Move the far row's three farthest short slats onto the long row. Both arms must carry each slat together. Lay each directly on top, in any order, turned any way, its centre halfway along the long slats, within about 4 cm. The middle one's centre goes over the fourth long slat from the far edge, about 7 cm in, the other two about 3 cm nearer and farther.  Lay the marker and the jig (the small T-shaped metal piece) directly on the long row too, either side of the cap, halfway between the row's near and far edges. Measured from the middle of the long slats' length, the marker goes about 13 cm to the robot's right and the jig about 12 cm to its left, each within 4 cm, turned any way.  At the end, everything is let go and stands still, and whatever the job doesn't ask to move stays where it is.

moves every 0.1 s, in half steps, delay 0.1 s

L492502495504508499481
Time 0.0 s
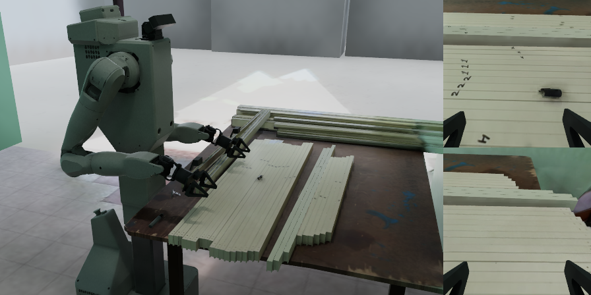C520 R490686628587535465463498407089e343678690 L532692746587538469467500406089e381677795

R502494499 L482504492506514500480
R504492499 L469506486511526500490
R502494499 L464506484515532499500
L461506483516534498500
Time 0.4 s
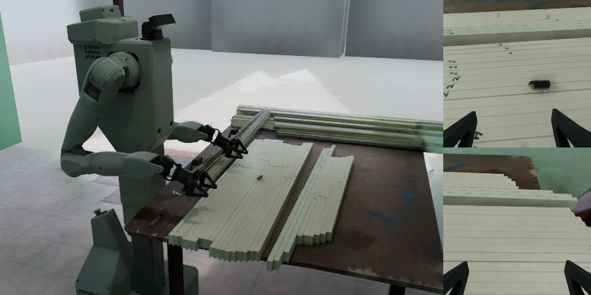C520 R490686628587535465463498407089e343678690 L527694742581541458452505413069e382675804

L461506483516534496500
L461504481516536496500
L461504481516536498500
L461504483516536498500
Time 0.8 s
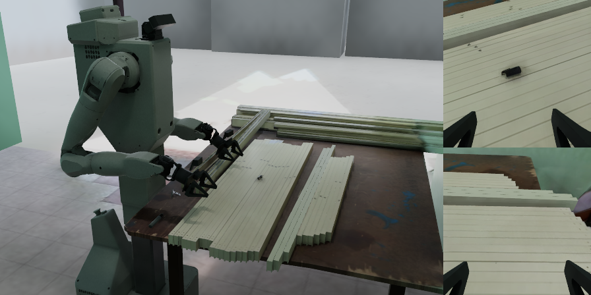C520 R490686628587535465463498407089e343678690 L519695738569545443431514429069e386670821

L462504480514534497500
L461504481514534497500
L461504481514536497500
L462504480516536496500
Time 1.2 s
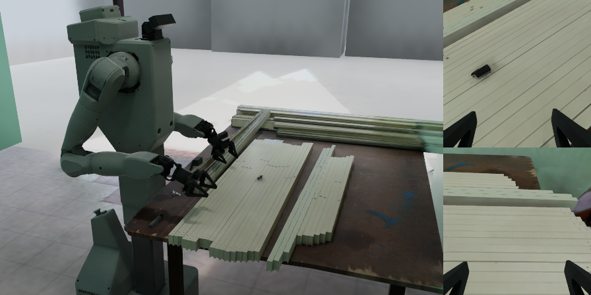C520 R490686628587535465463498407089e343678690 L511696733555550433418520447069e393666833

L465504481516534496500
L466500479514536497500
L468498478514536497500
L469500480515536494500
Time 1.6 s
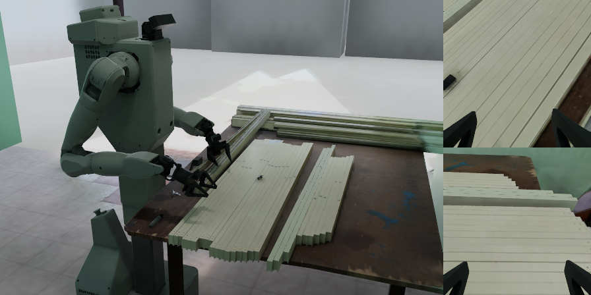C520 R490686628587534465463498407089e343678690 L502698729537557427407524472069e404661844

L468500478513534495500
L468500478513534495500
L468498478513534495500
L471496479513536495500
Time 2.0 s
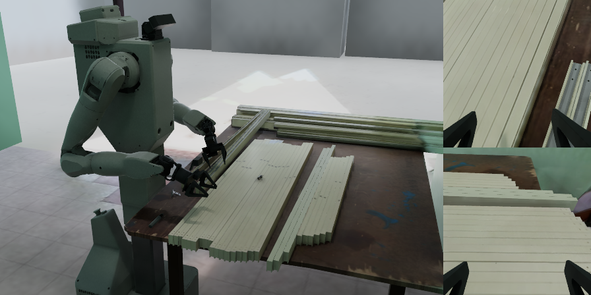C520 R490686628587534465463498407089e343678690 L494699724519565426404527499069e417658850

L472496478513536495500
L474498478513534495500
L474496476511534496500
L474496476511534496500
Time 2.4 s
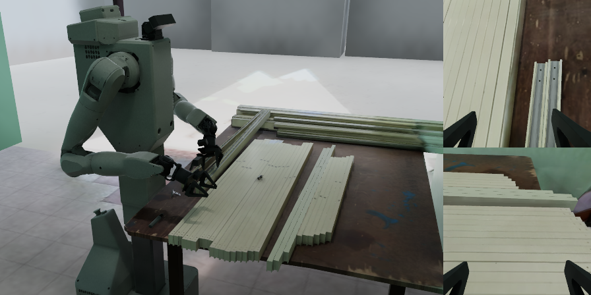C520 R490686628587534465463498407089e343678690 L485701720500572431407526527069e430657851

L475496475511534496500
L477498474510534494500
L477496473510536494500
L475498473511534496500
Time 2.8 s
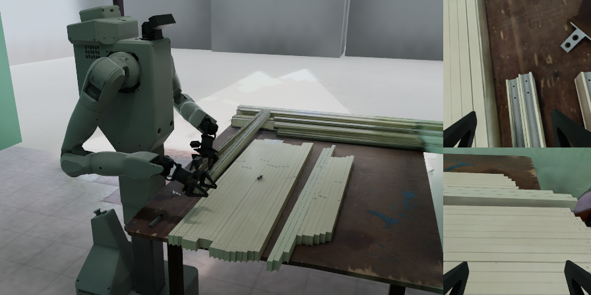C520 R490686628587534465463498407089e343678690 L477701716484578440418523552069e442658848

L477498473511534496500
L475496469511534496500
L474496465509534496500
L476496464509534495500
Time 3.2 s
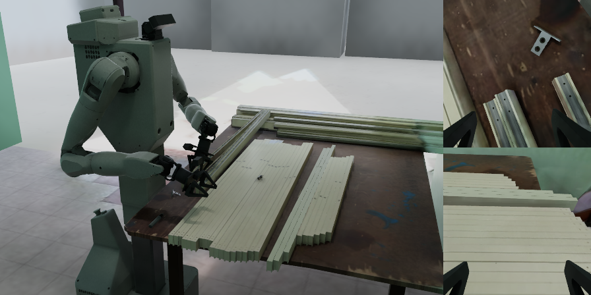C520 R490686628587534465463498407089e343678690 L469703713471584455435517574069e452661841

L474498467509534496500
L472496466510534498500
L471496464509534496500
L487494471503520497500
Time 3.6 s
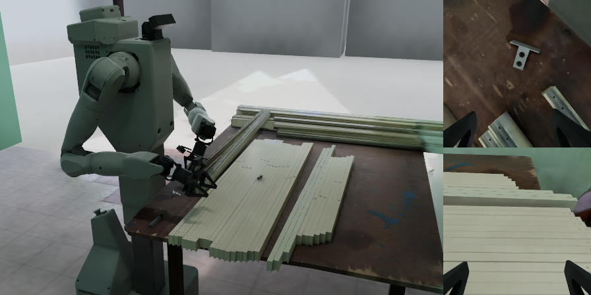C520 R490686628587534465463498407089e343678690 L461704709462588472456509589069e460666830

L488494475501518497500e545498466
L483500483506520500500e552494467
L485502482507522497500
L501496480503512497500
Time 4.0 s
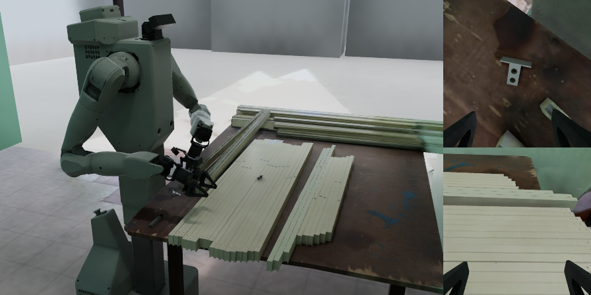C520 R490686628587534465463498407089e343678690 L456704706459590483470504595069e467667823

L498494479499510498500e538490477
L491500486502512499500e546484480
L494500490504512499500
L505496485503510497500
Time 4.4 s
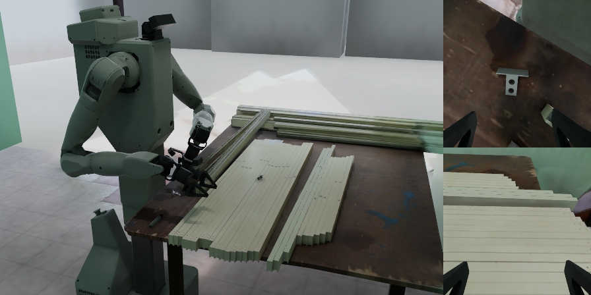C520 R490686628587534465463498407089e343678690 L453705704457590490479501598069e474666818

L494498483502510499500e539488472
L485498482500512500500e545482472
L499496487499506498500
L514494486
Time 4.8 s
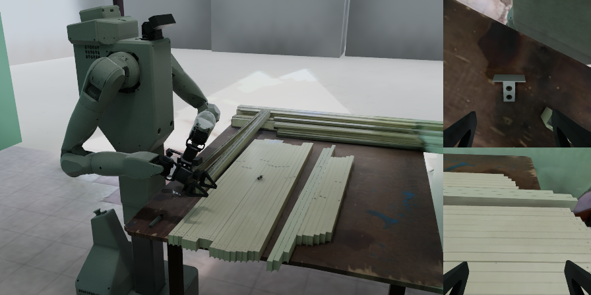C520 R490686628587534465463498407089e343678690 L451705704457590496487498599069e480664814

L505496492
L500498494
L497500493
L498500494
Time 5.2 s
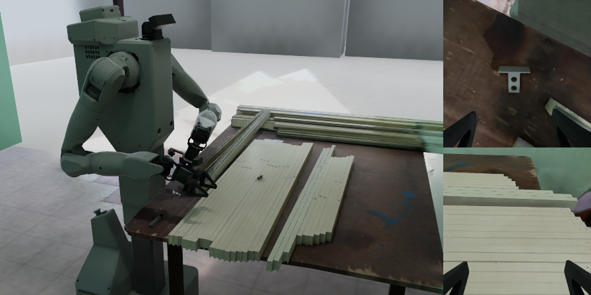C520 R490686628587534465463498407089e343678690 L453704703459591495486499599069e481663813

hold
hold
hold
L493514498
L484530498
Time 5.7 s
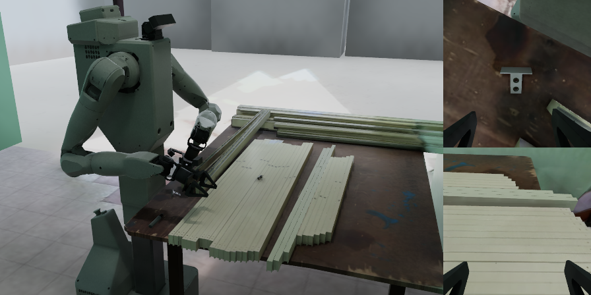C520 R490686628587534465463498407089e343678690 L453705702459591494486500599069e481663813

L471550498e500502496
L465554498501504502500e502502493
L481538501
L493526492
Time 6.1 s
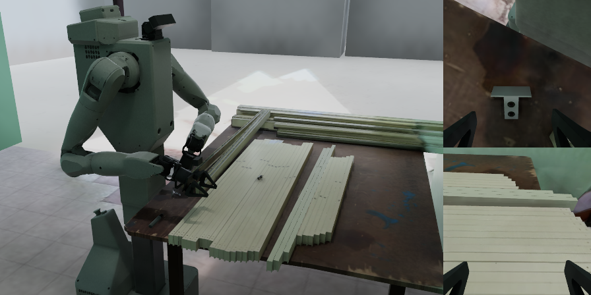C520 R490686628587534465463498407089e343678690 L446715702457590496487498599069e480664812

L489528494
L486528497e504500494
L481524501e507498495
L492518501
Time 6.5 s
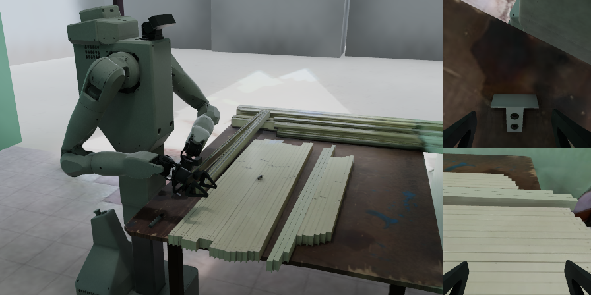C520 R490686628587534465463498407089e343678690 L442720702457590497488498599069e479665812

L504512494
L500512496
L497512497
L495512498
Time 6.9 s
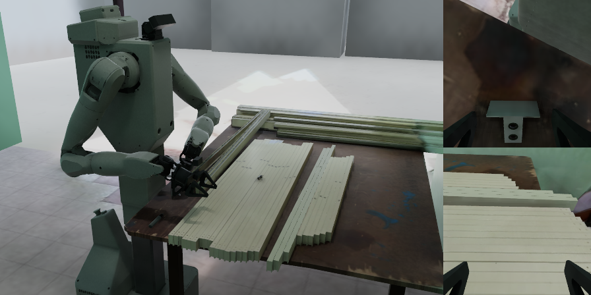C520 R490686628587534465463498407089e343678690 L443722701458591495487499599069e479665811

L491512499
L494508500
hold
hold
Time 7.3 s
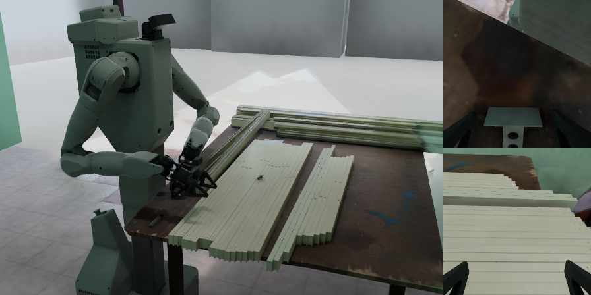C520 R490686628587534465463498407089e343678690 L442724701458591495486499599069e478666811

hold
R500502500500500500460 L501500497499502498460
R500502500500500500460 L501500497499502498460
R500502500500500500475 L500498500500502500460
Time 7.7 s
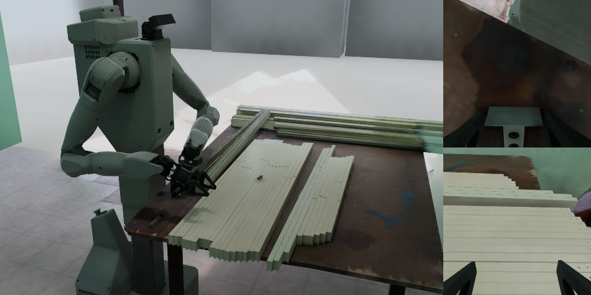C520 R490686628587534465463498407064e343678690 L442724701458591495487499599051e478666811

L498500501500500500460
L501500502500500500460
L501500502500500500460
hold
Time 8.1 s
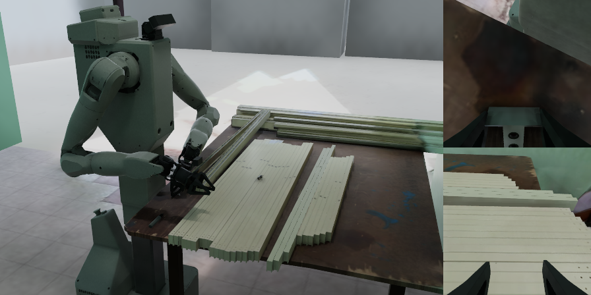C520 R490686628587534465463498407048e343678690 L442724701458591495487499599047e478666811

hold
L502478499
L504456500
L504436500
L513426499
L511436500
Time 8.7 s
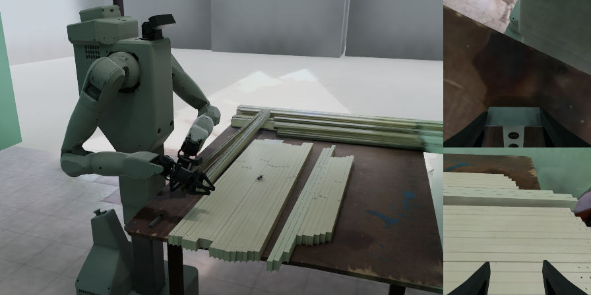C520 R490686628587534465463498407048e343678690 L442716700458591495488500599047e480664811

L519438505500496500490
Re495500487 L530438510500492500490e541464512
Re494500485 L531446514502492499490e546460513
R494502500499494503500 L556464517500488496490
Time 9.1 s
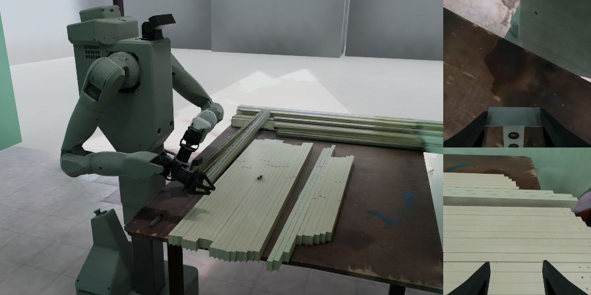C520 R490686629587534465463498407048e342677689 L445703702457590494485499599047e485660812

R486504497498490505500 L567476524499484498490
R483506500497488508500 L569484534502480499490
R486504497498494505500 L547494527504486499490
R483506500498488507500 L543500522502486499490e511468534
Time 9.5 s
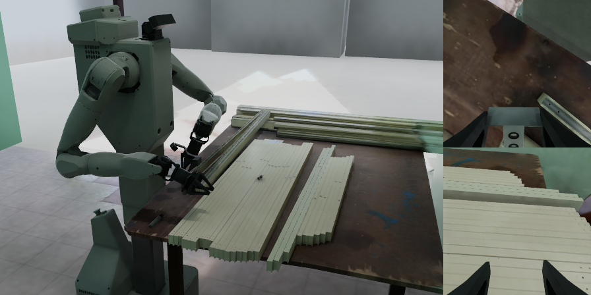C520 R488687629588536470470495405048e338676683 L459698707460591490474499596047e489653820

R478510504497482510500 L552500523500484500490e509466539
R468512500494478513500 L574502531501480497490
R474510495495486508500 L561502526501484497490
R478508500495486508500 L551506526502484499490
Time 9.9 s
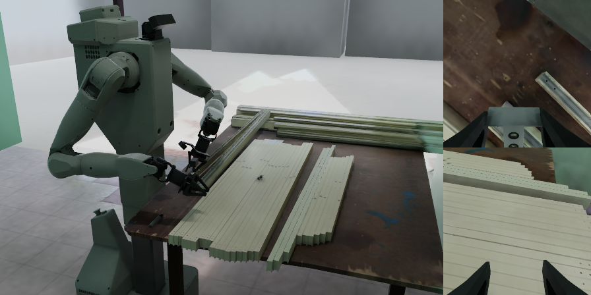C520 R484688629589541479480492402048e333674676 L467698710461591486465500594047e490648826

R476510505495482510500 L552504525501482502490
R470512505496478512500 L565506531501480502490
R477510502497486510500 L554506529502486499490
R477508496495486510500 L551506527502486499490
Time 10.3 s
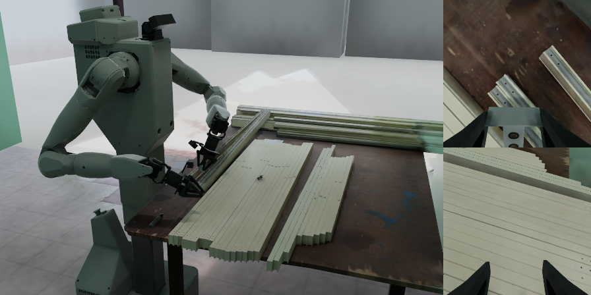C520 R479691629588547489494487401048e327669666 L480698715463591481453499588047e489644833

R475508503495482510500 L555504526500482500490
R469512503496478512500 L565504531500480500490
R478510498497486508500 L551506527502486499490
R480508499495486508500 L549506526502486499490
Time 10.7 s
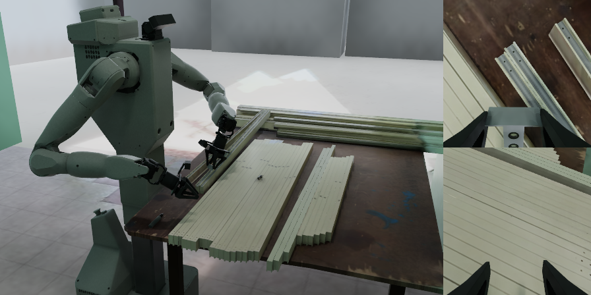C520 R475692630586552497506486401048e323665658 L489698719465591477444499583047e488640837

R475510503495482510500 L557504525500482500490
R469514503494478513500 L565504531500480500490
R478508498497486508500 L553506527502486499490
R480508499497486508500 L551506526502486499490
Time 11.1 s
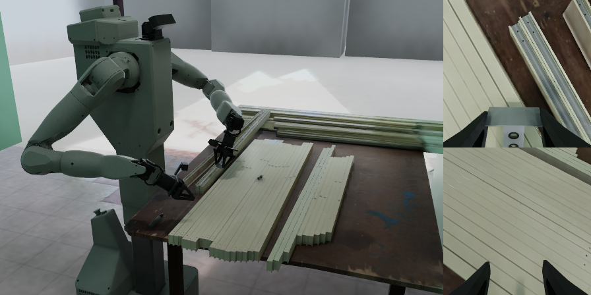C520 R470694630581558506520483403048e319659648 L502699724469591473434500575047e487637842

R475510503495482510500 L555504526500484500490
R468514501494478513500 L565504531500480500490
R478508498495484508500e491478471 L553502527502486499490e492496512
R480508497497486508500e493482475 L551504526502486499490e491498510
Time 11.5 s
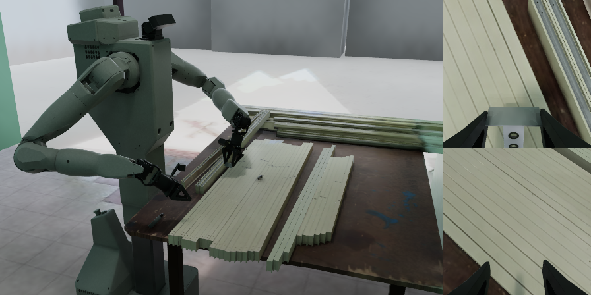C520 R465695631577562514531483407048e317655641 L511699728471591470427500569047e487635844

R475512503497484510500 L555508526501482502490
R468516501496478512500 L561508530501480502490
R478512500495484510500 L548506524500486500490
R481508495495486508500e497482475 L550500524500486500490
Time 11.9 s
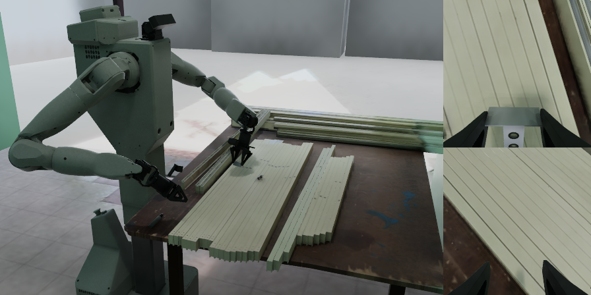C520 R460697632570568523545483412048e315649634 L522700733475591467419499559047e486634845

R475510501495482510500e498482477 L558502527500482500490
R470512501496480512500 L572502530502478499490
R480510497497488508500 L550502524502486499490
R481508495495486508500 L547506523500486500490
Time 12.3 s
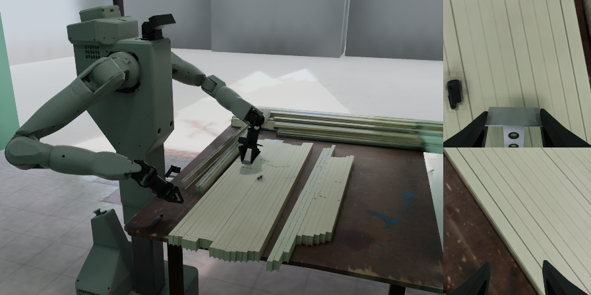C520 R456699632563572528555484418048e315646629 L532700737478591464414499551047e486633846

R474512499495482510500 L559506525500482500490
R468516500494478513500e501478474 L574510530500478500490
R479510495495486508500e502494493 L551506521501486497490
R475510497495484508500 L539520517500488500490
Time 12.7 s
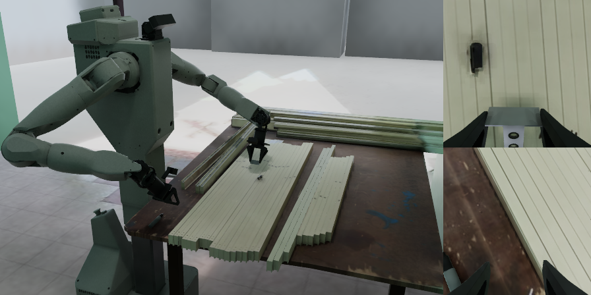C520 R451701632554577533566486426048e315641623 L543702742482591462409499541047e486633846

R462516502495472515500 L540536515500488500490
R454520498492466518500 L531556509500490500490
R461516494489470517500e511474462 L510558503e490534480
R471512498494480513500e506496489 L495544498e490530485
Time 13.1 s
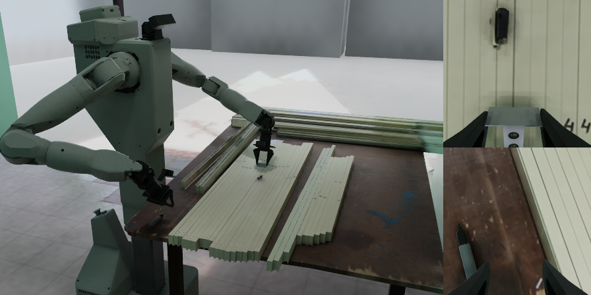C520 R443704632537585538581490443048e316636616 L551710745486591462406500534047e486635844

R477510500497482510500 L489526494
R475510501495480510500 L495508498
R472510500494480511500e510488481
R484506498496488506500e504506500
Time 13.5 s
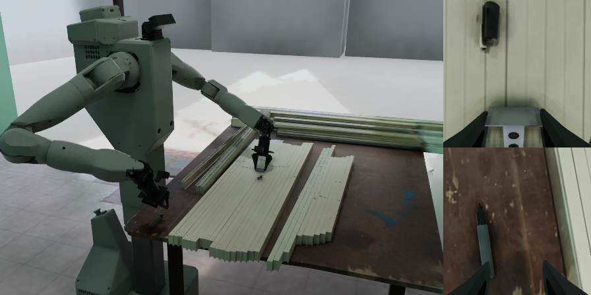C520 R437705631526588540589495454048e318634613 L548714744484591461406499535047e485638842

R490506502500492504500
R488506502500490504500
R487506499498488505500e506504498
R488506496496488506500e505510502
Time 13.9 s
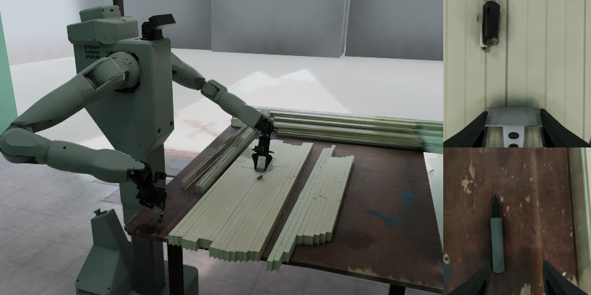C520 R434707633520589541592498460048e318633612 L549714744484591461406499535047e485638842

R491506499498490505500
R491504499498490505500
R491504499499494503500
R499500496e500506504
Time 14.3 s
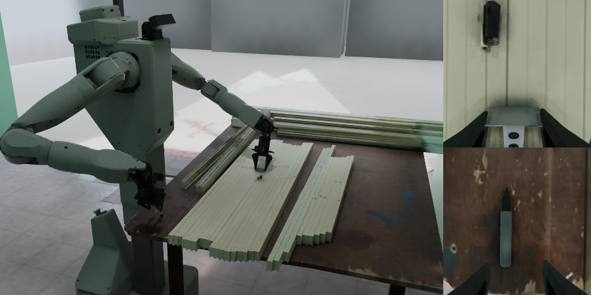C520 R432707632514590541594500466048e319634612 L549714744484591461406499535047e485638842

Re499508509
hold
hold
hold
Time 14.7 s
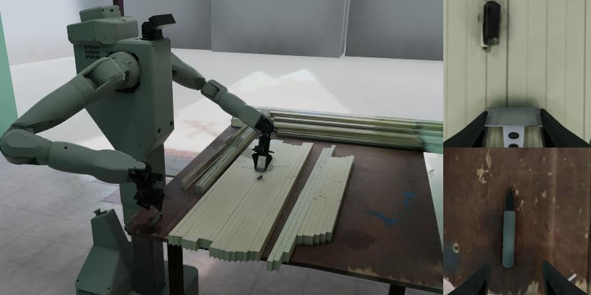C520 R431708633514590541594501467048e319635612 L549714744484591461406499535047e485638842

hold
R499518509 L500500500500500500524
R498538518500502500500 L499500498500500500524
R497556527 L500488500500500500521
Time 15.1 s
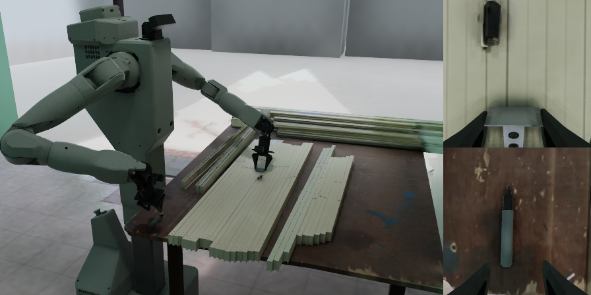C520 R431711633514591540594500467048e319636614 L549714744484591461406499535065e485638842

R496564529500506500500e500538534 L500476500
R500552523e500536534 L503474501
R506540521 L503460501
R506534517 L500454500
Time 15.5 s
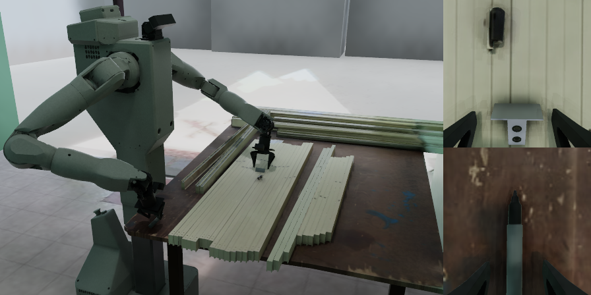C520 R430721639514590540594501465048e319641617 L549710744485591461406500535069e485637843

R510530509 L500454500
R506518504 L503472503
R505506502 L501480502
L496480501
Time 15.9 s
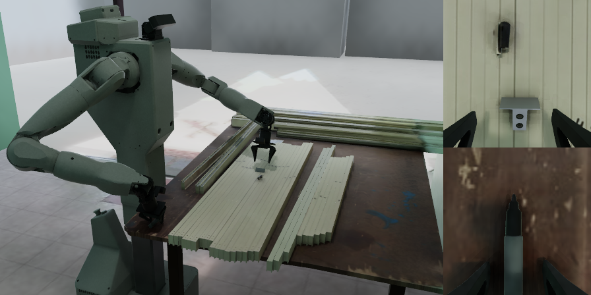C520 R431725640514591540594501465049e320643619 L550703744486591460406501535069e486634845

L496478500
L498480501
L503480501
L500482500
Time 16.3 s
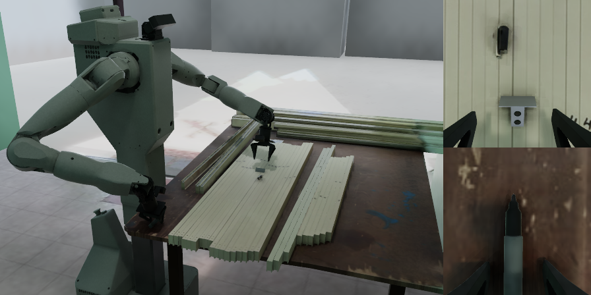C520 R431725640514591540594501465049e320643619 L550699744485591461406500535069e486633845

L498482501
L498484501
L498490501
L499496503
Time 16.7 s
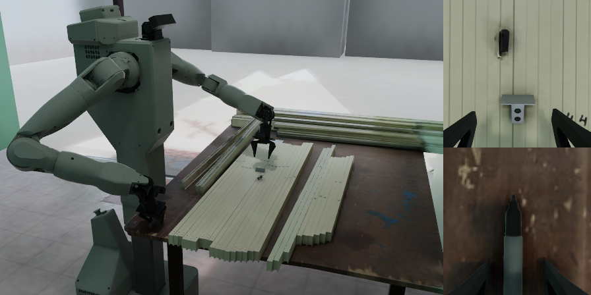C520 R431725640514591540594501465049e320643619 L550697744486591461406500535069e486632846

hold
hold
R501502502500500500460 L497498499500500500478
R501502502500500500460 L497500499500500500478
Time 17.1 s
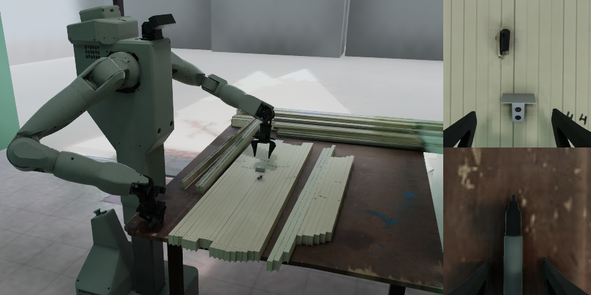C520 R431726640513591540594502465042e320643619 L550696744486591461406500535064e486632846

R506500500499502498464 L498500501500500500488
R515500494498504494484
R515500494498504494485
R513500495498502494485
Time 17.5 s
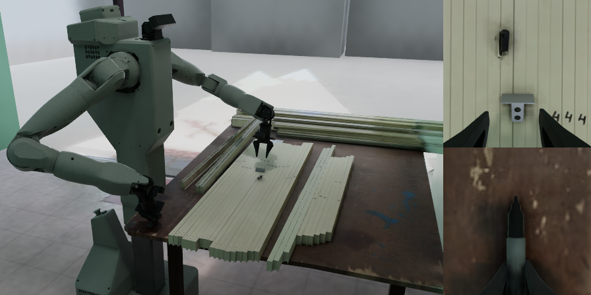C520 R429726641511590541594504466016e320643619 L550696744486591461406500535046e487632846

R513500495498502494485
R512480493498502494490 L522502485500500496500
R512460493498502494490 L543504473501498491500
R500500500500500500490 L500500500500500500500
R500500500500500500490 L500500500500500500500
R493504503 L504508511
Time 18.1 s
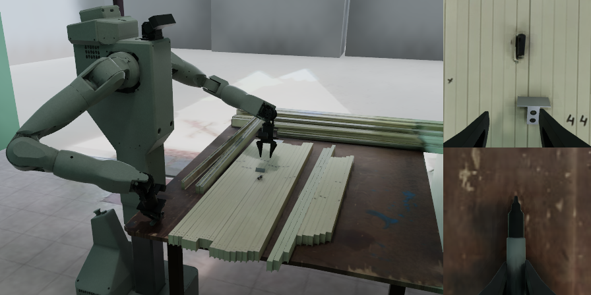C520 R431725640514590540593501464016e320643619 L551695742487591460406502535046e488633844

R493494503 L515508505
R494494502 L502500495
R493496503 L500498494
R496496501 L500500496
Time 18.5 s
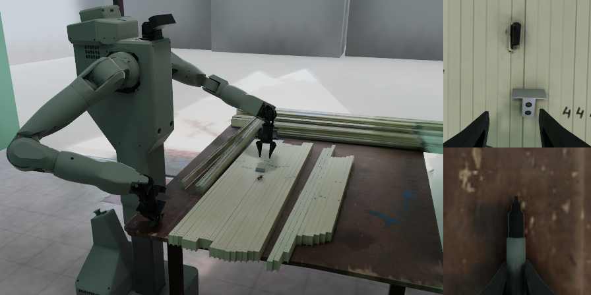C520 R431725640515590540593501464015e320644619 L554697744488592462406502534046e488632844

R496498501
hold
hold
hold
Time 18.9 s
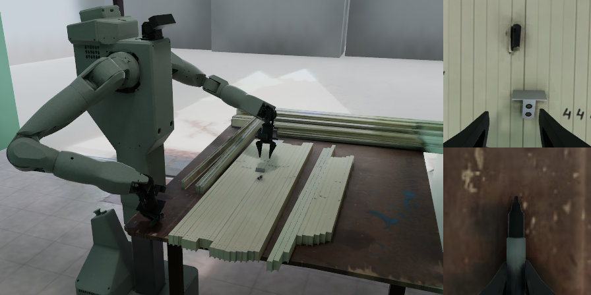C520 R431724641514590540594501465016e320643619 L554697744488592462406502534046e488633844

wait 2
R499480498 L520500486500500496500
R499458496 L541502473500498489500
R499442496 L558504461499496485500
R497438499 L560504456499496485500
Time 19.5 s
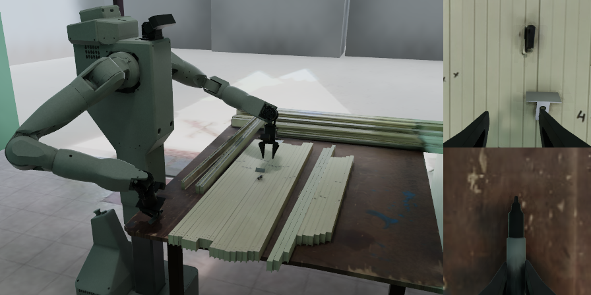C520 R431719639514591540593501464016e319642618 L559697740493592462406507533046e490634841

R496442501 L561506457501498487500
R505444507 L561504457501498487500
R514444509e506506500 L564502456501498485500
R521444511e513514499 L563502457501496485500
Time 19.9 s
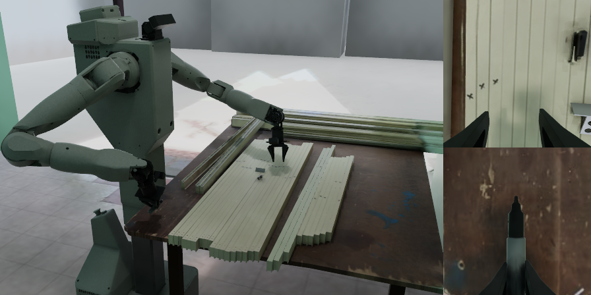C520 R431707639513591540593502465016e319639616 L571698733503593463406516531046e495638832

R546460519 L561504457499496485500
R564474527 L558504456499498487500
R574476530 L560506460501498487500
R571482524 L561504457501498485500
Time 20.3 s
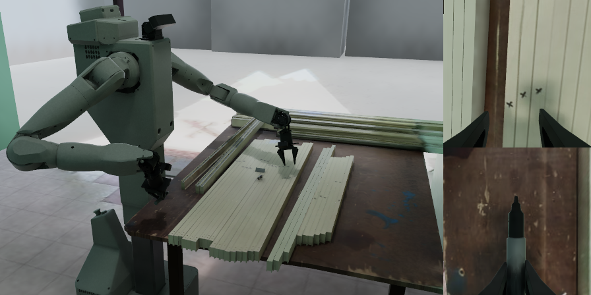C520 R438701644513590541593503464016e324643614 L584699725514592463408525529046e499641822

R557488515 L536500471499500492500e509514462
R555494515 L534502472500500494500e508514460
R540498510 L522506485
R544502515 L534510483502498493500
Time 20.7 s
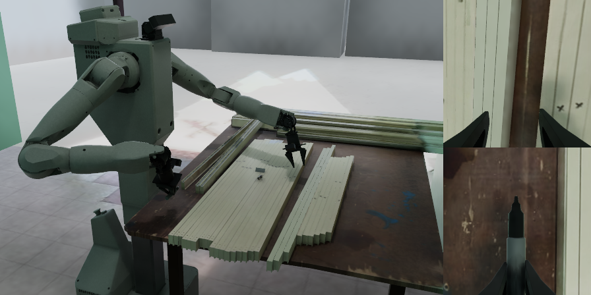C520 R448699649513590541594502465016e334648611 L593699719521590463409532527046e502643814

R538498509 L524506484502500493500
R526498505 L515500488
R537498514 L522500479500500494500
R556504528 L546506469500498489500
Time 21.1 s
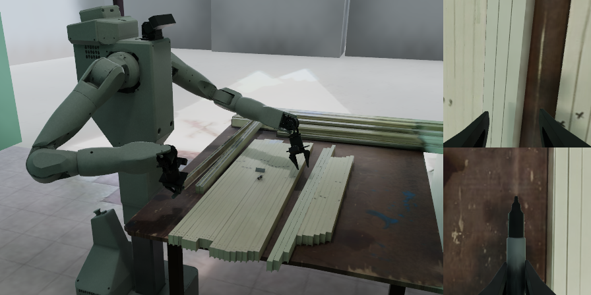C520 R453699651513591540594502465016e341653611 L597700716525590464411536527046e504643809

R579500534 L561504457501496485500
R560494518 L534500466499500492500
R560494518 L535502467500500494500
R562500528 L550506468500498489500
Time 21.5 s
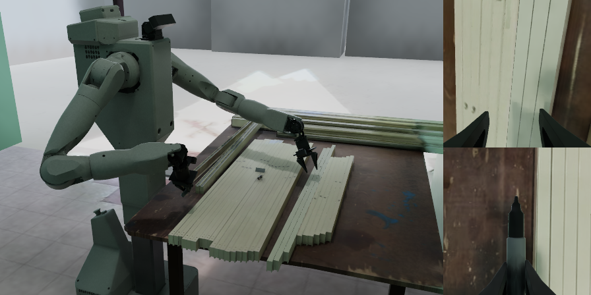C520 R463699657513590541594502465016e352659612 L606701710532587464413543526046e507644800

R573502534e582530503 L564508467502496484500
R555494522e558518499 L533500470501500491500
R555492515 L531500464500500494500
R563498519 L548502464500498489500
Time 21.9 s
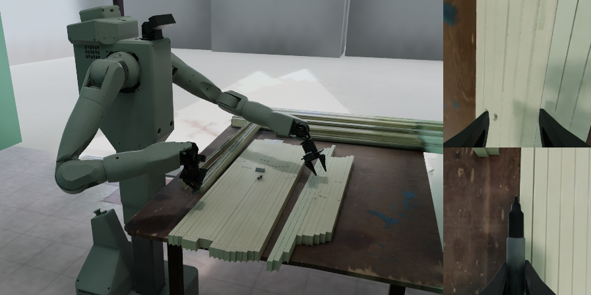C520 R473700663513590541594502465016e364664613 L616701704540585465416549524046e509643790

R576502531 L564506467501496485500
R553494527 L533502470501500491500
R551494521 L531500464500500494500
R557502525 L548502462500498489500
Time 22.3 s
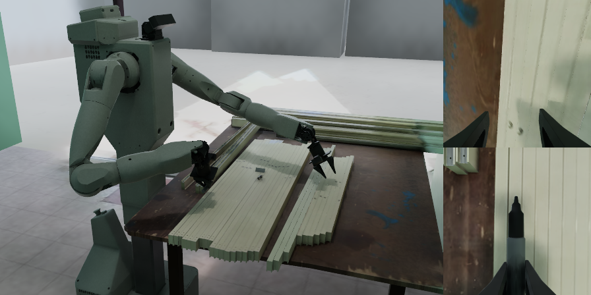C520 R484700668514590541594502465016e375668616 L625702698547581466420556523046e512641778

R572504532e580512512 L564506465503496486500
R553494527e556506506 L532500466501500491500
R553492520 L505496474
R562498521 L499496492
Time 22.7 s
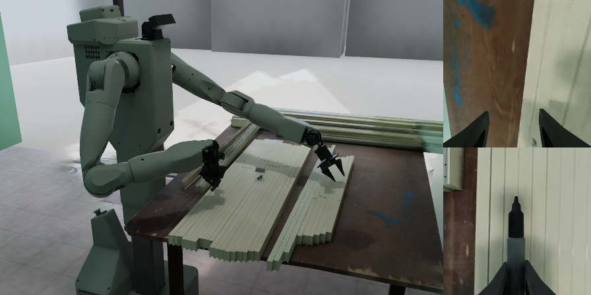C520 R493701673513591541594502466016e386671619 L633702692553578467424561522046e513637765

R574500531 L503506514
R550494530 L503506514
R549496526 L502506510
R558502527500498500490 L500504506
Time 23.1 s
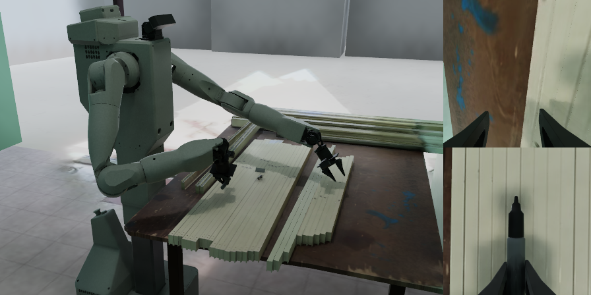C520 R504701678514590541594502465016e397672623 L634702692553578467424562522046e513637765

R572504530
R552492529
R549496528
R556508528
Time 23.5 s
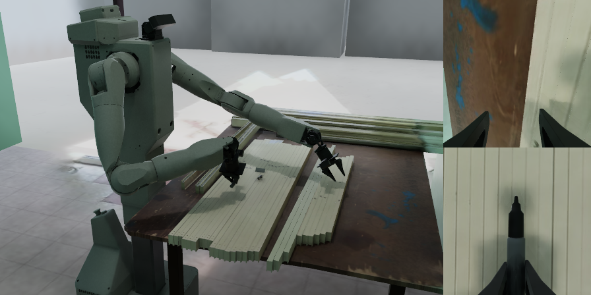C520 R514701683514590541594502465016e407673628 L634702693553578467424561522046e513637765

R565514531
R546500531
R536508522
R531524514
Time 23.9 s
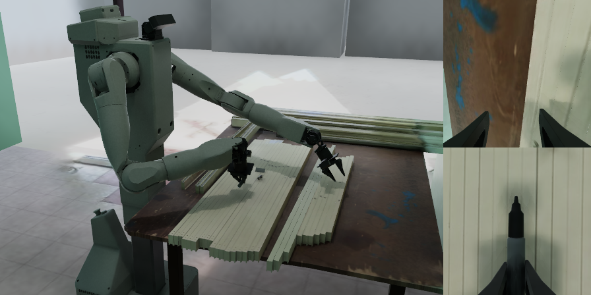C520 R523704688513590541594503465016e415674633 L634702693553578467424561522046e513637765

R528534511
R517520511
R508514510
R505516502
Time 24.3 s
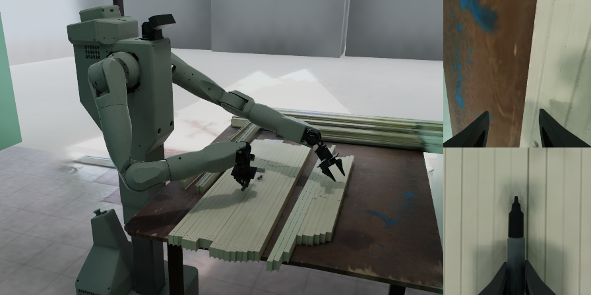C520 R526709690512590541594503465016e417674636 L634702693553578467424561522046e513637765

R504518500
R504518500
R501518504
R501518504
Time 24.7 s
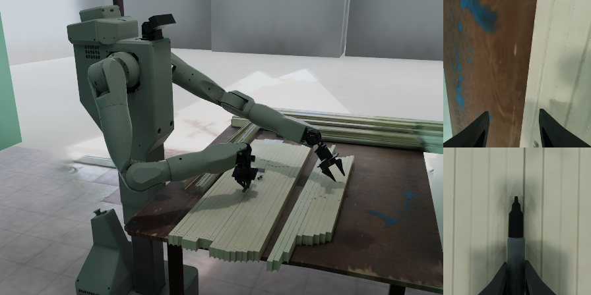C520 R527711689513590540594502465016e417674637 L634702693553578467424561522046e513637765

R501518502
R501516502
R501510504
R501504504
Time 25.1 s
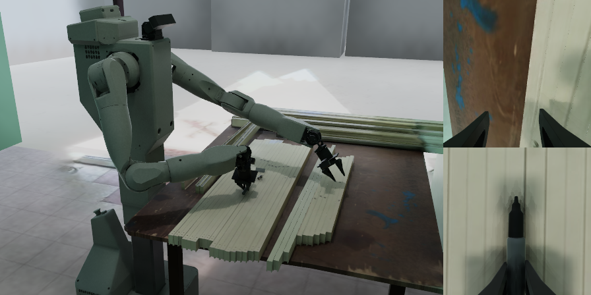C520 R527714689513591540594502465016e417675638 L634702693553578467424561522046e513637765

R503502503
hold
hold
hold
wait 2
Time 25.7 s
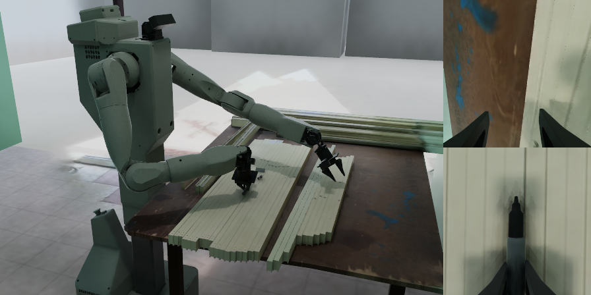C520 R527714690513590540594502465016e417675638 L634702693553578467424561522046e513637765

hold
R500500500500500500523
R500500500500500500523
R500500500500500500519
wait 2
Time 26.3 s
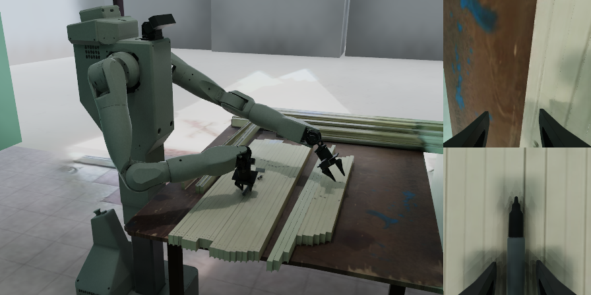C520 R527714690513590540594502465037e417675638 L634702693553578467424561522046e513637765

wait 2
R500482500
R500464500
R501442497
R505422496
R526424473493500492500
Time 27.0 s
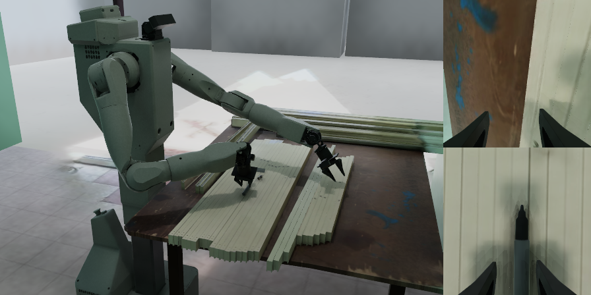C520 R526708691512590541594503466037e418674637 L634702693553578467424561522046e513637765

R546436452486502486500
R554466441485504484500
R556490440485504484500
R555506442485504484500
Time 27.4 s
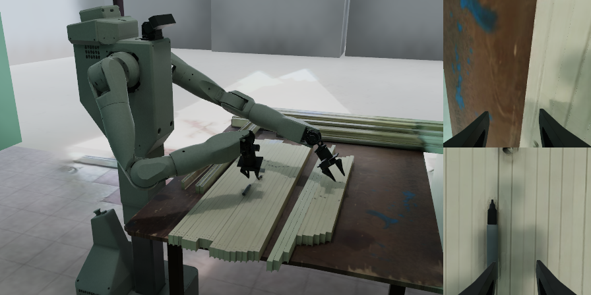C520 R535697684521591534593491465037e424670632 L634702693553578467424561522046e513637765

R534508459490502491500
R532504462490502491500
R546504452487504488500
R557506442485504484500
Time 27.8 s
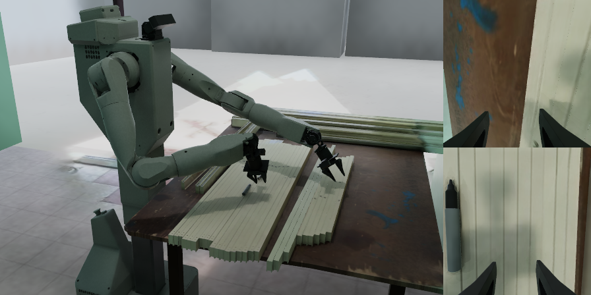C520 R543699675529592527592481465037e425669632 L634702693553578467424561522046e513637765

R538504460490502491500e512498508
R534504461490502491500e510500509
R544504459489502487500
R554508451488504485500
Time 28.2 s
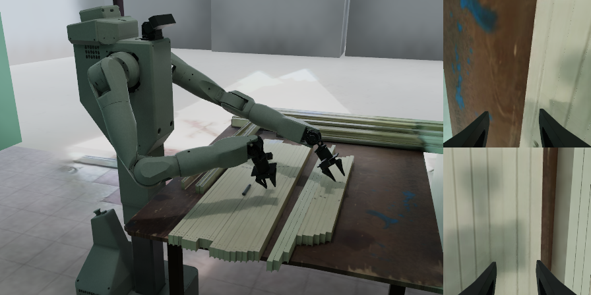C520 R554701664540590517588468465037e428668632 L634702693553578467424561522046e513637765

R535506463492504490500
R536504465490502491500
R546504457487502488500
R558504445485504484500
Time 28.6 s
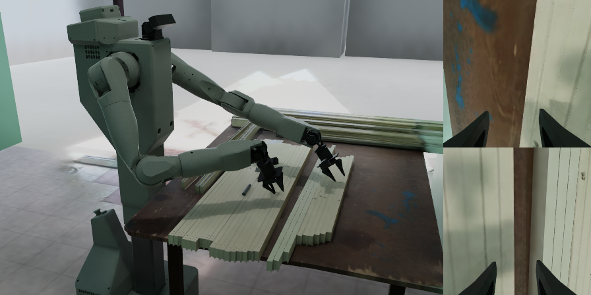C520 R561702657546588511585460466037e430667632 L634702693553578467424561522046e513637765

R537502462492502490500
R534504466492502490500
R546506457489502487500
R557504448486504486500
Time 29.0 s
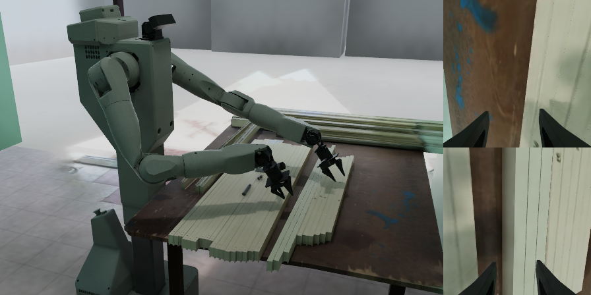C520 R569704649554584503581450468037e433665633 L634702693553578467424561522046e513637765

R537500462490502491500
R538500464490502491500
R547504456489502487500
R555506447486504486500
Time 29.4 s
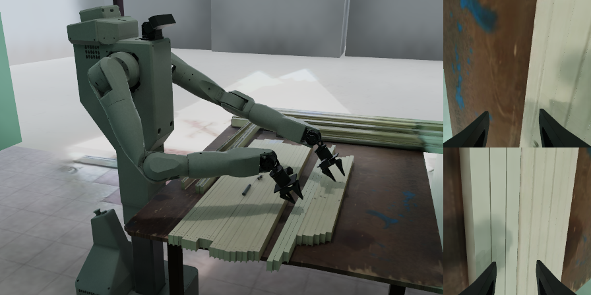C520 R578705641561579496575441471037e437663634 L634702693553578467424561522046e513637765

R535502463490502491500
R538500464490502491500
R547504456489502487500
R552504452488504485500
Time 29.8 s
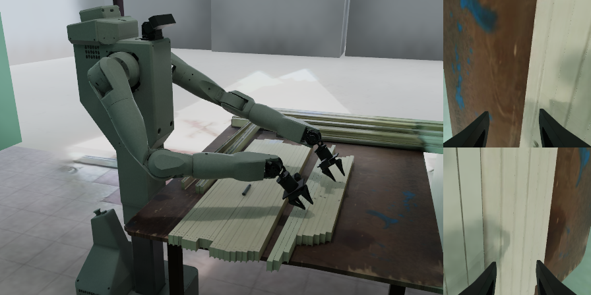C520 R589706630569572488568431476037e443661636 L634702693553578467424561522046e513637765

R536502467492504490500
R530502473493502492500
R530500473493500492500
R528500472493502494500
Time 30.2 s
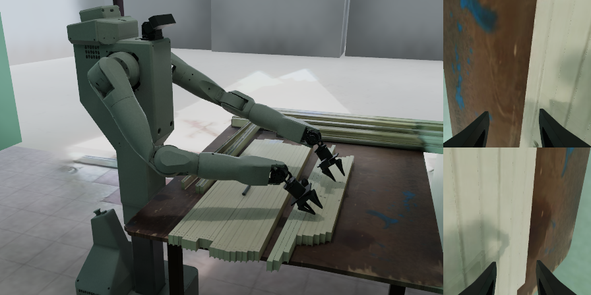C520 R595707625573567483563425479037e447658638 L634702693553578467424561522046e513637765

R523498476494502496500
R520496484494502496500
R517496489
R514498491497500497500
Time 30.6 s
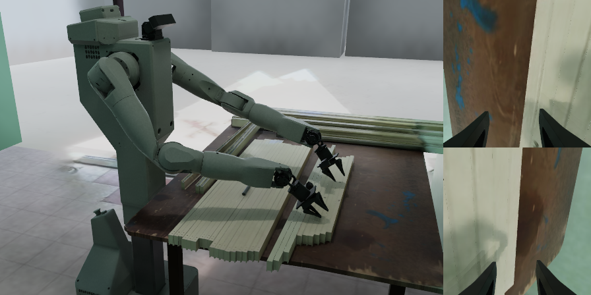C520 R599708620575563479560423481037e451656639 L634702693553578467424561522046e513637765

R512498491
R511500489497500497500
R512500487496502495500
R508500493
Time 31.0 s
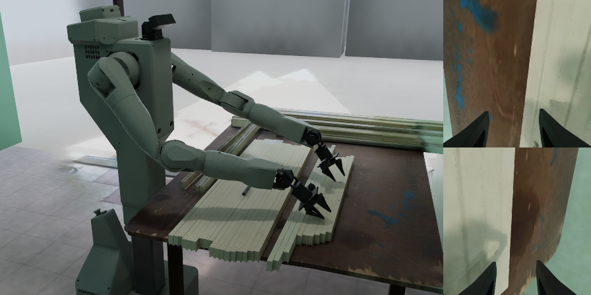C520 R601708617576560478558420482037e453654640 L634702693553578467424561522046e513637765

R504500500
R503496501
R502496499
R501496497
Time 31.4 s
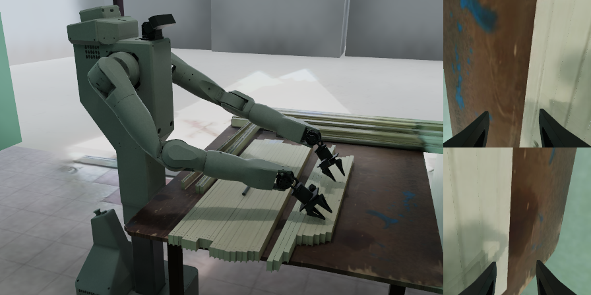C520 R602708618577560477558420482037e454654641 L634702693553578467424561522046e513637765

R501496497
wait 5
R516516496501500502463
R531532490501500502463
R539538491501500504478
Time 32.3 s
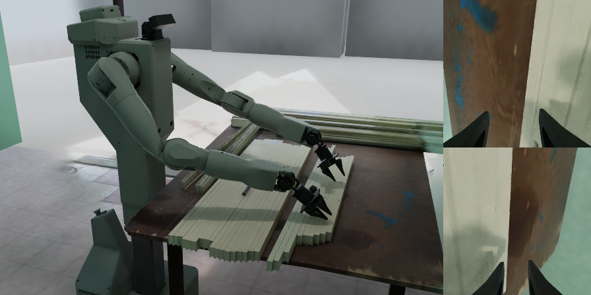C520 R604712615576561477558421483002e459650644 L634702693553578467424561522046e513637765

R544532502
R525526510
R506524515e538464539
R493526516
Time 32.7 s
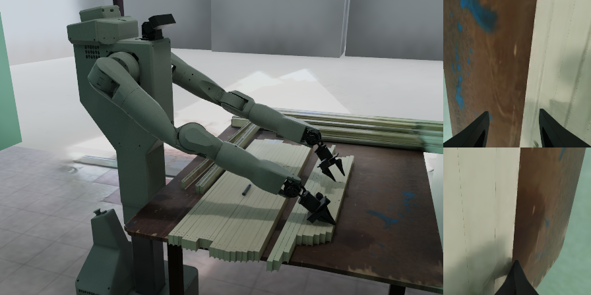C520 R609715615576561477558421483000e470640652 L634702693553578467424561522046e513637765

R483534513
R475538497
R472540494
R469536482
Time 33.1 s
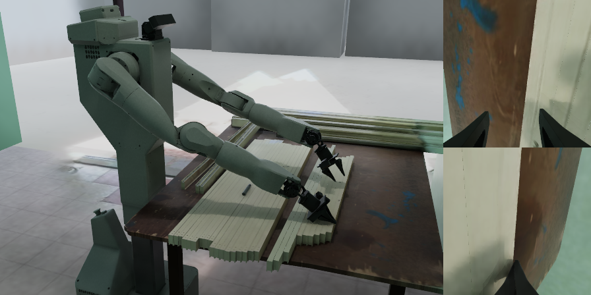C520 R610716617578558478556419484000e470640654 L634702693553578467424561522046e513637765

R468536472503502507500
R464536462501502508500
R462536457501504508500
R461536453501504508500
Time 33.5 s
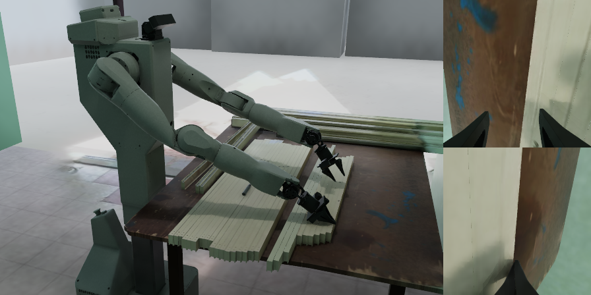C520 R609716615579558480555418485000e468642651 L634702693553578467424561522046e513637765

R461536453501504508500
R461538455501504508500
R462538457501504508500
R462538457502504510500
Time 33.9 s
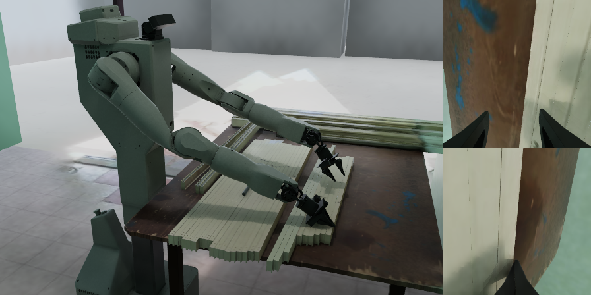C520 R607716610580557480555418485000e466644648 L634702693553578467424561522046e513637765

R460538457502504510500
R459538456501506508500
R459538454501506508500
R459538456501504508500
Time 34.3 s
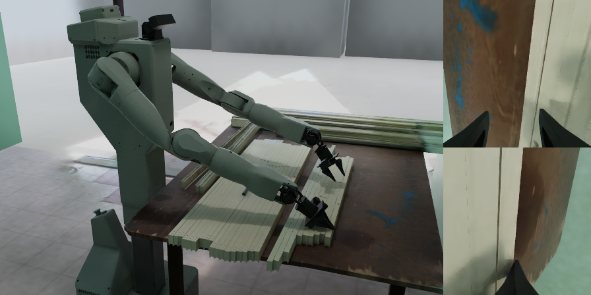C520 R605716604580557480555418485000e464644645 L634702693553578467424561522046e513637765

R459538456502504510500
R459538456502504510500
R459538456499504509500
R459538454499506509500
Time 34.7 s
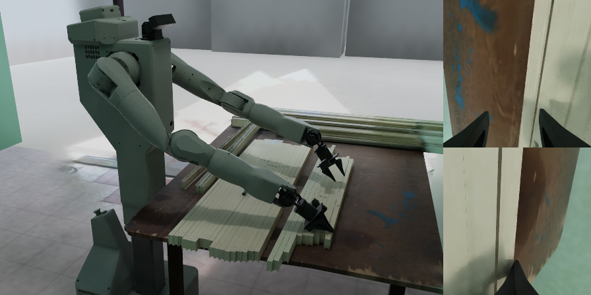C520 R603716600579557480556418485000e463645642 L634702693553578467424561522046e513637765

R459538454501506508500
R460538457502504510500
R460538457502504510500
R459538456502506510500
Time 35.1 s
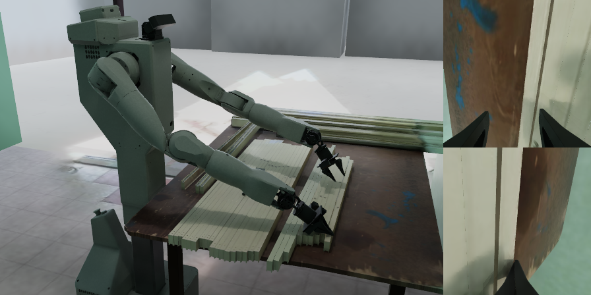C520 R601716595580557480555418485000e462645640 L634702693553578467424561522046e513637765

R458538452501506508500
R457538450499506509500
R455538451500504511500
R455538451502504510500
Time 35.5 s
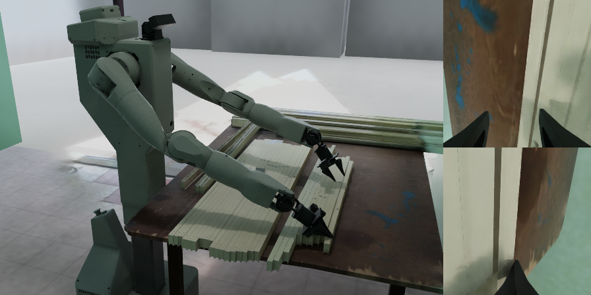C520 R599716590580557480555418485000e462644638 L634702693553578467424561522046e513637765

R457538450502506510500
R457538450500506511500
R457538454500506511500
R459536454499504509500
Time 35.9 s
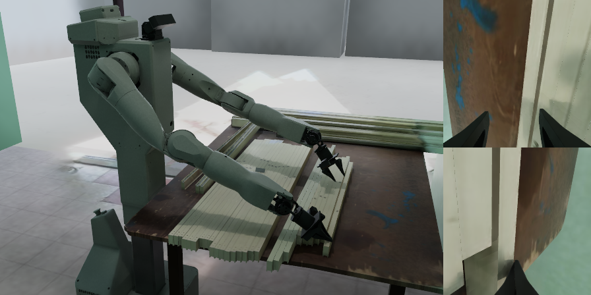C520 R597716584580557480555418484000e462643636 L634702693553578467424561522046e513637765

R459536454499504509500
R456538453500506511500
R457536454500504511500
R472512466502504510500
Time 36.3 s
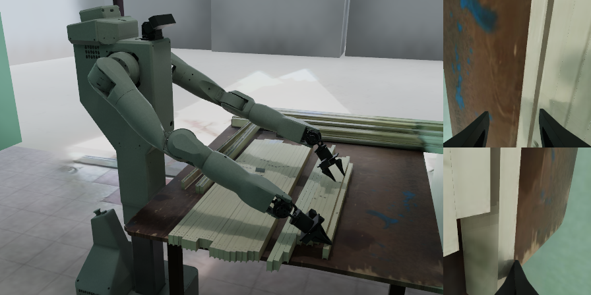C520 R595716579580557480555418484000e462642634 L634702693553578467424561522046e513637765

R487488477500506511500
R475482484501508513500
R464476497504510511500
R461488498505508509500
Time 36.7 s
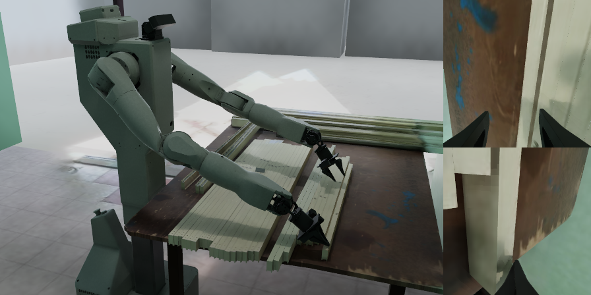C520 R592713576573564477561423482000e457644630 L634702693553578467424561522046e513637765

R464504495503506507500e455520466
R467512493503506507500e469510475
R474506493500504506500
R480500493501504504500
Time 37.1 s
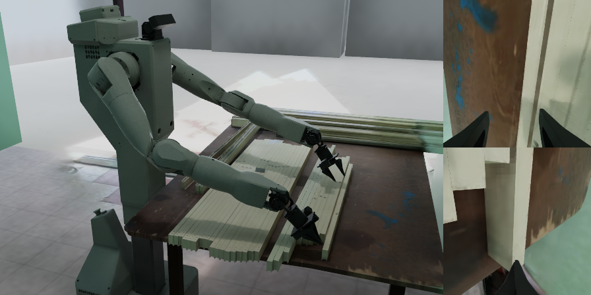C520 R585713576569568475564427477000e448649624 L634702693553578467424561522046e513637765

R483502500502504506500
R482502498501504504500
R482506498
R486508497
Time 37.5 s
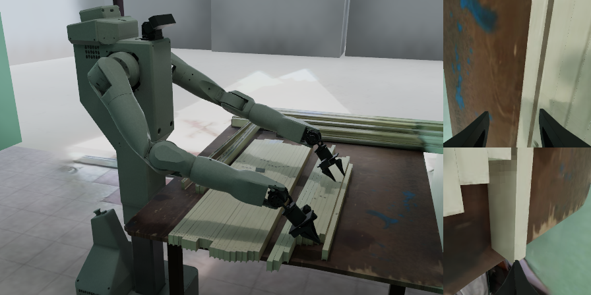C520 R583712576567570475565428476000e446650623 L634702693553578467424561522046e513637765

R490508495
R495504498
hold
R497502499
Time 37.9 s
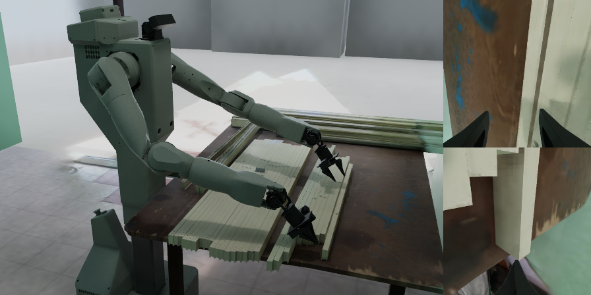C520 R582713576567570474565428476000e445651622 L634702693553578467424561522046e513637765

R497504499
R497504499
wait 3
R518506508500502500540 L508506493497500497514
R532508516499504498540 L514512486495500493514
R534508521499502498534 L512512487495498493508
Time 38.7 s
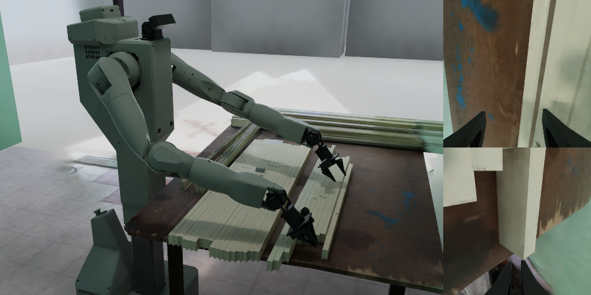C520 R581715574565571473566429474019e446650623 L635703693555577467425563522055e513637764

R538500522500498496513 L510508475495500491500
R533502509 L511508472495502491500
R523508498 L511508479495500493500
R515510501 L507502484
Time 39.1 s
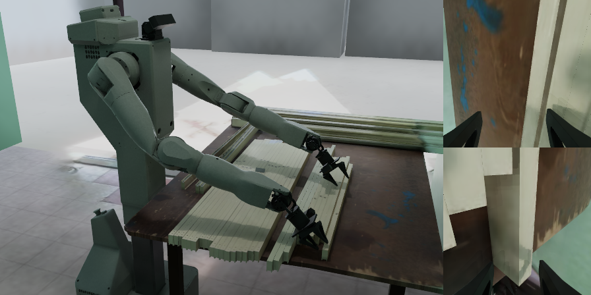C520 R587717577567569473564428473042e454647629 L637707691559573464429567519059e512637759

R511510502 L503496490
R513506501 L502494493
R513502506 L501494497
R512502508 L501494497
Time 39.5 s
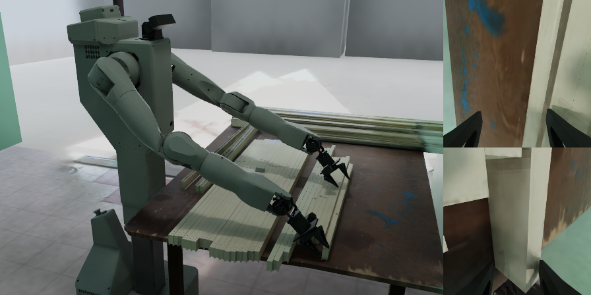C520 R588720575566570472564428472042e460642632 L638707689560572464429568519059e512636756

R511508506
R508506505
R507498508
R507496506
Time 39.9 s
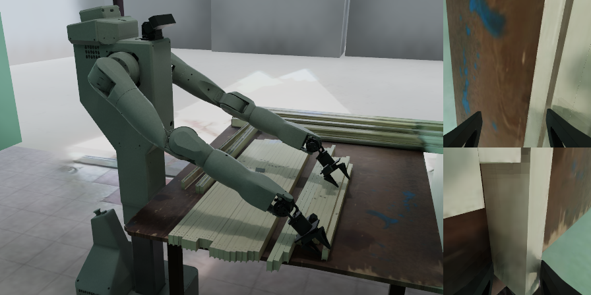C520 R590720575567569473563428473042e463640634 L638707689560572464429568519059e512636756

R501500504
R503498503
hold
R504496505
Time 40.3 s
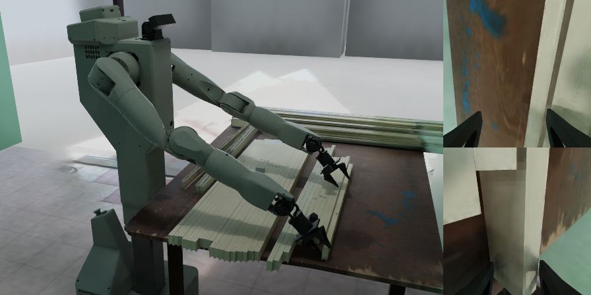C520 R590720575567569473564428473042e463639634 L638706689560572464429568519059e512636756

R501498504
hold
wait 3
R500506500
R500510500499500498500
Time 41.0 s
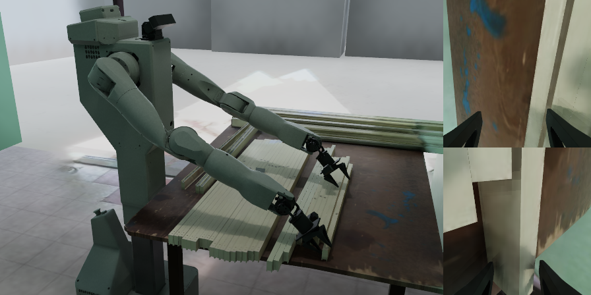C520 R590720576567569473564428473042e464639635 L638706689560572464429568519059e512636756

R500506500
R502500506
hold
hold
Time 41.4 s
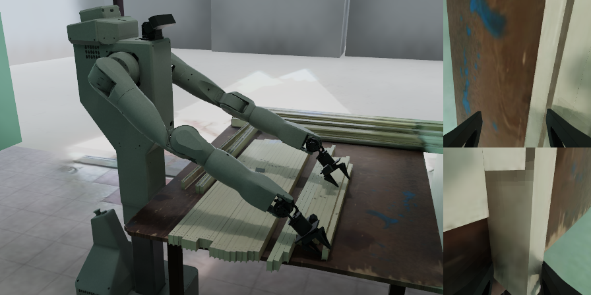C520 R590721575568568472563427474042e465639636 L638706689560572464429568519059e512636756

hold
hold
R502500499500500500460
R502500499500500500460
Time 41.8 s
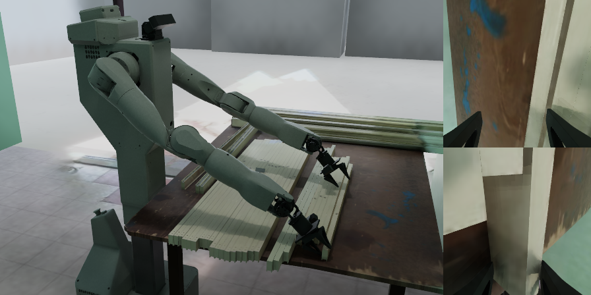C520 R590720575568567472562426474037e465639636 L638706689560572464429568519059e512636756

R494508502501502504469e498502501
R493510505501502502475e493510498
R493512503501500502476
R493516503501500502476
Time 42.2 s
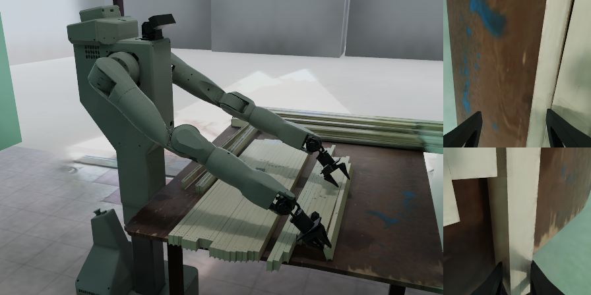C520 R592718575569567472562426475024e465638636 L638706689560572464429568519059e512636756

R493510503501500504476
R494490502500500506490e469524475
R496470500498500507490
R500454496496498506490
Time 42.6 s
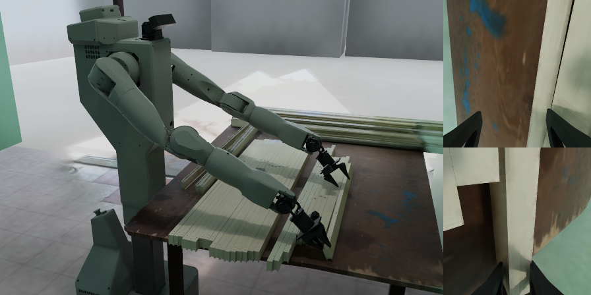C520 R591718577567569472564428474023e463640634 L638706689560572464429568519059e512636756

R506440489493498503490
R506422489490500502490
R508406488487500501490
R503404490488500502490
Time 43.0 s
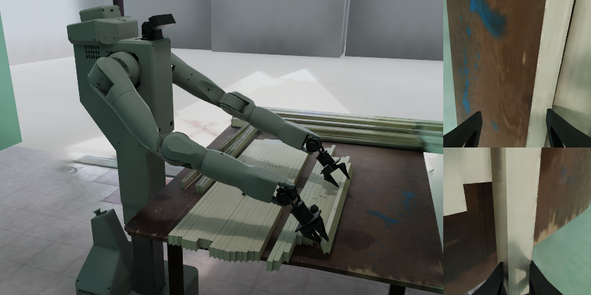C520 R589711578562573471568432475023e456643628 L638706689560572464429568519059e512636756

R498406490488500502490
R500402489488500502490
R500404489488500502490
R502434489491500499490
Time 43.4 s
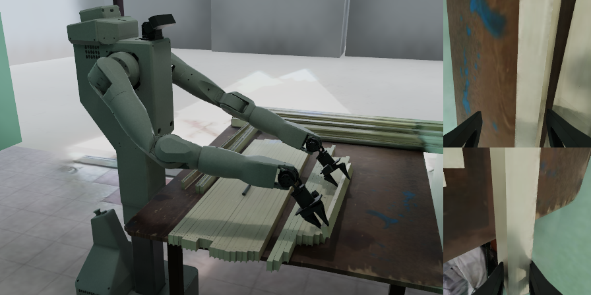C520 R587695578557575467572435478022e451643621 L638706689560572464429568519059e512636756

R508456488492500495490
R509474490494500496490
R507480491
R508480493
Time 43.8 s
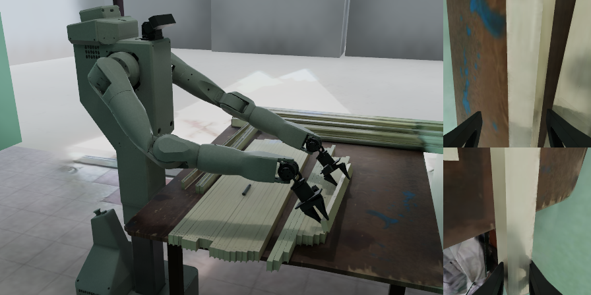C520 R587692578558574466572434479022e450643619 L638706689560572464429568519059e512636756

R508480493
R505482492
R504486494
R503492497
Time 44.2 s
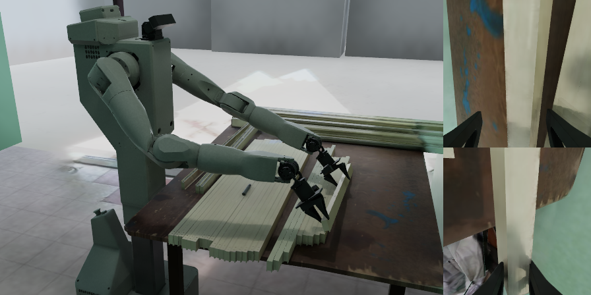C520 R588691577558573465572433480022e450643619 L638706689560572464429568519059e512636756

R501496497
hold
hold
L503508497500500500460
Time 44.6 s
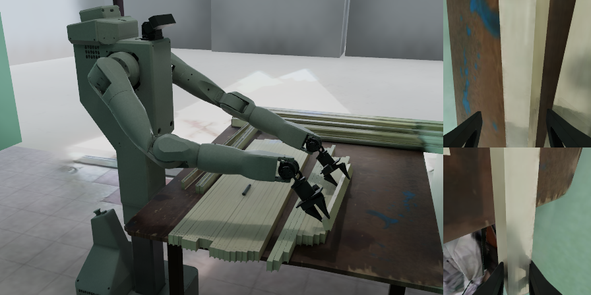C520 R588690577559573464571433480022e450642619 L638706689560572464429568519059e512636754

L509514495500500500460
L506510493500500500466
L500496483499502498486
R494518502506500500480 L495484487503502497490
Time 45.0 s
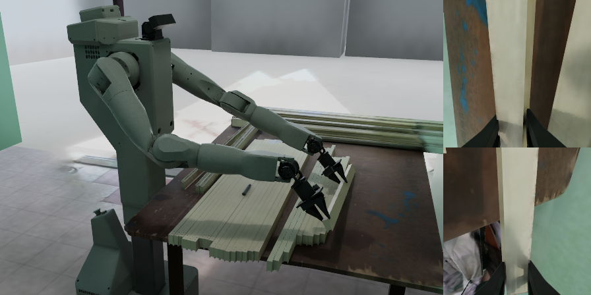C520 R588689576559572463571432481020e450643619 L639708690560572464429568519022e512634752

R491534505514500497481 L492476497509500496490
R482556509522500496481 L485460501517502494490
R475574514528500496490 L484448508522502491490
R457560527523500504490 L465462520517502500490
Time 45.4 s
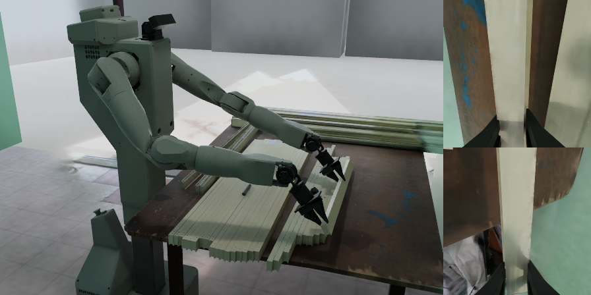C520 R586695575560574469570433475019e448644618 L636704691561574472430567525021e512637760

R445534540516500513490 L451480534512502508490
R447516546512498515490 L444490532507502512490
R446510542510498515490 L446492538505500513490
R444506543510498515490 L447492540505500513490
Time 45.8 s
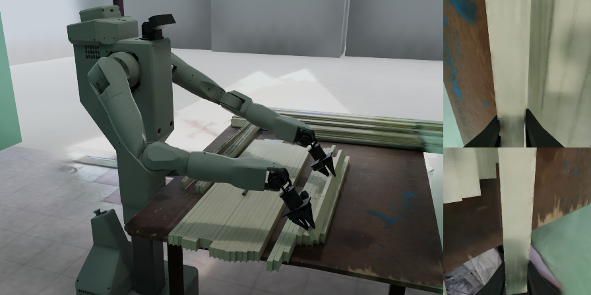C520 R574701582553582478575442469019e440649616 L624702698553582480424557532020e512640777

R444504545510498515490 L445492536504502511490
R444506543510500515490 L443494537505500513490
R443506546508500516490 L442498537506500515490
R444506545508500516490 L442498539506500515490
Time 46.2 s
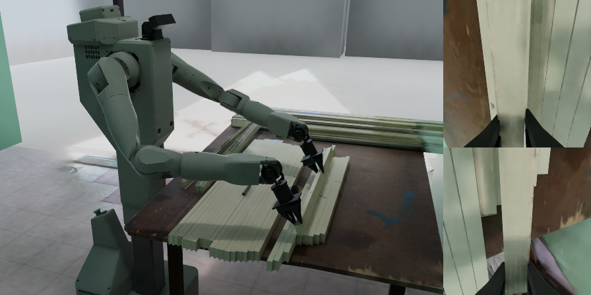C520 R565700588545587481581451467019e433651613 L614701705545588483419548533020e511640789

R444506543508498516490 L442498537506500515490
R442504544511498517490 L440498538506500515490
R444504543510500515490 L443496537506500515490
R442504544510500515490 L443496537506500515490
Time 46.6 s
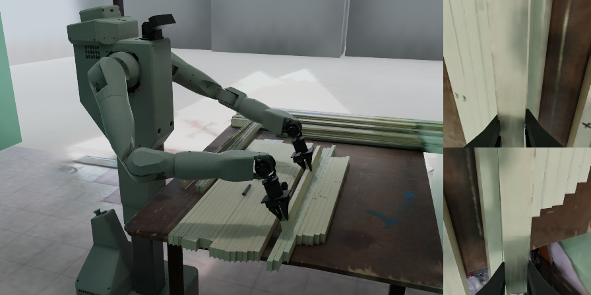C520 R552700597533594487587465465019e427652609 L600702714533594488413535534020e509640800

R443504546509500518490 L440498540508500514490e485502544
R443504546509500518490 L439498536506502515490e483504541
R444504543508500516490 L442498537506500515490
R444502543510500515490 L438502539506500517490
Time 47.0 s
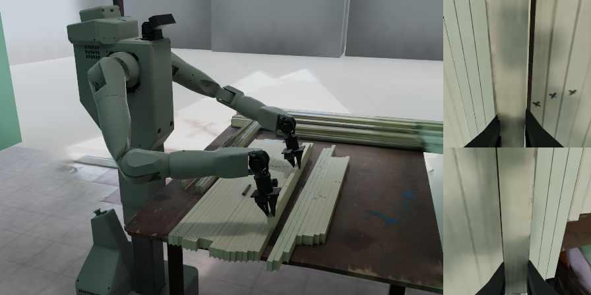C520 R541700604521597490590477464019e422652607 L588702722522597492409523535020e506639809

R444504545511498517490 L440498538506500517490
R444502545511498517490 L440500538506500515490
R441502548511500517490 L440500538506500515490
R443502546510500515490e480484476 L440500538506500517490
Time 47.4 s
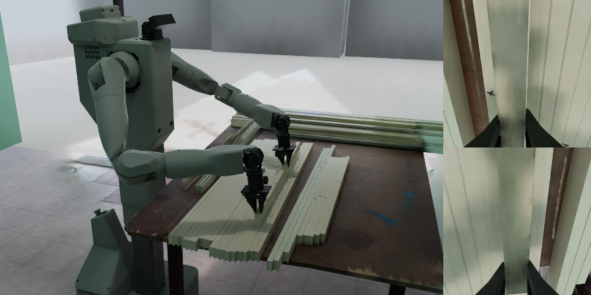C520 R531700611511599495593488464019e418652604 L577702729511599497407512535019e504638816

R465504531508500510490e488478475 L466500522504500509490
R472510522505500509490 L472508515500500506490
R478508515503500507490 L478510509500500504490
R474512523505500509490 L475510512502500506490
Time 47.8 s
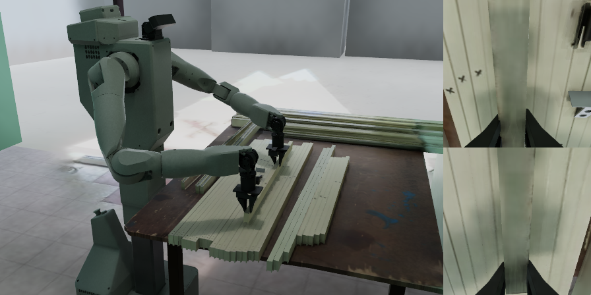C520 R522703616502600498593498464018e415650601 L568704734503600500407503536019e502637821

R476514522507500506490e494484483 L478512515502500506490
R485518517506500504490e497482482 L485516510
R488518509 L491518499
R498512501 L502514493
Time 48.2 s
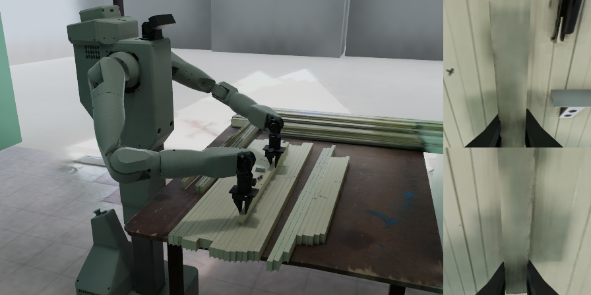C520 R518707620498600501593502464018e414648599 L563708738499600502406498535019e501638823

R501512504 L506508493
R498516505e502492493 L504510494
R497518508e503490492 L502514495
R500518504 L500514496
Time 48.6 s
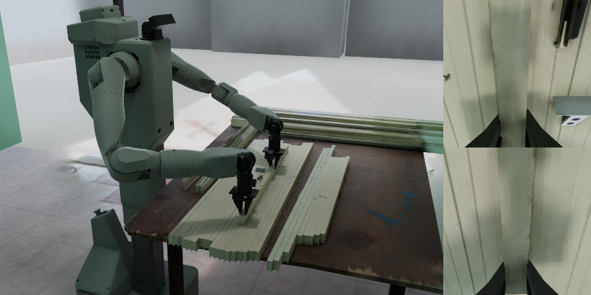C520 R519707619500600500593501465018e414648598 L564709737500600501406499535018e500639823

R497514503 L500510494
R496512506 L498508494
R496512506 L500506496
R495512504 L500506496
R495512504 L500506496
R496512506 L500506496
R496512506 L500506496
R496512506 L499506496
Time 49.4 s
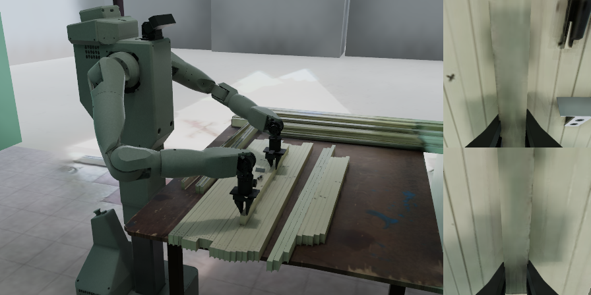C520 R519707619500600500593500464018e414647597 L565709737500600501406500535018e500639822

R495512504 L499506496
R494512507 L497506497
R493512505 L497504497
R493512505501502502514 L497504497500502500514
R494512507501502502509 L497506497500502500509
R494512507501500502508 L497504497500502500506
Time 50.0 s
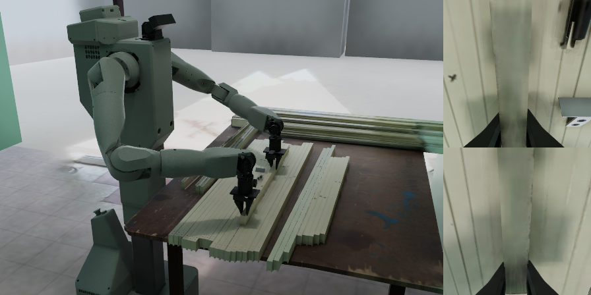C520 R519708619500600500593500464022e414647598 L565710737501600500407501536023e500639822

R498504505
R505494502 L503494503
R500500500 L500500500
R500500500 L500500500
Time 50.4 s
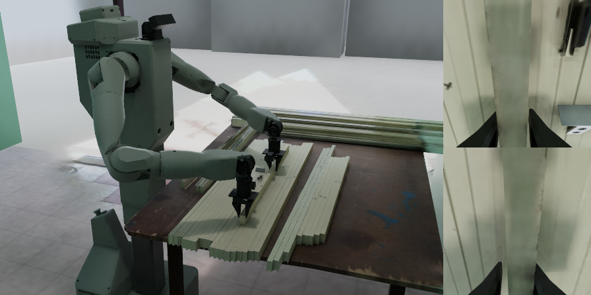C520 R518710620499600501593501464026e414647598 L564711736501600500407501536027e500639822

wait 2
R505480496 L500482506
R508460493499502498500 L501466508503498501500
R510444492 L504448505
R514430492498500494500 L515432501499498496500
R542448486495500487500e518470485 L538448483495500491500
R563472485493500481500e526482496 L557472470491500486500
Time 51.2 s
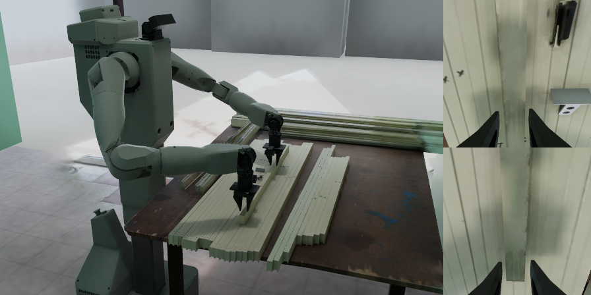C520 R521700620502600501593498464026e416644596 L566700736502600500407502536027e502637822

R573484483490500478500 L562488461491498486500
R572496492492498479500 L557496454491500488500
R571502496493498481500 L559498452491502488500
R575502495492498479500 L563496452490500485500
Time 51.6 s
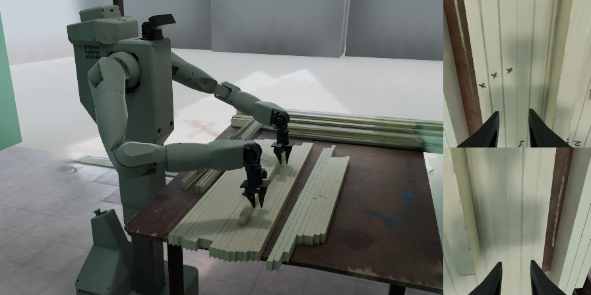C520 R534698617515599495592484464026e420643597 L577700730510599495407511535027e504637817

R546500497495498487500 L540494470495500491500
R545498495495498487500 L539496472495500491500
R562496489494500483500 L551496465491500488500
R577496483490500478500 L567498462491498486500
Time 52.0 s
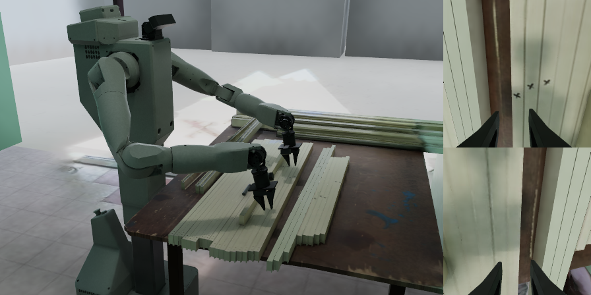C520 R544701616525596492590473467026e424646601 L587699723518598490409520535027e506639811

R548496497495498487500 L537496469493500492500
R548498501496498489500 L538494464493502492500
R561500492494500483500 L550498462491502488500
R575500484491500478500 L567500462491498486500
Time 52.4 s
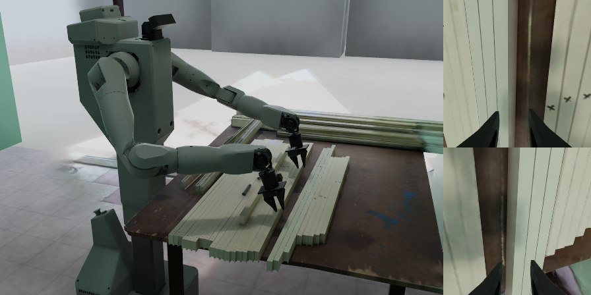C520 R557701614538592487586460469026e430647606 L598700716526595484411530533027e508640803

R546498497495498487500 L537498469495500491500
R545502500496498489500 L536498465495500491500
R561506492494498483500 L551502461491500488500
R575508484492500479500 L567506462491498486500
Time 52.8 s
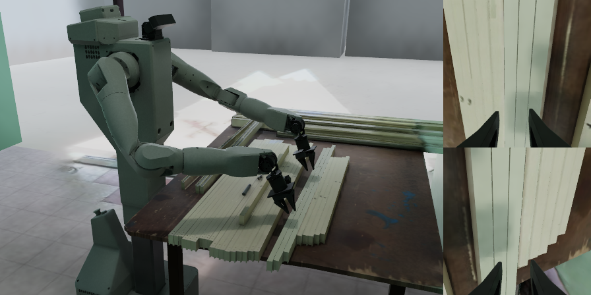C520 R567702613547587484582451471026e434648610 L606700711532592480413537532027e510641796

R545502500496500489500 L538500470493500494500
R546502504495498487500 L536500465493502492500
R562506495493498481500 L551504459491502488500
R567510485491500482500 L561508464493498488500
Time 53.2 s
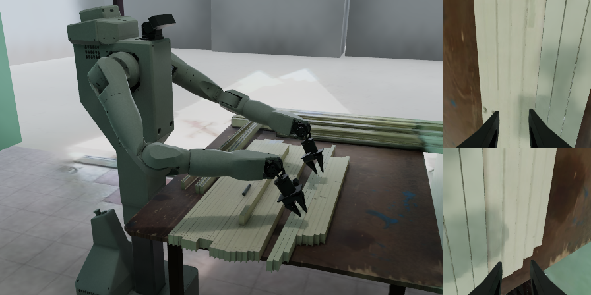C520 R580704611558579480575439474026e440650617 L618702704541588475417547529027e511641786

R544508498496500491500 L535504467495500493500
R539502502496498491500 L526500468493500494500
R540498498496498489500 L530500473493500494500
R536500493496500489500 L532504483495498493500
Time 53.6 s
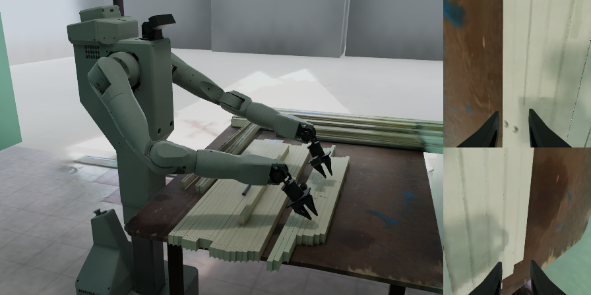C520 R587706610563575479571433476026e445650622 L624703699544585472419552528027e512640777

R528502496497500493500 L525502482496500495500
R525500497498500494500 L519500482497500497500
R523498498498500494500 L516498485497500497500
R520494497496500495500 L514496486
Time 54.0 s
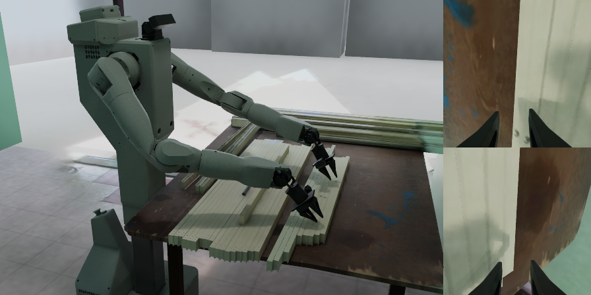C520 R592708609567571478567430477026e449649626 L629704697547583470421555526027e513639771

R518496497496500495500 L514498491499500496500
R518496497498498494500 L515498490
R518498497 L513498489499500496500
R512496498 L509496490
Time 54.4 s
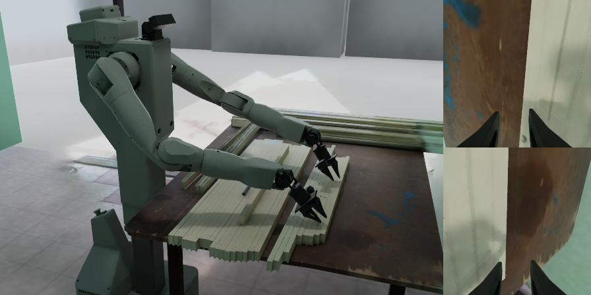C520 R595708609569569477565427478026e451649628 L631705695549582469422557526027e513638767

R507492497 L502498495
R504492499
R504492499
R504494499
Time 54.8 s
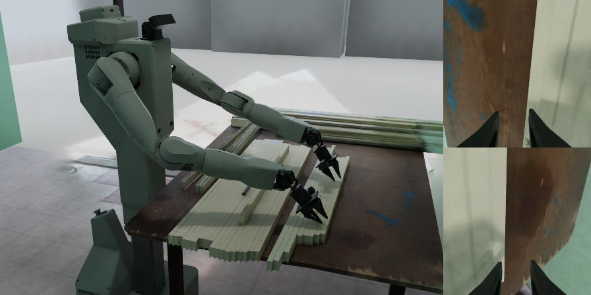C520 R596708609569569477565427478026e452648629 L632704694550581469422557526027e513637765

R504494499
R502494499
hold
hold
hold
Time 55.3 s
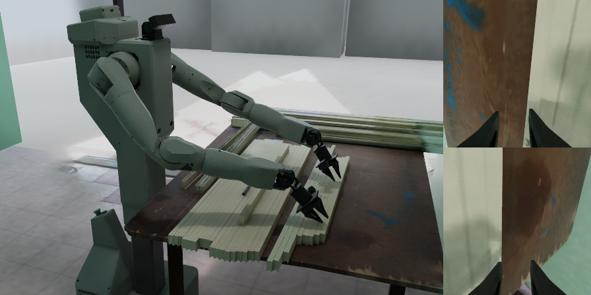C520 R596708608569568477565427479026e453648629 L632704694550581469422557526027e513637765

R513518495499500498473
R528536489499500498473
R536546493501502502487
R536540499
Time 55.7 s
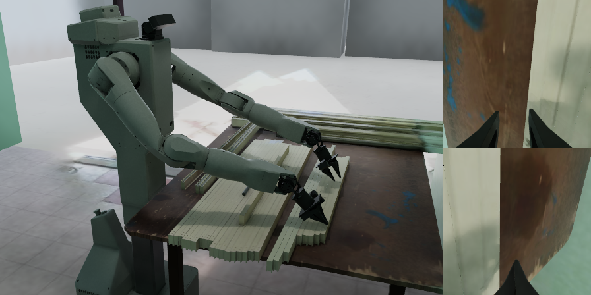C520 R599712606570567476564426479000e457646633 L632704694550581469422557526027e513637765

R529518508
R509510514
R492516514
R481526501
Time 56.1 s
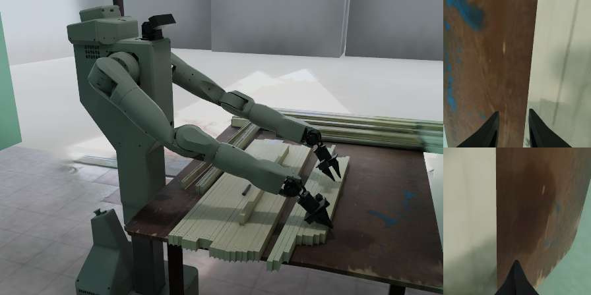C520 R605714609571567478563425479000e466641643 L632704694550581469422557526027e513637765

R474538495
R476538492
R479530491
R476526481
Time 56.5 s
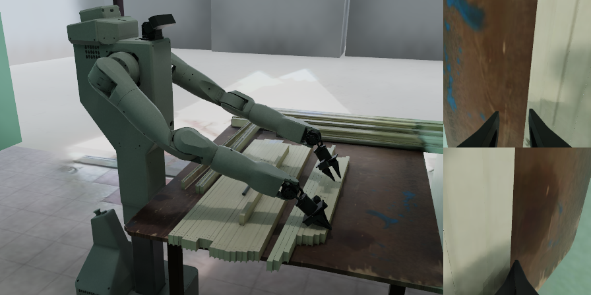C520 R603717608572565477562424480000e464644641 L632704694550581469422557526027e513637765

R471524470
R469524463
R469526458500502506500
R469524458500502506500
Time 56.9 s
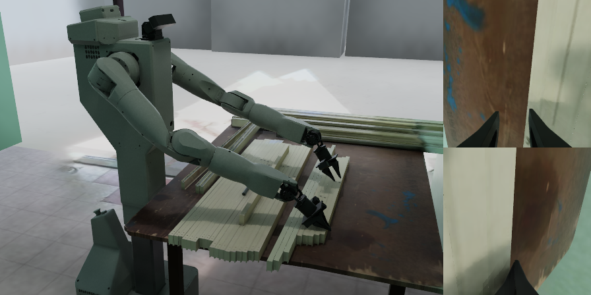C520 R602717606573565478562424481000e462644639 L632704694550581469422557526027e513637765

R469524458500504506500
R468524455500504506500
R469524458500504504500
R468524461500504504500
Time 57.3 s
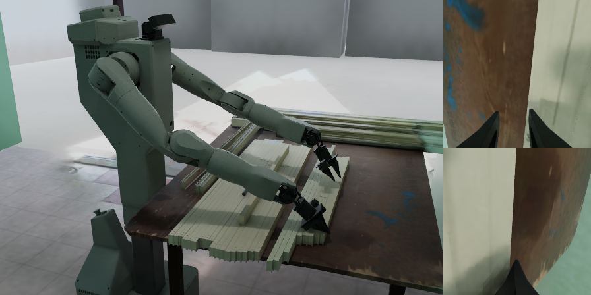C520 R600718600573565478562424481000e461644637 L632704694550581469422557526027e513637765

R469524463500504506500
R469524463500504506500
R470524460500504506500
R469524458500502506500
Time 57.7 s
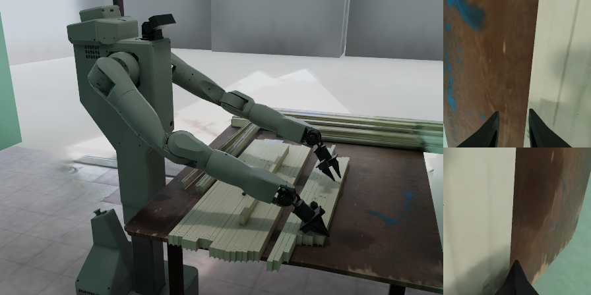C520 R598718595573565478562424481000e459644634 L632704694550581469422558526027e513637765

R467524459500502506500
R468522455500504506500
R467522453500506506500
R469522458500504506500
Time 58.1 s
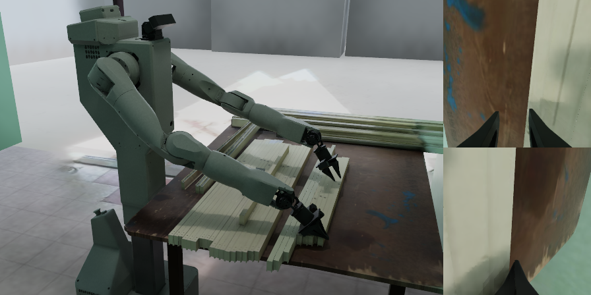C520 R596718591573565478562424480000e458644632 L632704694550581469422558526027e513637765

R469520458500504506500
R469520458500504504500
R468520455500504504500
R470520456500504506500
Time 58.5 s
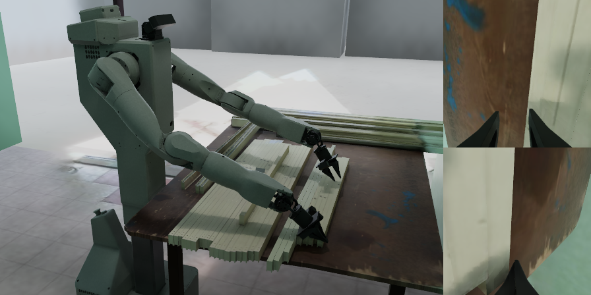C520 R593718585573565478562424480000e457644630 L632704694550581469422558526027e513637765

R472520461
R482510470
R486504475
R486502475
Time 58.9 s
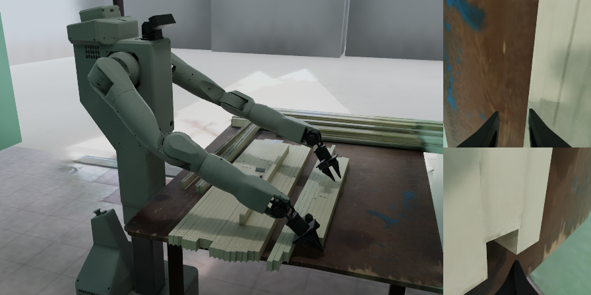C520 R588722578570567477564426479000e456644628 L632704694550581469422558526027e513637765

R487502471
R500478477
R515454488
R506446498502504506500
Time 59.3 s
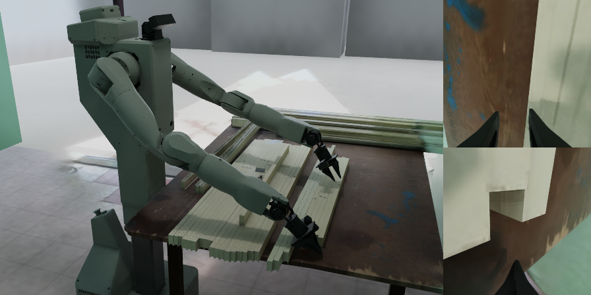C520 R586721574569568477565427479000e455643626 L632704694550581469422558526027e513637765

R488448502504506509500
R473472502505506509500
R464500490504506509500
R460520490502506510500
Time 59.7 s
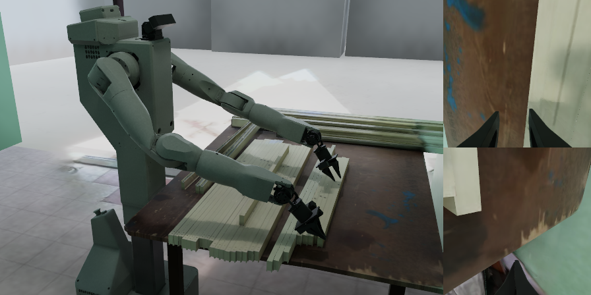C520 R586709575565572476567430475000e450643619 L632704694550581469422558526027e513637765

R471516496503504507500
R480506503504502505500
R481504501503504507500
R482502505502502506500
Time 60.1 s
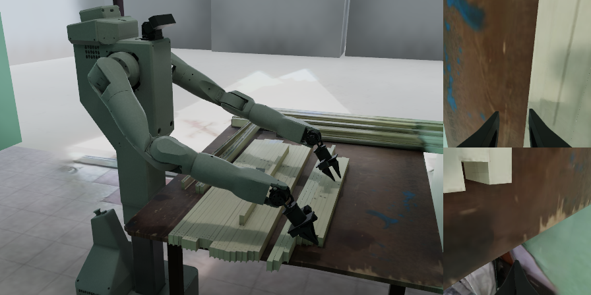C520 R581712574561575475570434472000e447644617 L632704694550581469422558526027e513637765

R486502503501502504500
R488504496
R490508495
R491510499
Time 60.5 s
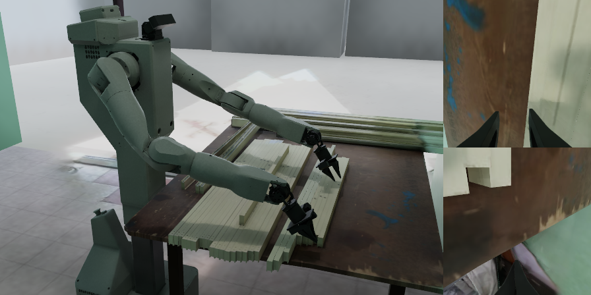C520 R581710575560576475570435472000e446644616 L632704694550581469422558526027e513637765

R494508500
R496506500
R497504499
hold
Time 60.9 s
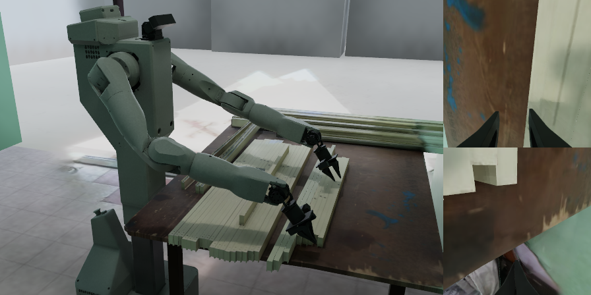C520 R580711575560576475571435471000e446645616 L632704694550581469422558526027e513637765

hold
R517498521499498498500
R532498544499498496500
R544496560498496494500
R553496576499494492500
R554490574499494492500
R550488564497496493500
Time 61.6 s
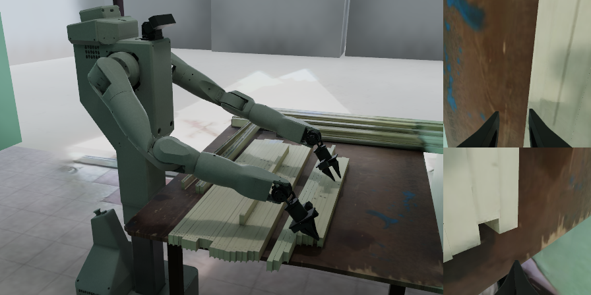C520 R587712587563574476569433472000e450645622 L632704694550581469422558526027e513637765

R548492557495498493500
R546494559495496493500
R537514552498496494500
R529530542498496494500
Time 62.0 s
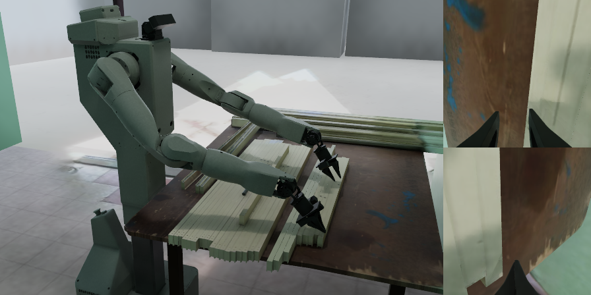C520 R594712595566571475566430475000e455645628 L632704694550581469422558526027e513637765

R506534528
R490528519
R488522507
R484524498
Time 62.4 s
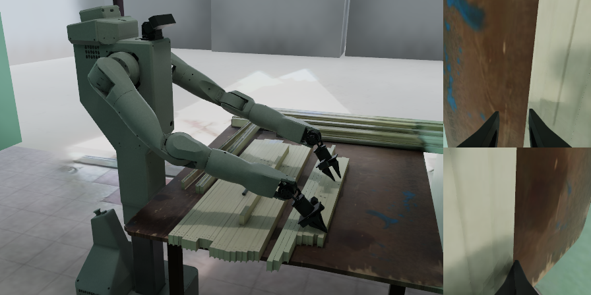C520 R597716601568569476565428476000e458646633 L632704694550581469422558526027e513637765

R482528498
R476534494
R473532485
R468532474500502506500
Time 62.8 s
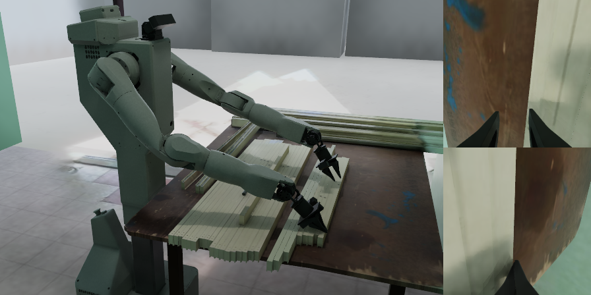C520 R597716601571567476563425477000e456647633 L632704694550581469422558526027e513637765

R467530465501502508500
R465530460501504508500
R463530454501504508500
R463530454498504507500
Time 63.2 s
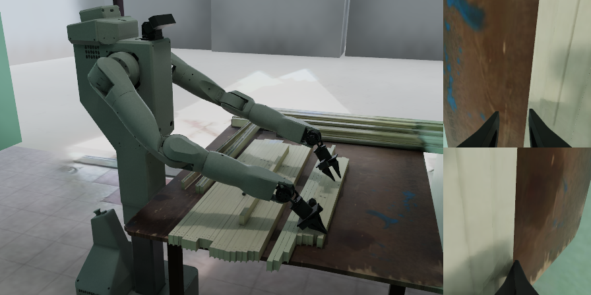C520 R595716598571567477563425478000e455647631 L632704694550581469422558526027e513637765

R464530456498504507500
R465530460498504507500
R466530462501504508500
R465530460501504508500
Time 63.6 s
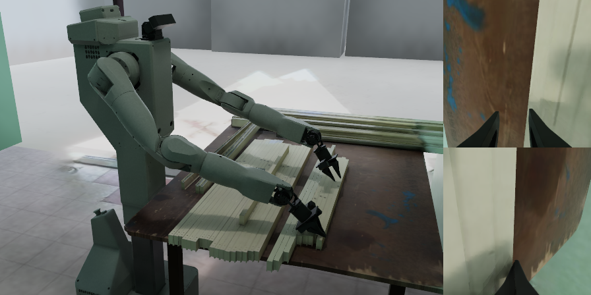C520 R593716593571566477563425478000e454647629 L632704694550581469422558526027e513637765

R465528458499504509500
R463528454498504507500
R463530454498504507500
R463530454498504507500
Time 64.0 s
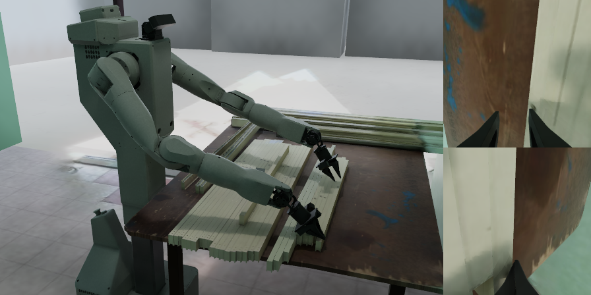C520 R592716589571567477563425477000e453647627 L632704694550581469422558526027e513637765

R465528458501504508500
R465528460501504508500
R465528458499504509500
R463528454499504509500
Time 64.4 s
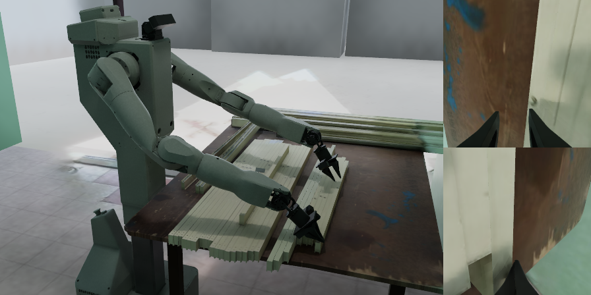C520 R590717584571567478562425477000e452646625 L632704694550581469422558526027e513637765

R463528454499504509500
R462528452498504507500
R477504464498504507500
R492480473499504509500
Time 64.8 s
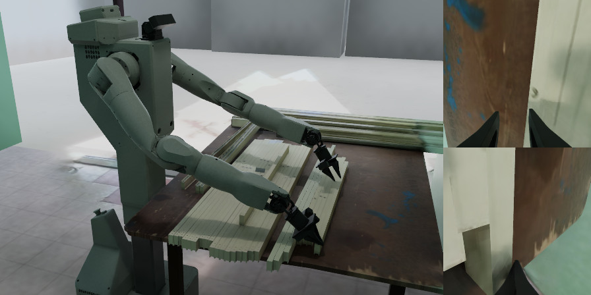C520 R588717579571567477563426477000e451645623 L632704694550581469422558526027e513637765

R485470482501504515500
R479462491504504516500
R476472492503504514500
R478486493504502509500
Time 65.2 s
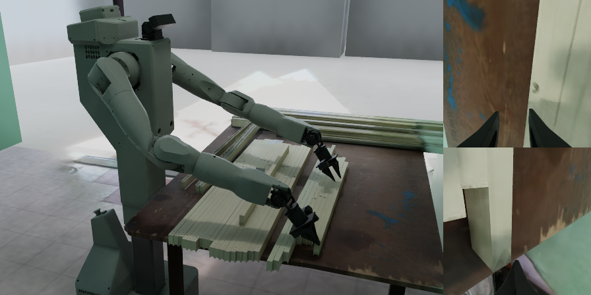C520 R583713576562575476570434473000e449644619 L632704694550581469422558526027e513637765

R483494500503502507500
R484498502502502506500
R484498504502500506500
R484498502502500506500
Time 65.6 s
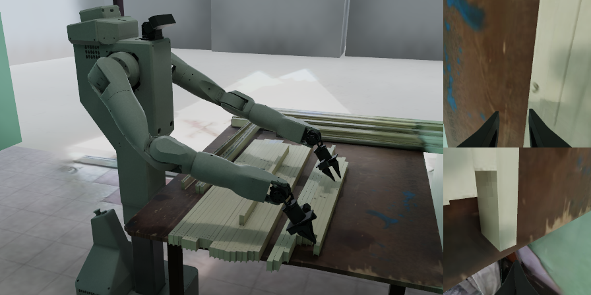C520 R579712576557579477573438471000e446644616 L632704694550581469422558526027e513637765

R485498499502502506500
R489498500
R496500501
hold
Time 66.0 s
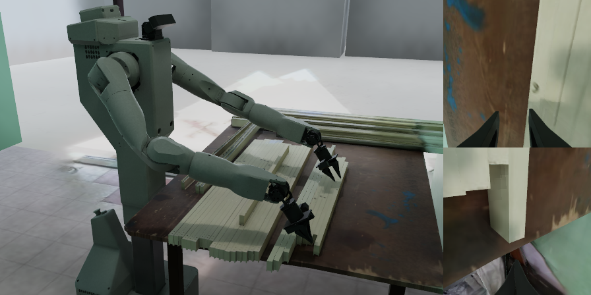C520 R577711576555581477575441470000e444644614 L632704694550581469422558526027e513637765

hold
hold
R512504515501500504540 L504508505501500502533
R525508527502500506540 L508514510501500504533
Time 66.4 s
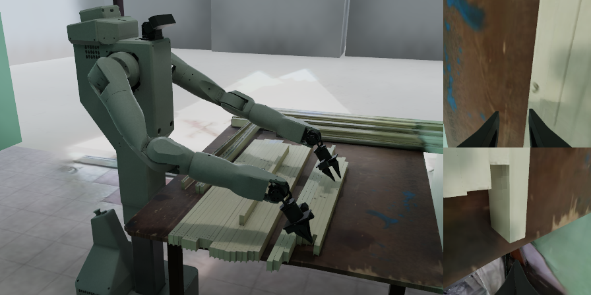C520 R577712576554581477575441470004e445644615 L632704694550581469422557526033e513637765

R536510538502500506540 L509518512501500504520
R543500546501500502528 L507514506500502504500
R533494536502498499515 L502508499
R524502512500498500505 L501504497
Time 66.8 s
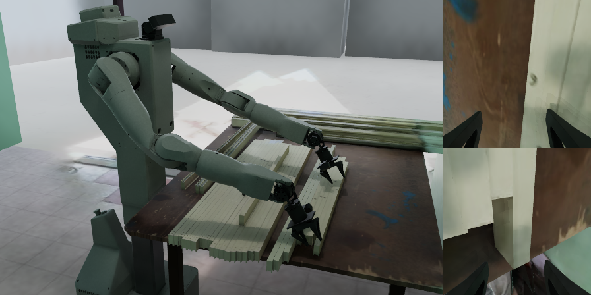C520 R581714582551583479576444467054e451642620 L634707697548583469421555526058e514635762

R515514494
R509516484 L498500494
R509506496 L499500496
R514502503
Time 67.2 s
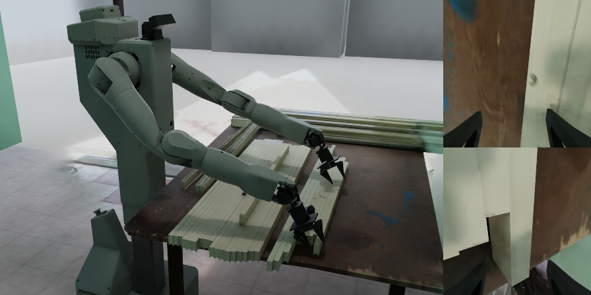C520 R582718580550584478577446466056e457640625 L634708697547583469421555526058e514635760

R515504505
R517504504
R511500502
R511502500
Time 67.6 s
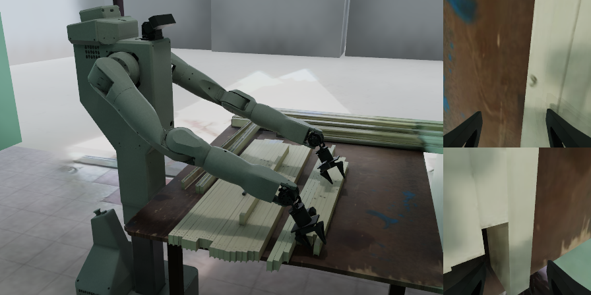C520 R584719581550584479577445467056e460639628 L634708697547583469421555526058e514635760

R512504498
R510500498
R509494507
R508492505
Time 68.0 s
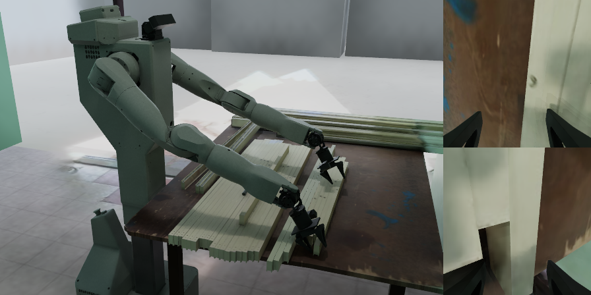C520 R585721580550584478577446467056e464637631 L634708697547583469421555526058e514635760

R505496502
R505496502
hold
R503496501
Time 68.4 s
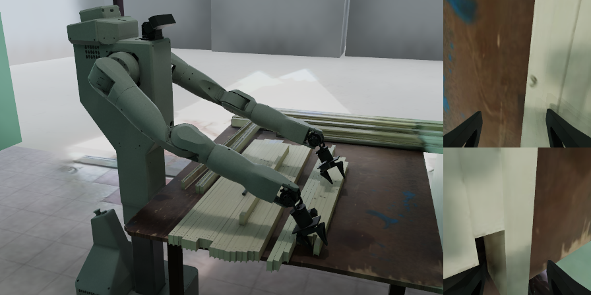C520 R585720581550584479577445467056e464637631 L634708697547583469421555526058e514635760

R503496501
hold
hold
hold
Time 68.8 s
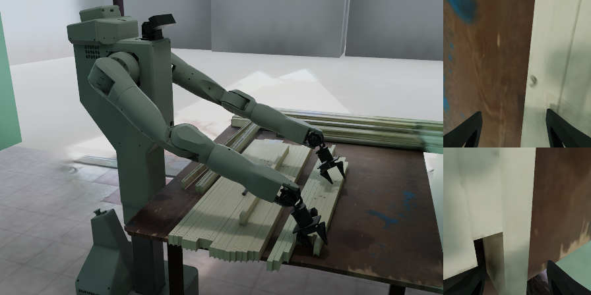C520 R586720581551584479577445468056e464637631 L634708697547583469421555526058e514635760

R500502500500500500460
R500500500500500500460
R502498499500502500460
R500500500500500500474
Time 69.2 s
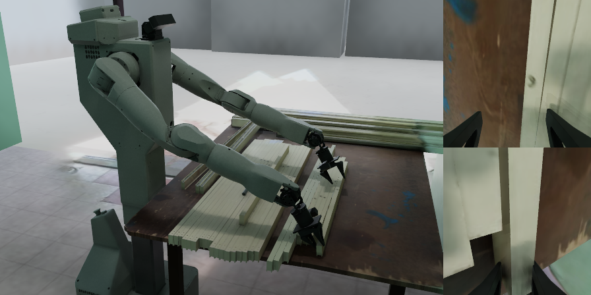C520 R586719581551583478577444468025e464637631 L634708697547583469421555526058e514635760

R500500500500500500476
R498502501500500500476
R500500500500500500476
R500480500498500501490
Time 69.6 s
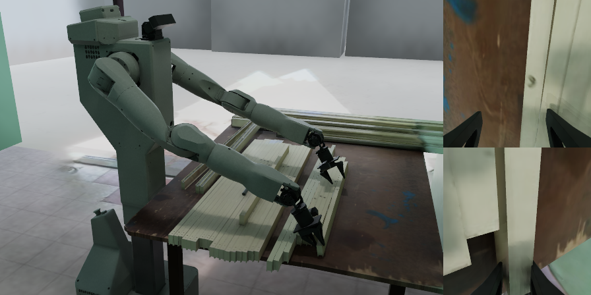C520 R586719581551583478577444468024e463637630 L634708697547583469421555526058e514635760

R501458502496500501490
R499438496494498500477
R493436492490498502478
R492426490488500502478
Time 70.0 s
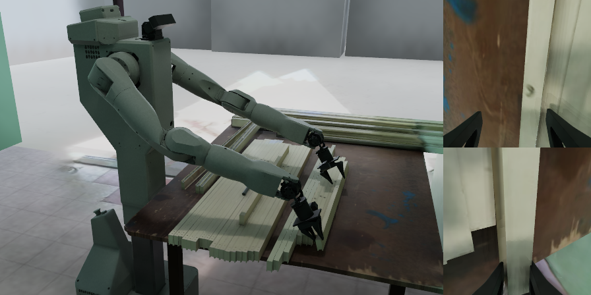C520 R586713583549584477578446469022e458638625 L634708697547583469421555526058e514635760

R488424492488500502490
R487424494488500502490
R486424492488502502490
R492452490492500501490
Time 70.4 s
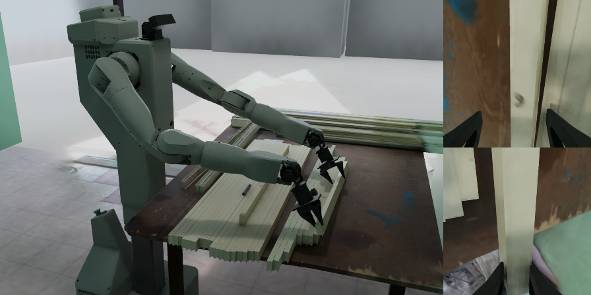C520 R584698583547583471579446472022e453638617 L634708697547583469421555526058e514635760

R501476491
R502492495
R500496496
R500498494
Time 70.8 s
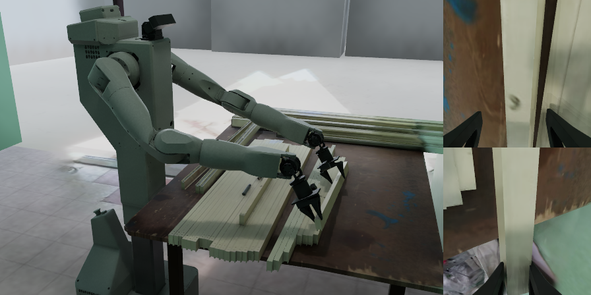C520 R583694583546583470579446473022e451637614 L634708697547583469421555526058e514635760

R500498494
R500498494
R499498496
R499498496
hold
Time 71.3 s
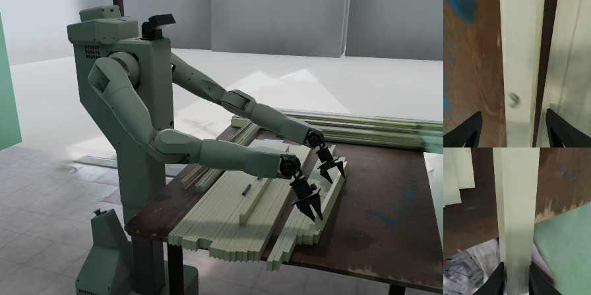C520 R583694582547583469579445473021e451637614 L634708697547583469421555526058e514635760

hold
hold
hold
L501508497500500500460
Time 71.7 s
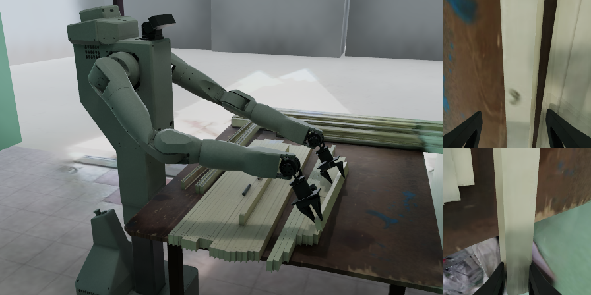C520 R583694582547583469579445473021e451637614 L634708697547583469421555526058e514635760

L503516497500500500460
L500512494500500500466
L499504492500500500486
R495510504507500497490 L496484500506498498491
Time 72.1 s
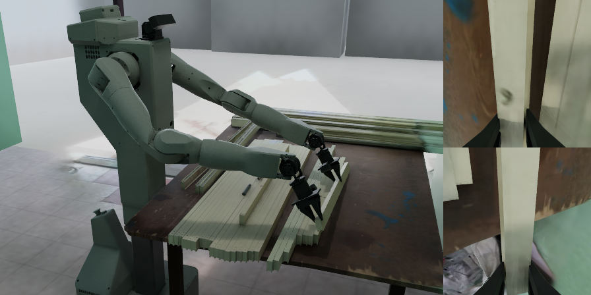C520 R583694581547582468579445474020e450637613 L634709697547583469421555527021e514635759

R491518504511500496490 L489470500511500496491
R474530510518500497490 L476450505516502496491
R461542521525500499490 L468438517518502497490
R471532520517500500490 L482452513511502496490
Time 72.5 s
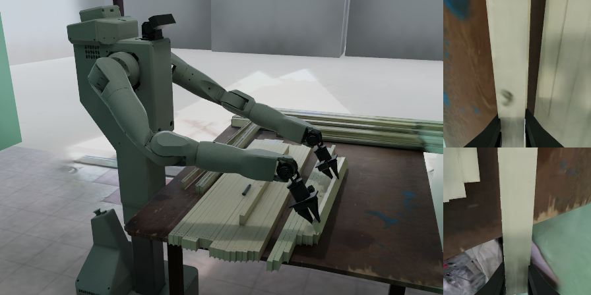C520 R580696581548584474578445470020e447638612 L630705698547585478420552531020e514636766

R464518524512500508490 L472478522506500504490
R453506535508500514490 L451494534507498512490
R446502544510498515490 L438494539508500514490
R446502542510498515490 L440494540507500512490
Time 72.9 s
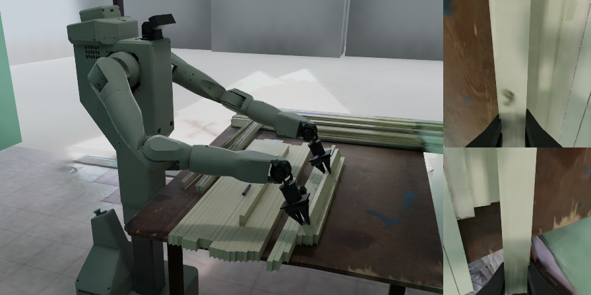C520 R571699585543588480581453466019e441641609 L621701703542589483417545534019e514637778

R442506539511500517490 L439496543506500515490
R442504539510500515490 L439500543506500515490
R442504539510500515490 L439500543508500514490
R443504541510500515490 L439498541508498514490
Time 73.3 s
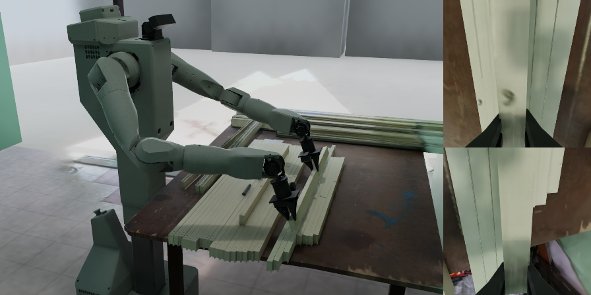C520 R559700594531594486587466465018e434642604 L607701712530595489412532535018e512639792

R442502539509498518490 L438498539506498515490
R444502539508498516490 L436498540506498517490
R445502540510500515490 L437498541506498517490
R444502543511500517490 L439496541508500514490e483504545
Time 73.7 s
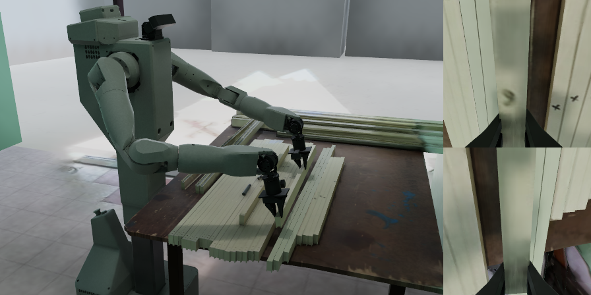C520 R549699600521597490591477465018e430642601 L596702718520598493409521535018e510639800

R442504544511500517490 L436498540506500515490e483506545
R443502541510500515490 L436500540506498515490
R443504541510500515490 L436502540506498517490
R465502531508500510490 L461498526504500511490
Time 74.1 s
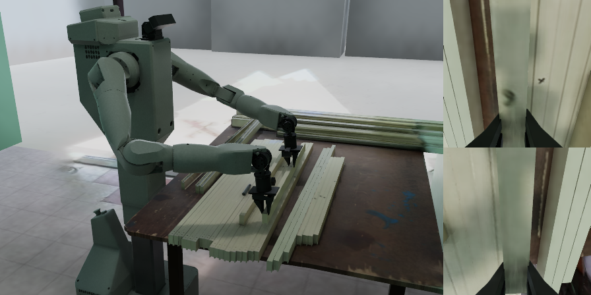C520 R537700607509599495593490465018e425642599 L583702726509600498407509535018e507639808

R473508523507500508490 L469506520503500507490
R472516522507500508490 L470512522505498507490
R471516524508500510490 L467514519503500507504
R473516523507500508490 L470512518503500507500
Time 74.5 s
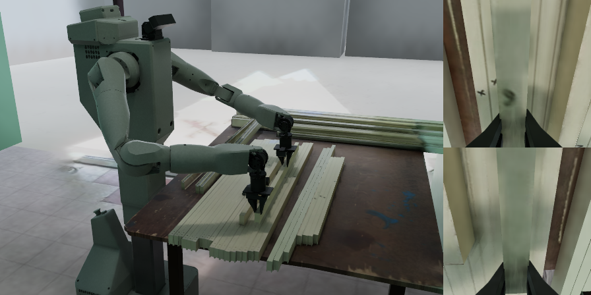C520 R530702611503600498594497465018e423642597 L576704730502600500406502534018e505639813

R483518517504502505490e497492493 L482516513501500504490
R494518513e500490494 L491516505
R498514505 L496514500500500500504e503494503
R500510500 L501510497e504492500
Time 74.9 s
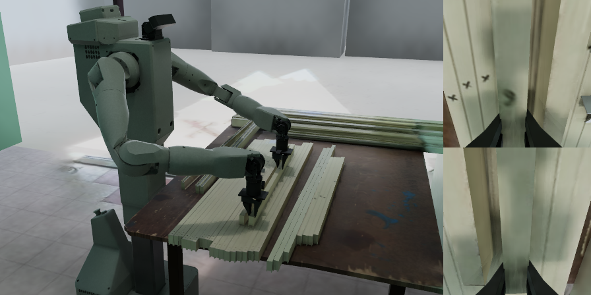C520 R527707614499600499594501465018e422642597 L572708733499600502406498534018e504640815

R500512504 L508502499499500498490
R500516506 L504508500
R500514506 L500512500499500498504
R498510507 L500510500
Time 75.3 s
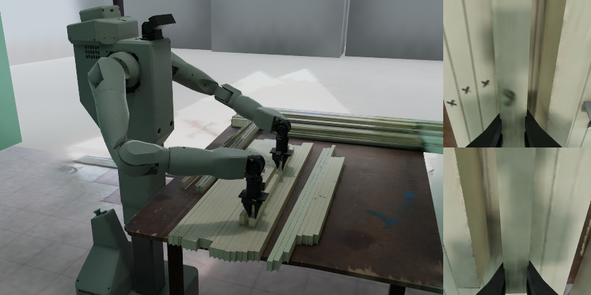C520 R527708613500600499594500465018e422642597 L572709732499600501406498534018e504639814

R499508509e501496497 L500506500
R498506507e503494497 L500506500
R500506504 L500506500
R500506504 L500504500
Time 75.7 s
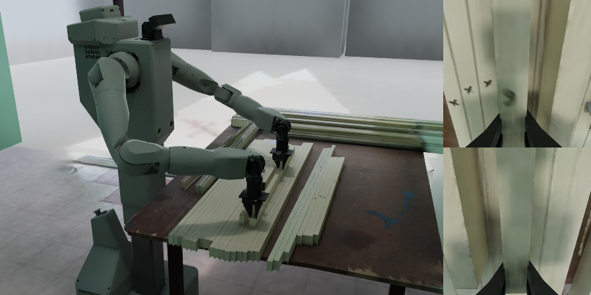C520 R528708613500600499594499465018e422641596 L572709732499600501406499534018e504639814

R498504505 L500504500
R498506507 L500504500500500500490
R500504504 L500504500500500500504
R500504504
R500504504503500501514 L498504501500500500514
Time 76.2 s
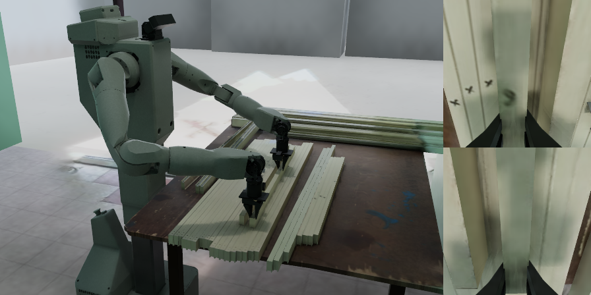C520 R528708613500600499594499465018e422641596 L573709732500600501406500534018e504639814

R500504504503500501510 L498502501500500500510
R500504504502500499508 L496502501501500502506
hold
L502496499
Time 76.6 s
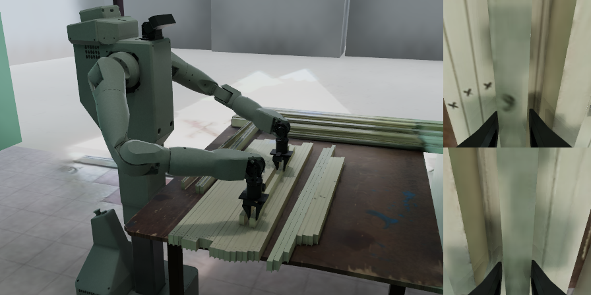C520 R527709614500600500593500464026e422641597 L573710732501600501406501534027e504640814

R499496498
R500482500 L500482500
R500468500 L500468500
R504450499 L506450500
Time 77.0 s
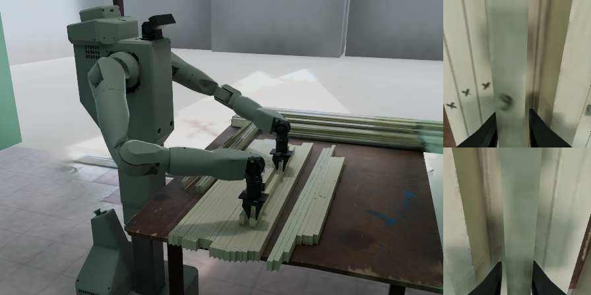C520 R527708615500600501594500466026e422641596 L572708731500600501406499535027e505639815

R508438493 L510436498
R539450489495500487500 L537452486496498491500
R566470488491500476500 L561470470492500486500
R564488493491500476500e520498507 L559486464491500488500
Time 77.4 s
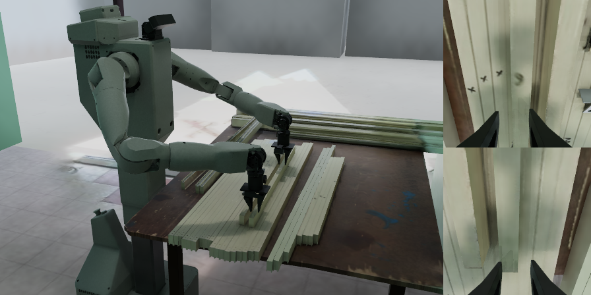C520 R531700613505600499594495465026e423638595 L576699730502600499406502535027e507636814

R565496501492500479500e525504514 L554494456492502490500
R567502496491500478500 L557498454491502488500
R567502496491500478500 L557500459491500488500
R565502496491498478500 L559498458491500488500
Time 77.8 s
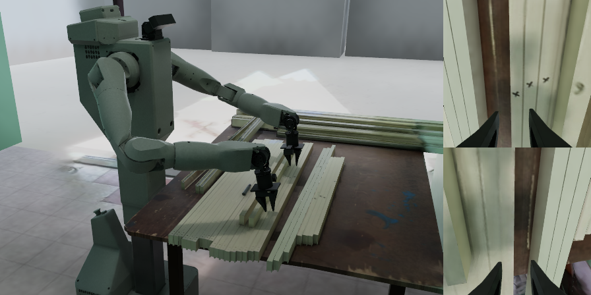C520 R545699612521597492591477466026e427639598 L587699723510599494407512535027e509637806

R569504495491498478500 L563496457491502486500
R564506495492500479500 L561496457491502488500
R563508497492500479500 L558500456491500488500
R568510498491500476500 L562502455491500486500
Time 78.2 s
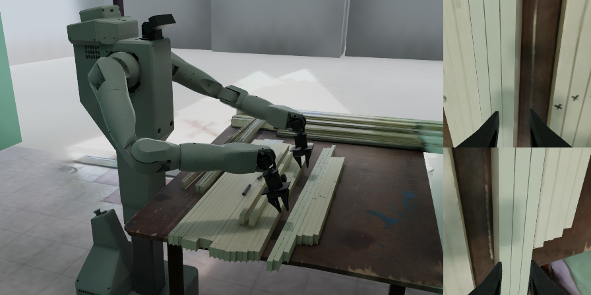C520 R558699610537592487587461469026e432642602 L600699715518598488409522535027e511638797

R565512496491500478500 L557504459491502488500
R563518497494500479500 L556508457492502490500
R563520497494500479500 L559508458491500488500
R559518497492500479500 L554506458491500488500
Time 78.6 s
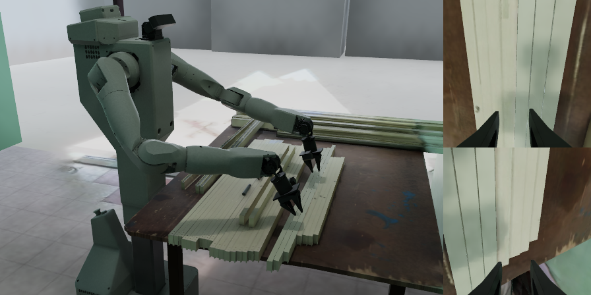C520 R574701608554582481577443472026e437645609 L613701707528594481411533533027e513638785

R537514503496498489500 L532504471493500494500
R529512504496498491500 L527504477496500495500
R533508496496500489500 L529506480496500495500
R531508492496502489500 L532504483495500493500
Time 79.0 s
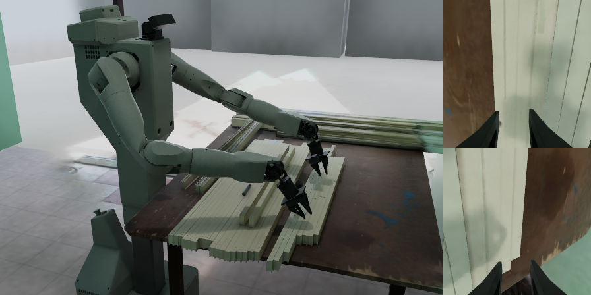C520 R582704608561576479572435475026e441647614 L620703702532592478413537532027e514637776

R525508497497500493500 L523502482496500495500
R522504502498500494500 L517500483
R517502500498500494500 L516500485497500497500
R516500498498500494500 L517498487
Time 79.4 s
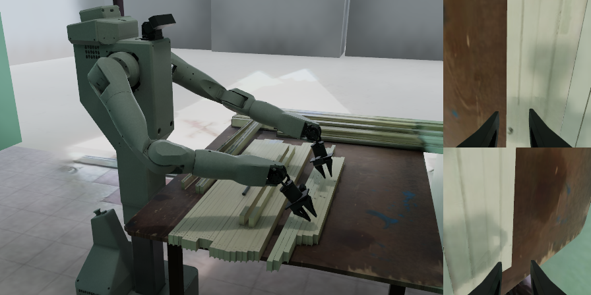C520 R585706608564574478569432476026e443648617 L623704700533591476414540532027e515636771

R516500496498500494500 L514500492499500496500
R515502494496500495500 L514500492499500496500
R515502499 L514500491
R509500501 L508498493
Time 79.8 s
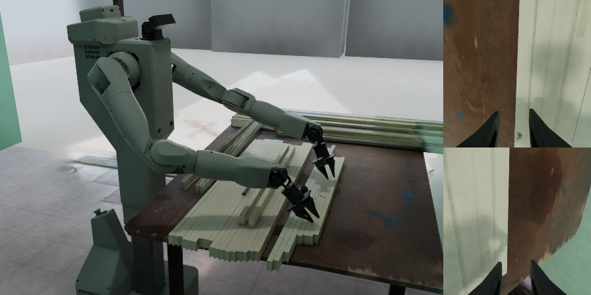C520 R587708607566571477567430477026e445648619 L626705698535590475415542531027e515635767

R506494500 L504496494
R506492498
R503494497
R503496497
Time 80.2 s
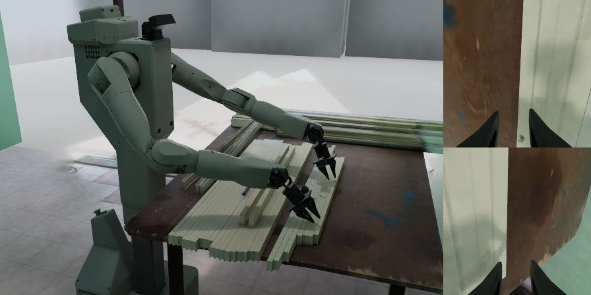C520 R588707608566571477567430477026e445648620 L626705697535590475415542531027e515634765

R501496497
R502498499
R518516495499500498473
R530534489499500498473
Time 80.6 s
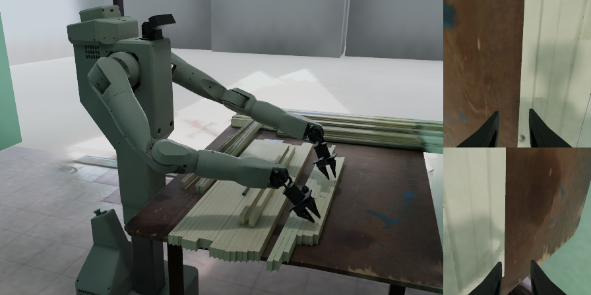C520 R589708607567570476566429478012e448648622 L626704697536590475415542531027e515634765

R537546490500500500487
R540546498
R519534505
R497522514
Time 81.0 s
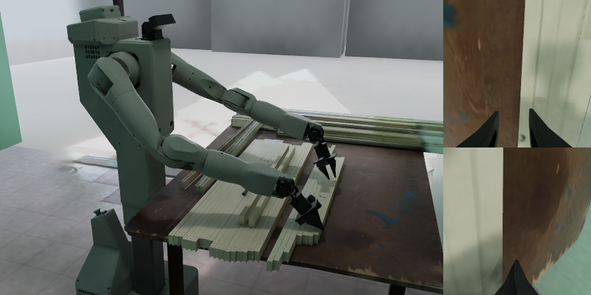C520 R595716604567570476566429477000e454647629 L627704697536590475415542531027e515634765

R487520511
R480530499
R476534492
R476532488
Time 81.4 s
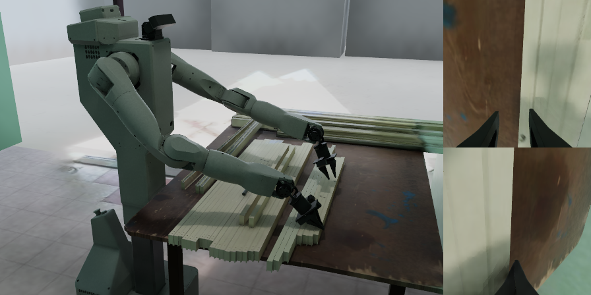C520 R596717607569569477565427478000e455647631 L627704697536590475415542531027e515634765

R475526480
R473524468
R469522458502504506500
R468522455500504506500
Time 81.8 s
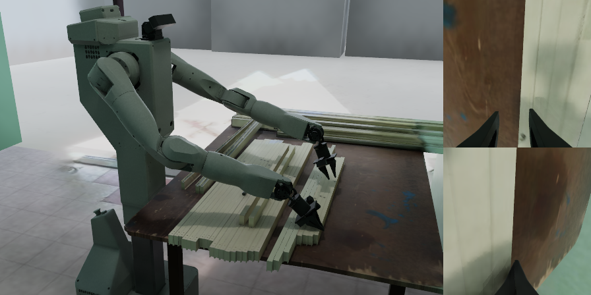C520 R595717605571567478564426479000e453648630 L627704697536590475415542531027e515634765

R467524459500504506500
R470522460500504504500
R471522464
R472520466
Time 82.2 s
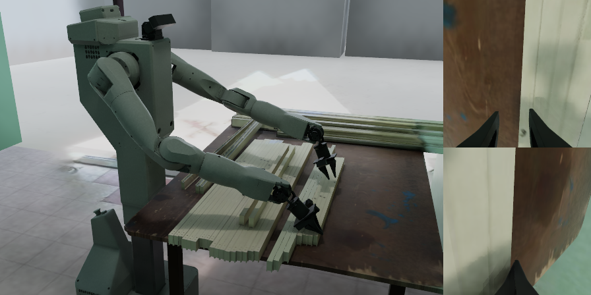C520 R592717599570567477564426479000e451648627 L627704697536590475415542531027e515634765

R471520464502502506500
R470522460502502506500
R470522460500504506500
R469522458500504506500
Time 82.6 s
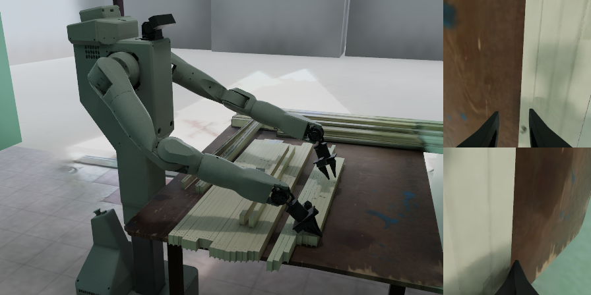C520 R591717595570567478564426479000e450648625 L627704697536590475415542531027e515634765

R470520460500504506500
R470520460
R469520458
R469522458
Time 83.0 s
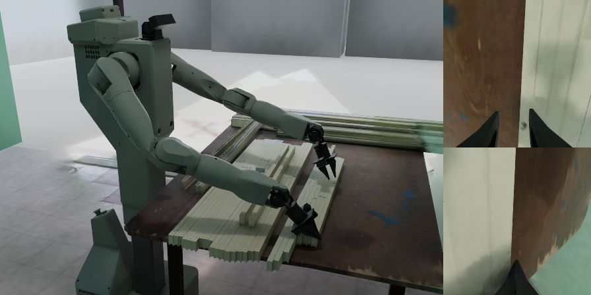C520 R589717590570568477564426479000e449647623 L627704697536590475415542531027e515634765

R469520458
R470520460
R469520458
R469520458
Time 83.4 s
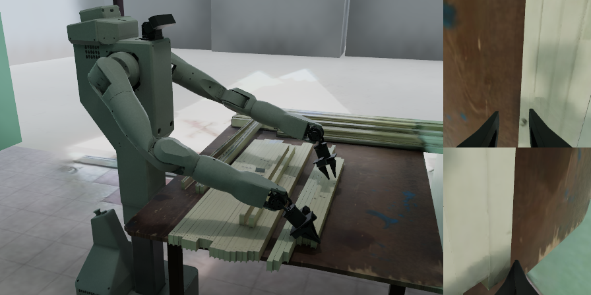C520 R586717585570568477564426479000e448647621 L627704697536590475415542531027e515634765

R469520458
R476514464
R497484482
R514460492
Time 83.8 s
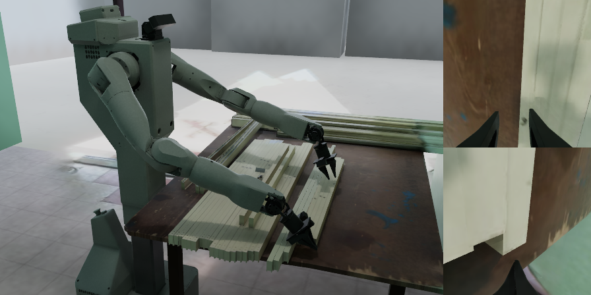C520 R582720578568569476566428478000e446646618 L627704697536590475415542531027e515634765

R507456497505502507500
R503450497506504510500
R486466497506504517500
R476484494507506519500
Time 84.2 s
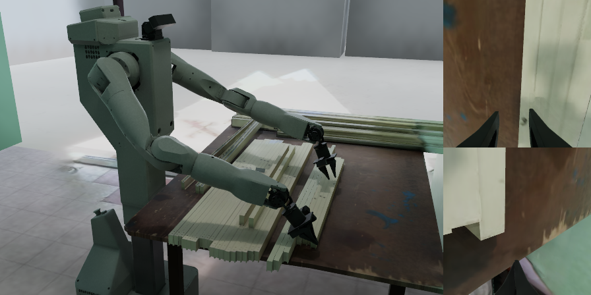C520 R582714578562575477571434475000e447644616 L627704697536590475415542531027e515634765

R474494493506506517500
R484498498504502509500
R487498499505502507500
R485500501506502510500
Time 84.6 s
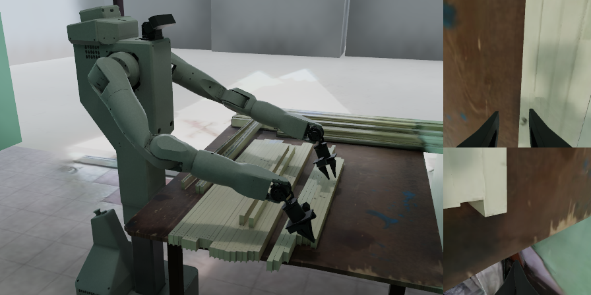C520 R578712577554581478576441471000e447641614 L627704697536590475415542531027e515634765

R483498500504504511500
R486492497504504509500
R484494498504504511500
R488498496503502507500
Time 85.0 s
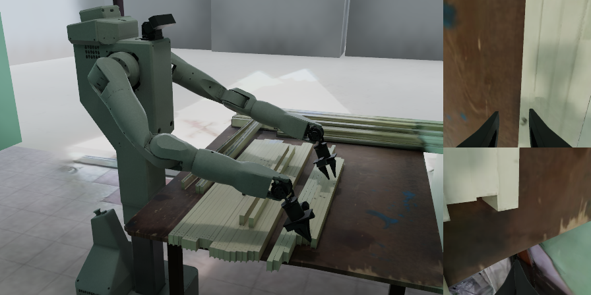C520 R575711577547586480580449467000e447640613 L627704697536590475415542531027e515634765

R495498498
R497502499
R497504499
R496502501
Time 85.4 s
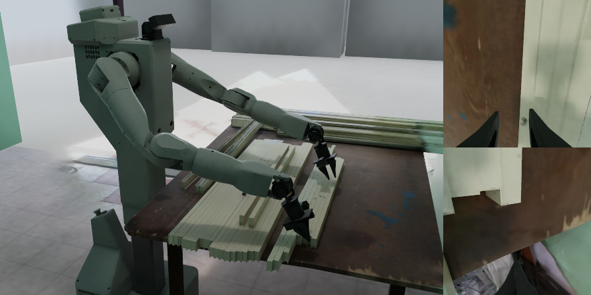C520 R575711577546587480580450467000e447640613 L627704697536590475415542531027e515634765

R496502501
R497502499
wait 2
R514502520498500494500
R531500542495498487500
R544500558494496483500
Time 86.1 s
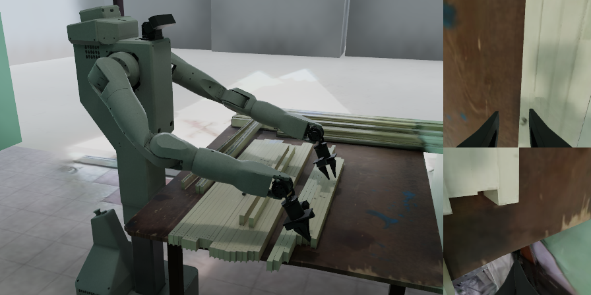C520 R576710577548585479578448467000e447640613 L627704697536590475415542531027e515634765

R544506571496494484500
R545506573494494485500
R544502564494496483500
R543502561494496483500
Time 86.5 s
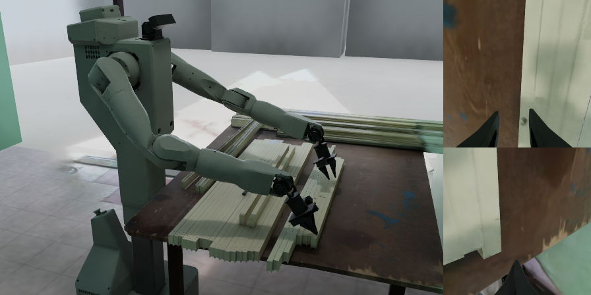C520 R585710588558578477572437471000e449643618 L627704697536590475415542531027e515634765

R543502561494496485500
R532522550496496489500
R524540540496498491500
R499546524
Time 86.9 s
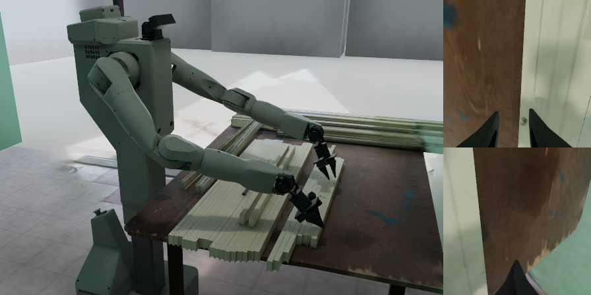C520 R593710598567570475565429475000e451645624 L627704697536590475415542531027e515634765

R481542518
R479534506
R484526498
R482526498
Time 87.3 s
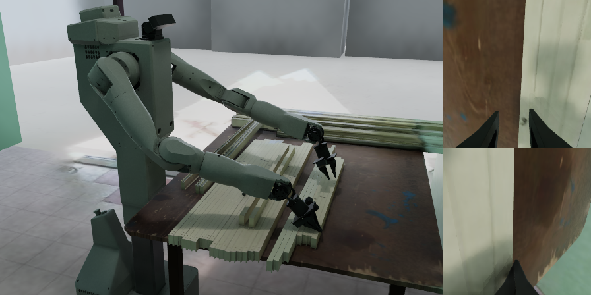C520 R592717602569569476564427476000e451648627 L627704697536590475415542531027e515634765

R477532496
R473532485
R470530473500500506500
R467530465501502508500
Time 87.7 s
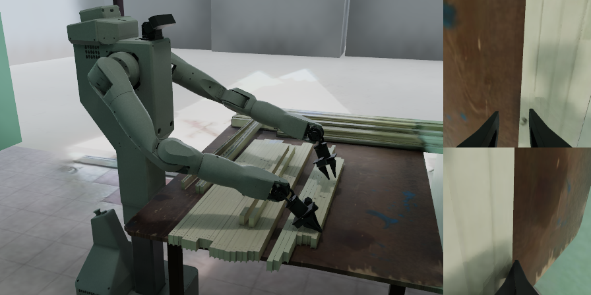C520 R592717602571566477562425477000e450649626 L627704697536590475415542531027e515634765

R465530458501504508500
R463530454498504507500
R464530456498504507500
R465528458500504506500
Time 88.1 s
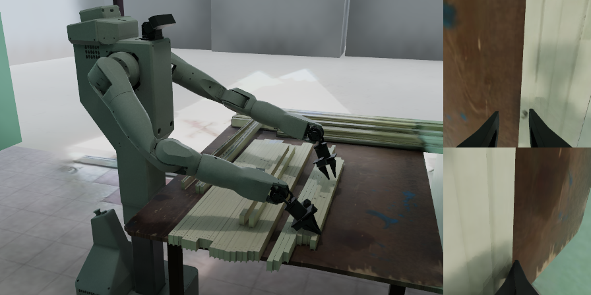C520 R590717597571566477563425478000e448649624 L627704697536590475415542531027e515634765

R465528460501504508500
R465530458501504508500
R465528458499504509500
R464528456498504507500
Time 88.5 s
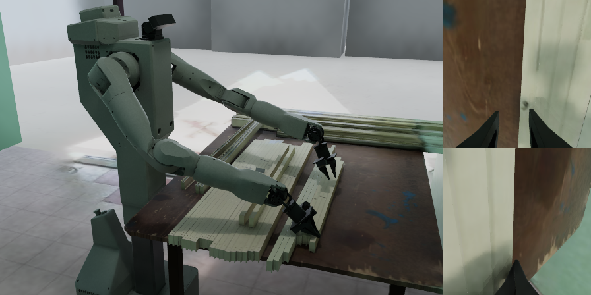C520 R588717593571567477563425477000e447648622 L627704697536590475415542531027e515634765

R464528456498504507500
R464530456500504506500
R466528457501504508500
R466528457501504508500
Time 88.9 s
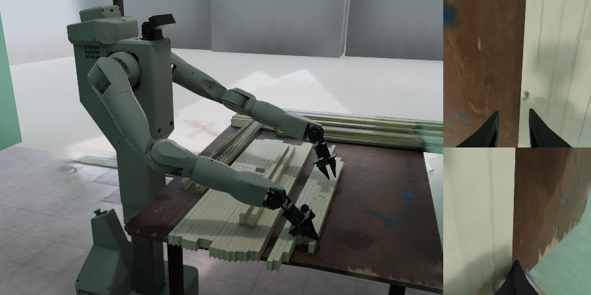C520 R586717587571566477562425477000e445648619 L627704697536590475415542531027e515634765

R465528458498504507500
R463528454498504507500
R463528454498504507500
R480502465501504508500
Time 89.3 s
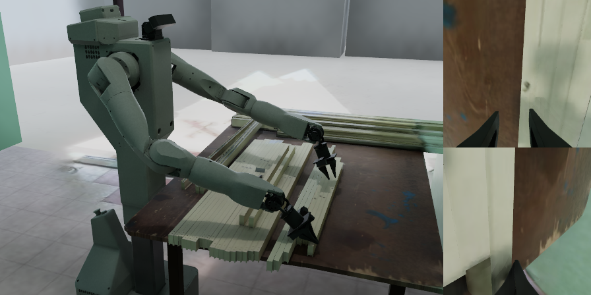C520 R584717581571566477562425478000e444647618 L627704697536590475415542531027e515634765

R497476475501504508500
R495466482503504514500
R494458490504504516500
R484468493506504521500
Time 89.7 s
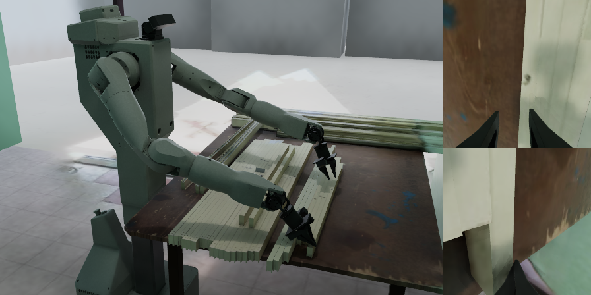C520 R580716578564573476569432474000e444645616 L627704697536590475415542531027e515634765

R484474498507502519500
R485484499506502517500
R491492499504502509500e503498501
R493494498503502507500
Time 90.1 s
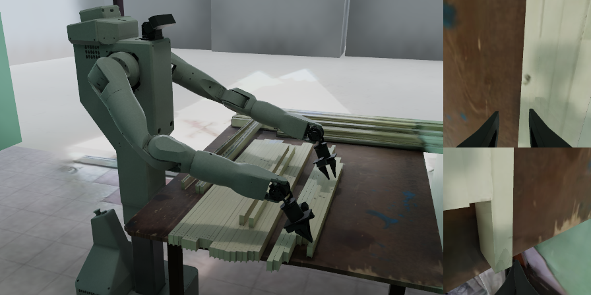C520 R577712578553582479576443470000e445642613 L627704697536590475415542531027e515634765

R490496502504500509500
R486498503504500511500
R487496501504502511500
R490492502504502511500
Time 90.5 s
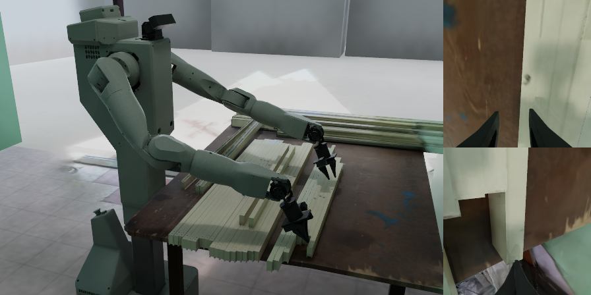C520 R574712578546587481580450468000e445641613 L627704697536590475415542531027e515634765

R500488500502500506500
R504490500
hold
hold
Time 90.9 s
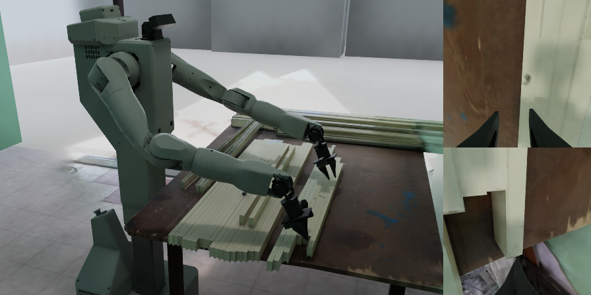C520 R573710578543588482582453467000e446640613 L627704697536590475415542531027e515634765

hold
R517508511501502504540 L501508497500500500533
R529516519502502506540 L500516496501502502533
R532512526504500505540 L500516494501502504520
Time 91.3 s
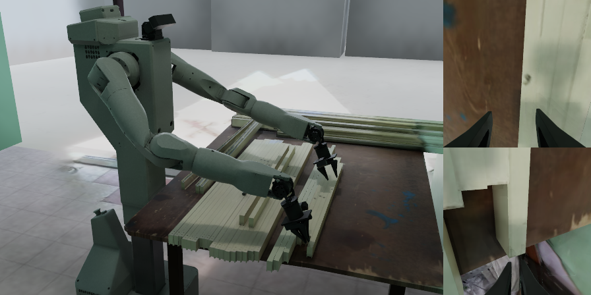C520 R573713576541589481582455465019e448640614 L627705698535590475415542531048e515634764

R532508528503498501525 L501512491
R523512510500498500512 L502510489501500502500
R512516498 L503512490
R504510494 L500508494
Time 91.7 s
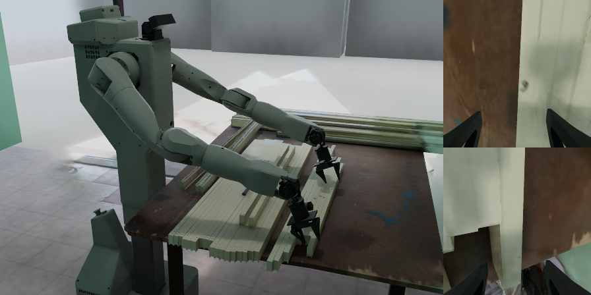C520 R578715582540590484583457465053e457637621 L627708696534591475414541532059e515633759

R505508496 L499502496
R510508498
R513508499 Le502496493
R516506507 Le502496493
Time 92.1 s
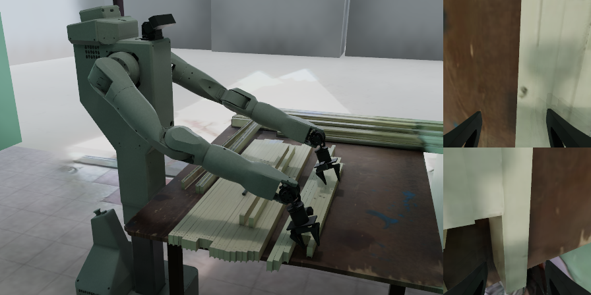C520 R578719579539591483583458464053e460636625 L627709696534591475414540532059e515632756

R514506508
R510502503
R505500502
R504496500
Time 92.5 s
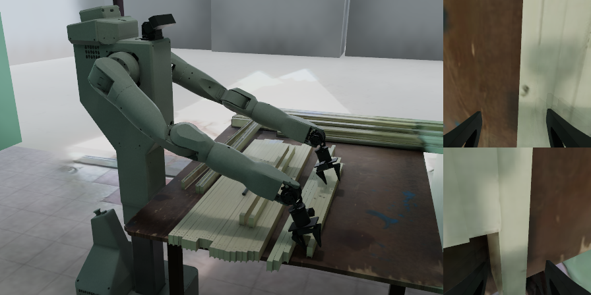C520 R579720580539591484583458465053e463635628 L627709695534591475415541532059e515632756

R504498499
R504498499
R502496499
R503498503
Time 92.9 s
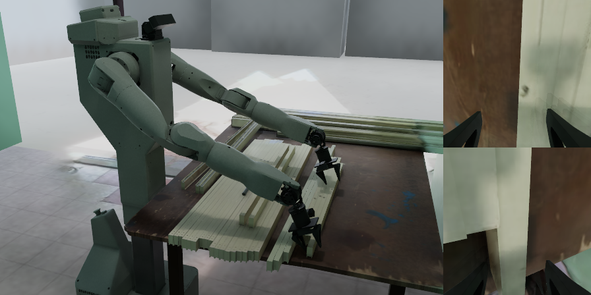C520 R579720579539590483583457465053e464634628 L627709695534591475414541532059e515632756

hold
hold
hold
hold
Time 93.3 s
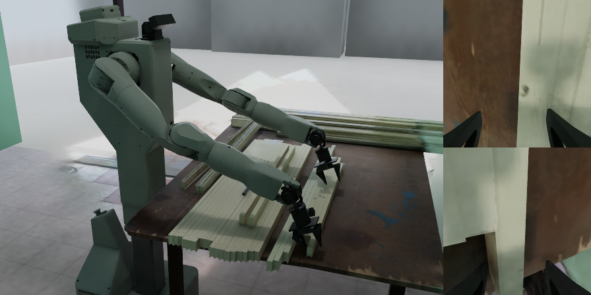C520 R580720580539590483583457465053e464634628 L627709695534591475414541532059e515632756

hold
R500500500500500500460 Le501496491
R500500500500500500460 Le501496491
R500500500500500500460
R500500500500500500476
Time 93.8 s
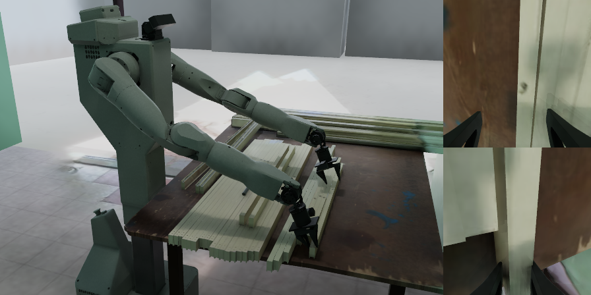C520 R580719580539590483583457465024e464634628 L628708696534591475415541532059e515632756

R500500500502500499476
R501500502502500499476
R498478501496500501490
R494454500495500504490
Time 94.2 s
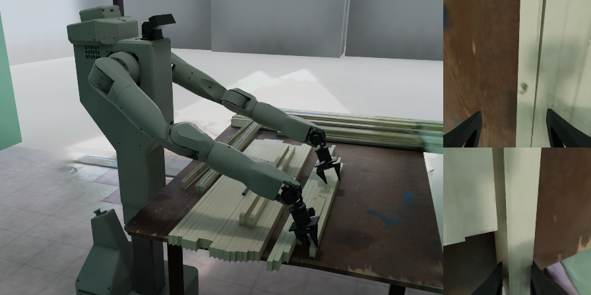C520 R580719580539590483583457465023e463634627 L628708696534591475414541532059e515632756

R493426498493500505478
R488416490491502505478
R488408490489502504478
R487408494489502504490
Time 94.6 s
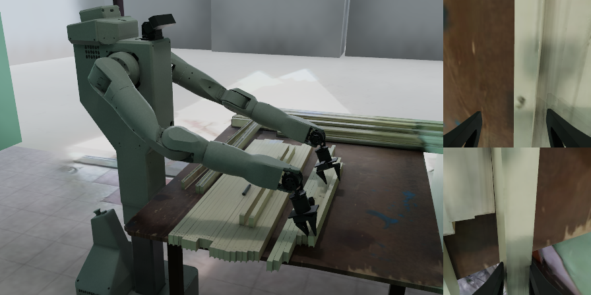C520 R577705582534591478585460466022e456635618 L628709696534591475414541532059e514632756

R493440494493500503490
R500470489
R501492491
hold
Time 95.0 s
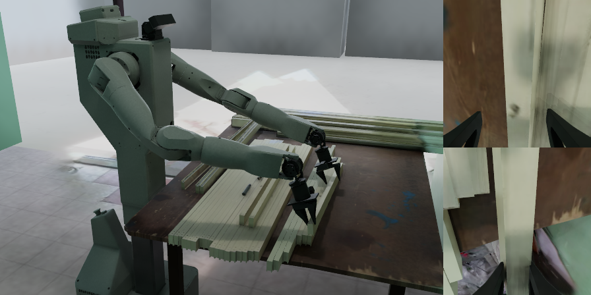C520 R577697582533591475586460467022e453633613 L628709696534591475414541532059e514632756

hold
hold
L500508500501500502460e498494484
L499518498501500502460e497494475
L498512494500500500466
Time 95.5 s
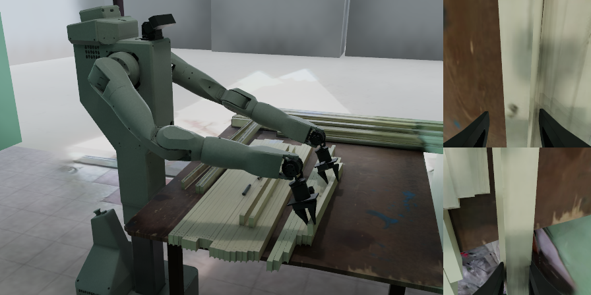C520 R577697582533591475586460467022e453633613 L627711697533591476414539532025e514632755

L498502490500500500486
R496500500506500498490 L497482497504500499490
R492504501509500496490 L492464497507500497490
R482512503514500497490 L487442501510502494490
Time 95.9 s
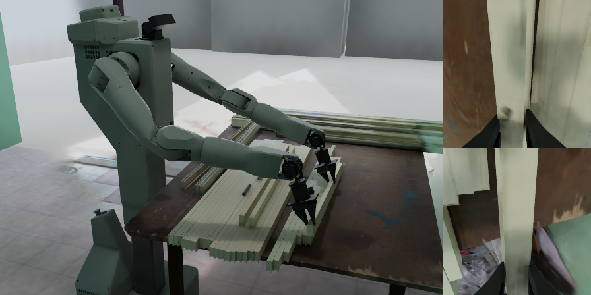C520 R576697580533591476586460467020e452634613 L626710696534591478414540532021e514632756

R479512512518500495490 L483428511515502494490
R464512529516500502490 L468448529513502501490
R451508540512500510490 L454472541510500509490
R449508545509498514490 L449488545506500510490
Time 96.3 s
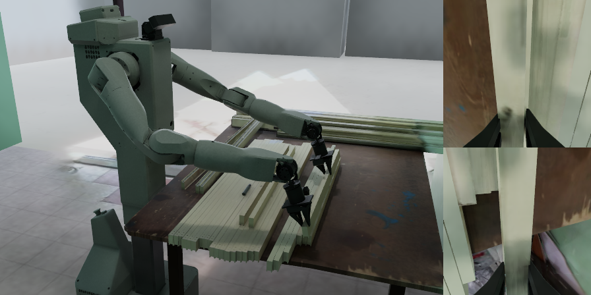C520 R570699582533593484586463464020e447636609 L620700699533594487414535536020e515634770

R451508547507498512490 L448498550506498510490
R450506547508498514490 L447500551505498513490
R450502549509498514490 L445500551506498515490
R469502531507500508490 L468496529503500507490
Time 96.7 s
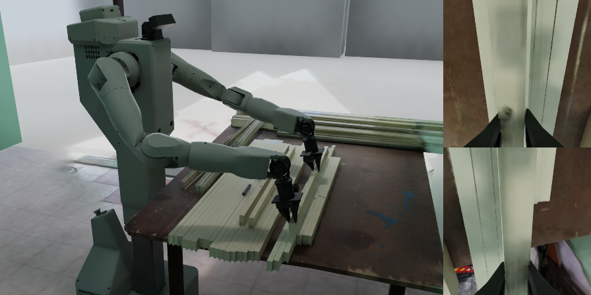C520 R559700592522597490590476463020e440638605 L607701709522597492410523537020e514637784

R469502531505500509490 L468496529503500507490e490510534
R459502539505498513490 L459494537505498509490e488510541
R449502545508498516490 L440498544506498515490
R471502530505498509490 L465500531504500509490
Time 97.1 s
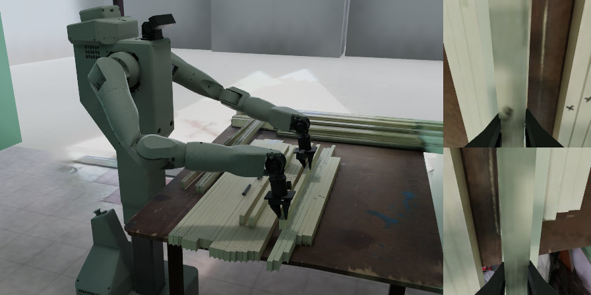C520 R551699598514599493592484464019e436639603 L598700716515599495408516536020e512638792

R470504533505500509490 L468500534504500509490
R457504540507500512490 L456496541504498511490
R450502547508498514490 L443498546506498515490
R469502531505498509490 L465500531504500509490
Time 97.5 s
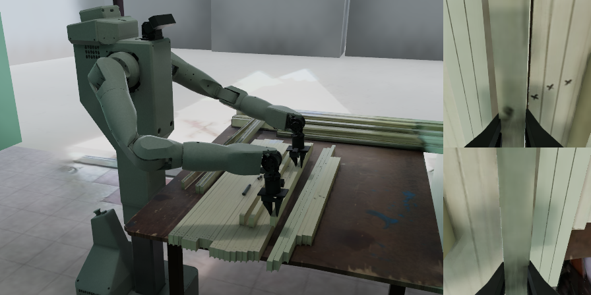C520 R545700604508600496593492464019e434639601 L591701722508600498407508536019e510639799

R476510526505500507490 L475506525502500506490
R473516525505500507490 L473512525502500506490
R471518526505500509490 L470514522503500507490
R475518525505500507490 L474512521503500507490
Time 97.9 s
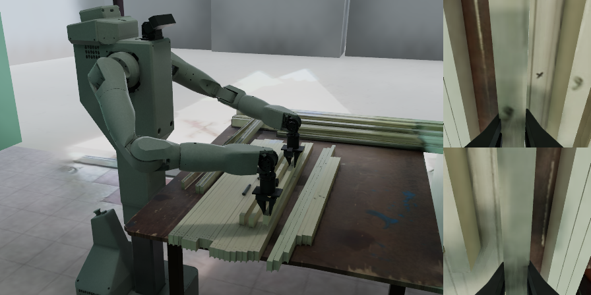C520 R540702609502600499594497465019e431640601 L585703727503600500406502535019e508639805

R487518516 L485514512
R493518509e499496496 L495516504e501494508
R496518506e500494496 L498514501e504492505
R500512504 L502508499
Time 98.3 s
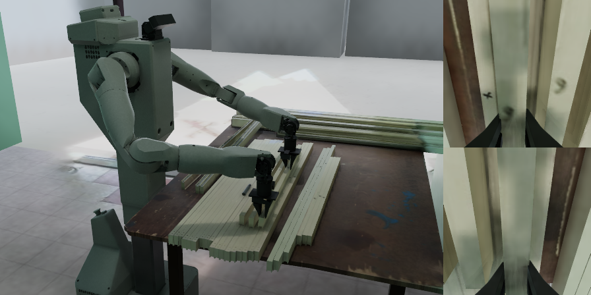C520 R536707612499600500594501465019e430641600 L581707730499600502406498535019e507639807

R501510502 L506504500
R501514502 L504506499
R501518502 L502508499
R501512502 L502506499
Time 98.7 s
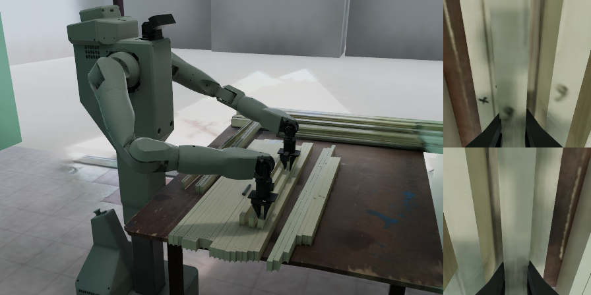C520 R536708612500600500594500465018e430640600 L581709730499600501406499535019e507639807

R501508502
R501508502
R499508503
R499506503
R501506502
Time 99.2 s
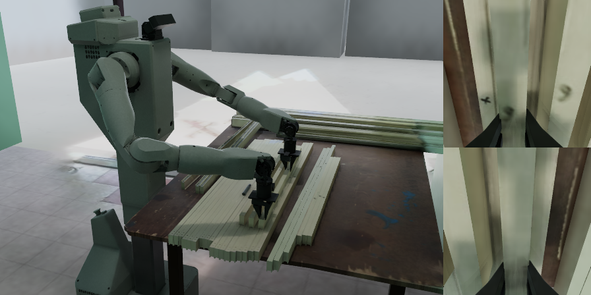C520 R536708611500600501594500465018e430641600 L581709730499600501406499535019e507639807

R501506502
R501504502
R500504500
R500504500
R498504501500500500514 L500500500500500500514
R500504500500500500509 L500500500500500500509
R499504503500500500507 L500500500500500500506
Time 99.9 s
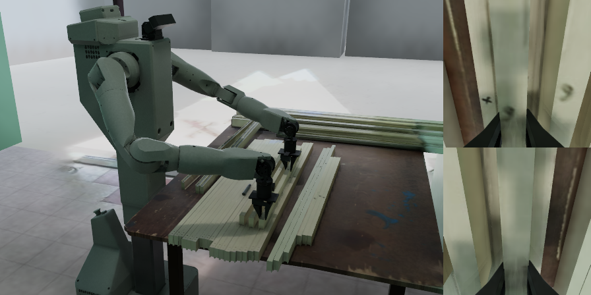C520 R537708611501600500593499465023e430641600 L582709730500600501406499535024e507639807

R496498506
R501494504
R503494501
R501484502 L500486500
R501472502 L500474500
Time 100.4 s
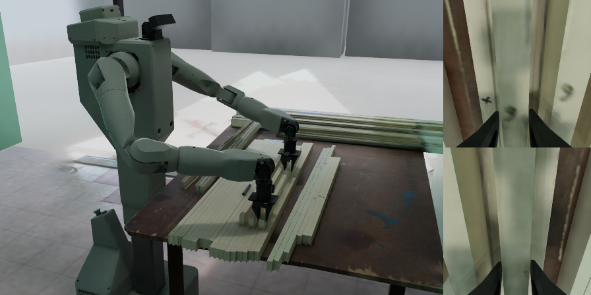C520 R536709611500600501593500464026e430641600 L582709730500600501406499535027e508639807

R500456500 L501456502
R503440497 L503440501
R493430494494500490500 L498430507498498488500
R488426496490500480500 L493426509491498478500
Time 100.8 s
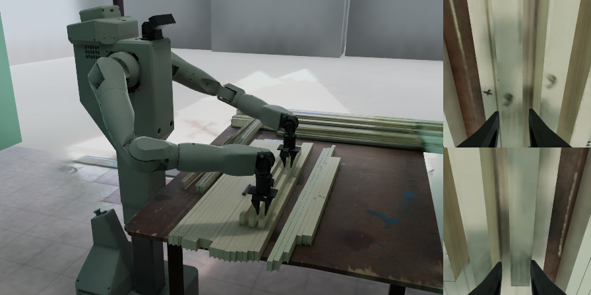C520 R536702614500600501594500465026e429639598 L580701729500600501407500536027e508637810

R478432498487500473500e439476453 L482432515489500472500
R473440497487502471500e430482456 L477446524491500471500
R476470494492502484500 L480476521496500484500
R483498496 L487498511
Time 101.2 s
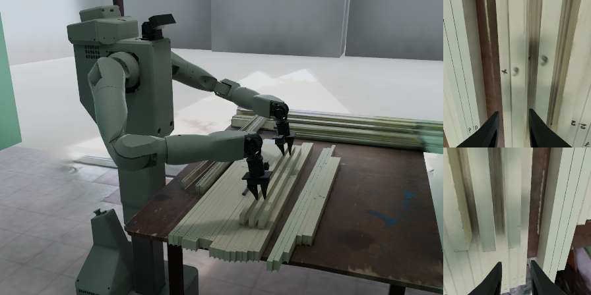C520 R534687614518598494592481465026e420635591 L578687730518598494408519535027e505634821

R499506496 L499502503
hold
hold
hold
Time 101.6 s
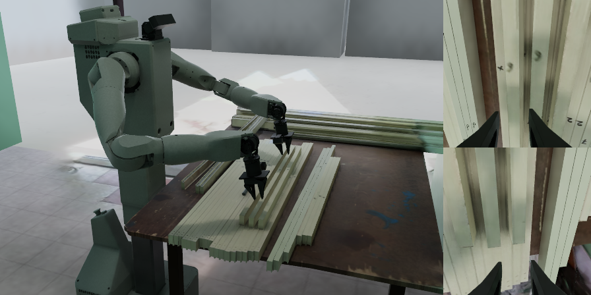C520 R532687614519598493591480465026e418635590 L577688732519598494409520535027e504633823

hold
hold
hold
hold
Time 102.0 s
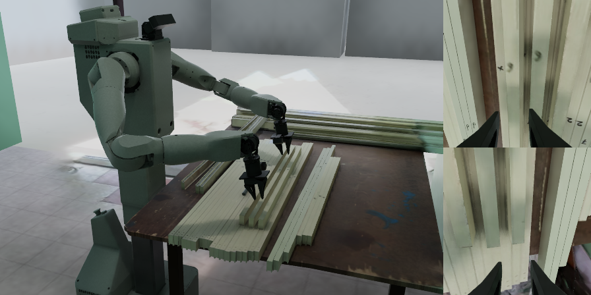C520 R532687613519598493591480465026e418635590 L577688732519598494409520535027e504633823

hold
hold
hold
hold
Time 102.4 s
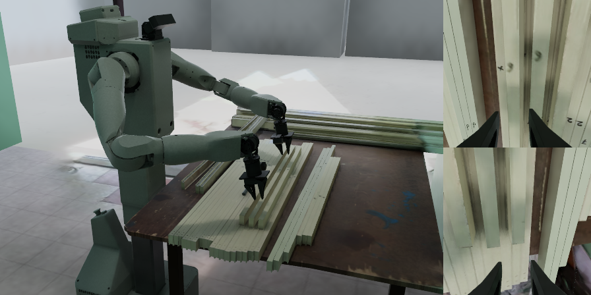C520 R532687613519598493591480465026e418635590 L577688732519598494409520535027e504633823

hold
hold
hold
hold
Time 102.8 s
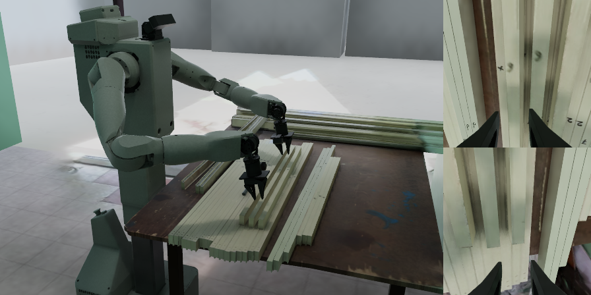C520 R532687613519598493591479465026e418635590 L577688732519598494409520535027e504633823

done
